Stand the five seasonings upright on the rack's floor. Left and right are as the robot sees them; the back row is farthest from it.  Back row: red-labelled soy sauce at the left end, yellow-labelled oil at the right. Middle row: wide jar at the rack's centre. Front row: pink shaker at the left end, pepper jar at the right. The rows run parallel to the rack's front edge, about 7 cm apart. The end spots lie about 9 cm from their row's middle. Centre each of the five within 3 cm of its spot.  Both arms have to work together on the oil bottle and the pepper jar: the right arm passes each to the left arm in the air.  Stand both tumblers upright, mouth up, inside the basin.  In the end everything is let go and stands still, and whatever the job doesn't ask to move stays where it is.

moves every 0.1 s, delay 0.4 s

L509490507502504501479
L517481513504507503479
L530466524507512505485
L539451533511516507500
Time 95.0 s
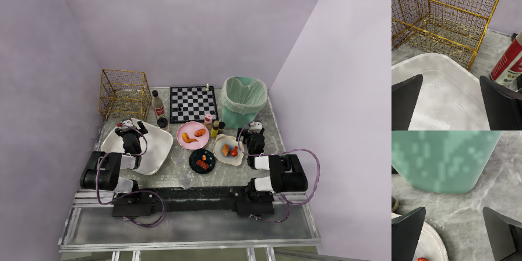C559 R578721384504527596600492498085 L415708385473505596595485527086

L545443539513519508500
L548444539513520509500
L550452539512520510500
L552457539511520510500
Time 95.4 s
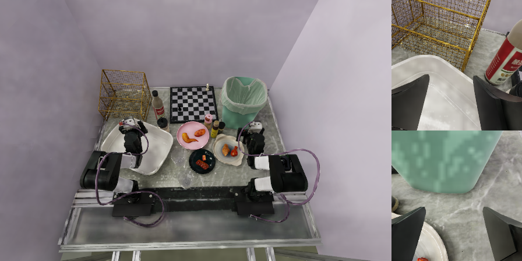C559 R578721384504527596600492498085 L418707387477505597596486524065

L541467530509516508500
L529472520508512506500
L518478511506508504500
L513481509506506503500
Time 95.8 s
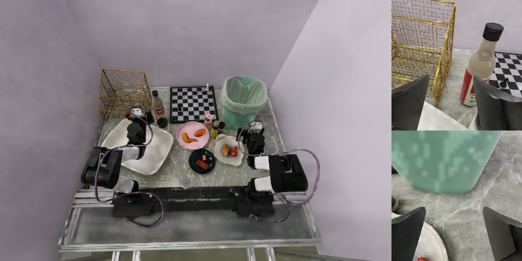C559 R578721384504527596600492498085 L433690400497490599600491502065

L512482509505505503500
L512484510505505503500
L512483509505504503500
L511484508505504502500
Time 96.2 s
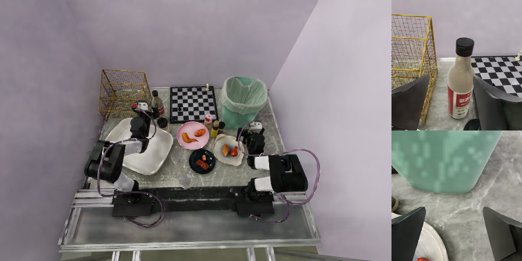C559 R578721384504527596600492498085 L441685406508486599599495491065

L508486506504503502500
L506487505504502501500
L505487504504502501500
L504487504504501501500
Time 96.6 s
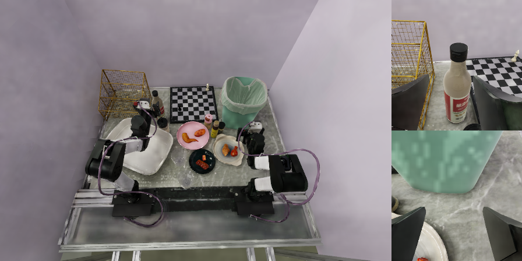C559 R578721384504527596600492498085 L443684407512485598599497488065

L504487504504501501500
L504488503504501501500
L503492502
L501496501
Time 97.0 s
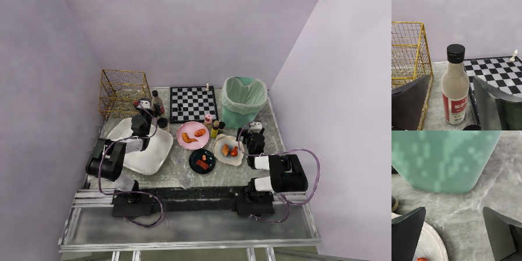C559 R578721384504527596600492498085 L444684408513485598599498487065

L500497500
L499497500
L499497500
hold
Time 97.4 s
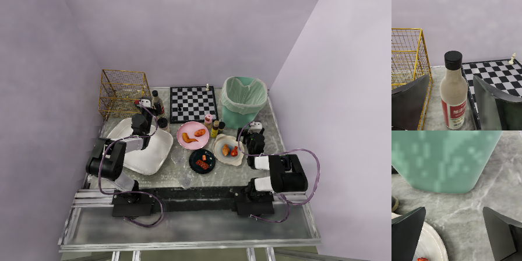C559 R578721384504527596600492498085 L445681409514483597599499486065

hold
hold
hold
hold
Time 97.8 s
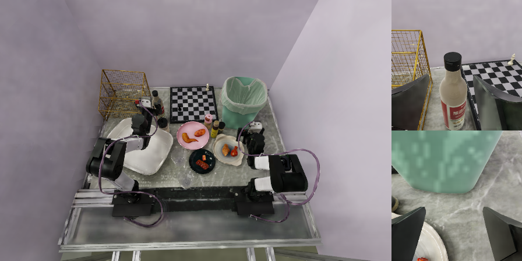C559 R578721384504527596600492498085 L445681409514482597599499485065

L501501509
L502502518
L503504526
L503507526
L502506519
L501504515
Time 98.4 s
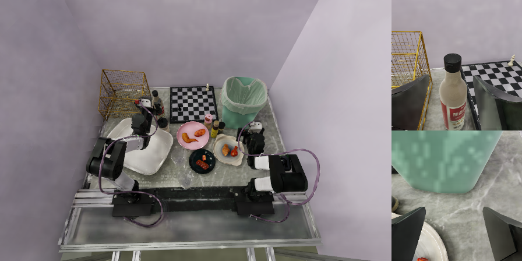C559 R578721384504527596600492498085 L445680410514481597599499485065

L499503513
L499503512
L498505511
L497506509
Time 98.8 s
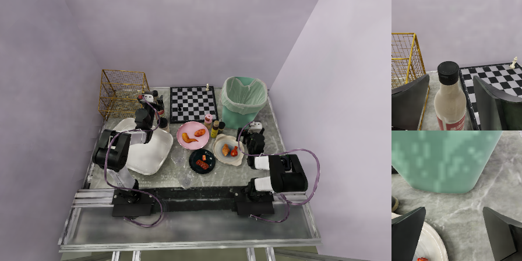C559 R578721384504527596600492498085 L447682418515482597599499485065

L497506508
L497506508
L497505507
L496504505
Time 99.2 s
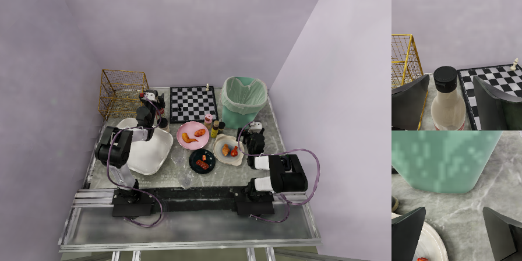C559 R578721384504527596600492498085 L448683421515481597599499484065

L496502503
L496501501
L496501501
L496501501
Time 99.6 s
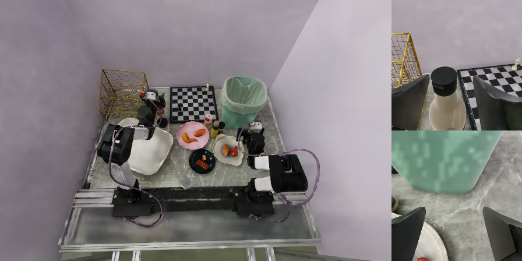C559 R578721384504527596600492498085 L449684423515482597599499484065

L496501501
L496502501
L497501501
hold
hold
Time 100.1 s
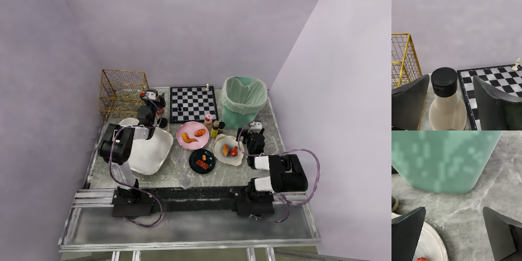C559 R578721384504527596600492498085 L448684424515481597599499484065

hold
hold
L501500500499500499460
L501500500499500499460
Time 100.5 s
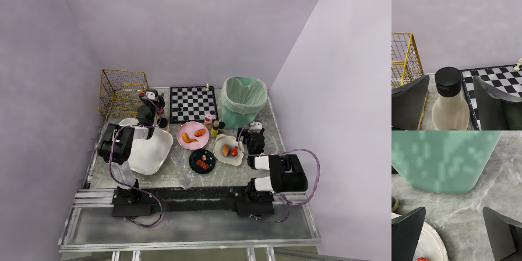C559 R578721384504527596600492498085 L447685424514481597599499485065

L500501500499500500460
L500501499499500500469
L500501499499500500470
L500501499499500500470
L500487500
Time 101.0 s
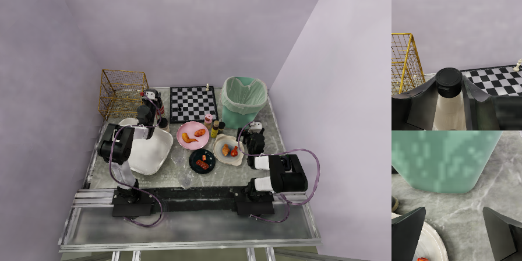C559 R578721384504527596600492498085 L447684424515481597599499485031

L500473500
L499450499
L498428498
L493407498506498499490
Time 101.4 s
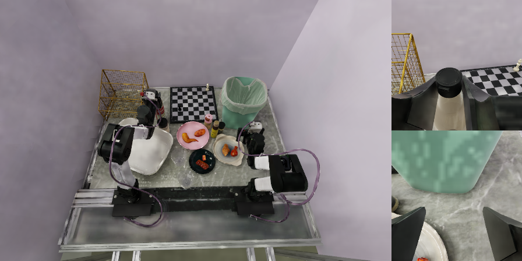C559 R578721384504527596600492498085 L447684424515481597599499485031

L493413498511498498490
L488409498512496498490
L484414498510494499490
L481409500509493499490
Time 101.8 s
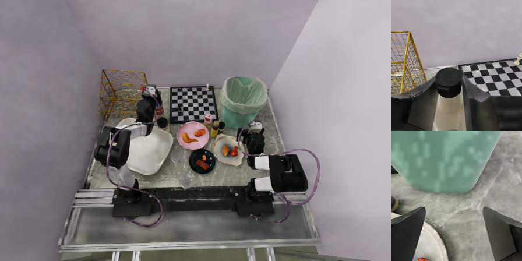C559 R578721384504527596600492498085 L448681426515492599599500485031

L483418496510494499490
L476411495513493499490
L480430491512494499490
L474424495511493499490
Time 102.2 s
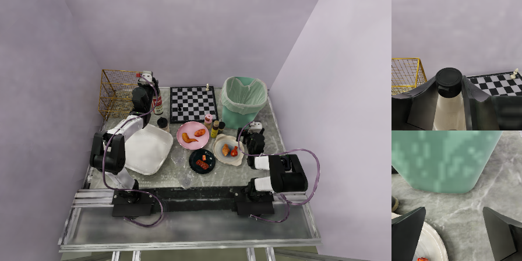C559 R578721384504527596600492498085 L447663428514490599599500486031

L464419498512492500490
L470427497512493500490
L462423501514492500490
L463443504511494500490
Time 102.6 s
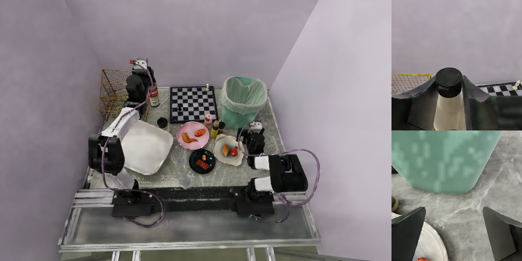C559 R578721384504527596600492498085 L442649430510488599599499490031

L461454509508495501490
L457458509508495501490
L470464504508497501490
L473464503509498501490
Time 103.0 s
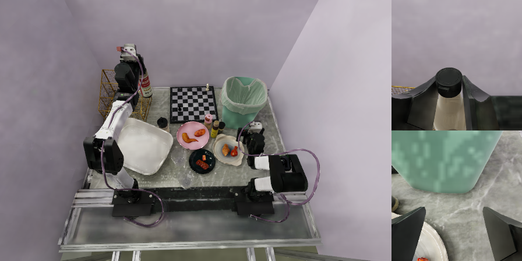C559 R578721384504527596600492498085 L433632431503483598600499497031

L473462504510499501490
L466459507511499501490
L472460504512499501490
L469464503512498501490
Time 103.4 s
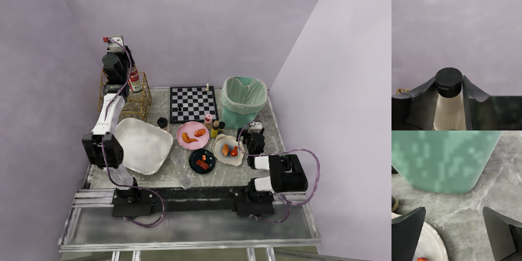C559 R578721384504527596600492498085 L419628436495485599600500505031

L471466505512499501490
L466464509512499502490
L475464505512499502490
L470468504512498502490
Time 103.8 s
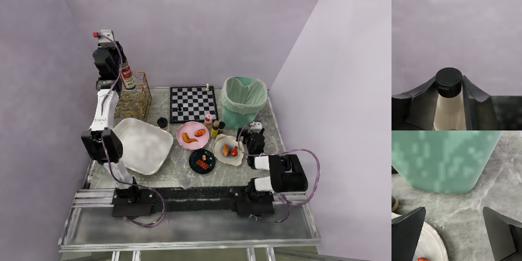C559 R578721384504527596600492498085 L410626440493484599600499507031

L471470505512498503490
L467468509513498503490
L475467506513498503490
L473471505512498503490
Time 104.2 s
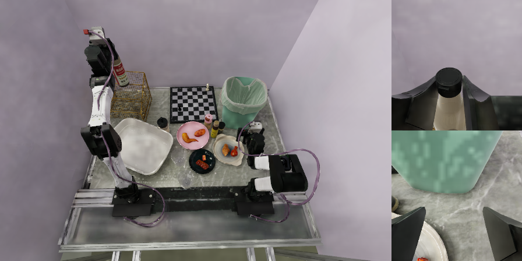C559 R578721384504527596600492498085 L399626445490484598600499510031

L476472503512498503490
L479468504513499504490
L479468503513499504490
L483468500513499504490
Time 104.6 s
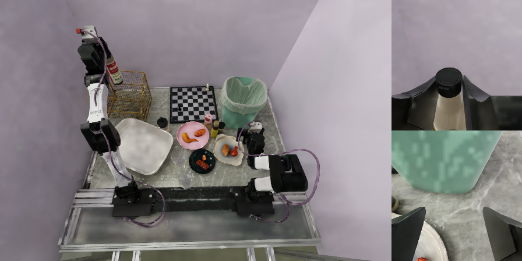C559 R578721384504527596600492498085 L389628450487483598599498513031

L488467498512499504490
L492466496512499504490
L495463496513500504490
L495462495513500504490
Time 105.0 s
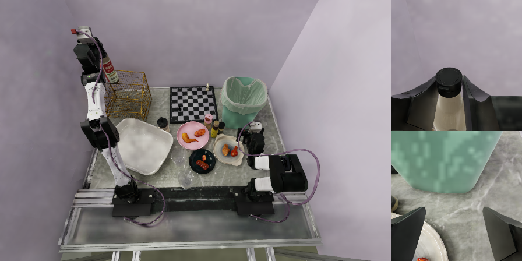C559 R578721384504527596600492498085 L380631454484483597599498516031

L494464494512499504490
L493465494512499504490
L493466494511499504490
L495465493512499504490
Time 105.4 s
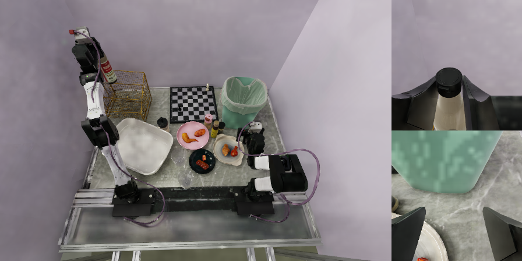C559 R578721384504527596600492498085 L376633456483482597599498517031

L498465492511499504490
L501465491511500504490
L502463490511500504490
L502462490512500504490
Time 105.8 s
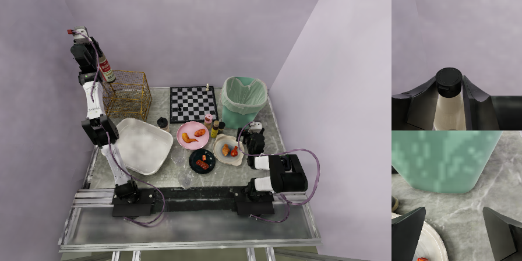C559 R578721384504527596600492498085 L374633458483481597598498517031

L502462490512500504490
L502464491511500504490
L502468492511500504490
L501473493509500503490
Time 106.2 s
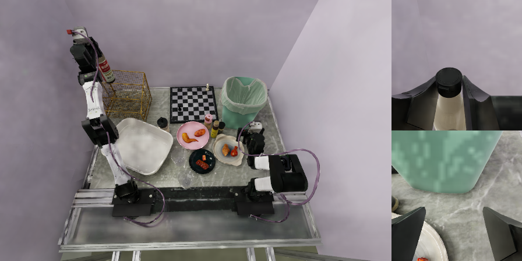C559 R578721384504527596600492498085 L373633458482482597598497517031

L501482495507500503490
L501490497504500501490
L501494497
L501498498
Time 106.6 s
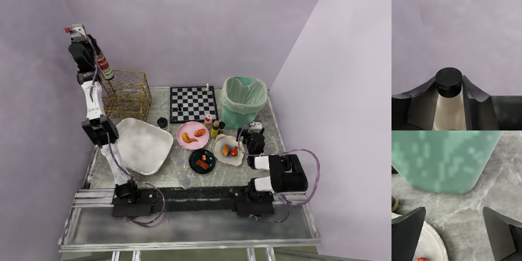C559 R578721384504527596600492498085 L373628457483476596598498517031

hold
L500502499
L500503500
L500502499
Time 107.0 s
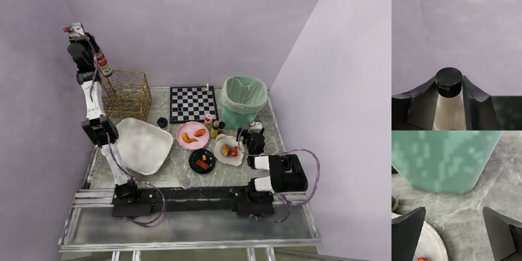C559 R578721384504527596600492498085 L373624456483470594599499517031

L500502499
hold
L501499498
L501496497
L501495497
L501495497
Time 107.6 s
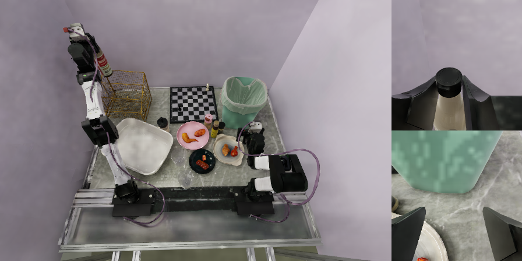C559 R578721384504527596600492498085 L373625456483471594599499517031

L501495498
L501497499
hold
hold
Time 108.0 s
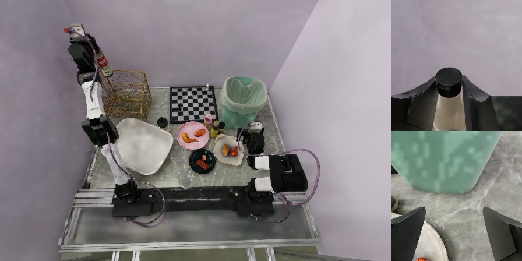C559 R578721384504527596600492498085 L373626456483471594599499517031

hold
hold
L500506504499500500490
L500514508498500500490
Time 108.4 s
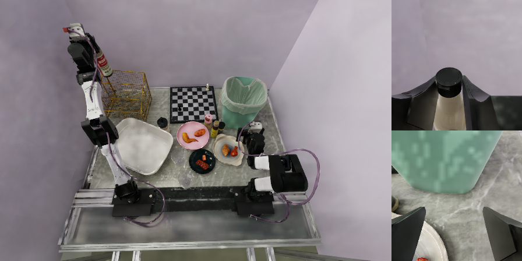C559 R578721384504527596600492498085 L373625456483471594599499517031

L499522512497500500490
L498530516495500500490
L498538520494500499490
L496546523492500499490
L495555525491500498490
L493563527490500498490
L494573526490500498490
L495568523491500499490
L496574521492500499490
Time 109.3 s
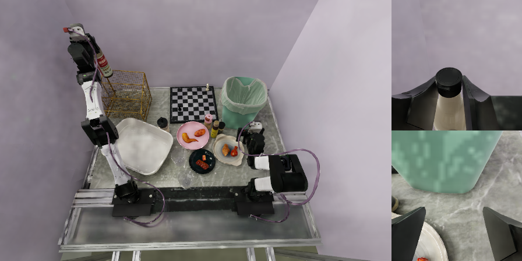C559 R578721384504527596600492498085 L373626456483472595599498517031

L497553515495500500490
L499548511
L500547508
L500542507
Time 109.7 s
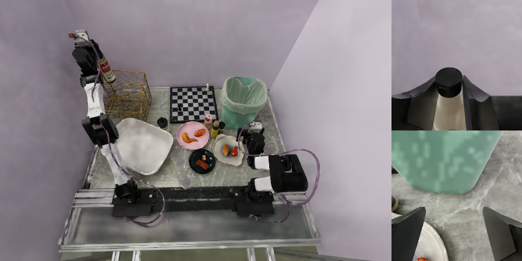C559 R578721384504527596600492498085 L372639460483480596598497517031

L501542504
L502531502503500503490
L502531502504500504490
L501523502503499503490
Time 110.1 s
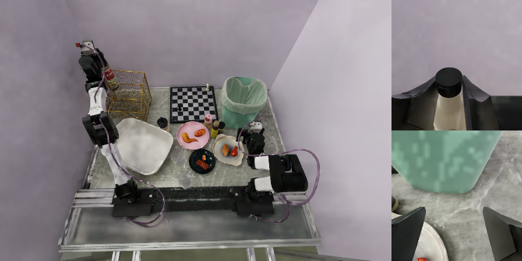C559 R578721384504527596600492498085 L371654462482485597598496517031

L501518502504500503490
L501517502503500503490
L501522502502499503490
L501527503
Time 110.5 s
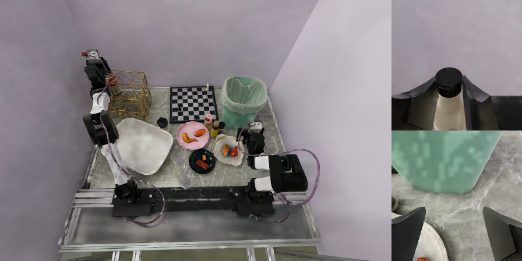C559 R578721384504527596600492498085 L371664462482486597598496517031

L501527504
L500526504
L501527504
L501530504
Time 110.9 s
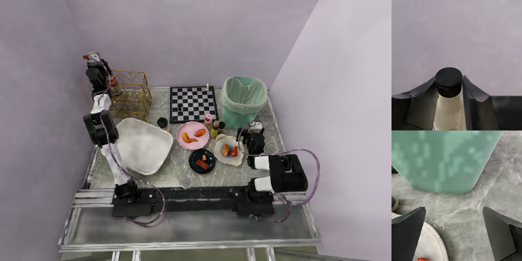C559 R578721384504527596600492498085 L371666462483482597598497517031

L500532505
L500530505
L500527505
L500528505
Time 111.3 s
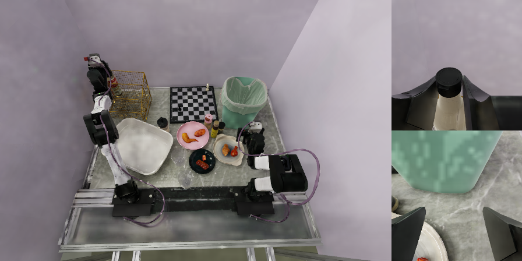C559 R578721384504527596600492498085 L372667461483481597598497517031

L500527505
L500527506
L500527506
L500526506
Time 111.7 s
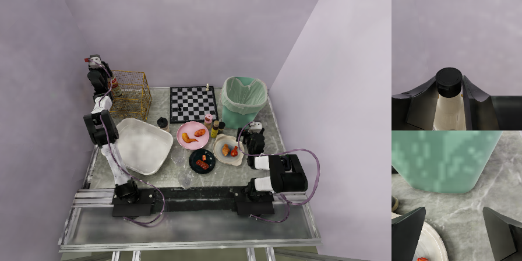C559 R578721384504527596600492498085 L372668461483480597598497517031

L500525505
L501517504
L502506502
L501502501
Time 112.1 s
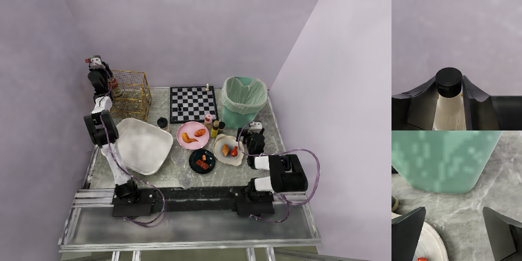C559 R578721384504527596600492498085 L372668461483480596598498517031

L501501500
hold
hold
hold
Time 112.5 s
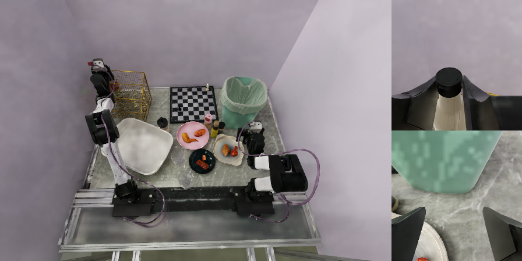C559 R578721384504527596600492498085 L371674462482481597598499518031

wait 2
L501501500499501499530
L501502500499501499530
L501502500499501499528
L499504500
L498507500497500499500
L498508500497500499500
L498507500497500499500
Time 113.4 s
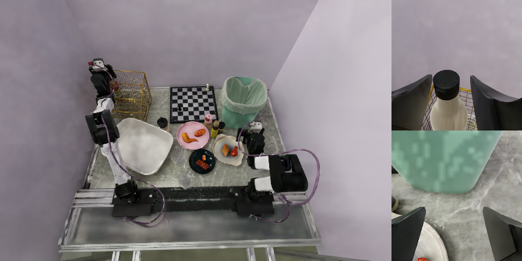C559 R578721384504527596600492498085 L372673462482479596598499518058

L501501487
L505495473499500500500
L506493474
L509485467501502501500
L509481463502503502500
L511491456499504501500
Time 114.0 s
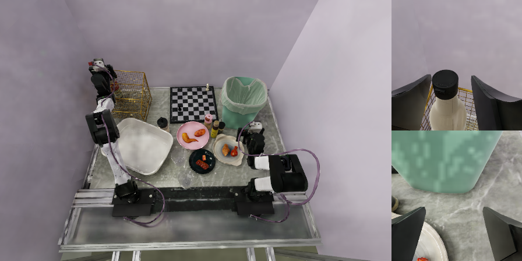C559 R578721384504527596600492498085 L373675461482481597598499518059

L513495456498505501500
L516497458497506502500
L520502459496506502500
L517502469497505502500
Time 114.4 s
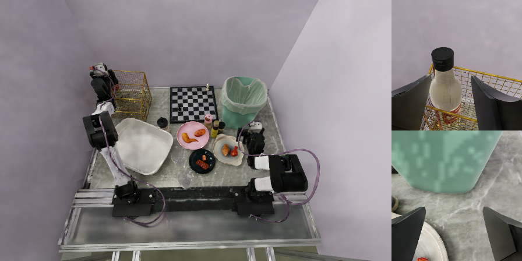C559 R578721384504527596600492498085 L376676452484487598599498516059

L520503471497505502516
L523505472496506502516
L529511467493506502512
L524507474495505502500
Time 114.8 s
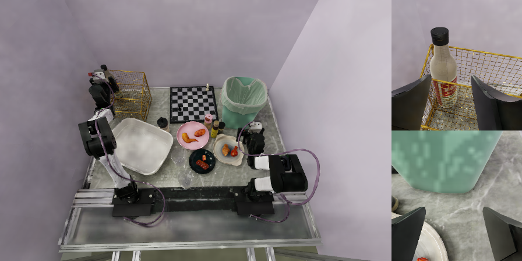C559 R578721384504527596600492498085 L381677439488492599599498512059

L528506477495506502500
L533510478494506502500
L539519475491507502500
L532517479492506502500
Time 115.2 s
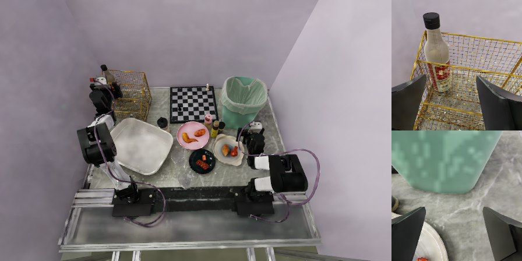C559 R578721384504527596600492498085 L386679431491496600600498508075

L531514480492505502500
L531515479492505502500
L537521475490505502500
L531519480491504502500
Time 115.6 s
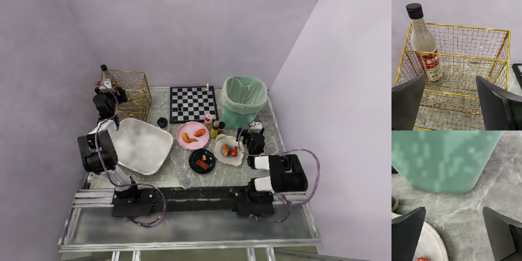C559 R578721384504527596600492498085 L396679423498501600600498502075

L529518480491503502500
L526520479491502502500
L531525475489502501500
L525522479491502502500
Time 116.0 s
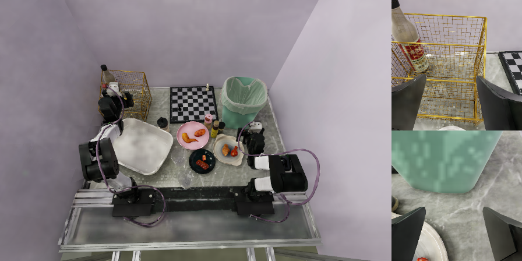C559 R578721384504527596600492498085 L407681416505506600600499495075

L524521480491502502500
L524522478491501502500
L529526474489502502500
L525522479491502502500
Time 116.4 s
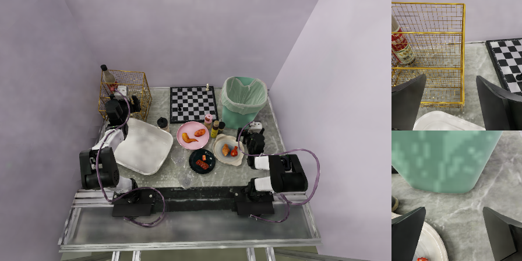C559 R578721384504527596600492498085 L417683410511512599599498490075

L523522479491501502500
L522525478490501502500
L528529473489501502500
L523525478490501502500
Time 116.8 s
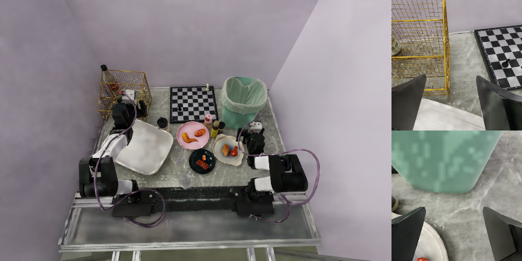C559 R578721384504527596600492498085 L427686404516518597599498484075

L521524478491501501500
L518524480490499501500
L519526478490499501500
L519524480491500501500
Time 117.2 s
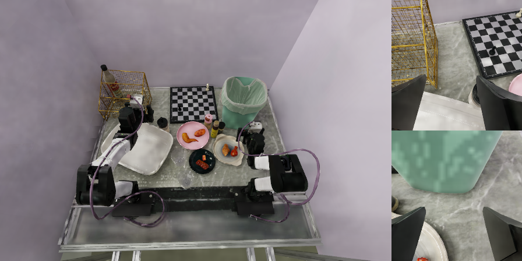C559 R578721384504527596600492498085 L437689398520524595598499479075

L512521485492499501500
L506520488493498501500
L505518490494498501500
L505517490495498501500
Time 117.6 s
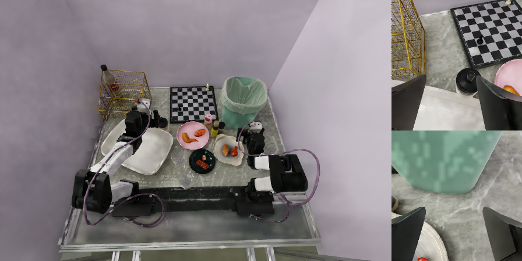C559 R578721384504527596600492498085 L444691393524529593597498476075

L504516491495498501500
L504515492495498501500
L503515493495498501500
L503515493495498501500
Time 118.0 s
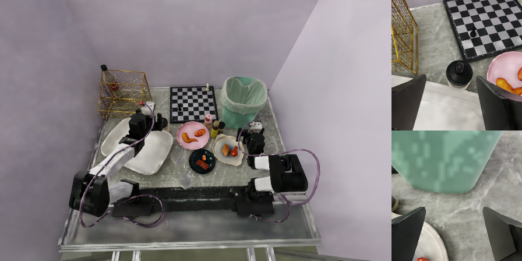C559 R578721384504527596600492498085 L449694389525533591597497474075

L502514494496498501500
L500513495497498501500
L498512496497498501500
L496511497497498501500
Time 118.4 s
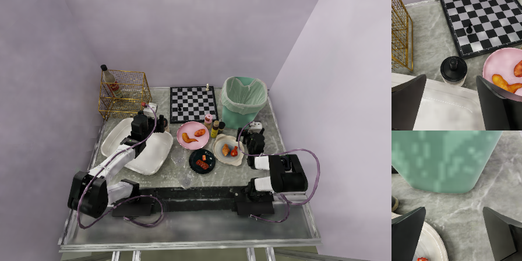C559 R578721384504527596600492498085 L452695387526535590596497473075

L496509498497498501500
L497510499498498501500
L497509499498498501500
L497509499498498501500
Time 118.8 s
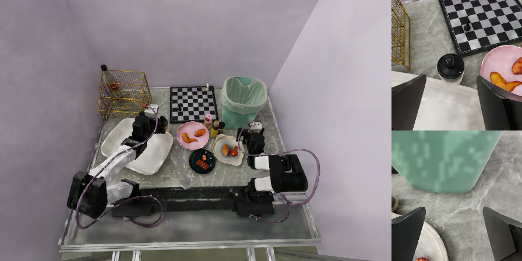C559 R578721384504527596600492498085 L453696386527536590596496473075

L498506500
L499504500
L500503501
L501503500
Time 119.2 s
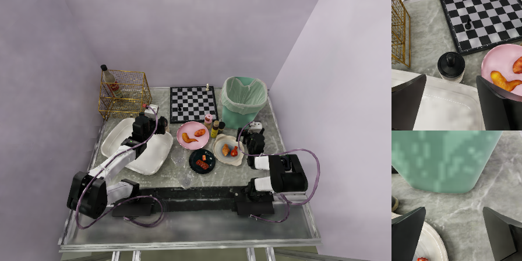C559 R578721384504527596600492498085 L452697385526537589596496474075

L501502500
hold
hold
hold
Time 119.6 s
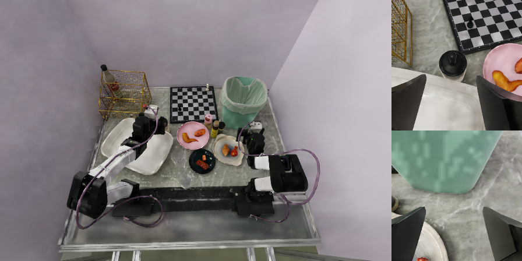C559 R578721384504527596600492498085 L452698385524537590597497475075

L503503512
L505506523
L507509531
L508500533504500499500
L508483532508501497500
L506478530510501497500
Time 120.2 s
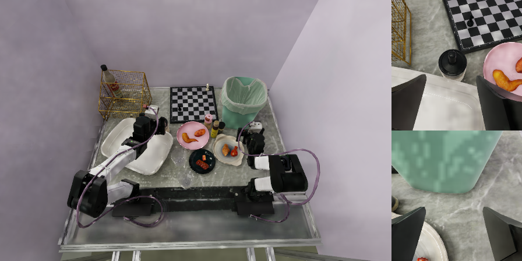C559 R578721384504527596600492498085 L452699385524538589597497475075

L505480526510501497500
L504485522508501497500
L503485517507501498500
L502485515507501498500
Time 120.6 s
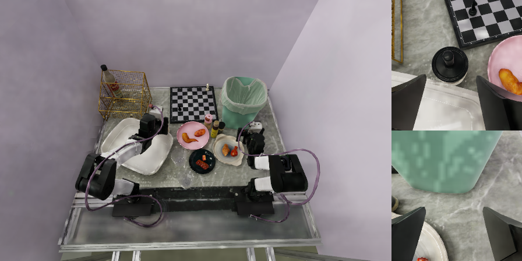C559 R578721384504527596600492498085 L454709390523546586597497475075

L502484515507501498500
L502487515507501498500
L502491514506501498500
L502490513506501498500
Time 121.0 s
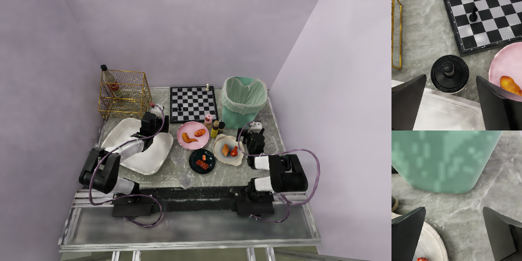C559 R578721384504527596600492498085 L455710394523544587597497476075

L501488512506501499500
L500488510505501499500
L500487509505501499500
L500488508504501499500
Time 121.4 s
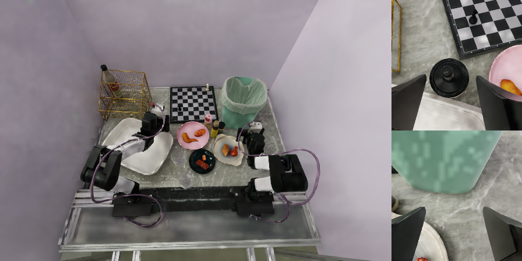C559 R578721384504527596600492498085 L455711396523542588597497476075

L500488508504501499500
L500488507504501499500
L500489507504501499500
L502489506503502499500
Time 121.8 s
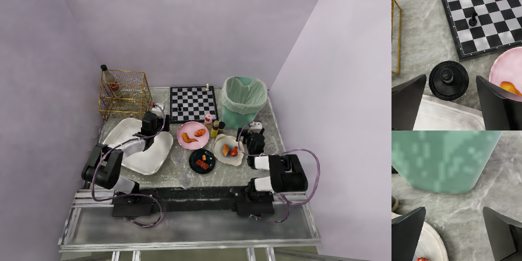C559 R578721384504527596600492498085 L455711397523541588597497476075

L503491505503502500500
L502494503
L501498501
hold
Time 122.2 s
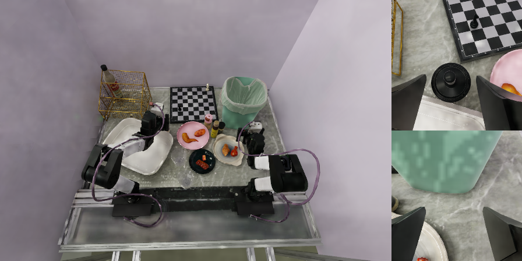C559 R578721384504527596600492498085 L455710398523540589597497476075

L500502499
L500502499
L500502499
L500502499
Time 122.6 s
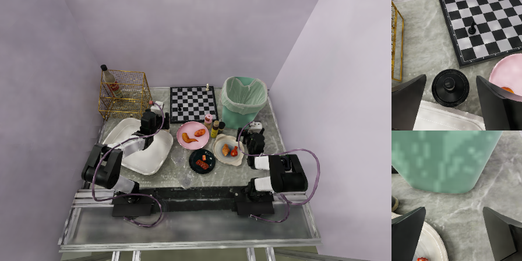C559 R578721384504527596600492498085 L455708399525537589597497475075

L500502499
L500502499
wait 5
L500501499499500500460
L500501499499500500460
L500501499499500500460
L500501499499500500462
L500501499499500500467
L500501500500500500484
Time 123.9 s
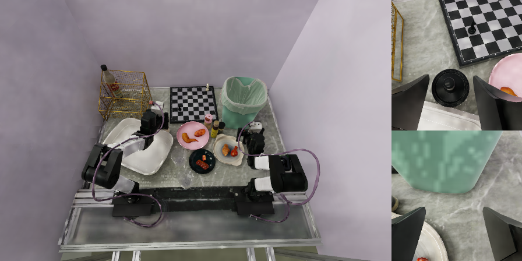C559 R578721384504527596600492498085 L455708399525537589597497474052

L500500500500500500488
L500501500500500499488
L499501500500500500488
R494500498500501500479 L502489503
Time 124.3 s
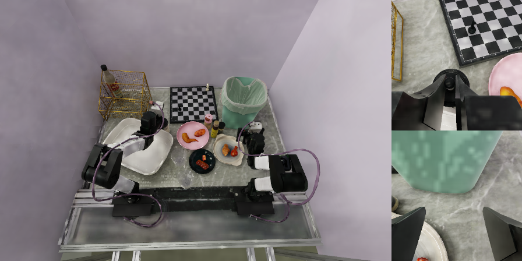C559 R578721384504527596600492498085 L455708399525538589597497474013

R488501495501503500479 L504477507
R484502492501505500484 L506463512
R481502489501506501500 L506450516
R486502489501509501500 L507440519505499498490
R488499489502511502500 L499436520506498497490
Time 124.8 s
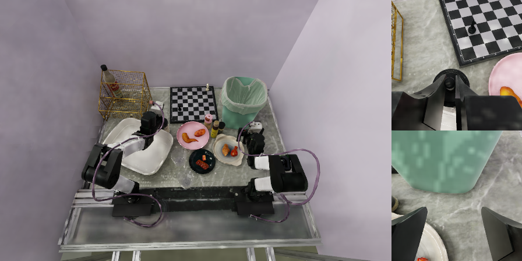C559 R578721384504527596600492498073 L455708399525539589597497474013

R489498489502512502500 L490437518506498497490
R489498488502512502500 L482440517506497498490
R495499489501511501500 L483450513506497498490
R495500489501511501500 L480449513506497498490
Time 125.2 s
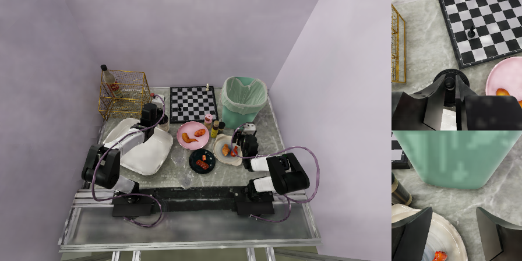C559 R570722382504528596600491498065 L456700402524543587597498474013

R494500489501512501500 L480446513507498498490
R489499489501511501500 L477440516507499498490
R492499492500510500500 L480444516509499499490
R493498494500511500500 L479447516508499499490
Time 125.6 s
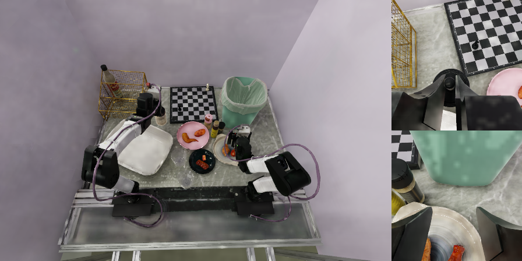C559 R563721379509526596599492493065 L452689407521544587597497478013

R491496495501512501500 L479452515507500500490
R485497493501511501500 L475452517506500500490
R489498494501510500500 L478454515507500500490
R491498495501511500500 L475453516508500500490
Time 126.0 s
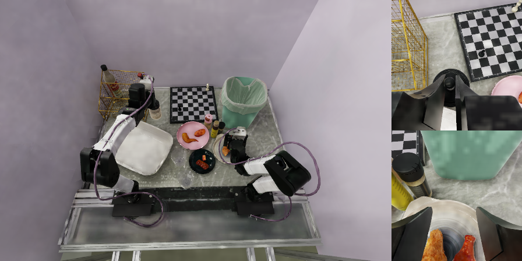C559 R559721376513525596599492489065 L445678410518543588598496481013

R491498495501512499500 L474454516508500500490
R486497495501512500500 L470454518507500500490
R489497496501510499500 L474458516508500500490
R491497497500511499500 L472461517508500501490
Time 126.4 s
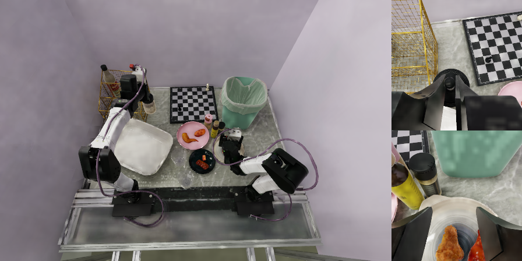C559 R553721374517524595598493484065 L438670414516544588599496484013

R492498497500511498500 L471465518508501501490
R486497498500511498500 L466466522508501501490
R489498497501509498500 L470468519508501501490
R492499498501510497500 L469471519509501501490
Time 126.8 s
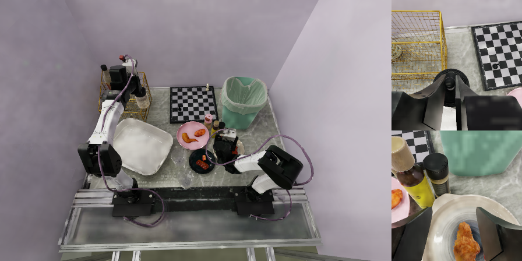C559 R546720374522524595598495479065 L429663419514544589599495487013

R493498499501511496500 L471473521509501501490
R488496501501511496500 L468473525509502501490
R490495500501509497500 L471473523509501502490
R495496499501509496500 L470476523509501502490
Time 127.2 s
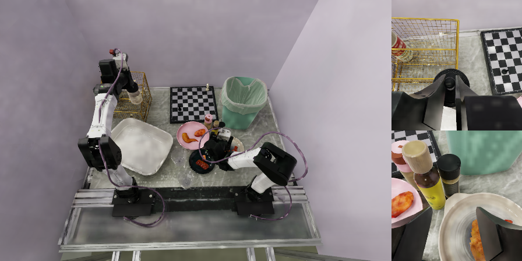C559 R540719374527524593596497473065 L418661424511545589599494490013

R499497498501508495500 L473477521509501502490
R498496500501508495500 L475476521510502502490
R497495500501507495500 L475477520510501503490
R500495499501506495500 L481476515510502503490
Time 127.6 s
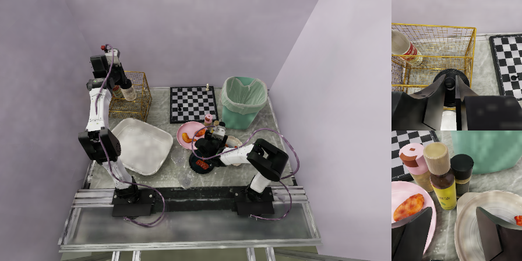C559 R534718376532524592595499468065 L408662431510545589600494492013

R502495498502506494500 L485474513510502503490
R504496497502505494500 L489472511510502503490
R503495498502504494500 L490471511510502503490
R503493499502504494500 L490471510510502503490
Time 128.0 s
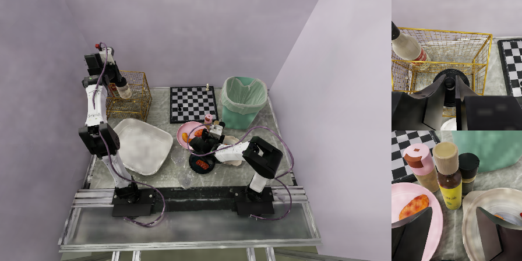C559 R531718377535525590593499464065 L400664436508546589600493494013

R503492499503504494500 L490472509510502503490
R502492500503504494500 L490474508510502503490
R503493499503504494500 L490474508509502503490
R503493499502503494500 L492473508510502503490
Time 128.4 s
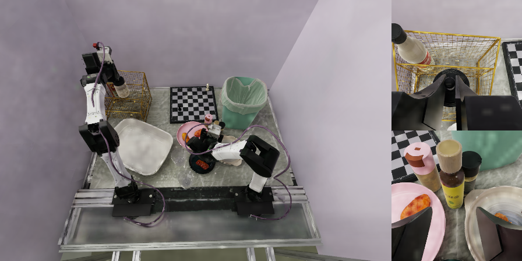C559 R530719377537525589592499462065 L396665439508545589600493495013

R504492498503503495500 L494471507510502503490
R504492498503503495500 L497471504510502503490
R504493498503503495500 L498470504510502503490
R504492498503503494500 L498470504510502503490
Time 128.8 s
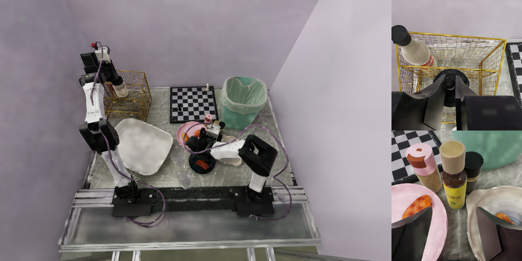C559 R529718378538525589592498461065 L394665440508546589600493495013

R504493498502502495500 L498470504510502503490
R505496498501501496500 L498472504510502503490
R504498499501501497500 L498477503508501502490
R502499500 L499482503506501502490
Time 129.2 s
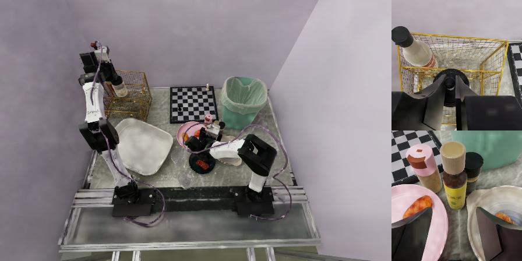C559 R529718378539525588592499460065 L393666441508546589600493495013

L500486501504500501490
L501490500503500501490
L500496499
hold
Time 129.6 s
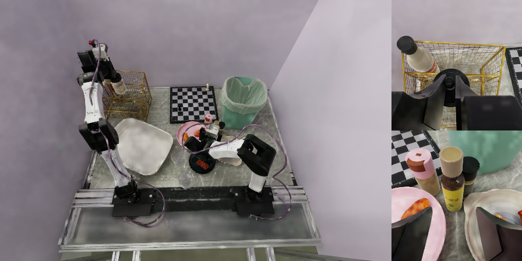C559 R529717377542521588591496458065 L392662442508541591600495493013

L501502498
L501502497
L501502498
L501502498
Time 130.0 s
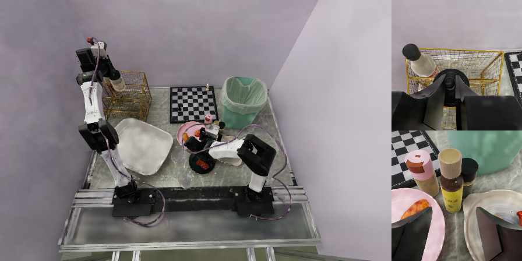C559 R530716377542521588591495458065 L392658443508537592600496493013

L501502498
L501502498
L501500498
L500497498
L500496498
L500496498
L500497498
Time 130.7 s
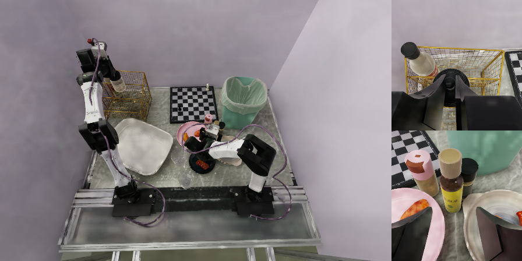C559 R530716377542521588591495458065 L392660443509538592600496493013

hold
hold
L500503501
L500503501
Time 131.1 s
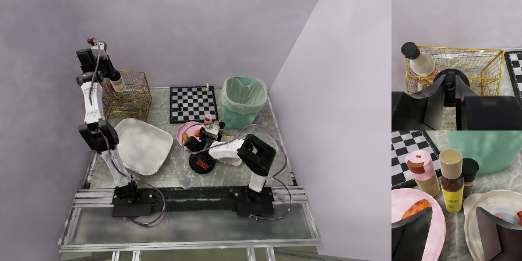C559 R529716378542520588591496458065 L392659442508538592600496493013

L500503501
R503503505499502500500 L500513502
R505505511499504500500 L500522502
R507507517499506500500 L499531503
R507505522500507501500 L499530504
R505501526501508503500 L498523506504499501490
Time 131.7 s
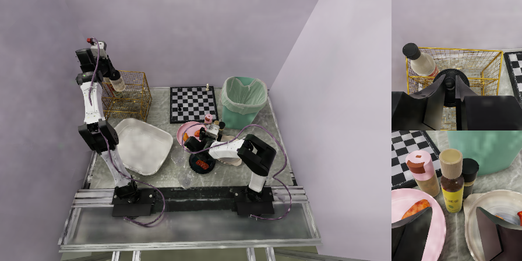C559 R529716378542520588591496458065 L392658442508538592600496493013

R502500526502508504500 L498516506506499502490
R500500523502506504500 L498526504504499501490
R501502519502505504500 L498536503
R502502514502504504500 L498540503
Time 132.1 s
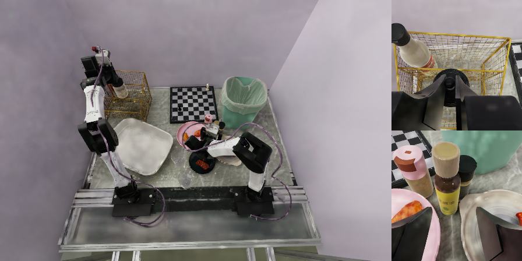C559 R532720380547521586588491454065 L393670441509542590600494493013

R500501513502503504500 L499536503
R498500512503503504500 L499528503503500501490
R497499512503503505500 L499520503504500501490
R497499512503503505500 L499516503504500501490
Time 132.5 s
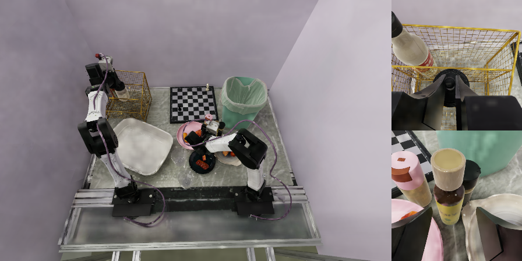C559 R534723385552521583586491449065 L393679441509540591600495493013

R498498512503503505500 L499514503503500501490
R498498511503502505500 L498511504503500501490
R498497510503502505500 L498509504
R497497510503502505500 L498510504
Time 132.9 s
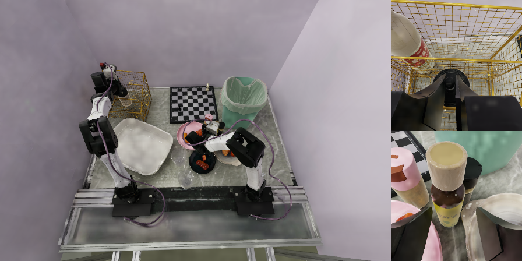C559 R535725386553521582585490448065 L393690441509541591600495493013

R498499509502502504500 L498512504
R499500509502502503500 L498513504
R498499509502502504500 L498514504
R498497509503502504500 L499513504
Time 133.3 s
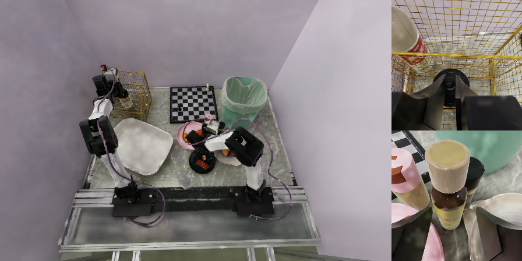C559 R535726388554521582584491447065 L393693441508539591600495493013

R497496508503502504500 L498511504
R497495508503501505500 L498510504
R497494508503501504500 L498509504
R497493508503501505500 L498509504
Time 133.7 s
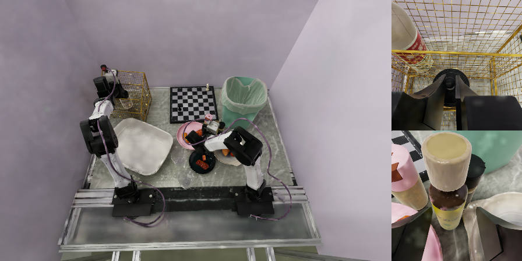C559 R535728388554521581584490446065 L393695441508539592600496493013

R499494507502502504500 L498510504
R499494506502501503500 L498510503
R498495505 L499510503
R499497502 L499511502
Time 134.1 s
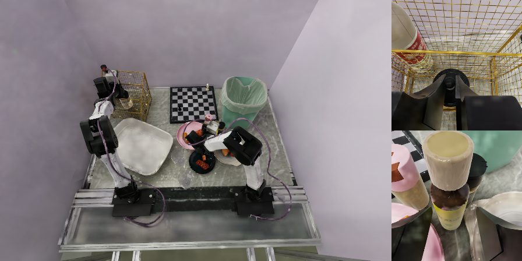C559 R535728388554521581584492446065 L393695441508538592600496493013

R499498501 L499511501
R499498500 L500507500
L500502499
hold
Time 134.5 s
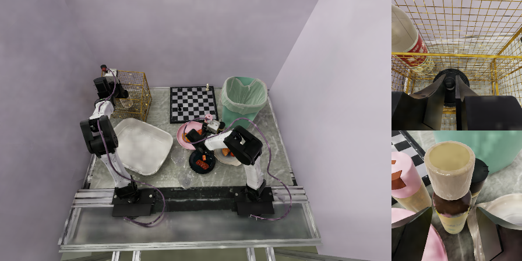C559 R535727390555521581583495445065 L393695442508536593600496493013

hold
hold
hold
hold
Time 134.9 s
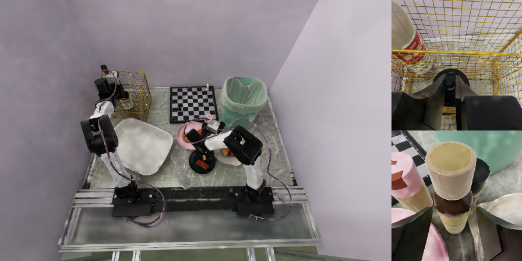C559 R535727390555521581583495445065 L393698442508538592600496493013

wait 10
R501500500500500500460 L500500499500500500528
R501500500500500500460 L500500499500500500528
R500500500499500500460 L500500499500500500525
R500500500500500500464 L501502498
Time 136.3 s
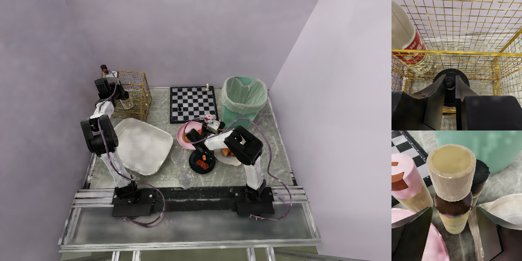C559 R535727390554521581583495445065 L393698442508538592600496493013

R500500500500500500464 L502504498
R500501500500500500464 L502504498
L502504498
R499488499 L502496496
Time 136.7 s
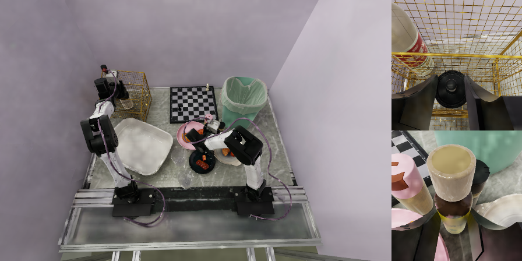C559 R535727390554521581584495445037 L392697442508536593600497493039

R498476498 L501488494
R493460499502500502490 L502477491
R488444502506500505490 L502467490499501500500
R483438501509493508490 L506461486499504500500
R480439496511485508490 L509456484499508501500
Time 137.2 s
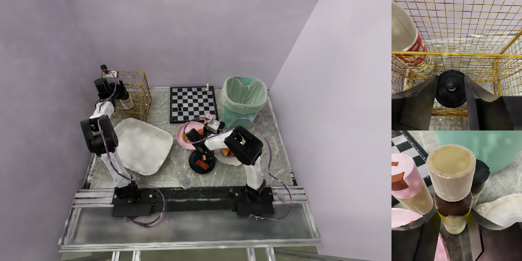C559 R535726390554522581584495446037 L392697442508537593600496493039

R483453489507479503490 L516458479499512501500
R484465487504475499490 L522462475498515501500
R483476489501473496490 L528469472497518501500
R482482489500471494490 L531474471496519501500
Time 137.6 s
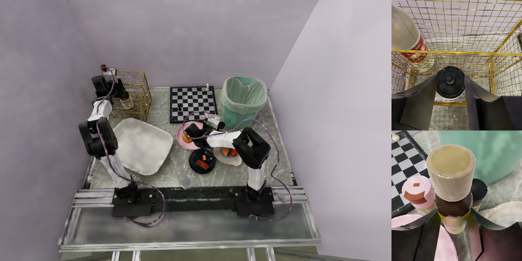C559 R532713390550523583585501448037 L393690438509538592600496492039

R480484489500470494490 L533479471496520502516
R477483490501470496490 L535482470496520502516
R475483490501469498490 L537486469496520501511
R474484490502469499490 L539488469496520501500
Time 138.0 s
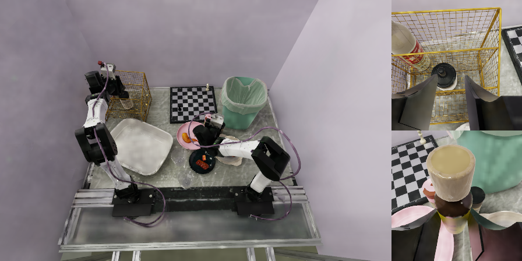C559 R530704385531522593595501468037 L399678431519539590598498480039

R474485491502468501490 L542492469496521501500
R474485492502469502490 L544496469496521501500
R473485493502468503490 L547501468495522501500
R473484493503469504490 L548506467494522500500
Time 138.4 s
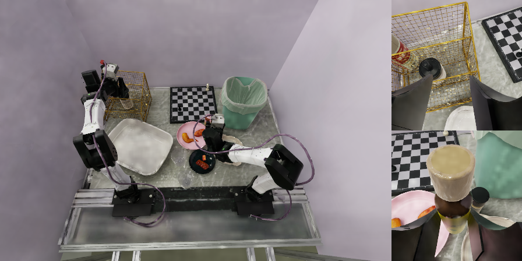C559 R527701381507524597600495494037 L406672423533541585593499464055

R472485491503468503490 L547510466493521500500
R471486490503467503490 L546513465492521500500
R470487489503467503490 L546513465492521500500
R470488488503466504490 L546511465492521500500
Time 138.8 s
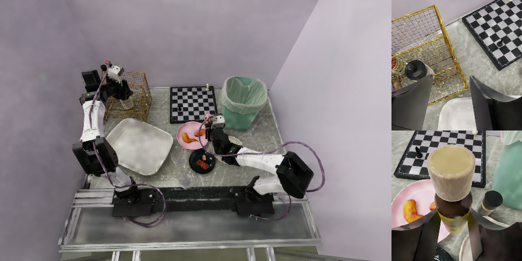C559 R523698377480526595597494522037 L416667414545542578586503449055

R469490487503466503490 L545511464492521500500
R468490486503466504490 L545510463492521500500
R467489486504466504490 L544510462492521500500
R466488486504465504490 L544510462492520500500
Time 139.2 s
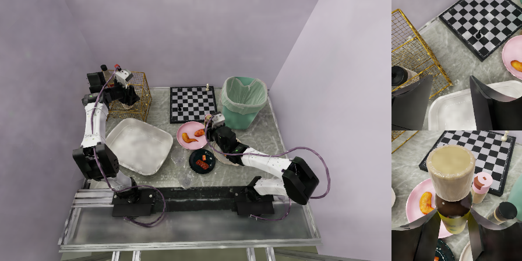C559 R518696375456527586589496546037 L428667406557546568576503435055

R465488487504465504490 L544509461492520499500
R463486488505465505490 L544508461491520499500
R461481490506465507490 L543507460491520500500
R461477490507465508490 L543507460491520500500
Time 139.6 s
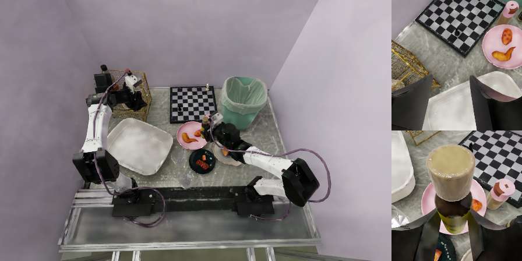C559 R513697372435528571573498568037 L440666397567549556563504422055

R462476491508465508490 L542504460491520500500
R463475491508465508490 L541499460492520500500
R464476492508465509490 L539497461493519500500
R467479492508468508490 L536494464494517499500
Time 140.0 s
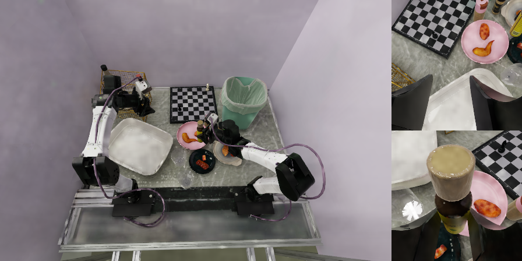C559 R507701368419532549552502585037 L452667387574552542548503412055

R473484492507472507490 L529495470494514499500
R477487491506475506490 L524495474494511499500
R479488492505478506490 L521495479495510499500
R481490494504480505490 L519496481495509499500
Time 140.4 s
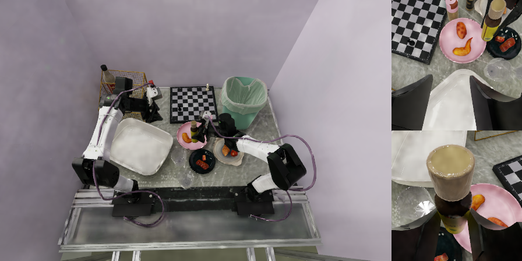C559 R499699366408529525527504596037 L464667377579556526532500405055

R483491495504482505490 L517496483495508499500
R485492495503484505490 L514496486495506499500
R487492495503485505490 L513497487495506499500
R487493495503486504490 L512497488495505499500
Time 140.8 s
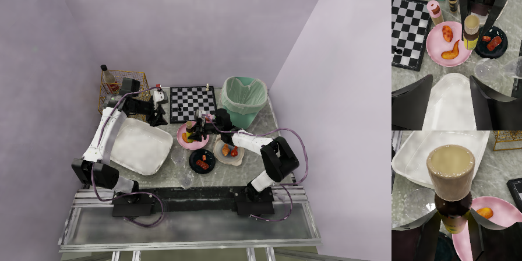C559 R494698365404526509511503599037 L470667372580557518523499403055

R487493496503486504490 L512497488495505499500
R487493496503486504490 L512497488495505499500
R489494497502488504490 L510497490496505499500
R491494496502490504490 L508497492496504499500
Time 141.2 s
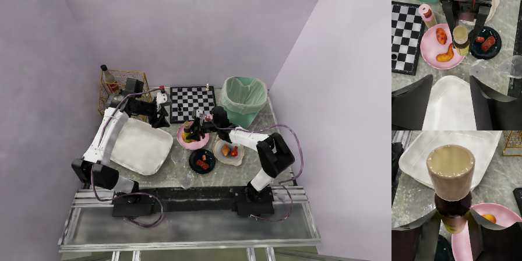C559 R491698365403525499500503600037 L473666368581557513517498402055

R493494496502491504490 L506498494496503499500
R493493496502492504490 L505498494496502499500
R493492497502493505490 L505498495496502499500
R493492497502493505490 L505498495496502499500
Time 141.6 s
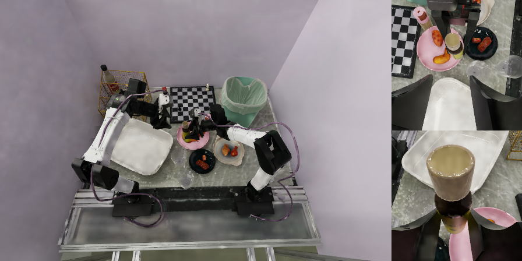C559 R490699365403525493494502600037 L475666366581557510514498401055

R494492498502494504490 L505499495496502499500
R495492498502495504490 L504501497496502499500
R496492499503497503490 L503504499496501499500
R498495499502498502490 L502504501497501499500
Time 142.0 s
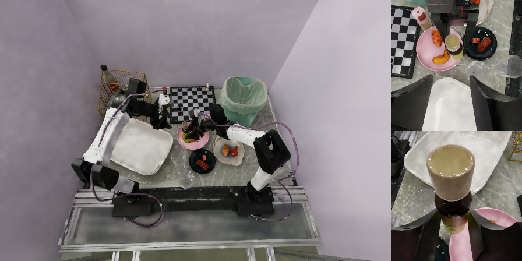C559 R489699364404525491491502600037 L476665366581557510514498401055

L501503501
hold
hold
hold
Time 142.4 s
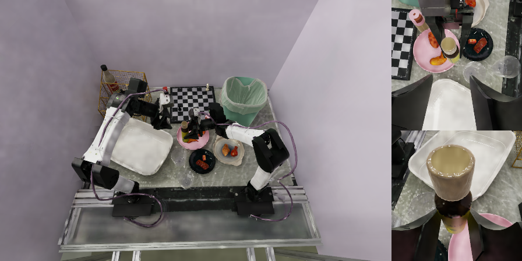C559 R488697364403522487487501599037 L477665365582557507512495401055

hold
L511504503
L523508506
L531513509
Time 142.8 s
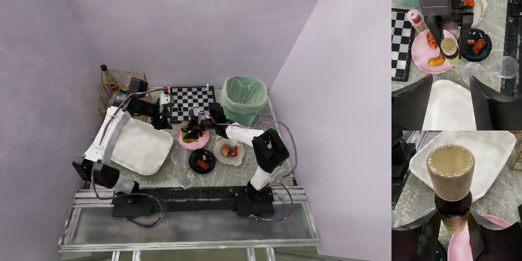C559 R488697364403521486486500599037 L477665365582556506511494401055

L531517513
L523518517500495503500
L516517518501494503500
L511516516502494503500
L508516514502494502500
L505513513502495502500
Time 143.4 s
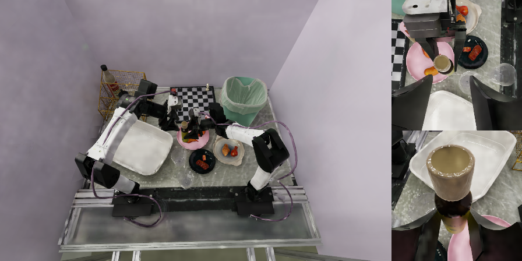C559 R488696364403521486486500599037 L486667364584555501506493400055

L504512512502495502500
L504512511502495502500
L504514510502496503500
L504515509502496503500
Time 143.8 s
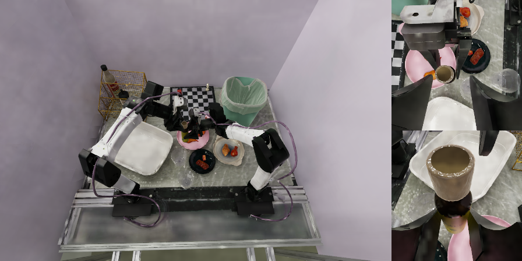C559 R488696364403521486486500599037 L490670365583555502508492401055

L503513509502496503500
L501512509502496503500
L500509509502496503500
L499507509502496502500
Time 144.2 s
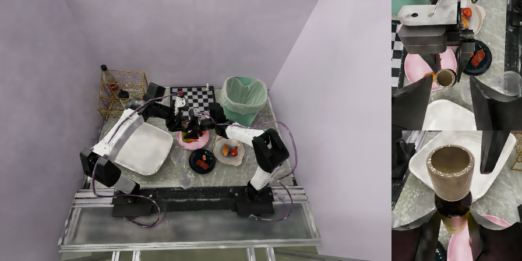C559 R488697364403522486486500599037 L492672366584555503508492401055

L499508508502496502500
L498508508501496503500
L498507507501496503500
L498505506501497502500
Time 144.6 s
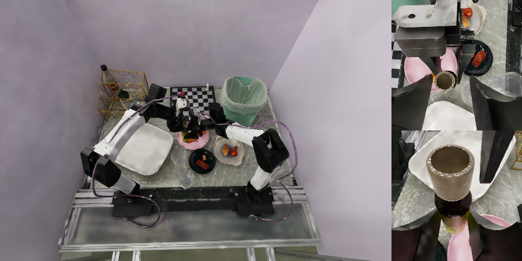C559 R488697364403522487486500599037 L493674366583555503508492401055

L499504505501498501500
L500503503
hold
hold
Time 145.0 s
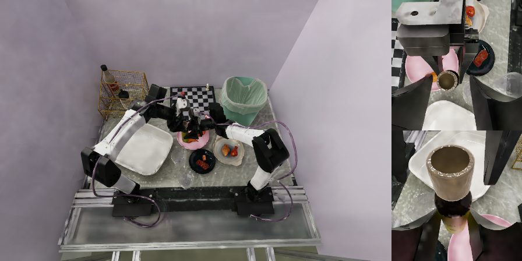C559 R488697364403522487486500599037 L492675367583556505510493401055

hold
hold
L500500499500500500460
L500500499500500500460
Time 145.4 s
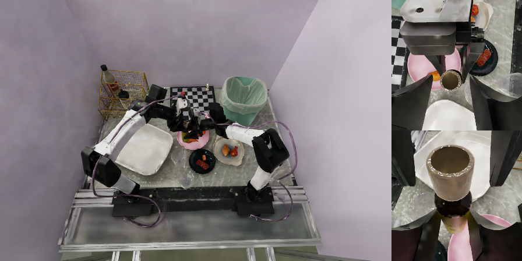C559 R488697364403522487486500599037 L492676368582557507512494401055

L500500499500500500460
L500499500500500500473
L500499500500500500473
L500500500500500500473
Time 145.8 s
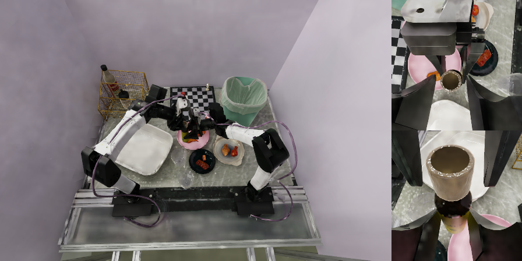C559 R488697364403522487486500599037 L492676368582557507512494401036

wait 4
R500500500500500500528
R500500500500500500528
R500500500500500500527
R501502499 L501497499
R501504498 L501495499
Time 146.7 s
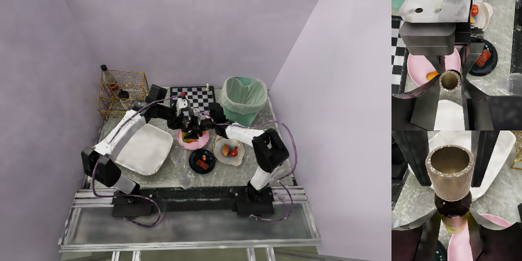C559 R488697364403522487487500599037 L492676368582557507512494401028

R501504498 L501495499
R501504498 L501495499
R516501500 L489490498
R530498502 L477485496
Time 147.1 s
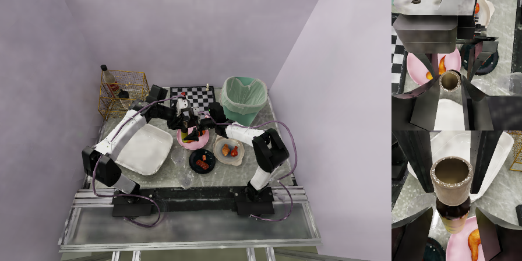C559 R488696365403521487487499599063 L492677369581558507513493401028

R532498502499501500500 L477484496
R539497503500507500500 L470474501504498497490
R540499501501510501500 L469465503506496495490
R542500501501513501500 L465459505507494494490
R537499504502516501500 L464457511508492494490
R533500507501519501500 L466459514508491494490
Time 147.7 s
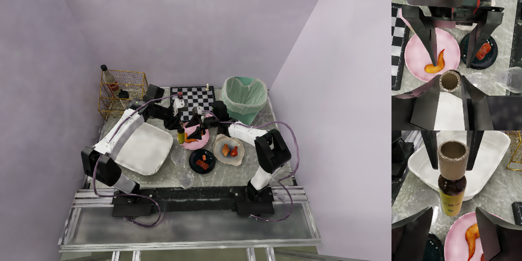C559 R493694366403521488487497599063 L487678369580560507516490402028

R528503506500521501500 L467462516507490494490
R520505507499517500500 L478471509506494495490
R521506510498518500500 L479471512506493495490
R522506511497520500500 L480470516507492494490
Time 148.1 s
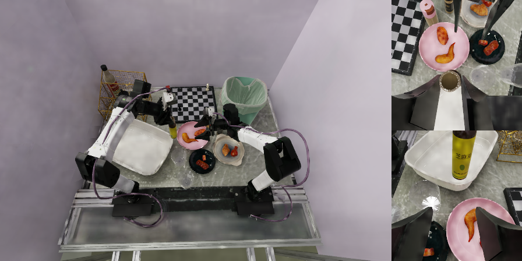C559 R503694366402520497496495600063 L477672373579559516524493403028

R527510509496522500500 L474466523508489493490
R523508508496519500500 L478470521507490494490
R523506510497520500500 L478471525508490494490
R523508511497521500500 L479472529508490494490
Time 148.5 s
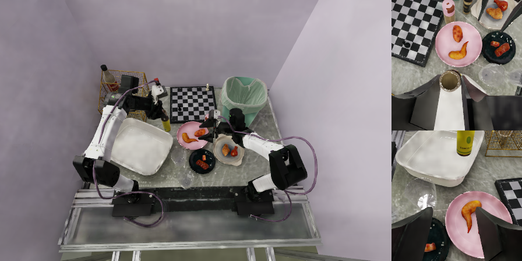C559 R509694365402519511510493599063 L467666379578556528536496407028

R527512509496523500500 L474472536509488494490
R523509509497519500500 L478475532508490495490
R523508511498520501500 L478474533509489496490
R524509512498522501500 L477473534509488496490
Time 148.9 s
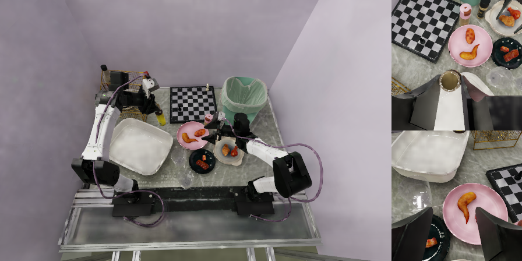C559 R514695366405519524524494597063 L459660384575553539547498412028

R527512511498524501500 L471471539510485496490
R529511513498526501500 L465471544510482497490
R529510515500526502500 L463472546510481497490
R528511516500526502500 L464472545509481497490
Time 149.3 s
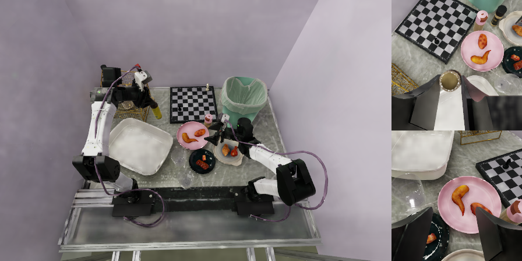C559 R518697366409519537537495593063 L452657391572549548556498417028

R527513516500527503500 L462472544509481497490
R526512517500527503500 L461471544509480498490
R525510517501527504500 L461471543510480498490
R524509517502526504500 L461470544510480498490
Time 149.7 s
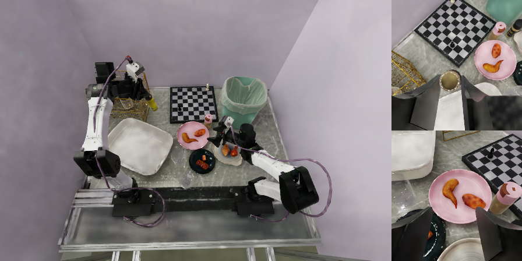C559 R524699367417519552553495585063 L444653401566545560568498427028

R524509517502526504500 L460470544510480498490
R525509518502526504500 L460469544510480499490
R525512518501527504500 L460471545511479499490
R526513517501527505500 L461473546511478499490
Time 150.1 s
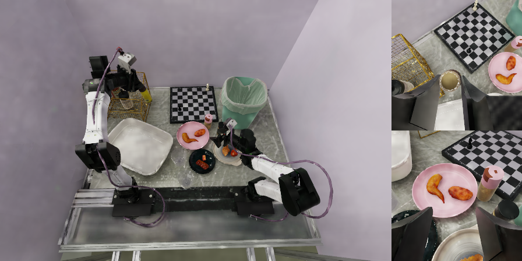C559 R529704370429519568569495573063 L435651412557543570579496439028

R526513516502527505500 L462474545511478499490
R528513515502527505500 L464476546511478499490
R527511514502526505500 L467477543512479499490
R526509512502524505500 L471478538512481500490
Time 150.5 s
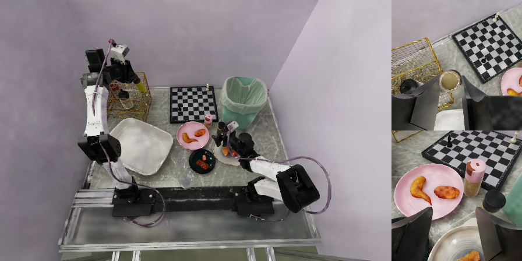C559 R533707374443518580581495559063 L426648423545541579588495452028

R524506510502521504500 L475477533512484500490
R521504507502517504500 L480473526512487501490
R519505505501515503500 L483473522512489501490
R518509503499513502500 L487474518511490501490
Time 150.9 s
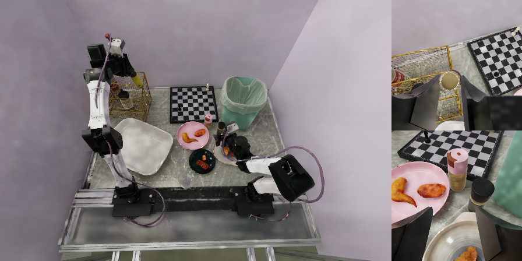C559 R537713377459518589590496543063 L419650435532539586594494467028

R517512501498512501500 L489475516511491501490
R516512500498511501500 L491476516511492502490
R515512500498510501500 L492477516511493502490
R514512499498509501500 L492477516511493502490
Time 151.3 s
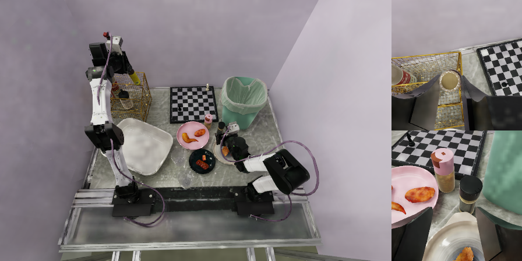C559 R540714379469517594595496532063 L415651441524539589597493477028

R515512499498509501500 L491476516511493502490
R514510499498509501500 L491473514511494502490
R512507498499508501500 L492471511512495502490
R511505498499507501500 L492471508511495502490
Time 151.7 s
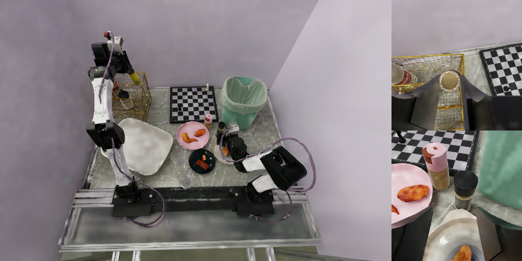C559 R542717380474520595596496527063 L414653443520539590598493481028

R510504498500506501500 L493472506511496502490
R510504498500506501500 L494472506511496502490
R510504498500506501500 L494472506511496502490
R508503498500505501500 L494474505510497502490
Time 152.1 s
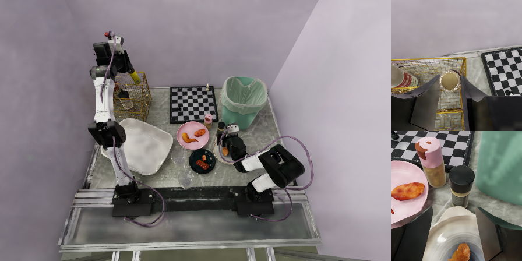C559 R543719380477521595597495524063 L414654446518539590598493483028

R506501499500503501500 L496477503508498502490
R503500500 L498481501506499501490
L499485500505499501490
L500489499503500501490
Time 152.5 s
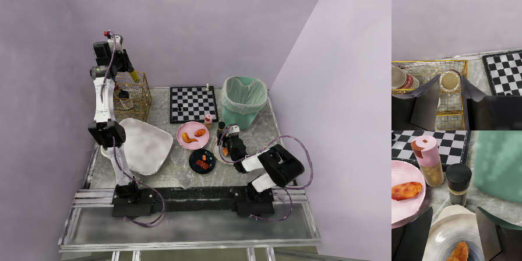C559 R544720380480521596598495522063 L413652447516536592599494485028

L500494498
L501497497
L501498497
L501498497
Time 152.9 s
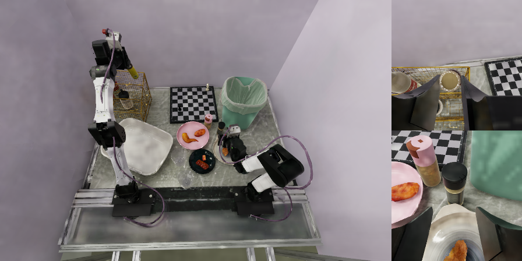C559 R545720380482521596598496519063 L412649448514531594599496487028

L501499497
L501501497
L501503498
L501505498
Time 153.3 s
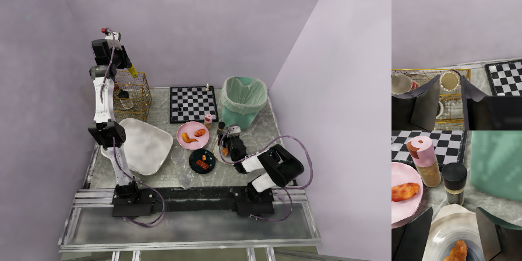C559 R545720380482521596598496519063 L412647448514530594599496487028

L500504499
L500502500
hold
hold
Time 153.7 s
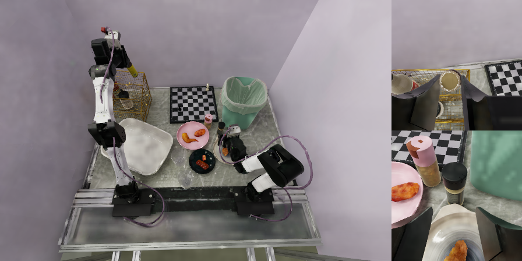C559 R545720380482521596598496519063 L412647447514530594599496487028

hold
hold
R499502506 L500508505499500500490
R498503512 L500517509497500500490
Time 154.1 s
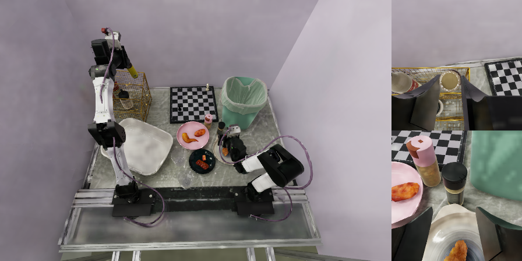C559 R545720380482521596598496519063 L412647447514531594599496487028

R496504518 L501527512495500500490
R494497524502500502500 L501536515494500501490
R491489529505500503500 L500547518491500501490
R490486530507500504500 L499555519489500501490
R490488529506499503500 L498566521487499501490
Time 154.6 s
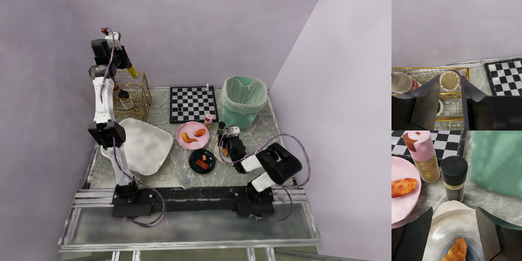C559 R546724380482525595598495520063 L412647447514531594599496487028

R492491528506499503500 L498571521486499501490
R493488522506499503500 L498558515488499501490
R494488519506500502500 L499561515488499500490
R493488516506499502500 L499566515487499500490
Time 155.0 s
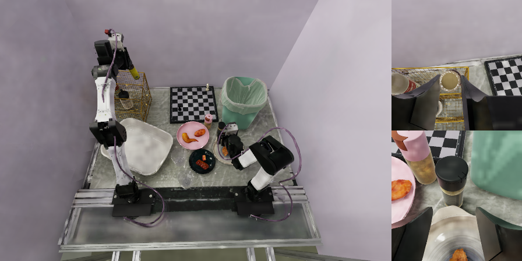C559 R545727385483527595598495519063 L413652449515534593599496486028

R494488516506500502500 L498564514487499500490
R494490516506500502500 L499572515486500501490
R496490515506500502500 L499573514486500501490
R496489516506500502500 L499567512487500501490
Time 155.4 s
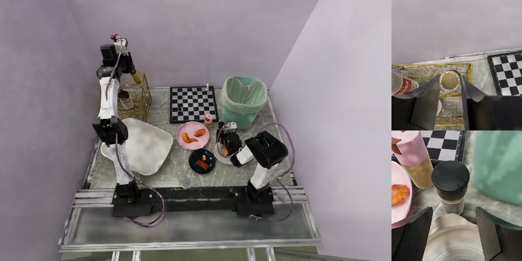C559 R544728389482527595598496519063 L414662453514540590599496486028

R496490515506500502500 L499561509488499501490
R495489515506500502500 L499555508489499500490
R495490514506500501500 L499550506490499500490
R496489513506500501500 L499545505491500500490
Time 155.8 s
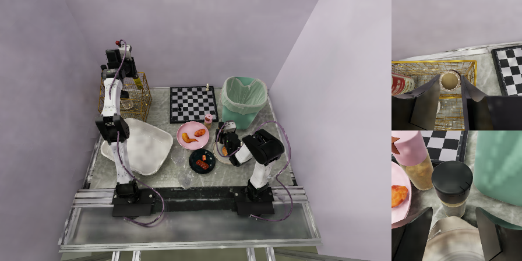C559 R544730390482526595598496520063 L414672456514546587599496486028

R496487513506500501500 L499538503493500500490
R496487513506500502500 L499535503493500500490
R496488513506500502500 L499534503494500500490
R496490513505500502500 L499537503493500500490
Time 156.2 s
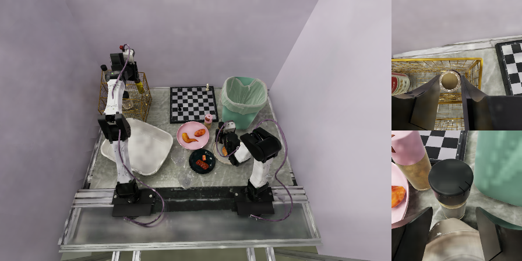C559 R543732391482526595598496519063 L414682458514552585599496487028

R496491512505500501500 L499539503493500500490
R496490513505500501500 L499542504493499500490
R496488512505500502500 L499542504493499500490
R496488512505500502500 L499540504493499500490
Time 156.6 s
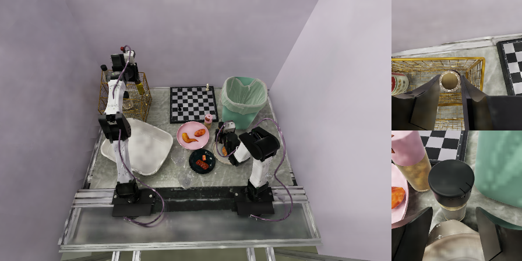C559 R543732392482526595598496520063 L414685459513553584599496487028

R497487511505500502500 L499536503494500500490
R497487511505500501500 L499534503494500500490
R497487511505500501500 L499532503494500500490
R497487511505500501500 L499532503494500500490
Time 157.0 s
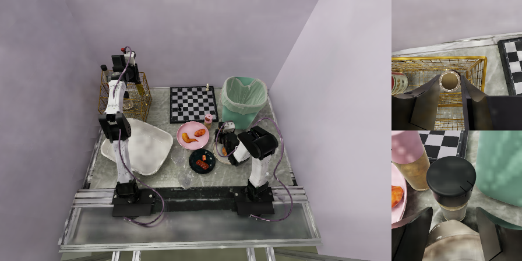C559 R543733392482526595598496520063 L414687459513554583599496487028

R497488510505500501500 L499530502495500500490
R499492506503500501500 L499521501496500500490
R500497502 L500508500
L500502498
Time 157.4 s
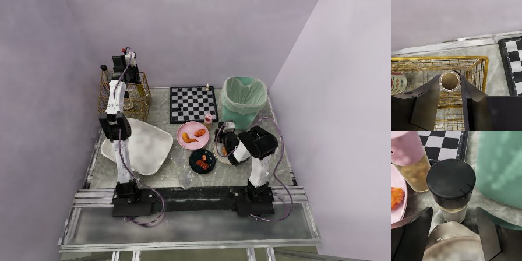C559 R543732393482525595598497520063 L414689459513555582599496487028

L500502498
L499502498
L500502498
L500502498
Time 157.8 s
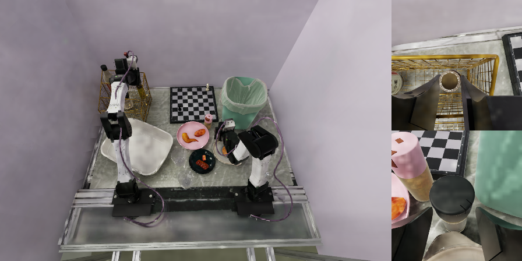C559 R542730395482521596598497519063 L414695460513558581599495487028

L500502498
L500502498
L500502499
L500502499
L500502499
L499502499
L499502499
L500502499
L500501499
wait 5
R500501499500500500460 L500501500500500499516
R500501499500500500460 L500501500500500499516
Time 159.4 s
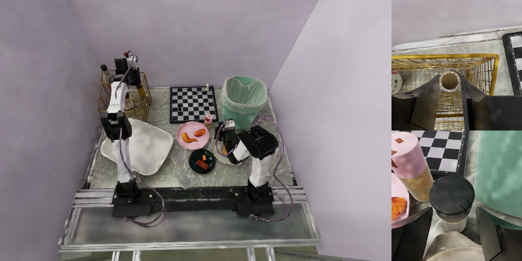C559 R542730395482521596598497520063 L414695460513558580599496487028

R500501499500500500460 L500501500500500499515
R500501499500500500463
R500501499500500500463
R500501499500500500463
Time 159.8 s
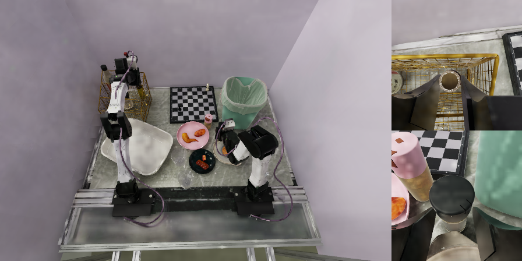C559 R542730395482521596598497520054 L414695460513558580599496487028

hold
R497487505 L500492499502499500500
R494474510 L500483498503499500500
R489455510500496500490 L500470495506500499500
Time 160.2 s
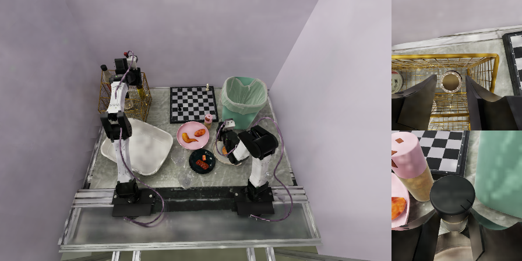C559 R542730395481521596598497520038 L414695460513558580599496487042

R484437509501492500490 L501456492509501499500
R483438498502486501490 L506449479510506499500
R484451486500481500490 L512443468511510499500
R489475481498482498490 L513443469511512498500
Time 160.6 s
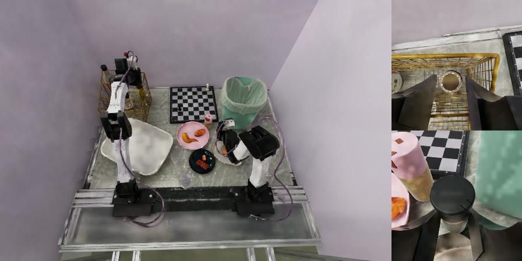C559 R542729396482523596598496520038 L414695460513558580599496487042

R489487479496481497490 L515448467511514499500
R487489478497481497490 L516457466510516499500
R487485476498480498490 L519471459506518499500
R485481476500479499490 L523473456506520499523
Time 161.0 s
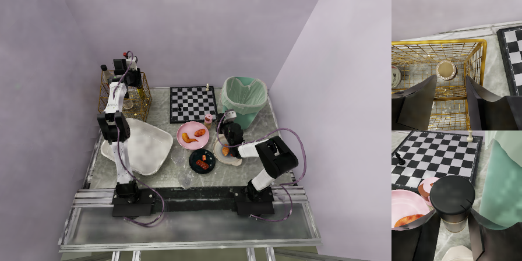C559 R538710396470518594595498530038 L416691453517558580598494484042

R484480476500479499490 L525470457507521499523
R483482477500479499490 L527471456508521499517
R481483477500478499490 L529472457508522499500
R480480479502478500490 L531477456508522498500
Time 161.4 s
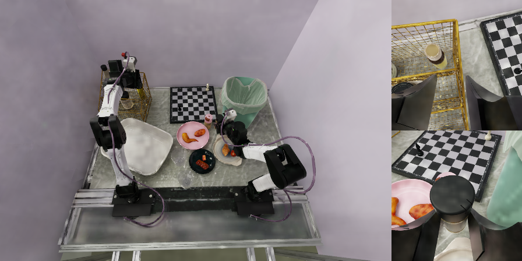C559 R535708392458522588590498543038 L419684444526555579596492474042

R479476481503479501490 L531480459507522498500
R477473483504478501490 L533484458507522498500
R475471484505478502490 L535485458507522498500
R476471484505479502490 L537489457506522498500
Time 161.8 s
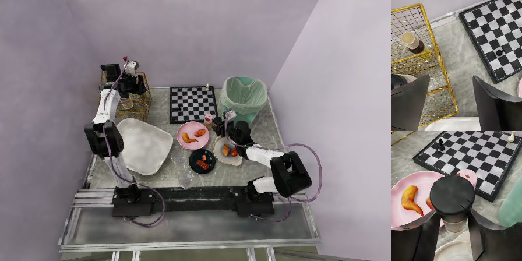C559 R531705384441524577579500561038 L427680431541553574590491456064

R475475483505479502490 L538489456506523498500
R473477483504478502490 L541489456506523498500
R472479484504478502490 L540492455505523497500
R470482484504478502490 L539494452504523497500
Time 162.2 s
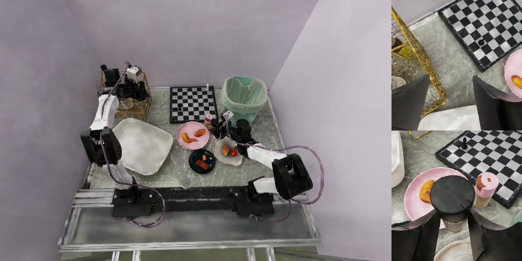C559 R526703380428525565567501574038 L433679420554550568581490443064

R467487482503477501490 L539495451503523497500
R467489481503477501490 L537496451503522497500
R466489482503477501490 L538496449502522497500
R467488483503478501490 L537497448502522497500
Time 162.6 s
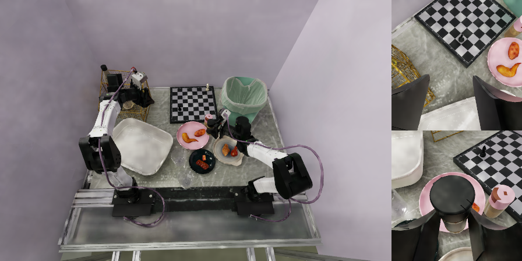C559 R520699376418523552554501584038 L443678410565547559570492429064

R467488482503478501490 L536497448502522496500
R466489482503478501490 L535498447501522496500
R467491482502478502490 L534499447501522496500
R467492482502478502490 L533499447501522496500
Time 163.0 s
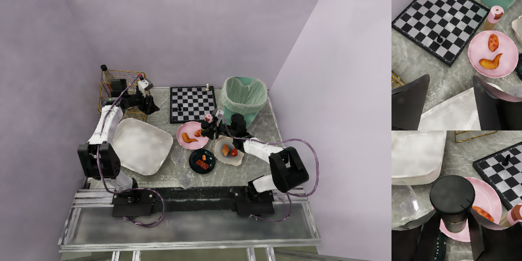C559 R512699373409522536537501593038 L452677399575546548556493418064

R469493483502478502490 L531499447500521496500
R471492484502480502490 L528499450500519496500
R474491486502481502490 L524498455500517496500
R478492487502484501490 L521499460499515496500
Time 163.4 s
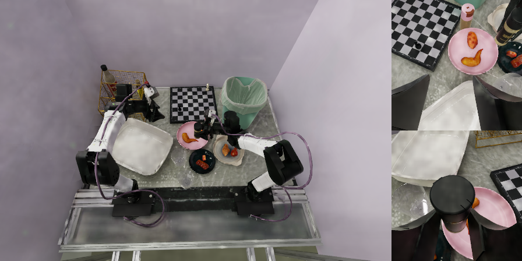C559 R503699369404522519520501598038 L462677387583544535541494409064

R483493488501486501490 L517499467499513496500
R486493489501488501490 L514500470498511496500
R488494489501489501490 L512500473498510497500
R489494490501490501490 L510499474498509497500
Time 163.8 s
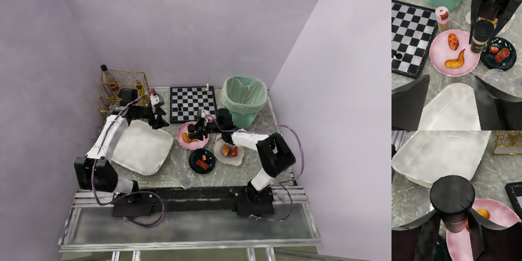C559 R495700367402521504505501600038 L469677377587543523527496404064

R489494490500491501490 L510498475499508497500
R489493491500491501490 L509498476499508496500
R489493491500491501490 L510498476498508496500
R490493492500491501490 L509498477498508496500
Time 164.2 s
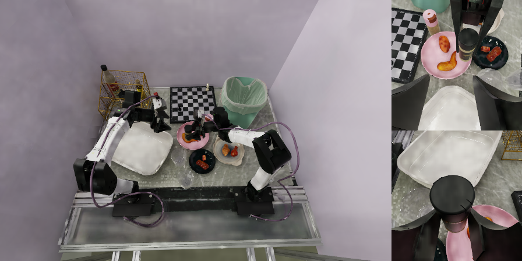C559 R492701366402521497497500600038 L472678372589543517520496402064

R493493492500493501490 L508499480498507496500
R495492492500494501490 L506499482498506497500
R496492491500495501490 L504498484498505497500
R496491491500495501490 L504498485498505497500
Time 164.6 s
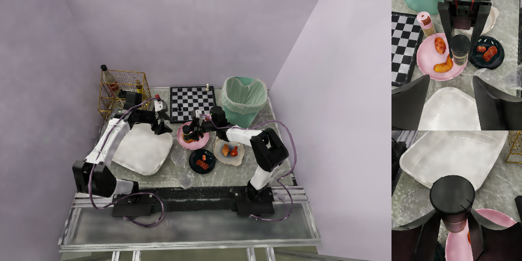C559 R489701366402521493493500600038 L474677369590542514517497401064

R496491492500495501490 L504498485498504497500
R497492493500495501490 L504497485498504497500
R498493496501497501490 L504498487498504497500
R500496497 L503498491498503497500
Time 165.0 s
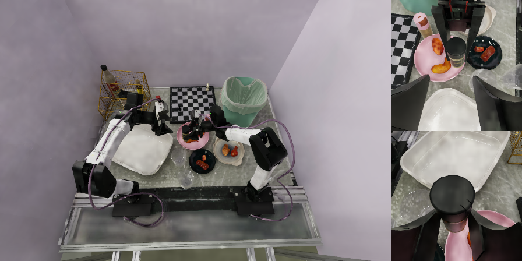C559 R489701366403521491491500600038 L475678368590542512515496401064

R500498498 L501500495
R500498499 L500502498
R501498500
R501498500
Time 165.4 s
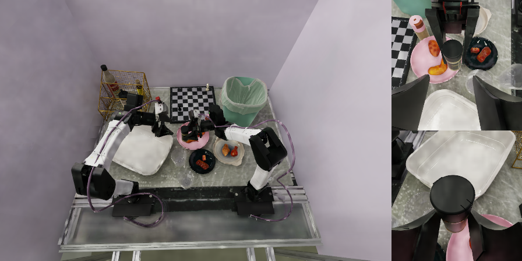C559 R488700364403520487487500599038 L476677365591540510513496401064

R501498500 L499500502
R501498500 L499501502
R501498500
R501498500
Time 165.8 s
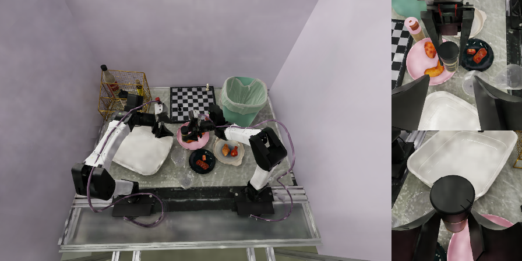C559 R487700364403520487486501599038 L476677364592539508511494401064

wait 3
R500502501
R500502501
R500502501
R500502501
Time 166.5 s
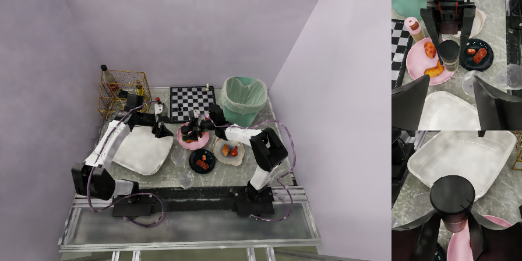C559 R487699364403520487486500599038 L476677364592539508511494401064

R500502501
R500502501
R500502501 L512503504
R500502501 L523507507
L531510510
L530512513
L524510516500495501500
L517510516500494501500
L513509514501495501500
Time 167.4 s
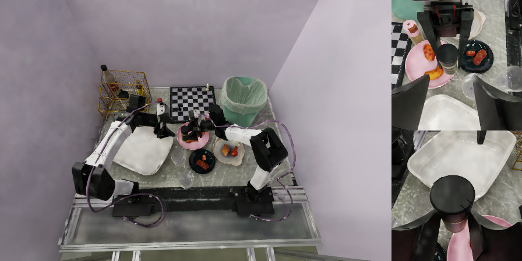C559 R487699364403520487486500599038 L478678364592539506509494401064

L510509512501495501500
L507508511500496501500
L506508509500496501500
L505507509500496501500
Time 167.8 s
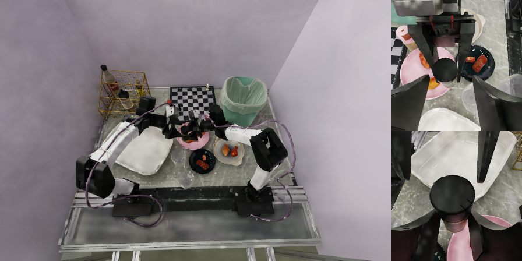C559 R487699364403520487486500599038 L488682365592539505507494400064

L505509507500496501500
L505510507500497501500
L504509507500497501500
L503506508500497501500
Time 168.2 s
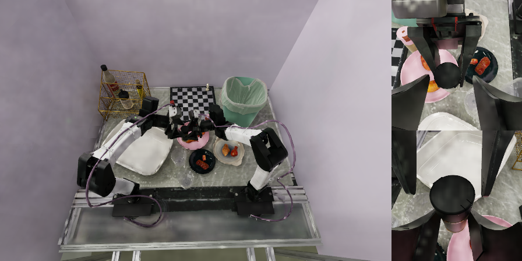C559 R487699364403520487486500599038 L490684366592539505508495400064

L502504507500497501500
L501502506500497501500
L501502506499497501500
L501502505499497501500
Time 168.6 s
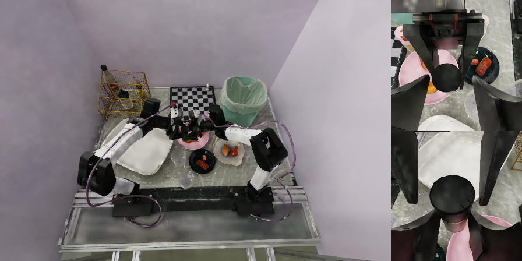C559 R487699364403520487487499599038 L491686366592539506508495400064

L501503505499497501500
L501502505500497501500
L500501503
L500500502
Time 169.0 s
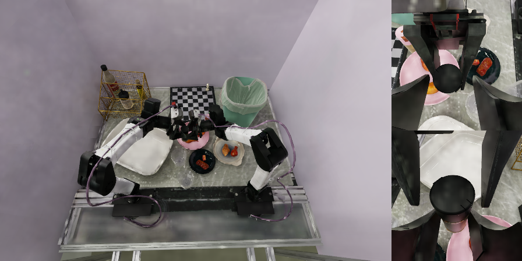C559 R487699364403520487487499599038 L491686367592539506509495401064

hold
hold
hold
L500500499500501500460
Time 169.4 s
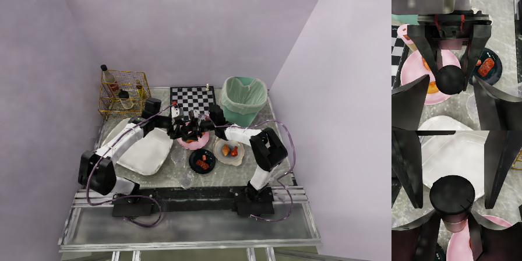C559 R487699364403520487487500599038 L492687368591540508511495401064

L500500499500501500460
L500500499500501500460
L499500500500500500462
L499500500500500500462
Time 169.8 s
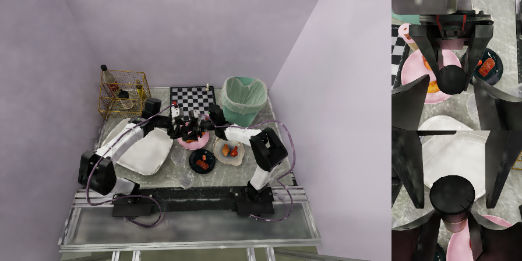C559 R487699364403520487487500599038 L491687368591540509512495401060

L500500500500500500462
hold
hold
hold
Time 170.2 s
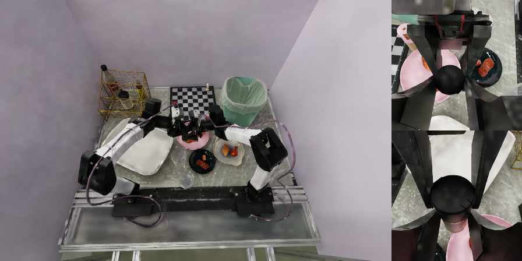C559 R487699364403520488487500599038 L492687368591540508512494401039

hold
R500500499500499500527
R500500499500499500527
R500500499500499500526
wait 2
L500498500
hold
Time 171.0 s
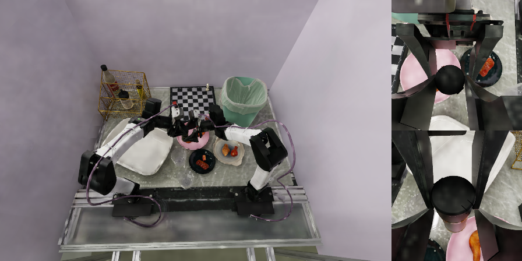C559 R487699364403520487487499599062 L492687368591540508512494401039

R511498501 L487493498
R521497503 L474487497
R531494503499502499500 L462482500501498499490
R538491501499504499500 L456474502502496498490
R540488497499504499500 L458466503505496497490
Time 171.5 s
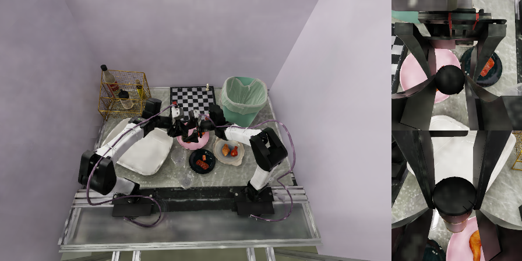C559 R487699364403520487486499599063 L491688368591540508512494401039

R538486491499505499500 L461465505505496496490
R536488490498508499500 L462467507505496496490
R536491488497510498500 L462471509503495496490
R526495490496508498500 L476476504503498496490
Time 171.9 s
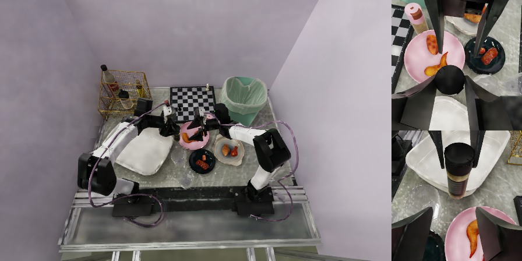C559 R495698366403520489489499599063 L479688370589544514520491402039

R524494492496509498500 L477477506503497496490
R525496493495511497500 L476480508502497496490
R530497492494514496500 L469478513502494496490
R524497495495513497500 L475480512502496496490
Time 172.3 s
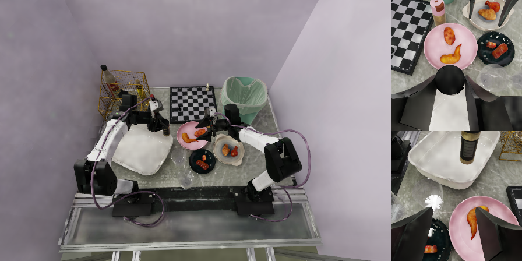C559 R505693364402519496496497600063 L465683375587543525530493405039

R524497496495514497500 L476481512502496496490
R526501496494515497500 L476481512502496496490
R531502495492517496500 L469479517502494496490
R525501497493514497500 L476480513503496496490
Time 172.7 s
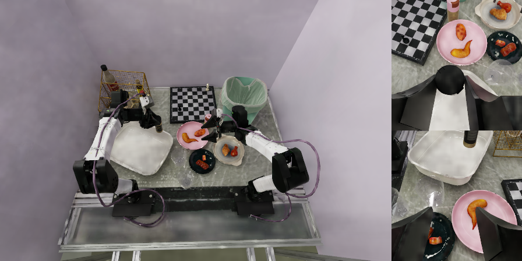C559 R512690362402520504503495600063 L455680379584543532539494408039

R524501496494513497500 L477480514503496496490
R525506496492514497500 L477480514503496496490
R531508495491516496500 L470478519503494496490
R525506495493514497500 L475479516504495496490
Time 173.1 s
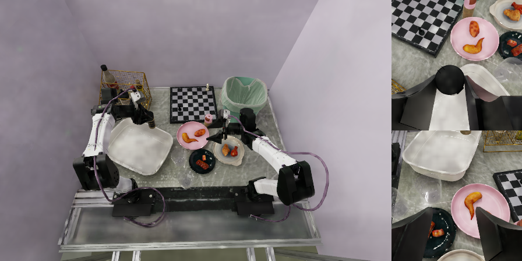C559 R519687361403520515514495599063 L445678384581544540547494412039

R524507495493514497500 L477481518505495497490
R525512494492514497500 L478482520505495497490
R530514494491516497500 L472480528506492498490
R527512496492514498500 L473480527507493498490
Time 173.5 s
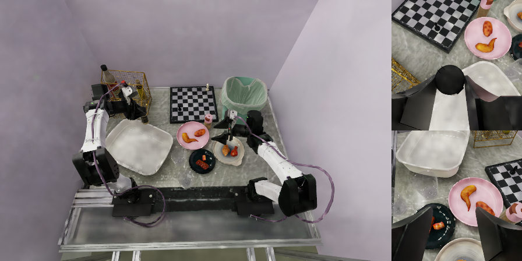C559 R525684360405521525524495597063 L436676390577543547555494416039

R526513495493514498500 L474482530507491498490
R526516494493514498500 L475484534508490499490
R530518494493515498500 L472485541508488500490
R525515494494513498500 L474485537508489501490
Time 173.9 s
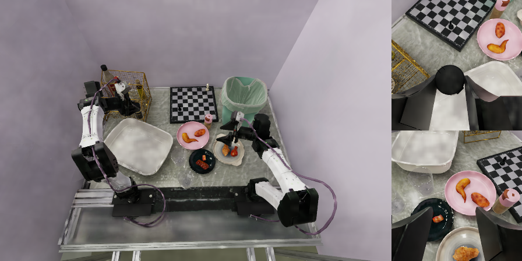C559 R532684358409522535534495594063 L428675396573543553561495421039

R525515495494512498500 L475489539507488501490
R523517494493511498500 L478491537506488500490
R523518494493511498500 L480492537506489500490
R521516494494510499500 L482492534505490500490
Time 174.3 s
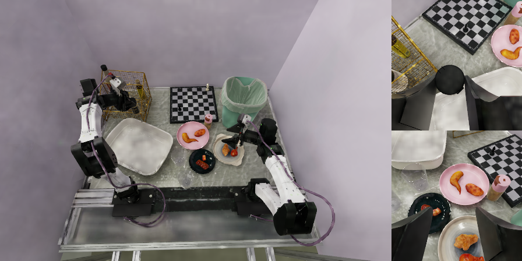C559 R538685357413523543543496590063 L423675402570540559566496425039

R514515493495507499500 L486489528506492501490
R511514494495505499500 L490488522505493501490
R509513494495504500500 L493488518504494500490
R508511495495504500500 L495490516503495500490
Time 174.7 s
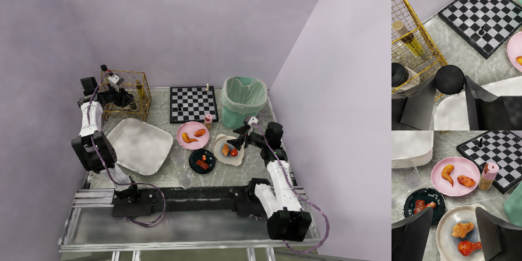C559 R546686356419525554555496584063 L416678412563540567574496433039

R507511495495504500500 L496492515502495500490
R506511494496503500500 L498493514502496500490
R506511494496503500500 L498491514503496500490
R507511495496503500500 L498491514503497500490
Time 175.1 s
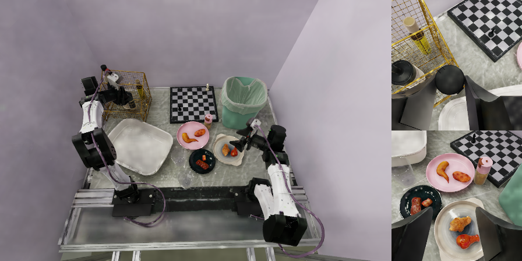C559 R549687355422526558559495581063 L414680416559540570578495437039

R505510495496502501500 L498490513503497500490
R503509495496501501500 L498488511504498501490
R501508495496500501500 L498485510505498501490
R500508496496500501500 L498482509506499501490
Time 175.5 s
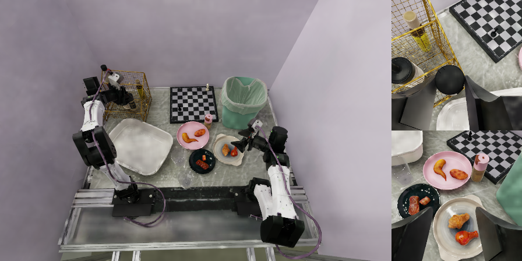C559 R552687355425526561562495579063 L413683418557542571580492441039

R500508496496500501500 L498482509506499501490
R500507497496501501500 L499482508506500501490
R500507497496501501500 L499484507505500501490
R500505498 L499488505504500501490
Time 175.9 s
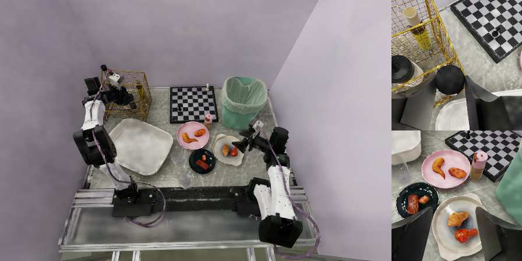C559 R553688355426527561562495578063 L413685419556543571581490442039

R500503498 L500494503
hold
hold
hold
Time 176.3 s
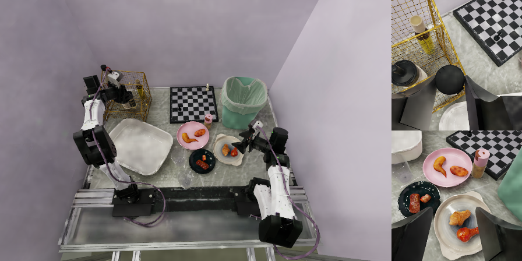C559 R553689354425528560562497578063 L412681421555541573581493442039

hold
hold
L500510500
L500519501
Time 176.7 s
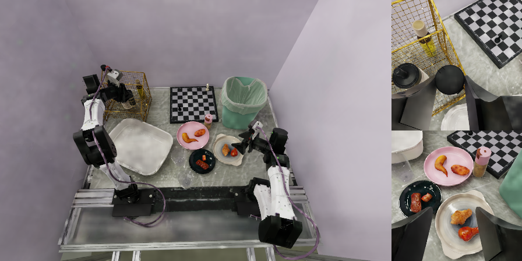C559 R553690353425528560562498578063 L412680421555540573581494442039

L500527502
L501537500
L501542499
L501541498
L501540499
L501538499
L500533499
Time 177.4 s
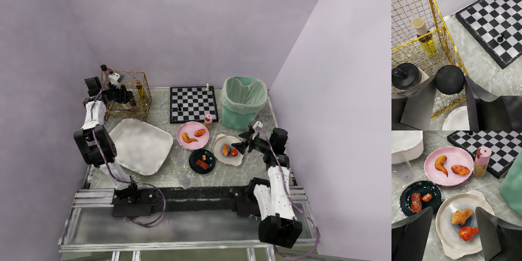C559 R552690353425528560562499578063 L412683422555539574581495442039

L501530499
L501526498
L501524497
L501522496
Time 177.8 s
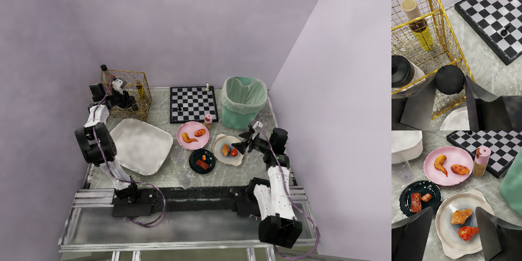C559 R553690354426528561563499578063 L412695422555540573581494442039

L501521496
L501520496
L501521496
L502522495
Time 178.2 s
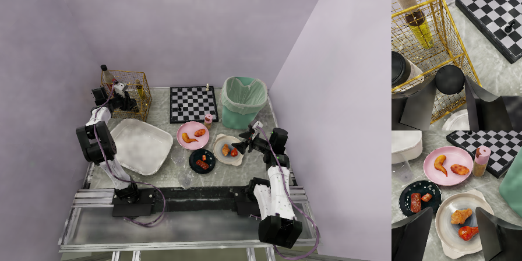C559 R553690354426528561563499578063 L412700422555539574581495442039

L502522494
L502518494
L502515494
L502512494
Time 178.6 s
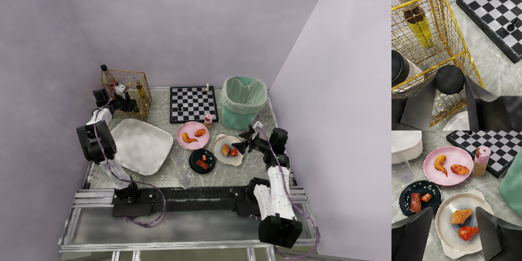C559 R553690354426528561563499578063 L412702423555539574581495442039

L502512494
L502513493
L502513493497500499490
L502512494497500499490
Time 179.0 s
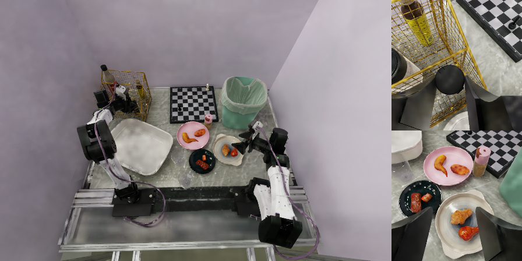C559 R553690354426528561563499578063 L412704423555539574581495442039

L501507496
L500502499
hold
hold
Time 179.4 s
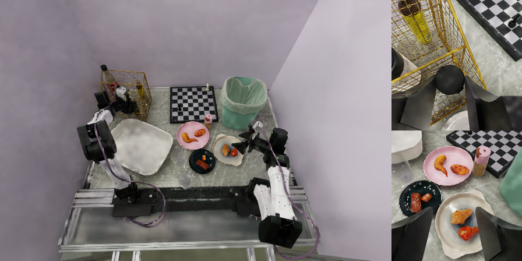C559 R553690354426528561563499578063 L412706422555539574581495442039

L500501500500500500519
L500501500500500500519
L500501500500500500518
L500502499
L500503498
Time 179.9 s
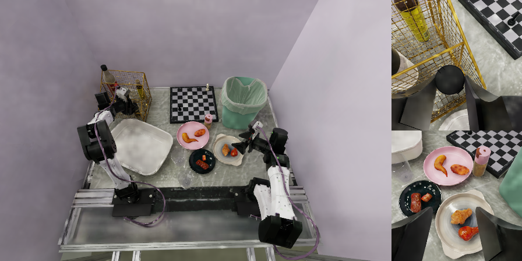C559 R553690354426528561563499578063 L413707421555540573581494442039

L500503498
L500503498
L499490495
L498477492
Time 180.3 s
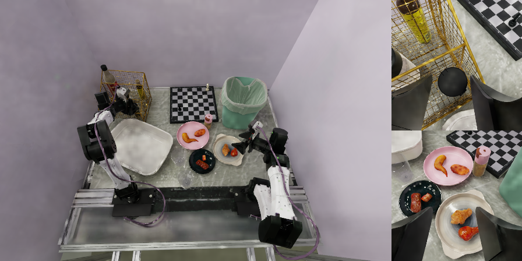C559 R553690354426528561563499578063 L413707422555539574581495442056

L510463488500501500500
L524447486503501500500
L535440488507501501500
L543446489509501501500
L545463489507500500500
L530482492503498499500
L527489494503497499518
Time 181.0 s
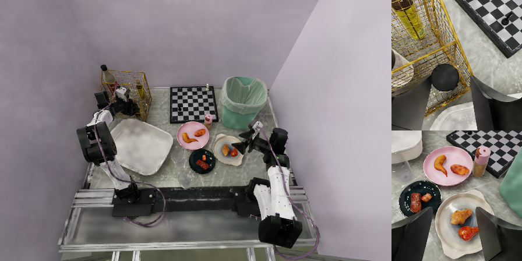C559 R553690354426528561563498578063 L416702419556541572581492442056

L528487496505496499518
L536484493506496499513
L530480496507497500500
L530480498508497499500
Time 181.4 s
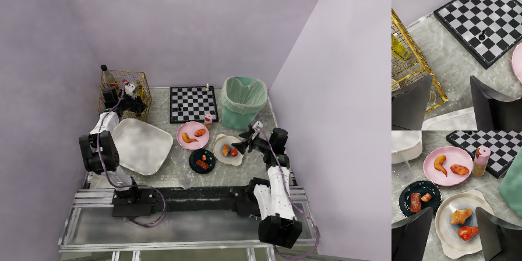C559 R553690354426528561563498578063 L431693415560537571578495437058

L529484500508496499500
L534490498507495498500
L529489499507496498500
L529487499508496498500
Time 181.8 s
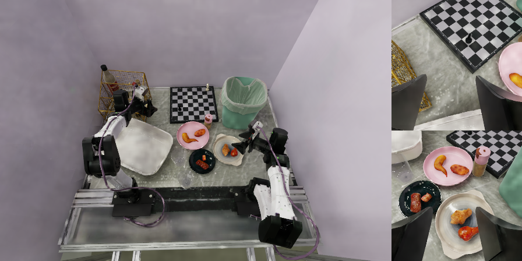C559 R553690354426528561563498578063 L442693412561536571577495436074

L527487501508495498500
L533489500508495498500
L528488500507496498500
L528490500507496497500
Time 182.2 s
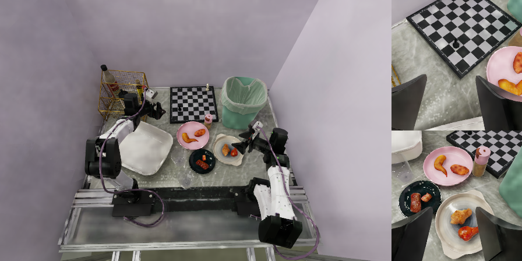C559 R553690354426528561563498578063 L454696409562535570576494435074

L527492501507495497500
L533496500506495497500
L529496501505496497500
L530498502505495497500
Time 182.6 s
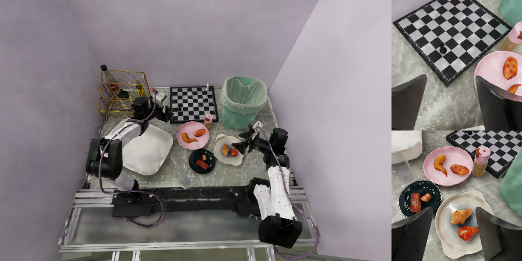C559 R553690354426528561563498578063 L466698406563534570575495435074

L528502502504494497500
L533504501504494497500
L528502501504495497500
L528501501504495497500
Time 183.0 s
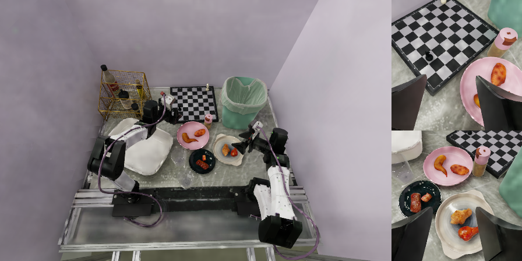C559 R553690354426528561563498578063 L477698404564531570575496434074

L528499502504494497500
L534500501504494497500
L529498502504495497500
L530495503505495497500
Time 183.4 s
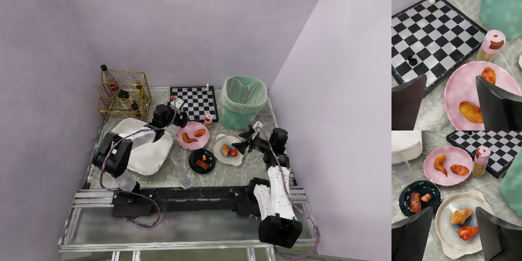C559 R553690354426528561563498578063 L488702401565530570574496433074

L528489507506494496500
L529485509507494495500
L530484508506495495500
L523482509506496495500
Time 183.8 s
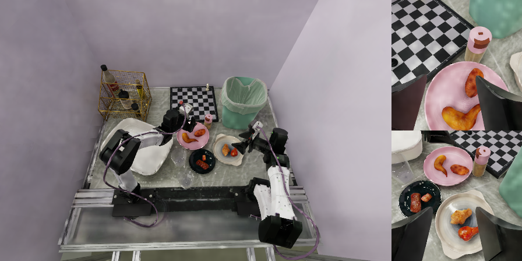C559 R553690354426528561563498578063 L498708397564532569574496433074

L517481510506495495500
L513482510506495495500
L513483510505495495500
L513484509505496495500
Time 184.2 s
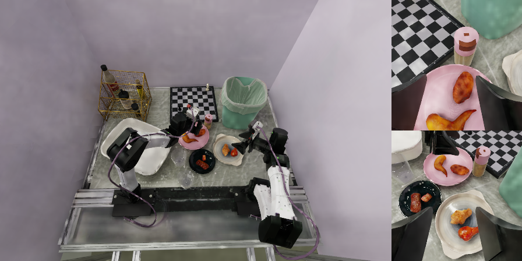C559 R553690354426528561563498578063 L506711395564533570574497433074

L513483510505496495500
L512482509505496496500
L512482509505496496500
L511482509505496496500
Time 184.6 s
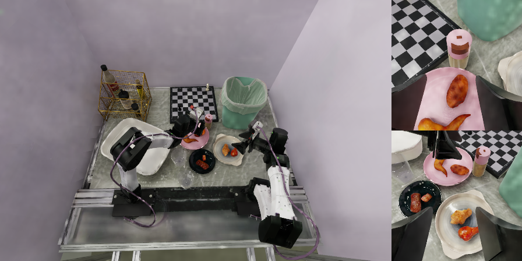C559 R553690354426528561563498578063 L510712395563532570575497434074

L508483510505496496500
L505483511504496496500
L504482511504496495500
L504480511505497495500
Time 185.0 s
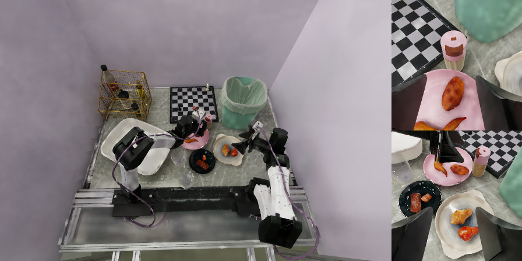C559 R553690354426528561563498578063 L513713394563532571575497434074

L504481511505497495500
L503481511505497496500
L503483510504497496500
L502488507503498497500
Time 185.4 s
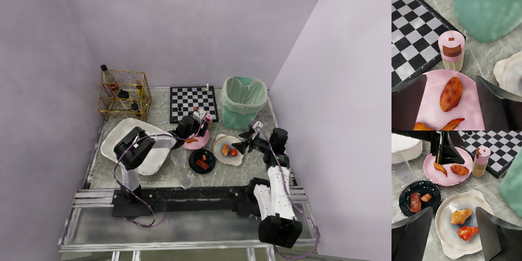C559 R553690354426528561563498578063 L514713394563532571575498434074

L500494503
hold
L499502499
L499503499
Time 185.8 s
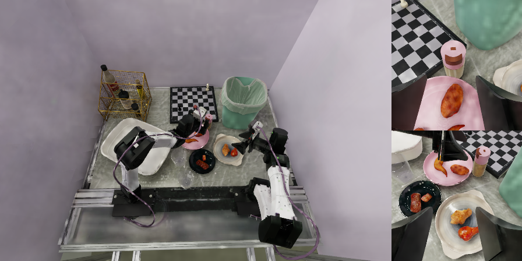C559 R553690354426528561563498578063 L514710396563528573576498435074

L499503499
L499503499
L500503498
L500502498
L500503499
L499503499
L499502499
L500502499
L500502499
L500502499
L500502499
L500502499
L500502499
L506504506
L512506513
L519508521
L523503525
L517497519
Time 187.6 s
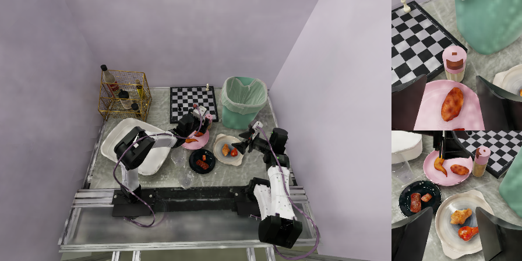C559 R553690354426528561563498578063 L515708397562526574577497436074

L514498515
L511501512
L510501511
L509503510
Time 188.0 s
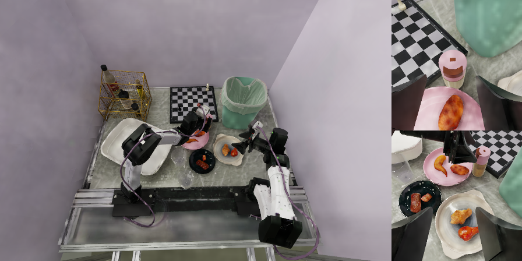C559 R553690354426528561563498578063 L520712402562528574577497436074

L507502508
L508499509
L507496508
L506495508
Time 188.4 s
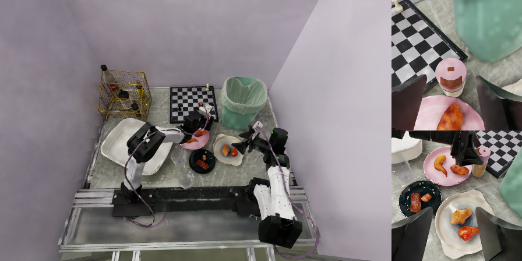C559 R553690354426528561563498578063 L522715405562528573577497436074

L506494507503500498500
L506495508503500497500
L507495508503500497500
L506492508503500497500
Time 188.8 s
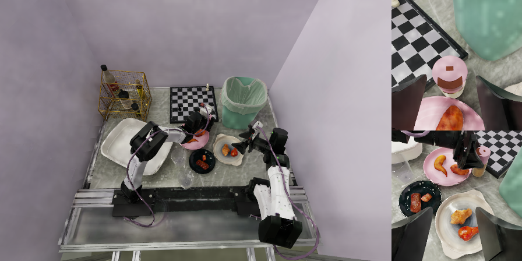C559 R553690354426528561563498578063 L523718406561530573577498436074

L506488507503500497500
L505485507504500497500
L505484507504500496500
L505486506503500497500
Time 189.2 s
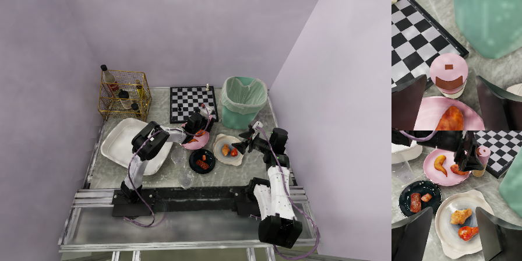C559 R553690354426528561563498578063 L524721406561531573577498436074

L504486506503500497500
L504488505503500497500
L502492503
L500497502
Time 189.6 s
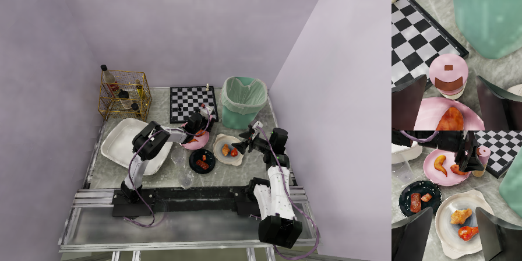C559 R553690354426528561563498578063 L524721407561531573577498436074

hold
hold
hold
hold
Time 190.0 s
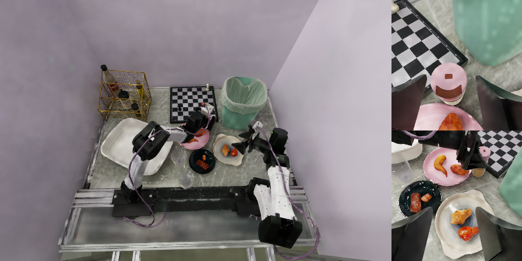C559 R553690354426528561563498578063 L525718408562527574577497436074

L500500500500500500460
L500501500500500500460
L500501500500500500460
L500501500500500500460
L500501500500500500460
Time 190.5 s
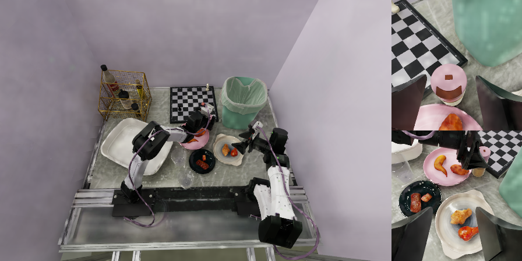C559 R553690354426528561563498578063 L525718408562526574577497436069

L500501500500500500460
L505487503
L510474506
L511456499500499500490
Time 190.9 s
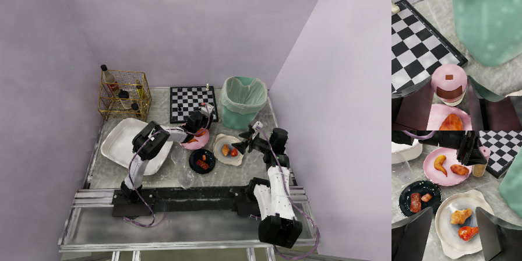C559 R553690354426528561563498578063 L525718408562526574577497436044

L510442489500498500490
L497449473499496501490
L487447464501494500490
L479448459503492498490
L477465467502492499490
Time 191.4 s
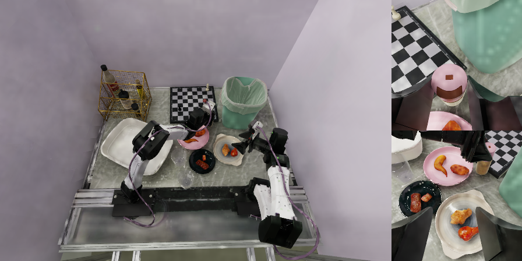C559 R553690354426528561563498578063 L527714410562527574577497436044

L469478473500491500490
L463484477499491501490
L455485474499490501490
L463481479500492500490
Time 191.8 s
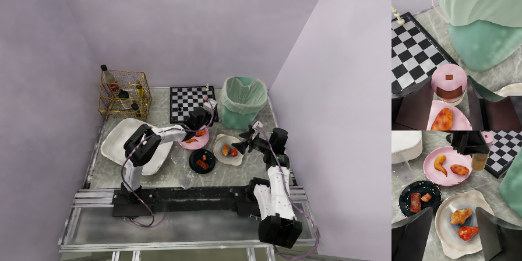C559 R553690354426528561563498578063 L526701401561526575578497438044

L461476485502492499490
L457479491502492499490
L448487492500491501490
L454490495500491501490
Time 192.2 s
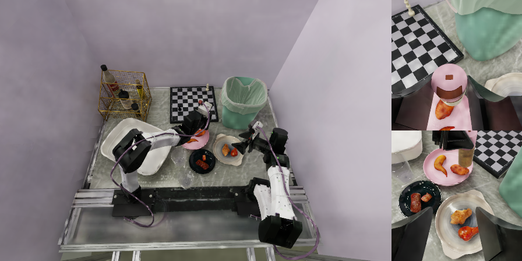C559 R553690354426528561563498578063 L518698394556529578582498442044

L455489498501492500490
L455491498501493500490
L448494498500493501490
L458493498500495501490
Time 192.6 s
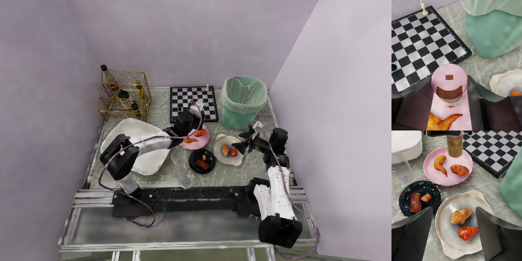C559 R553690354426528561563498578063 L507693392552527581585497447044

L460490497500496501490
L462492496500497501490
L455496495499497502490
L461498495499497502490
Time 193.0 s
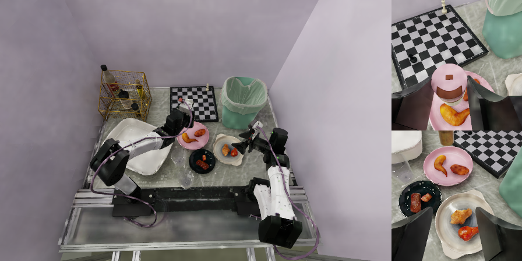C559 R553690354426528561563498578063 L496691393546527585588497453044

L461497495500498502490
L463497495500499502490
L457499495499498503490
L464499495500498503490
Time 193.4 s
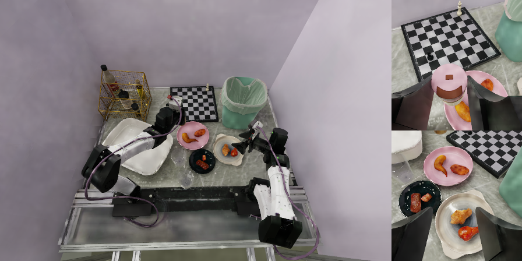C559 R553690354426528561563498578063 L481688395540526588591496460044

L465498494500499503490
L465499494499499503490
L458499495499498503490
L465499495499498503490
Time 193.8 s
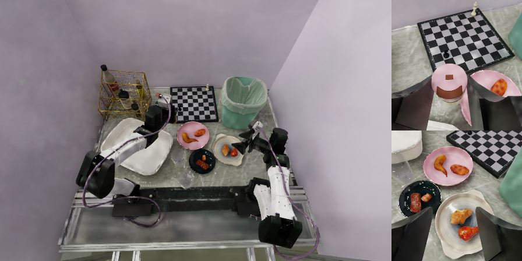C559 R553690354426528561563498578063 L469686397535525590593495465044

L468499494499500502490
L468501494499500502490
L461500495499499502490
L467499494
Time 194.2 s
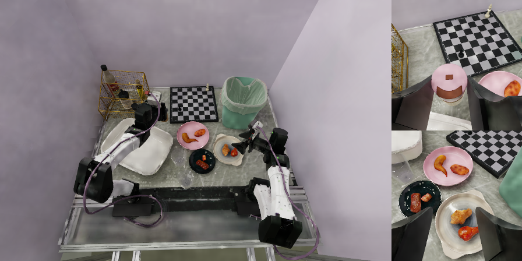C559 R553690354426528561563498578063 L456684399530525592595495470044

L470498494500500503490
L470497494500501502490
L463496496500500502490
L469494496
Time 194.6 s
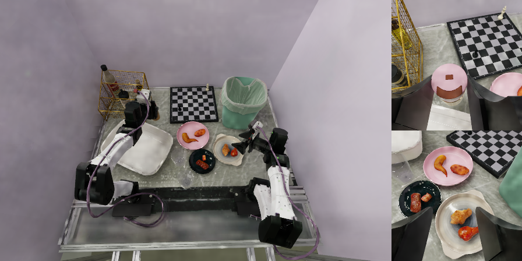C559 R553690354426528561563498578063 L444683400526526593597495475044

L472491498501500502490
L473488500501501502490
L466486504502499502490
L470488504502499502490
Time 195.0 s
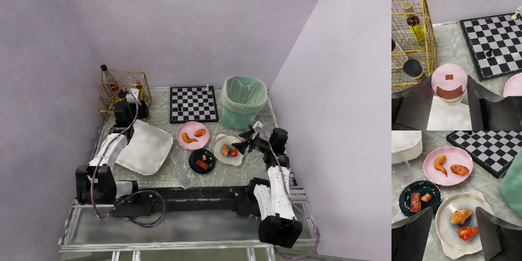C559 R553690354426528561563498578063 L434683400523527594597494478044

L472493506501500502490
L472494508500500502490
L465492511501499502490
L471491509501499503490
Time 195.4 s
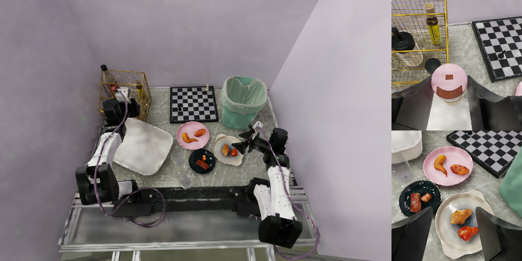C559 R553690354426528561563498578063 L420681401518526595598494483044

L473492510501500503490
L473493512502500503490
L466492515502499502490
L472494512
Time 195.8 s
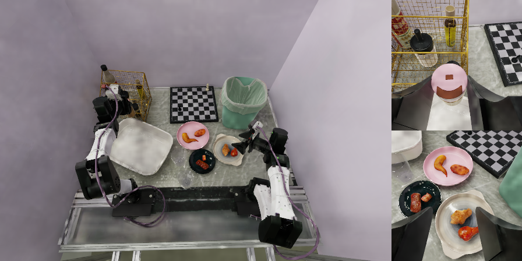C559 R553690354426528561563498578063 L411681404514527595599493487044

L472492514502499503490
L473490517503499503490
L467489521503499503490
L472492516502499503490
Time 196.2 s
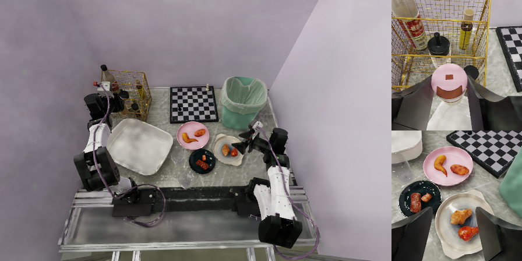C559 R553690354426528561563498578063 L398682408510528596599493492044

L473492516502499503490
L477491516502499503490
L477489517503499503490
L477492514502499503490
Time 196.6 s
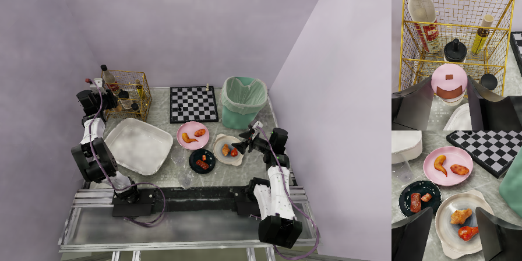C559 R553690354426528561563498578063 L388682414506528596600493496044

L482495510
L486493508501500503490
L490492507
L493492506
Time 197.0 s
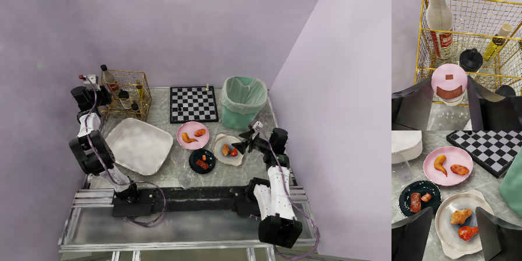C559 R553690354426528561563498578063 L379682419503527596600493499044

L494494504501500502490
L494496503
L494497503
L493495504
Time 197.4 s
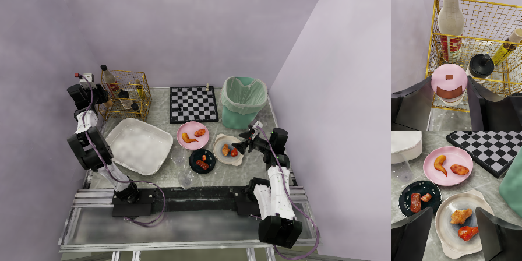C559 R553690354426528561563498578063 L374682422501526596600494501044

L495493503
L498493501
L502494500
L503495499
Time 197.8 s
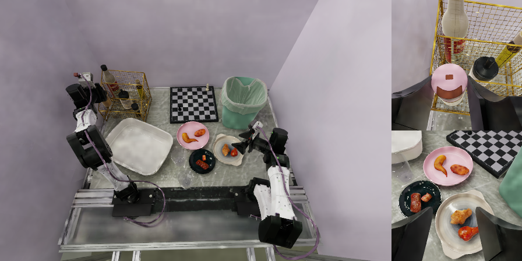C559 R553690354426528561563498578063 L372682424500526596600494502044

L503495499
L502495499
L502495499
L501495499
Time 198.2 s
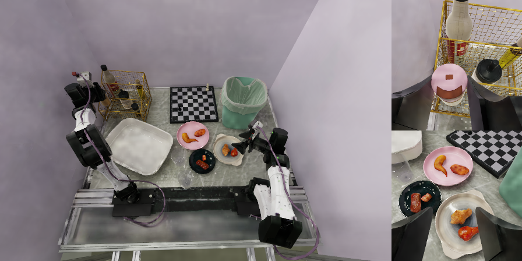C559 R553690354426528561563498578063 L370682424499526597600494502044

L501497499
L501496499
L501496499
L501496499
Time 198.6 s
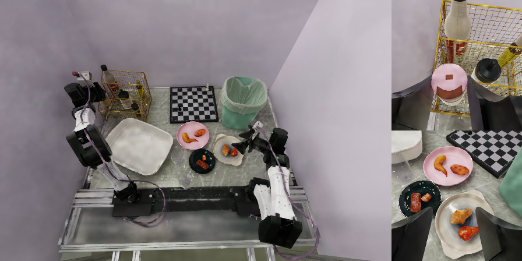C559 R553690354426528561563498578063 L370681425500526596600495501044

L500496500
L501496500
L500496500
L500497500
L500497499
L500497500
L501497500
L500497500
L500497499
L500497500
L500497500
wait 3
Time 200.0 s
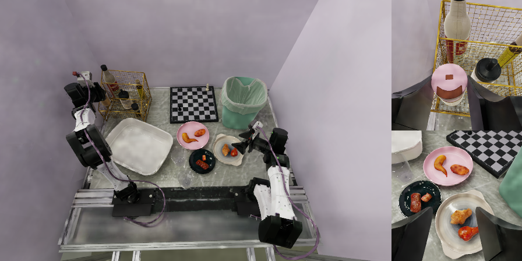C559 R553690354426528561563498578063 L371681424500526596600495501044

L500509500
L500518500
L500526501
L500536500
L501543500
L500546500
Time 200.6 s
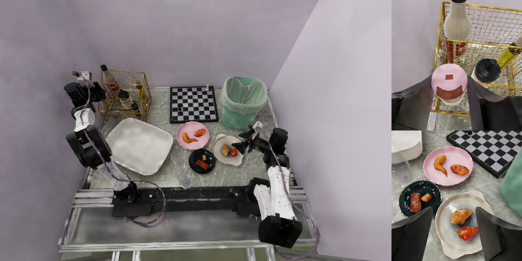C559 R553690354426528561563498578063 L371681424500526597600495501044

L499551501
L499555502497499499490
L499554502497499498490
L499552501496499498490
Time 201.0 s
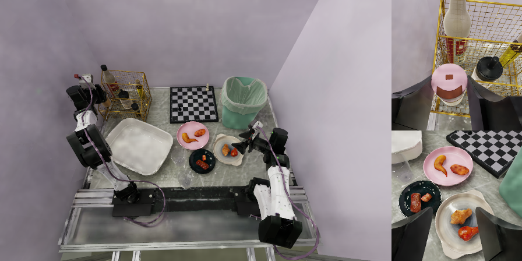C559 R553690354426528561563498578063 L371684424500524597600496501044

L499545501497499498490
L500540501498499499490
L500538500497499498490
L500539499496499498490
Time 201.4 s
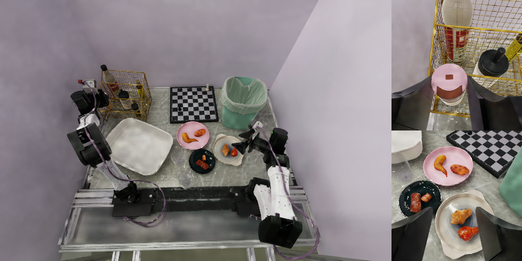C559 R553690354426528561563498578063 L371692424500524597600496501044

L500539499496499498490
L501540498496499498490
L501542498495499497490
L501541498495499497490
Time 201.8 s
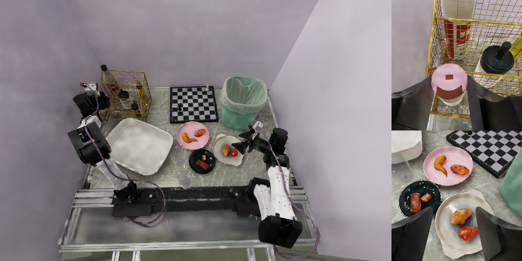C559 R553690354426528561563498578064 L371696424500523597600497501044

L501537498495499497490
L502534497495499497490
L502533497495499497490
L502532497495499497490
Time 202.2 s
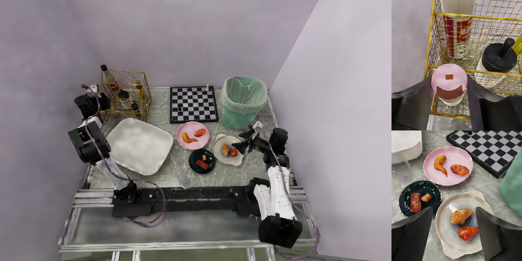C559 R553690354426528561563498578064 L371698425500522598600498501044

L502532497495499497490
L502532497495499497490
L501530497496499497490
L500520498497499498490
L499506499
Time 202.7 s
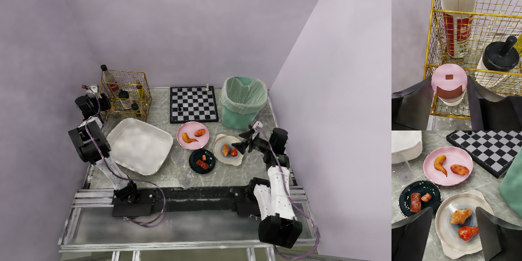C559 R553690354426528561563498578064 L370700425500522598600497501044

hold
hold
hold
L500500500500500500518
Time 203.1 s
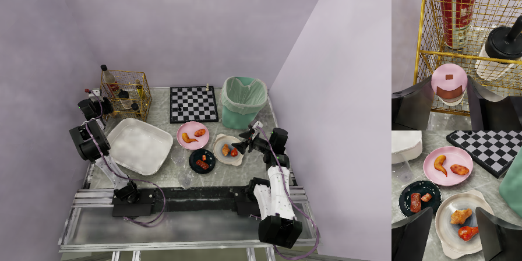C559 R553690354426528561563498578064 L371707424500526597600495501044

L500500500500500500518
L500500500500500500517
hold
L501502499
L501503499
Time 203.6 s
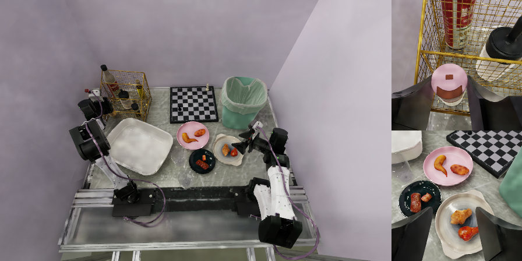C559 R553690354426528561563498578064 L371707424500525597600496501052

L501502499
L501490496
L501478492
L509466483497501500500
L517451475496502501500
L526450469495503503500
L532462466493505504500
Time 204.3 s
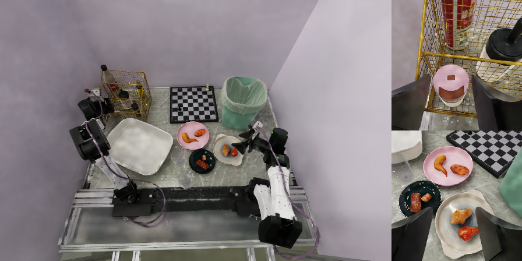C559 R553690354426528561563498578064 L371707424500526597600496501061

L536483464489505503500
L531501471488505501500
L533507471487505501471
L534505470488505502471
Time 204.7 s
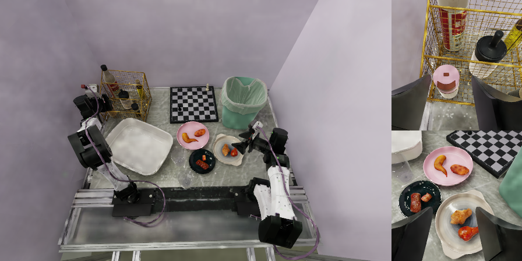C559 R553690354426528561563498578064 L374694418500527596600496501061

L539502466488505503479
L533498472491505504500
L533499473491505504500
L533505472490505504500
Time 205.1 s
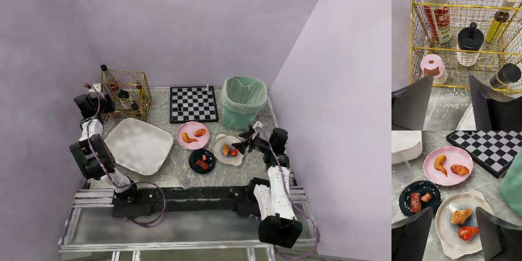C559 R553690354426528561563498578064 L383691411504534594600498497044

L538511468488505503500
L533509472490505503500
L532507473490504503500
L532509473490504504500
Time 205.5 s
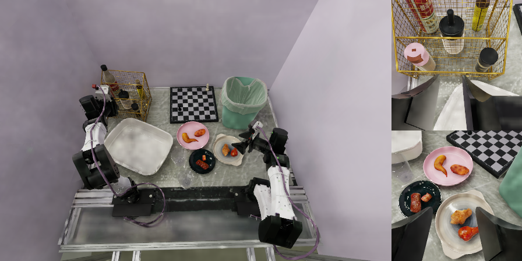C559 R553690354426528561563498578064 L394689404507541591600500492032

L537513470489504504500
L531512473490504503500
L529511473490503503500
L529511472490503504500
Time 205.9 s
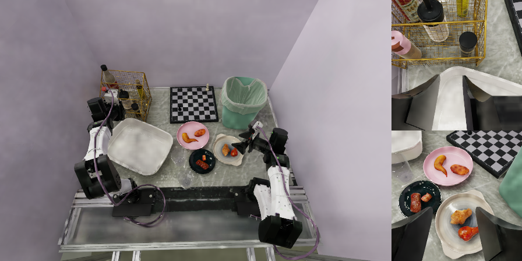C559 R553690354426528561563498578064 L404690397510548587599502487032

L535514469489503504500
L530512472490503503500
L528510473490502502500
L527512472490501502500
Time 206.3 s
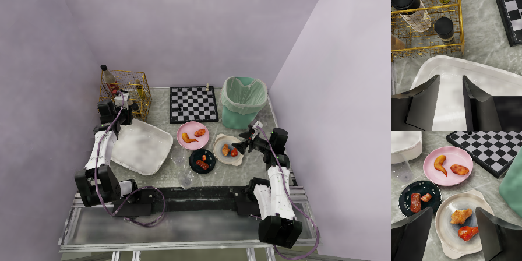C559 R553690354426528561563498578064 L415692391513555583598503482032

L533513469488501503500
L528511472490501502500
L526511472490500502500
L524511472490499503500
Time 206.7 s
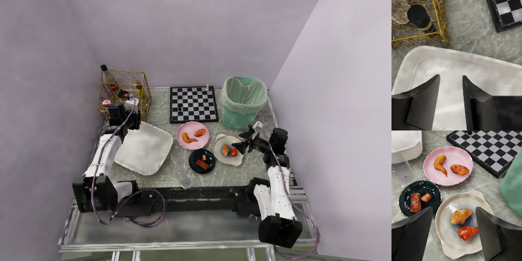C559 R553690354426528561563498578064 L426694384516561578597506476032

L530512469489500503500
L526510473491501503500
L522509473490500503500
L523507473491499503500
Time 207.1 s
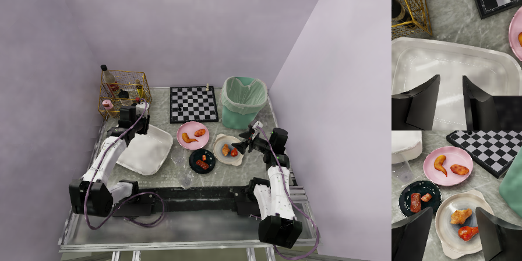C559 R553690354426528561563498578064 L437697378518567572595506471032

L528507470490500503500
L525503476492500503500
L523502478492498503500
L524501479492498503500
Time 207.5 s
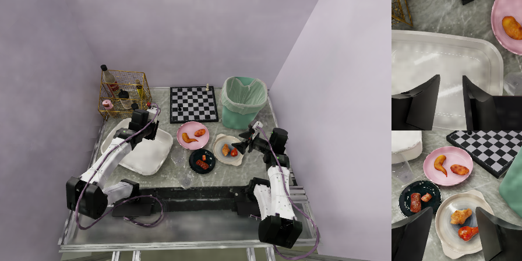C559 R553690354426528561563498578064 L447700371519573565594506465032

L529501476492499504500
L524500479493499503500
L523500478493498504500
L523500478493498504500
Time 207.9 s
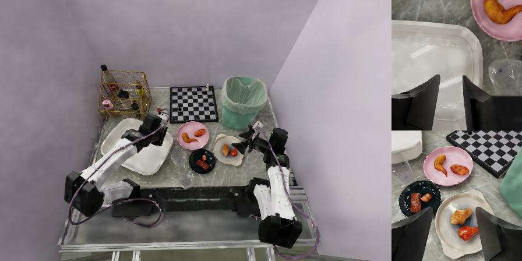C559 R553690354426528561563498578064 L456703364521578559592505461032

L529500475492499504500
L523500479493499503500
L521500479493499504500
L520499480494498504500
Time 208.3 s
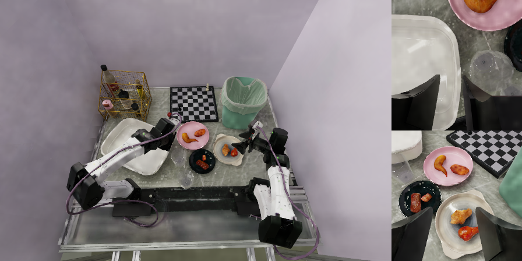C559 R553690354426528561563498578064 L467705356520583551590505457032

L522499480494499504500
L521499480495500504500
L512499485496498504500
L508497489497498503500
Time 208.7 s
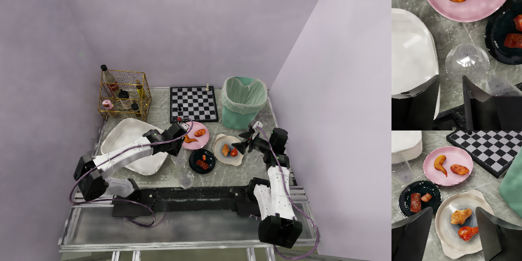C559 R553690354426528561563498578064 L477707350520587544589503454032

L506496491498498503500
L505496493498499503500
L505496493498499503500
L504496494498499504500
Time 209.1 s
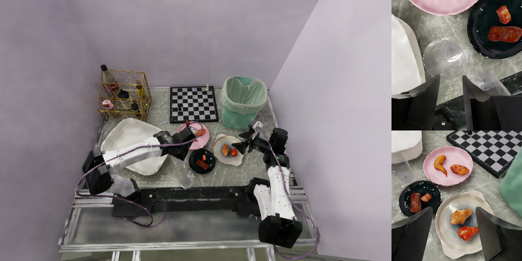C559 R553690354426528561563498578064 L485708344519590539587502451032

L503496494498499504500
L504496493498500503500
L502496494499500503500
L499496496499500503500
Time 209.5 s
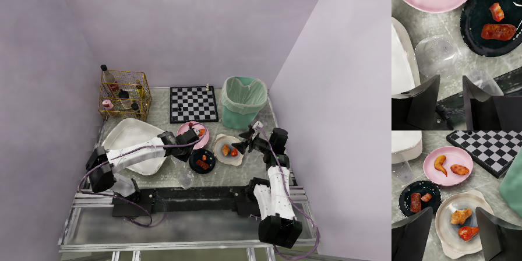C559 R553690354426528561563498578064 L488708342519591537587502451032

L498496497
L497495499
L497495499
L497495499
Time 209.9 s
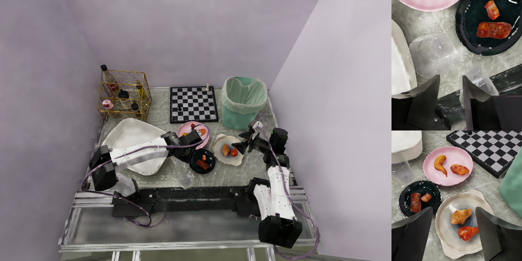C559 R553690354426528561563498578064 L490709341518591536587502451032

L497496499
L497498499
L497500499
hold
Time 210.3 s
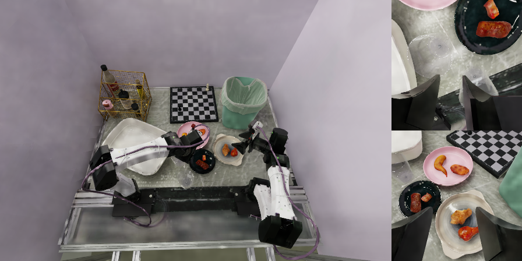C559 R553690354426528561563498578064 L490708340518592536587502451032

hold
hold
hold
hold
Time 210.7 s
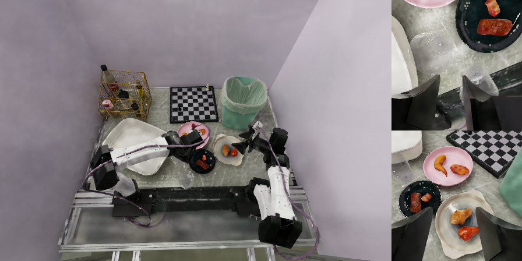C559 R553690354426528561563498578064 L489707340516592535587503451032

L503510506
L506520510
L506521510
L504526510
L501525509
L500520508
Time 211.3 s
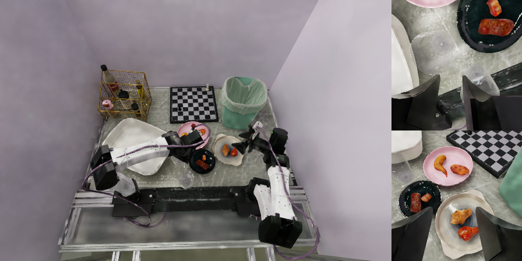C559 R553690354426528561563498578064 L490708340516592536587504451032

L500520506
L500519504
L499519504
L498516503
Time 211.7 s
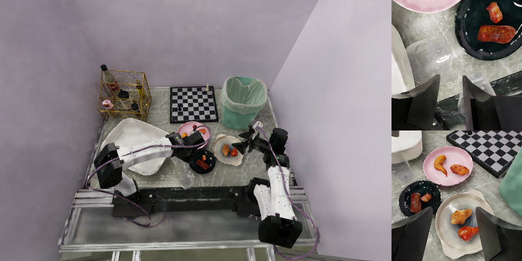C559 R553690354426528561563498578064 L491714342515592536588504452032

L498515503
L498514503
L497516502
L496517502
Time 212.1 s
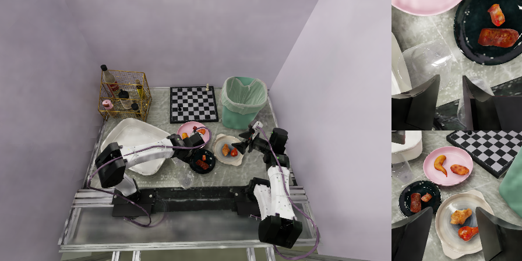C559 R553690354426528561563498578064 L491717343516592536588504452032

L496516501
L497513501
L497510501
L497508501
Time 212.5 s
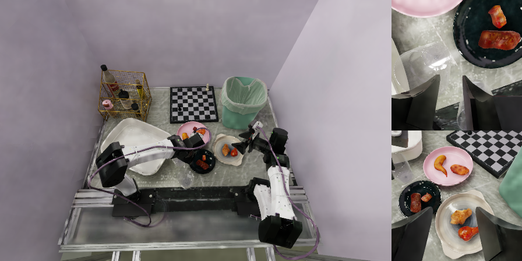C559 R553690354426528561563498578064 L492720343516592536588504452032

L496508501
L496508501
L496507500
L498504500
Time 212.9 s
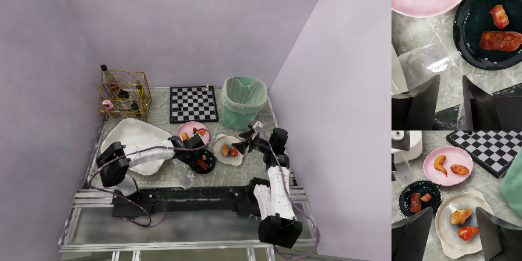C559 R553690354426528561563498578064 L492721343516592537588504452032

hold
hold
L501500498
L501500498
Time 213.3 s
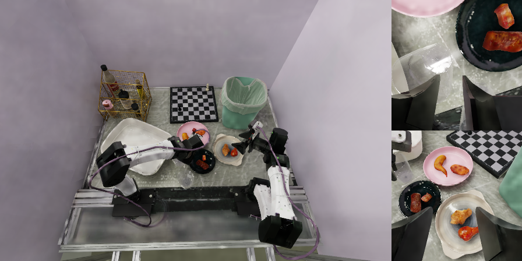C559 R553690354426528561563498578064 L490723344515592536587505452032

hold
hold
hold
hold
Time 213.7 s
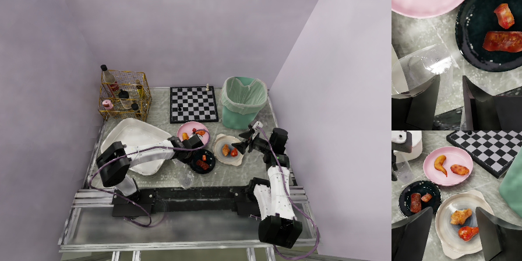C559 R553690354426528561563498578064 L491723344516592536587504451032

L500500500500499500468
L500499500500499500468
L500500500500499500479
L499500500
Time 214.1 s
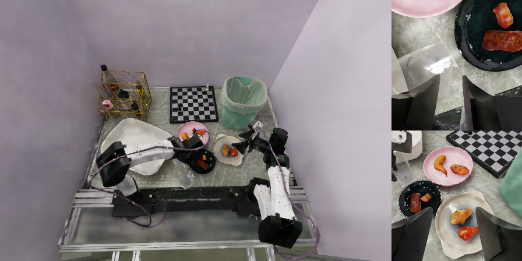C559 R553690354426528561563498578064 L491723344516592536587504451032

hold
hold
L499486500
L499472500
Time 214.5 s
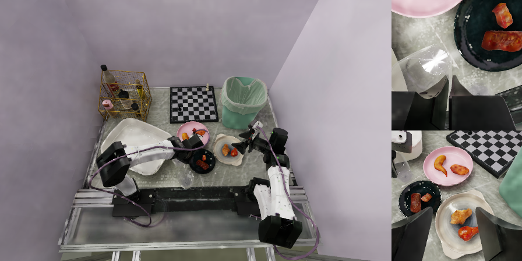C559 R553690354426528561563498578064 L491723344517592535587503451004

L497450496
L497431494
L488422485
L475421477
L457431477
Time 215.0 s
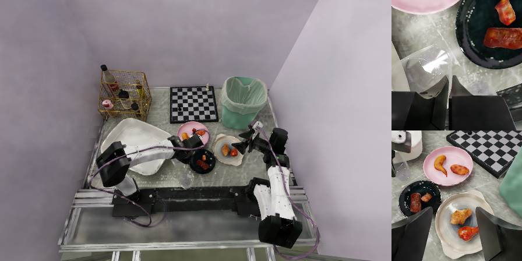C559 R553690354426528561563498578064 L490723343515593535587504451004

L444441483
L441459497
L443473508
L449482514500503501497
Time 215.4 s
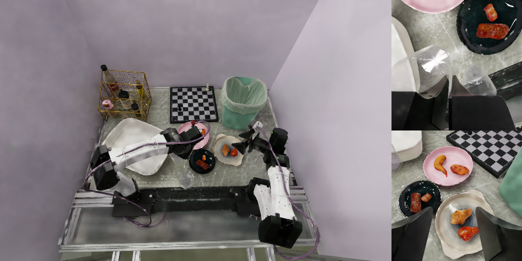C559 R553690354426528561563498578064 L489701341518592536587502451004

L456490517501505501497
L459496519501507500497
L461501520501508500497
L475501515501508499497
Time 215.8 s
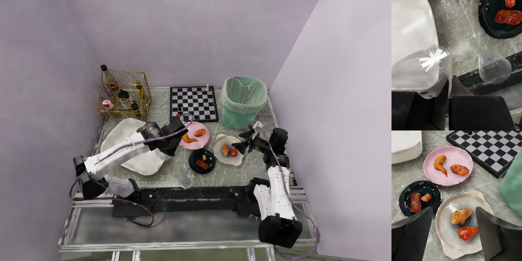C559 R553690354426528561563498578064 L474690340516592537589502455004

L478500517503508499497
L478499519504509498497
L471500523504508498497
L476498520504506498497
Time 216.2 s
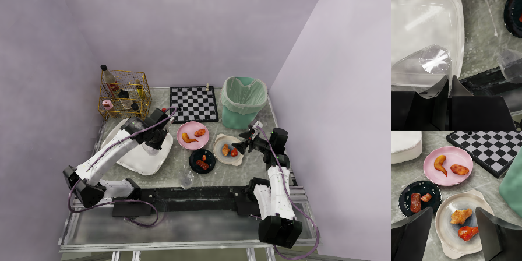C559 R553690354426528561563498578064 L458689347513593535591503458004

L478499520505508498497
L478500521505509498497
L471502525505508498497
L477500522505507498497
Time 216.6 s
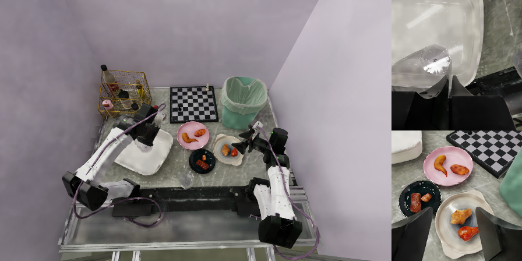C559 R553690354426528561563498578064 L448691352513593534591503458004

L479502523505508498497
L479505525504509498497
L472507529505508498497
L477504525505507499497
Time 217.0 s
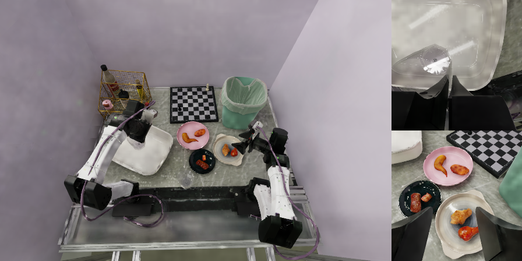C559 R553690354426528561563498578064 L438692357513593535591503458004

L481508526507508499497
L482513527508508499497
L483515526507507499497
L486525523507505500497
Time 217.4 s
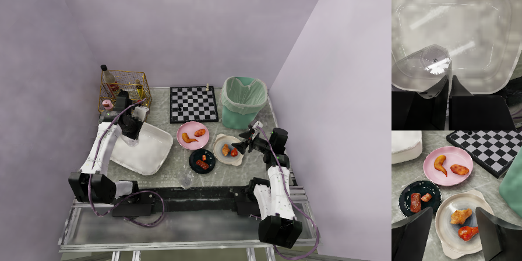C559 R553690354426528561563498578064 L428695362514593534591502458004

L494530521508506500497
L500524517508506499497
L501523514507505498497
L501518515507504498497
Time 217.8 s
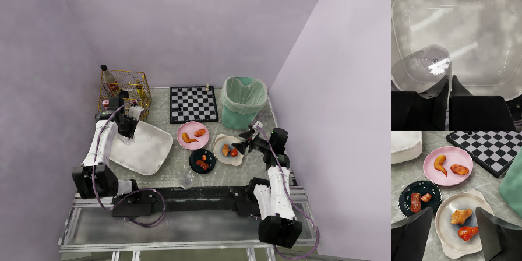C559 R553690354426528561563498578064 L421700367514593535590503456004

L503521512506504498497
L503514510505504499497
L503510510505503499497
L503507510505503499497
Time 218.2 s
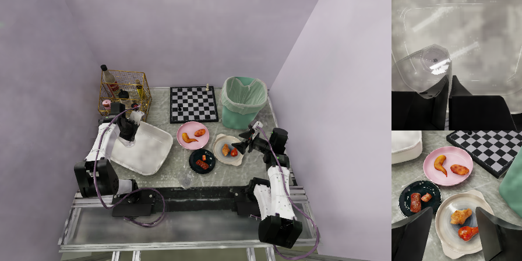C559 R553690354426528561563498578064 L420711368515593535589503454004

L503508508505503498497
L503509506503503498497
L503508505503503498497
L503506506503503498497
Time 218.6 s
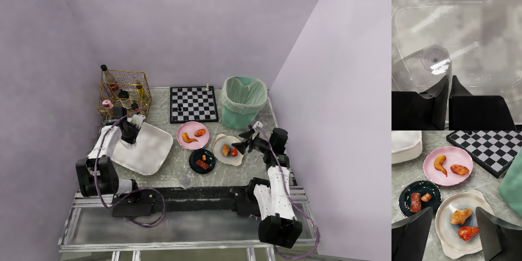C559 R553690354426528561563498578064 L420716367515593534589502454004

L503505505503503498497
L503505504502503498497
L503504505503503498497
L503502506503503498497
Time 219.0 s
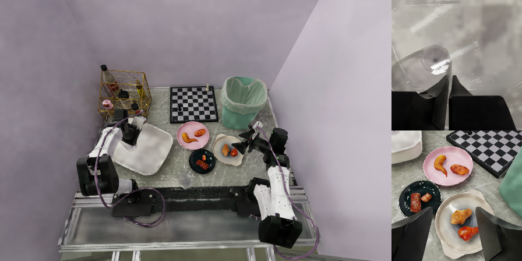C559 R553690354426528561563498578064 L420720367516593533589502454004

L503500506503503498497
L503500506503503498497
L503500505503503498497
L503500505503503498497
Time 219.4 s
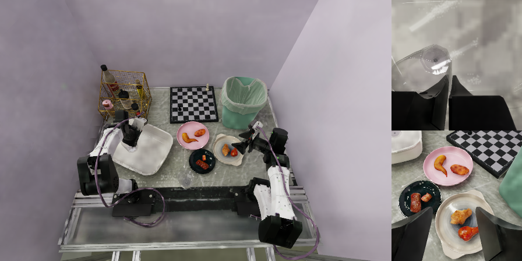C559 R553690354426528561563498578064 L420722366516593533588501453004

L503499505502502498497
L503499504
L502500503
L502500502
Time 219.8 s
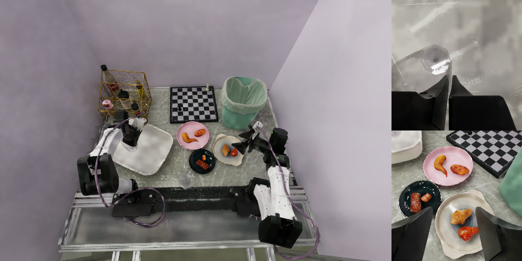C559 R553690354426528561563498578064 L420722367516593533588502453004

hold
hold
hold
L500500500500500500529
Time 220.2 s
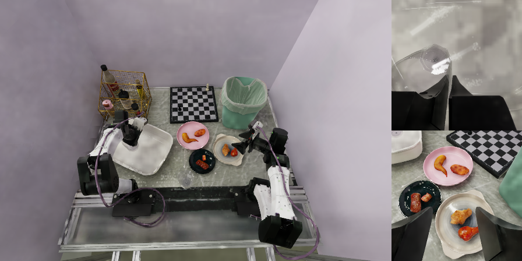C559 R553690354426528561563498578064 L421722367518592534588501452004

L500500500500500500529
L500500500500500500525
L499500498
L499500497
L499500497
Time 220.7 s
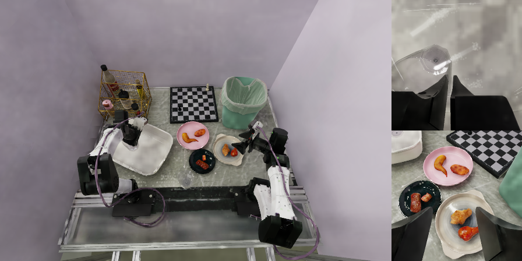C559 R553690354426528561563498578064 L421722368518592535587501451018

L499500498
L499491498
L499481498
L502470496
L504458497
L515458490
L525463481
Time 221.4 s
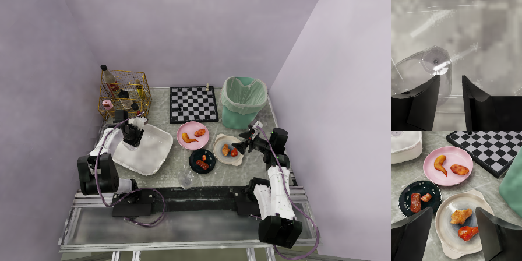C559 R553690354426528561563498578064 L421722368519592535587501451032

L533471473
L534477470499497501500
L532481470499495502500
L531484469499494502500
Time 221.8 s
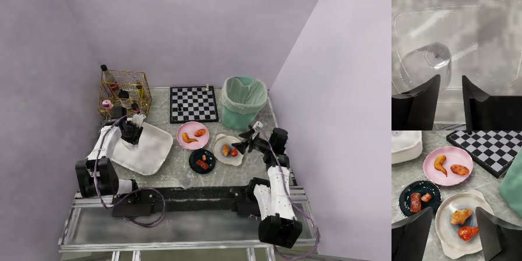C559 R553690354426528561563498578064 L423714367519592535587501450032

L520489476498493502500
L519492476498492502500
L521495475498491502500
L527493472499492503500
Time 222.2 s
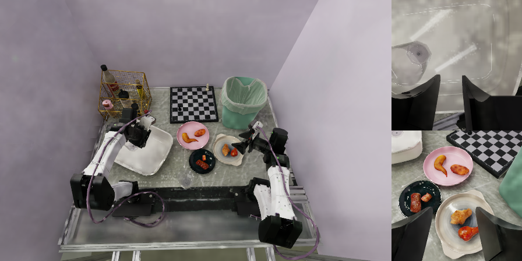C559 R553690354426528561563498578064 L436707359522591535584501446032

L520494477500493502500
L517496478500491502500
L518498478500490502500
L526498474501491503500
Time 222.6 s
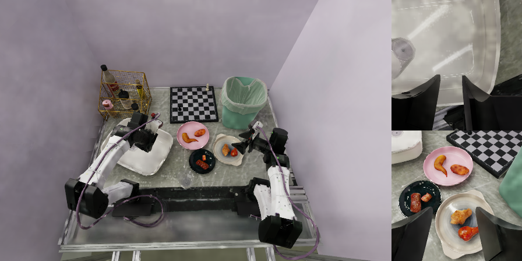C559 R553690354426528561563498578064 L445705352521592534584500446032

L520498480501492502500
L518499482502490502500
L518500484502489502500
L526500479503491503500
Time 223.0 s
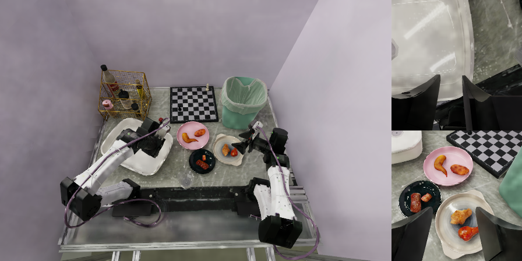C559 R553690354426528561563498578064 L455704344521592532584500445032

L520500485503492502500
L521497487504491502500
L523494489505490500500
L531494484505491501500
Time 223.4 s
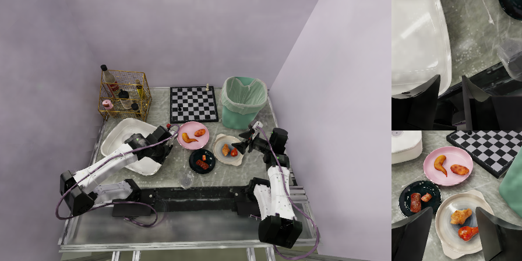C559 R553690354426528561563498578064 L462705338521592532584500446032

L525493489505492500500
L525492490506491499500
L527492489506491499500
L533492485506492499500
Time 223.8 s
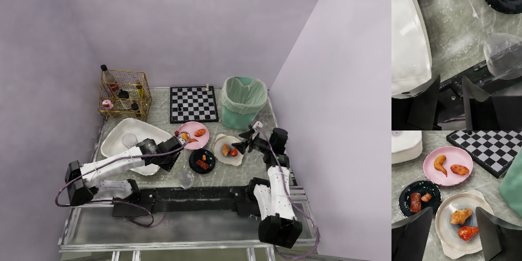C559 R553690354426528561563498578064 L470707330518594530584501446032

L527493489506494499500
L525493490506493499500
L524492492506493498500
L527490491507494498500
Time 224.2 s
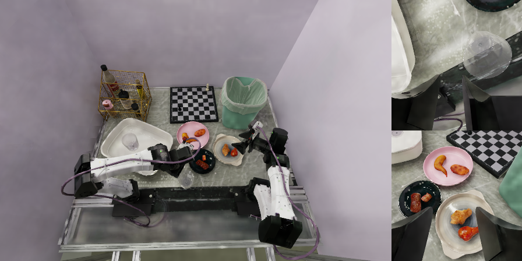C559 R553690354426528561563498578064 L478708323517594530585502447032

L525492491506495498500
L518492495506494499500
L514491499506494499500
L512491500506495499500
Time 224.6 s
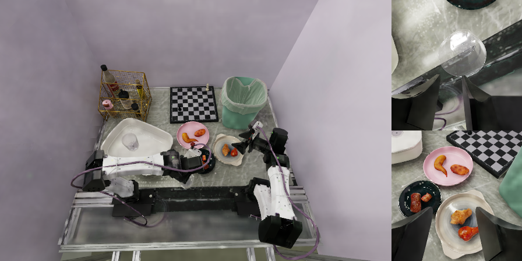C559 R553690354426528561563498578064 L489709316516594530585502447032

L510491501506496499500
L509492501507496500500
L508492502507496500500
L508492502507497500500
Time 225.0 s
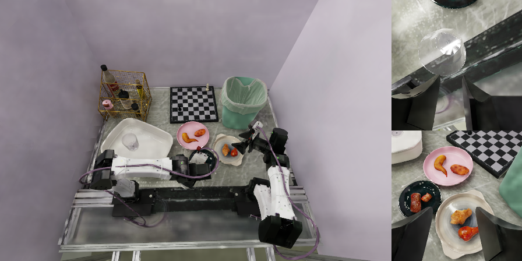C559 R553690354426528561563498578064 L495709311517594531586502448032

L508492502506497499500
L506491504506497499500
L505491505506497499500
L503491506506497500500
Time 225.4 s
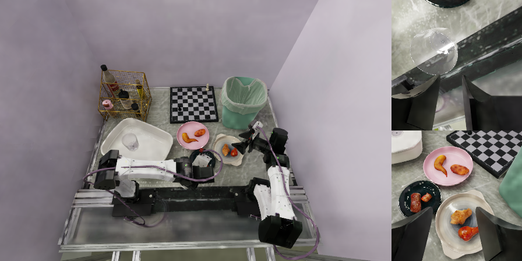C559 R553690354426528561563498578064 L497710309516594531586502449032

L501491507506497500500
L501491507506497500500
L501491507506498499500
L501492506506498499500
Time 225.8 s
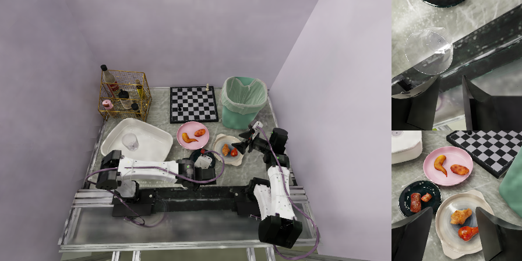C559 R553690354426528561563498578064 L499710308516594531586502449032

L500496505505499500500
L499498504503499500500
L499499503
hold
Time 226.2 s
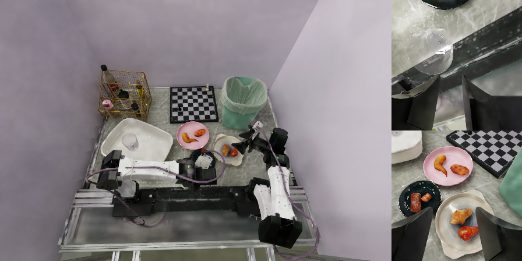C559 R553690354426528561563498578064 L499708309516593533587502451032

hold
hold
hold
L503511504
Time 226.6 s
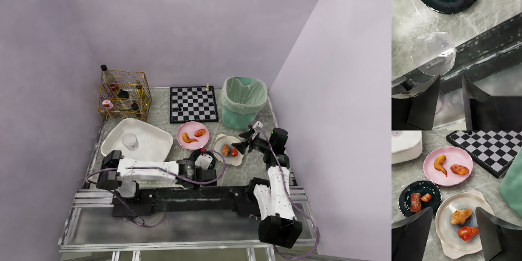C559 R553690354426528561563498578064 L499707310516592537587504451032

L506521508
L506521507
L504527508
L503527506
L503523505
L502522504
L502520503
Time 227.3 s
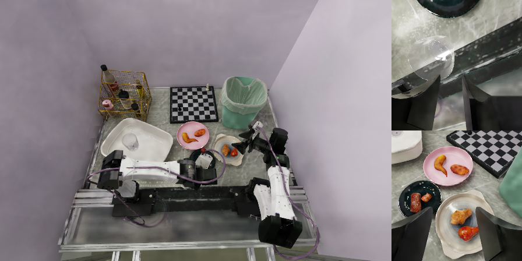C559 R553690354426528561563498578064 L500710311516591537588504453032

L500520502
L499517501
L499516501
L499516501
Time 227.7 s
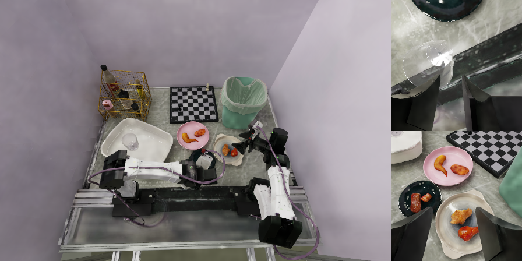C559 R553690354426528561563498578064 L501715313516591538588504453032

L498518501
L497519501
L498517501
L498514501
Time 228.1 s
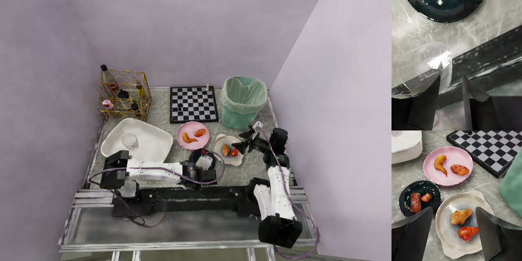C559 R553690354426528561563498578064 L501718313517591538588503452032

L498510501
L498509501
L497509501
L497509501
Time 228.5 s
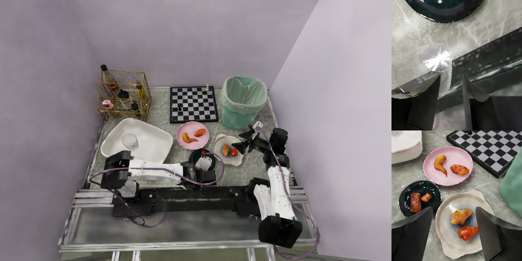C559 R553690354426528561563498578064 L501721313517591538588503452032

L497508500
L498505499
L500502498
L500500498
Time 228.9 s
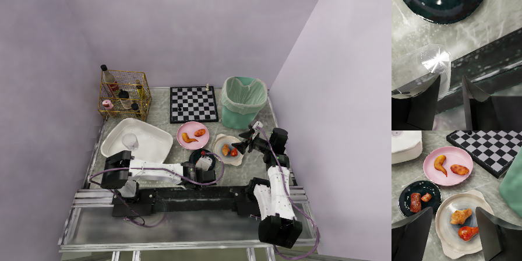C559 R553690354426528561563498578064 L501722313517591538588503452032

L500500498
hold
hold
hold
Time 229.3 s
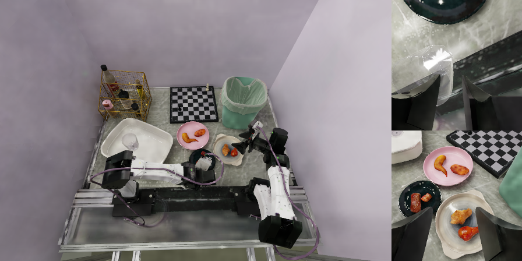C559 R553690354426528561563498578064 L501723314516591537587505451032

hold
hold
L500499500500500500468
L500500500500500500468
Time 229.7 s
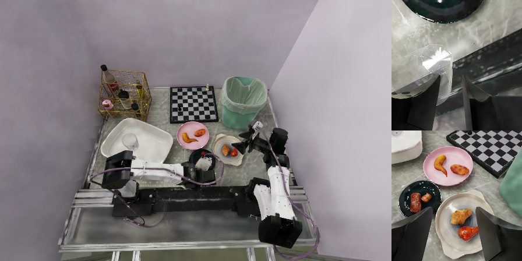C559 R553690354426528561563498578064 L501723313516592537587504451032

L500499500500500500479
hold
hold
hold
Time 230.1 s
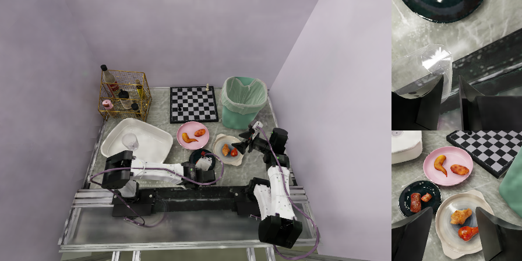C559 R553690354426528561563498578064 L501723313516592536587504451013

L500484500
L500470500
L493449505
L489432509
L472430519
L456434526
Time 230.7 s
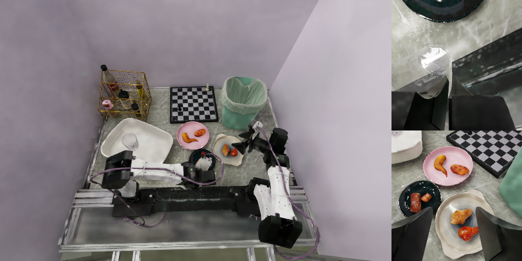C559 R553690354426528561563498578064 L500723313516592536587504451004

L450451528
L451464527500503504497
L459473524500504503497
L473481515500505502497
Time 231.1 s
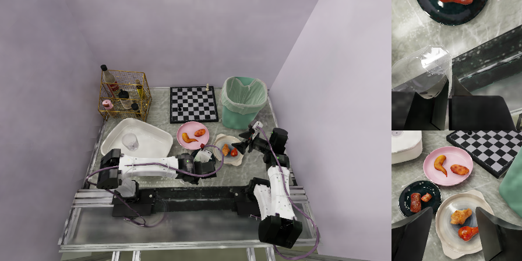C559 R553690354426528561563498578064 L498707317518591536588502453004

L475484517500505500497
L475486520501505499497
L470488528501504498497
L476491521501504498497
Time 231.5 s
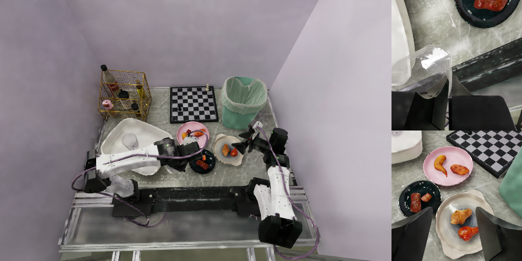C559 R553690354426528561563498578064 L484697327515592537589504455004

L478495519501506499497
L480498521502507498497
L475500527502506498497
L480498524503505497497
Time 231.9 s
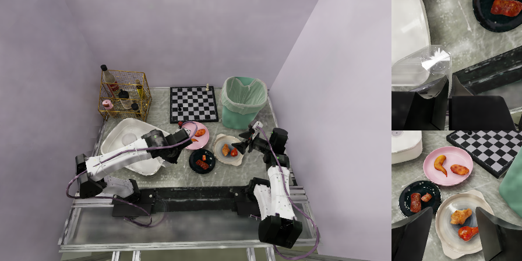C559 R553690354426528561563498578064 L475693334514592537590503456004

L482497524504507497497
L483499525504508496497
L478502530504507496497
L482500526504505497497
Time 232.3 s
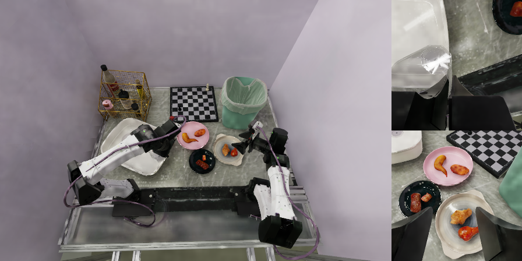C559 R553690354426528561563498578064 L467694340513593536590504456004

L487504526505507497497
L488509528506508496497
L488512528506507496497
L490521525507505496497
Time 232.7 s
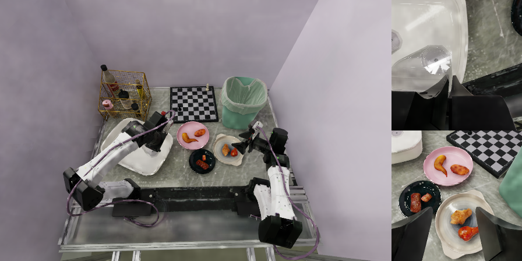C559 R553690354426528561563498578064 L456696348513593535590503457004

L500527522508507496497
L506522517507506496497
L507522514507505496497
L509517514507504496497
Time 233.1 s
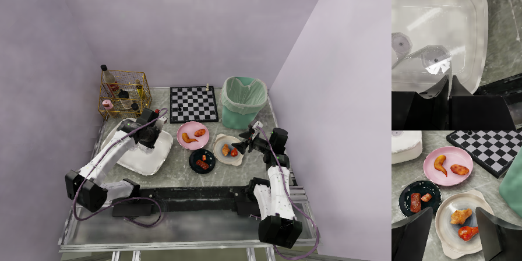C559 R553690354426528561563498578064 L449700354514593535590503456004

L508521511506503496497
L507512510505502496497
L507509511506502496497
L507507511505502497497
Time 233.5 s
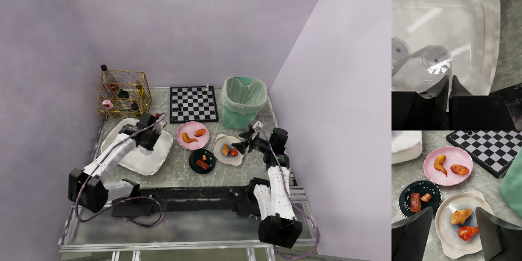C559 R553690354426528561563498578064 L447710355515593534588503453004

L506509508504502497497
L505508506503502498497
L505507506503501498497
L505506505503501498497
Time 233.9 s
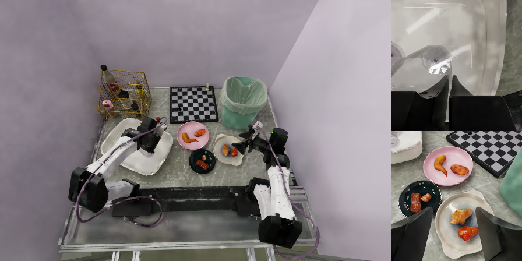C559 R553690354426528561563498578064 L447717355515593534588503453004

L505506505502501498497
L505506504
L505505505
L505503506502501498497
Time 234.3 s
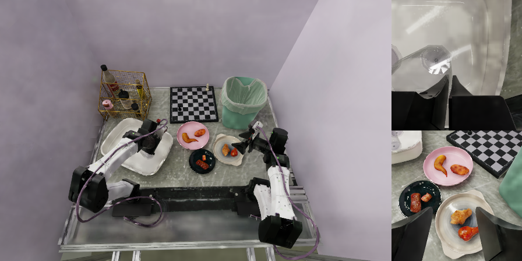C559 R553690354426528561563498578064 L447720354515593534588503452004

L506500507502501498497
L506499507503501498497
L506500506502501498497
L506499506502501498497
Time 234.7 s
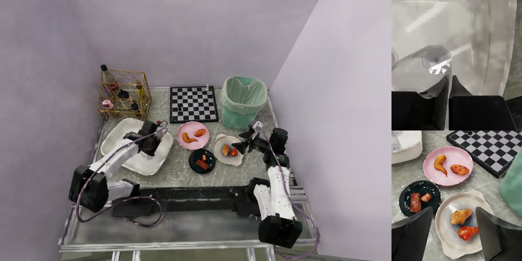C559 R553690354426528561563498578064 L446722353515593533588503452004

L505499506502501498497
L504499504
L503499502
L502499501
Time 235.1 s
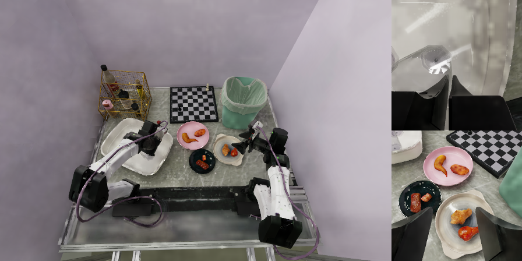C559 R553690354426528561563498578064 L447723354515593534588503452004

hold
hold
hold
hold
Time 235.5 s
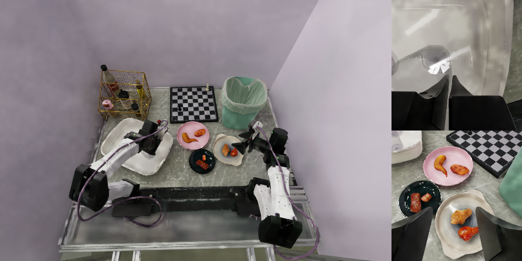C559 R553690354426528561563498578064 L448723355517592535588502452004

L500500499500500500529
L500500499500500500529
L500500499500500500525
hold
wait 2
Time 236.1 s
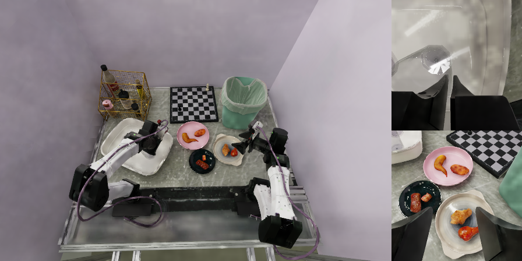C559 R553690354426528561563498578064 L448722355517592535588502452018

hold
L499488499
L499477500
L499459500
L501443501
L500436500
L498438494
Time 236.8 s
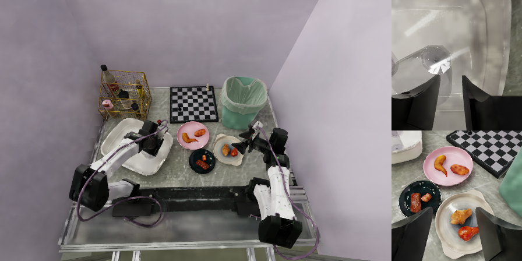C559 R553690354426528561563498578064 L448722355517592535588502452032

L496451490496500502500
L495462488494500503500
L495480488494500503500
L495492490494500503500
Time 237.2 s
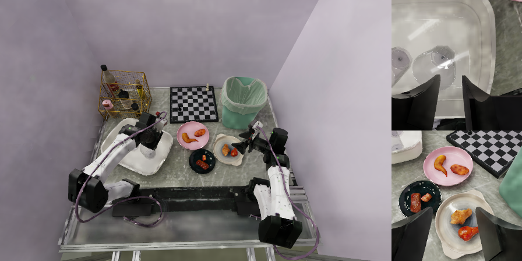C559 R553690354426528561563498578064 L449706358519590539588503452032

L496499492495500502500
L497499495496500502500
L499498497
L500498498
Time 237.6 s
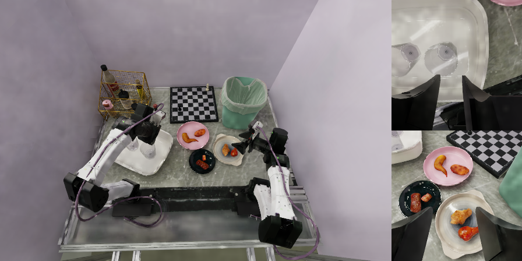C559 R553690354426528561563498578064 L448694357518590539588503452032

L500497500
L500497500
L500498501
hold
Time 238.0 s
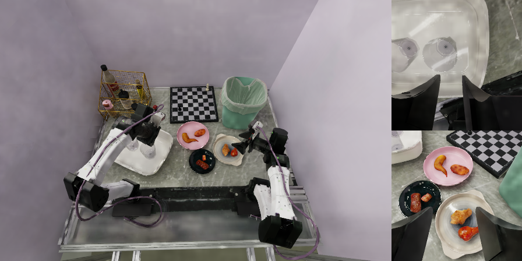C559 R553690354426528561563498578064 L448694355517592536588502452032

hold
hold
hold
hold
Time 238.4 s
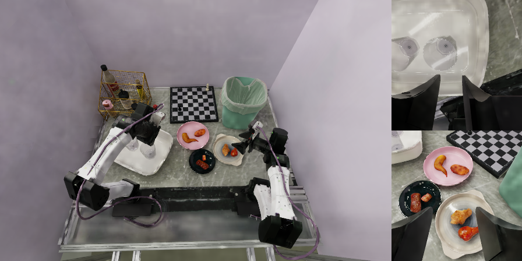C559 R553690354426528561563498578064 L448694355517592535588502452032

hold
hold
hold
hold
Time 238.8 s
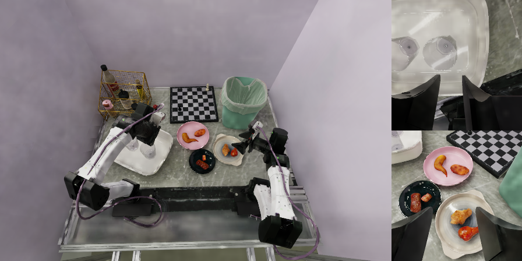C559 R553690354426528561563498578064 L448694355517592535588502452032

hold
hold
hold
hold
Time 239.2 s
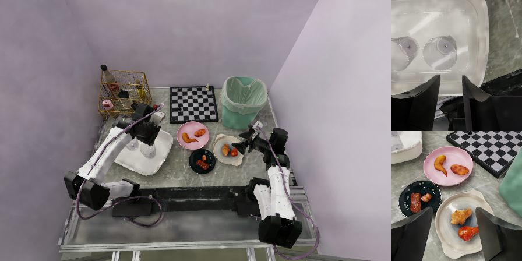C559 R553690354426528561563498578064 L448694355517592535588502452032

done
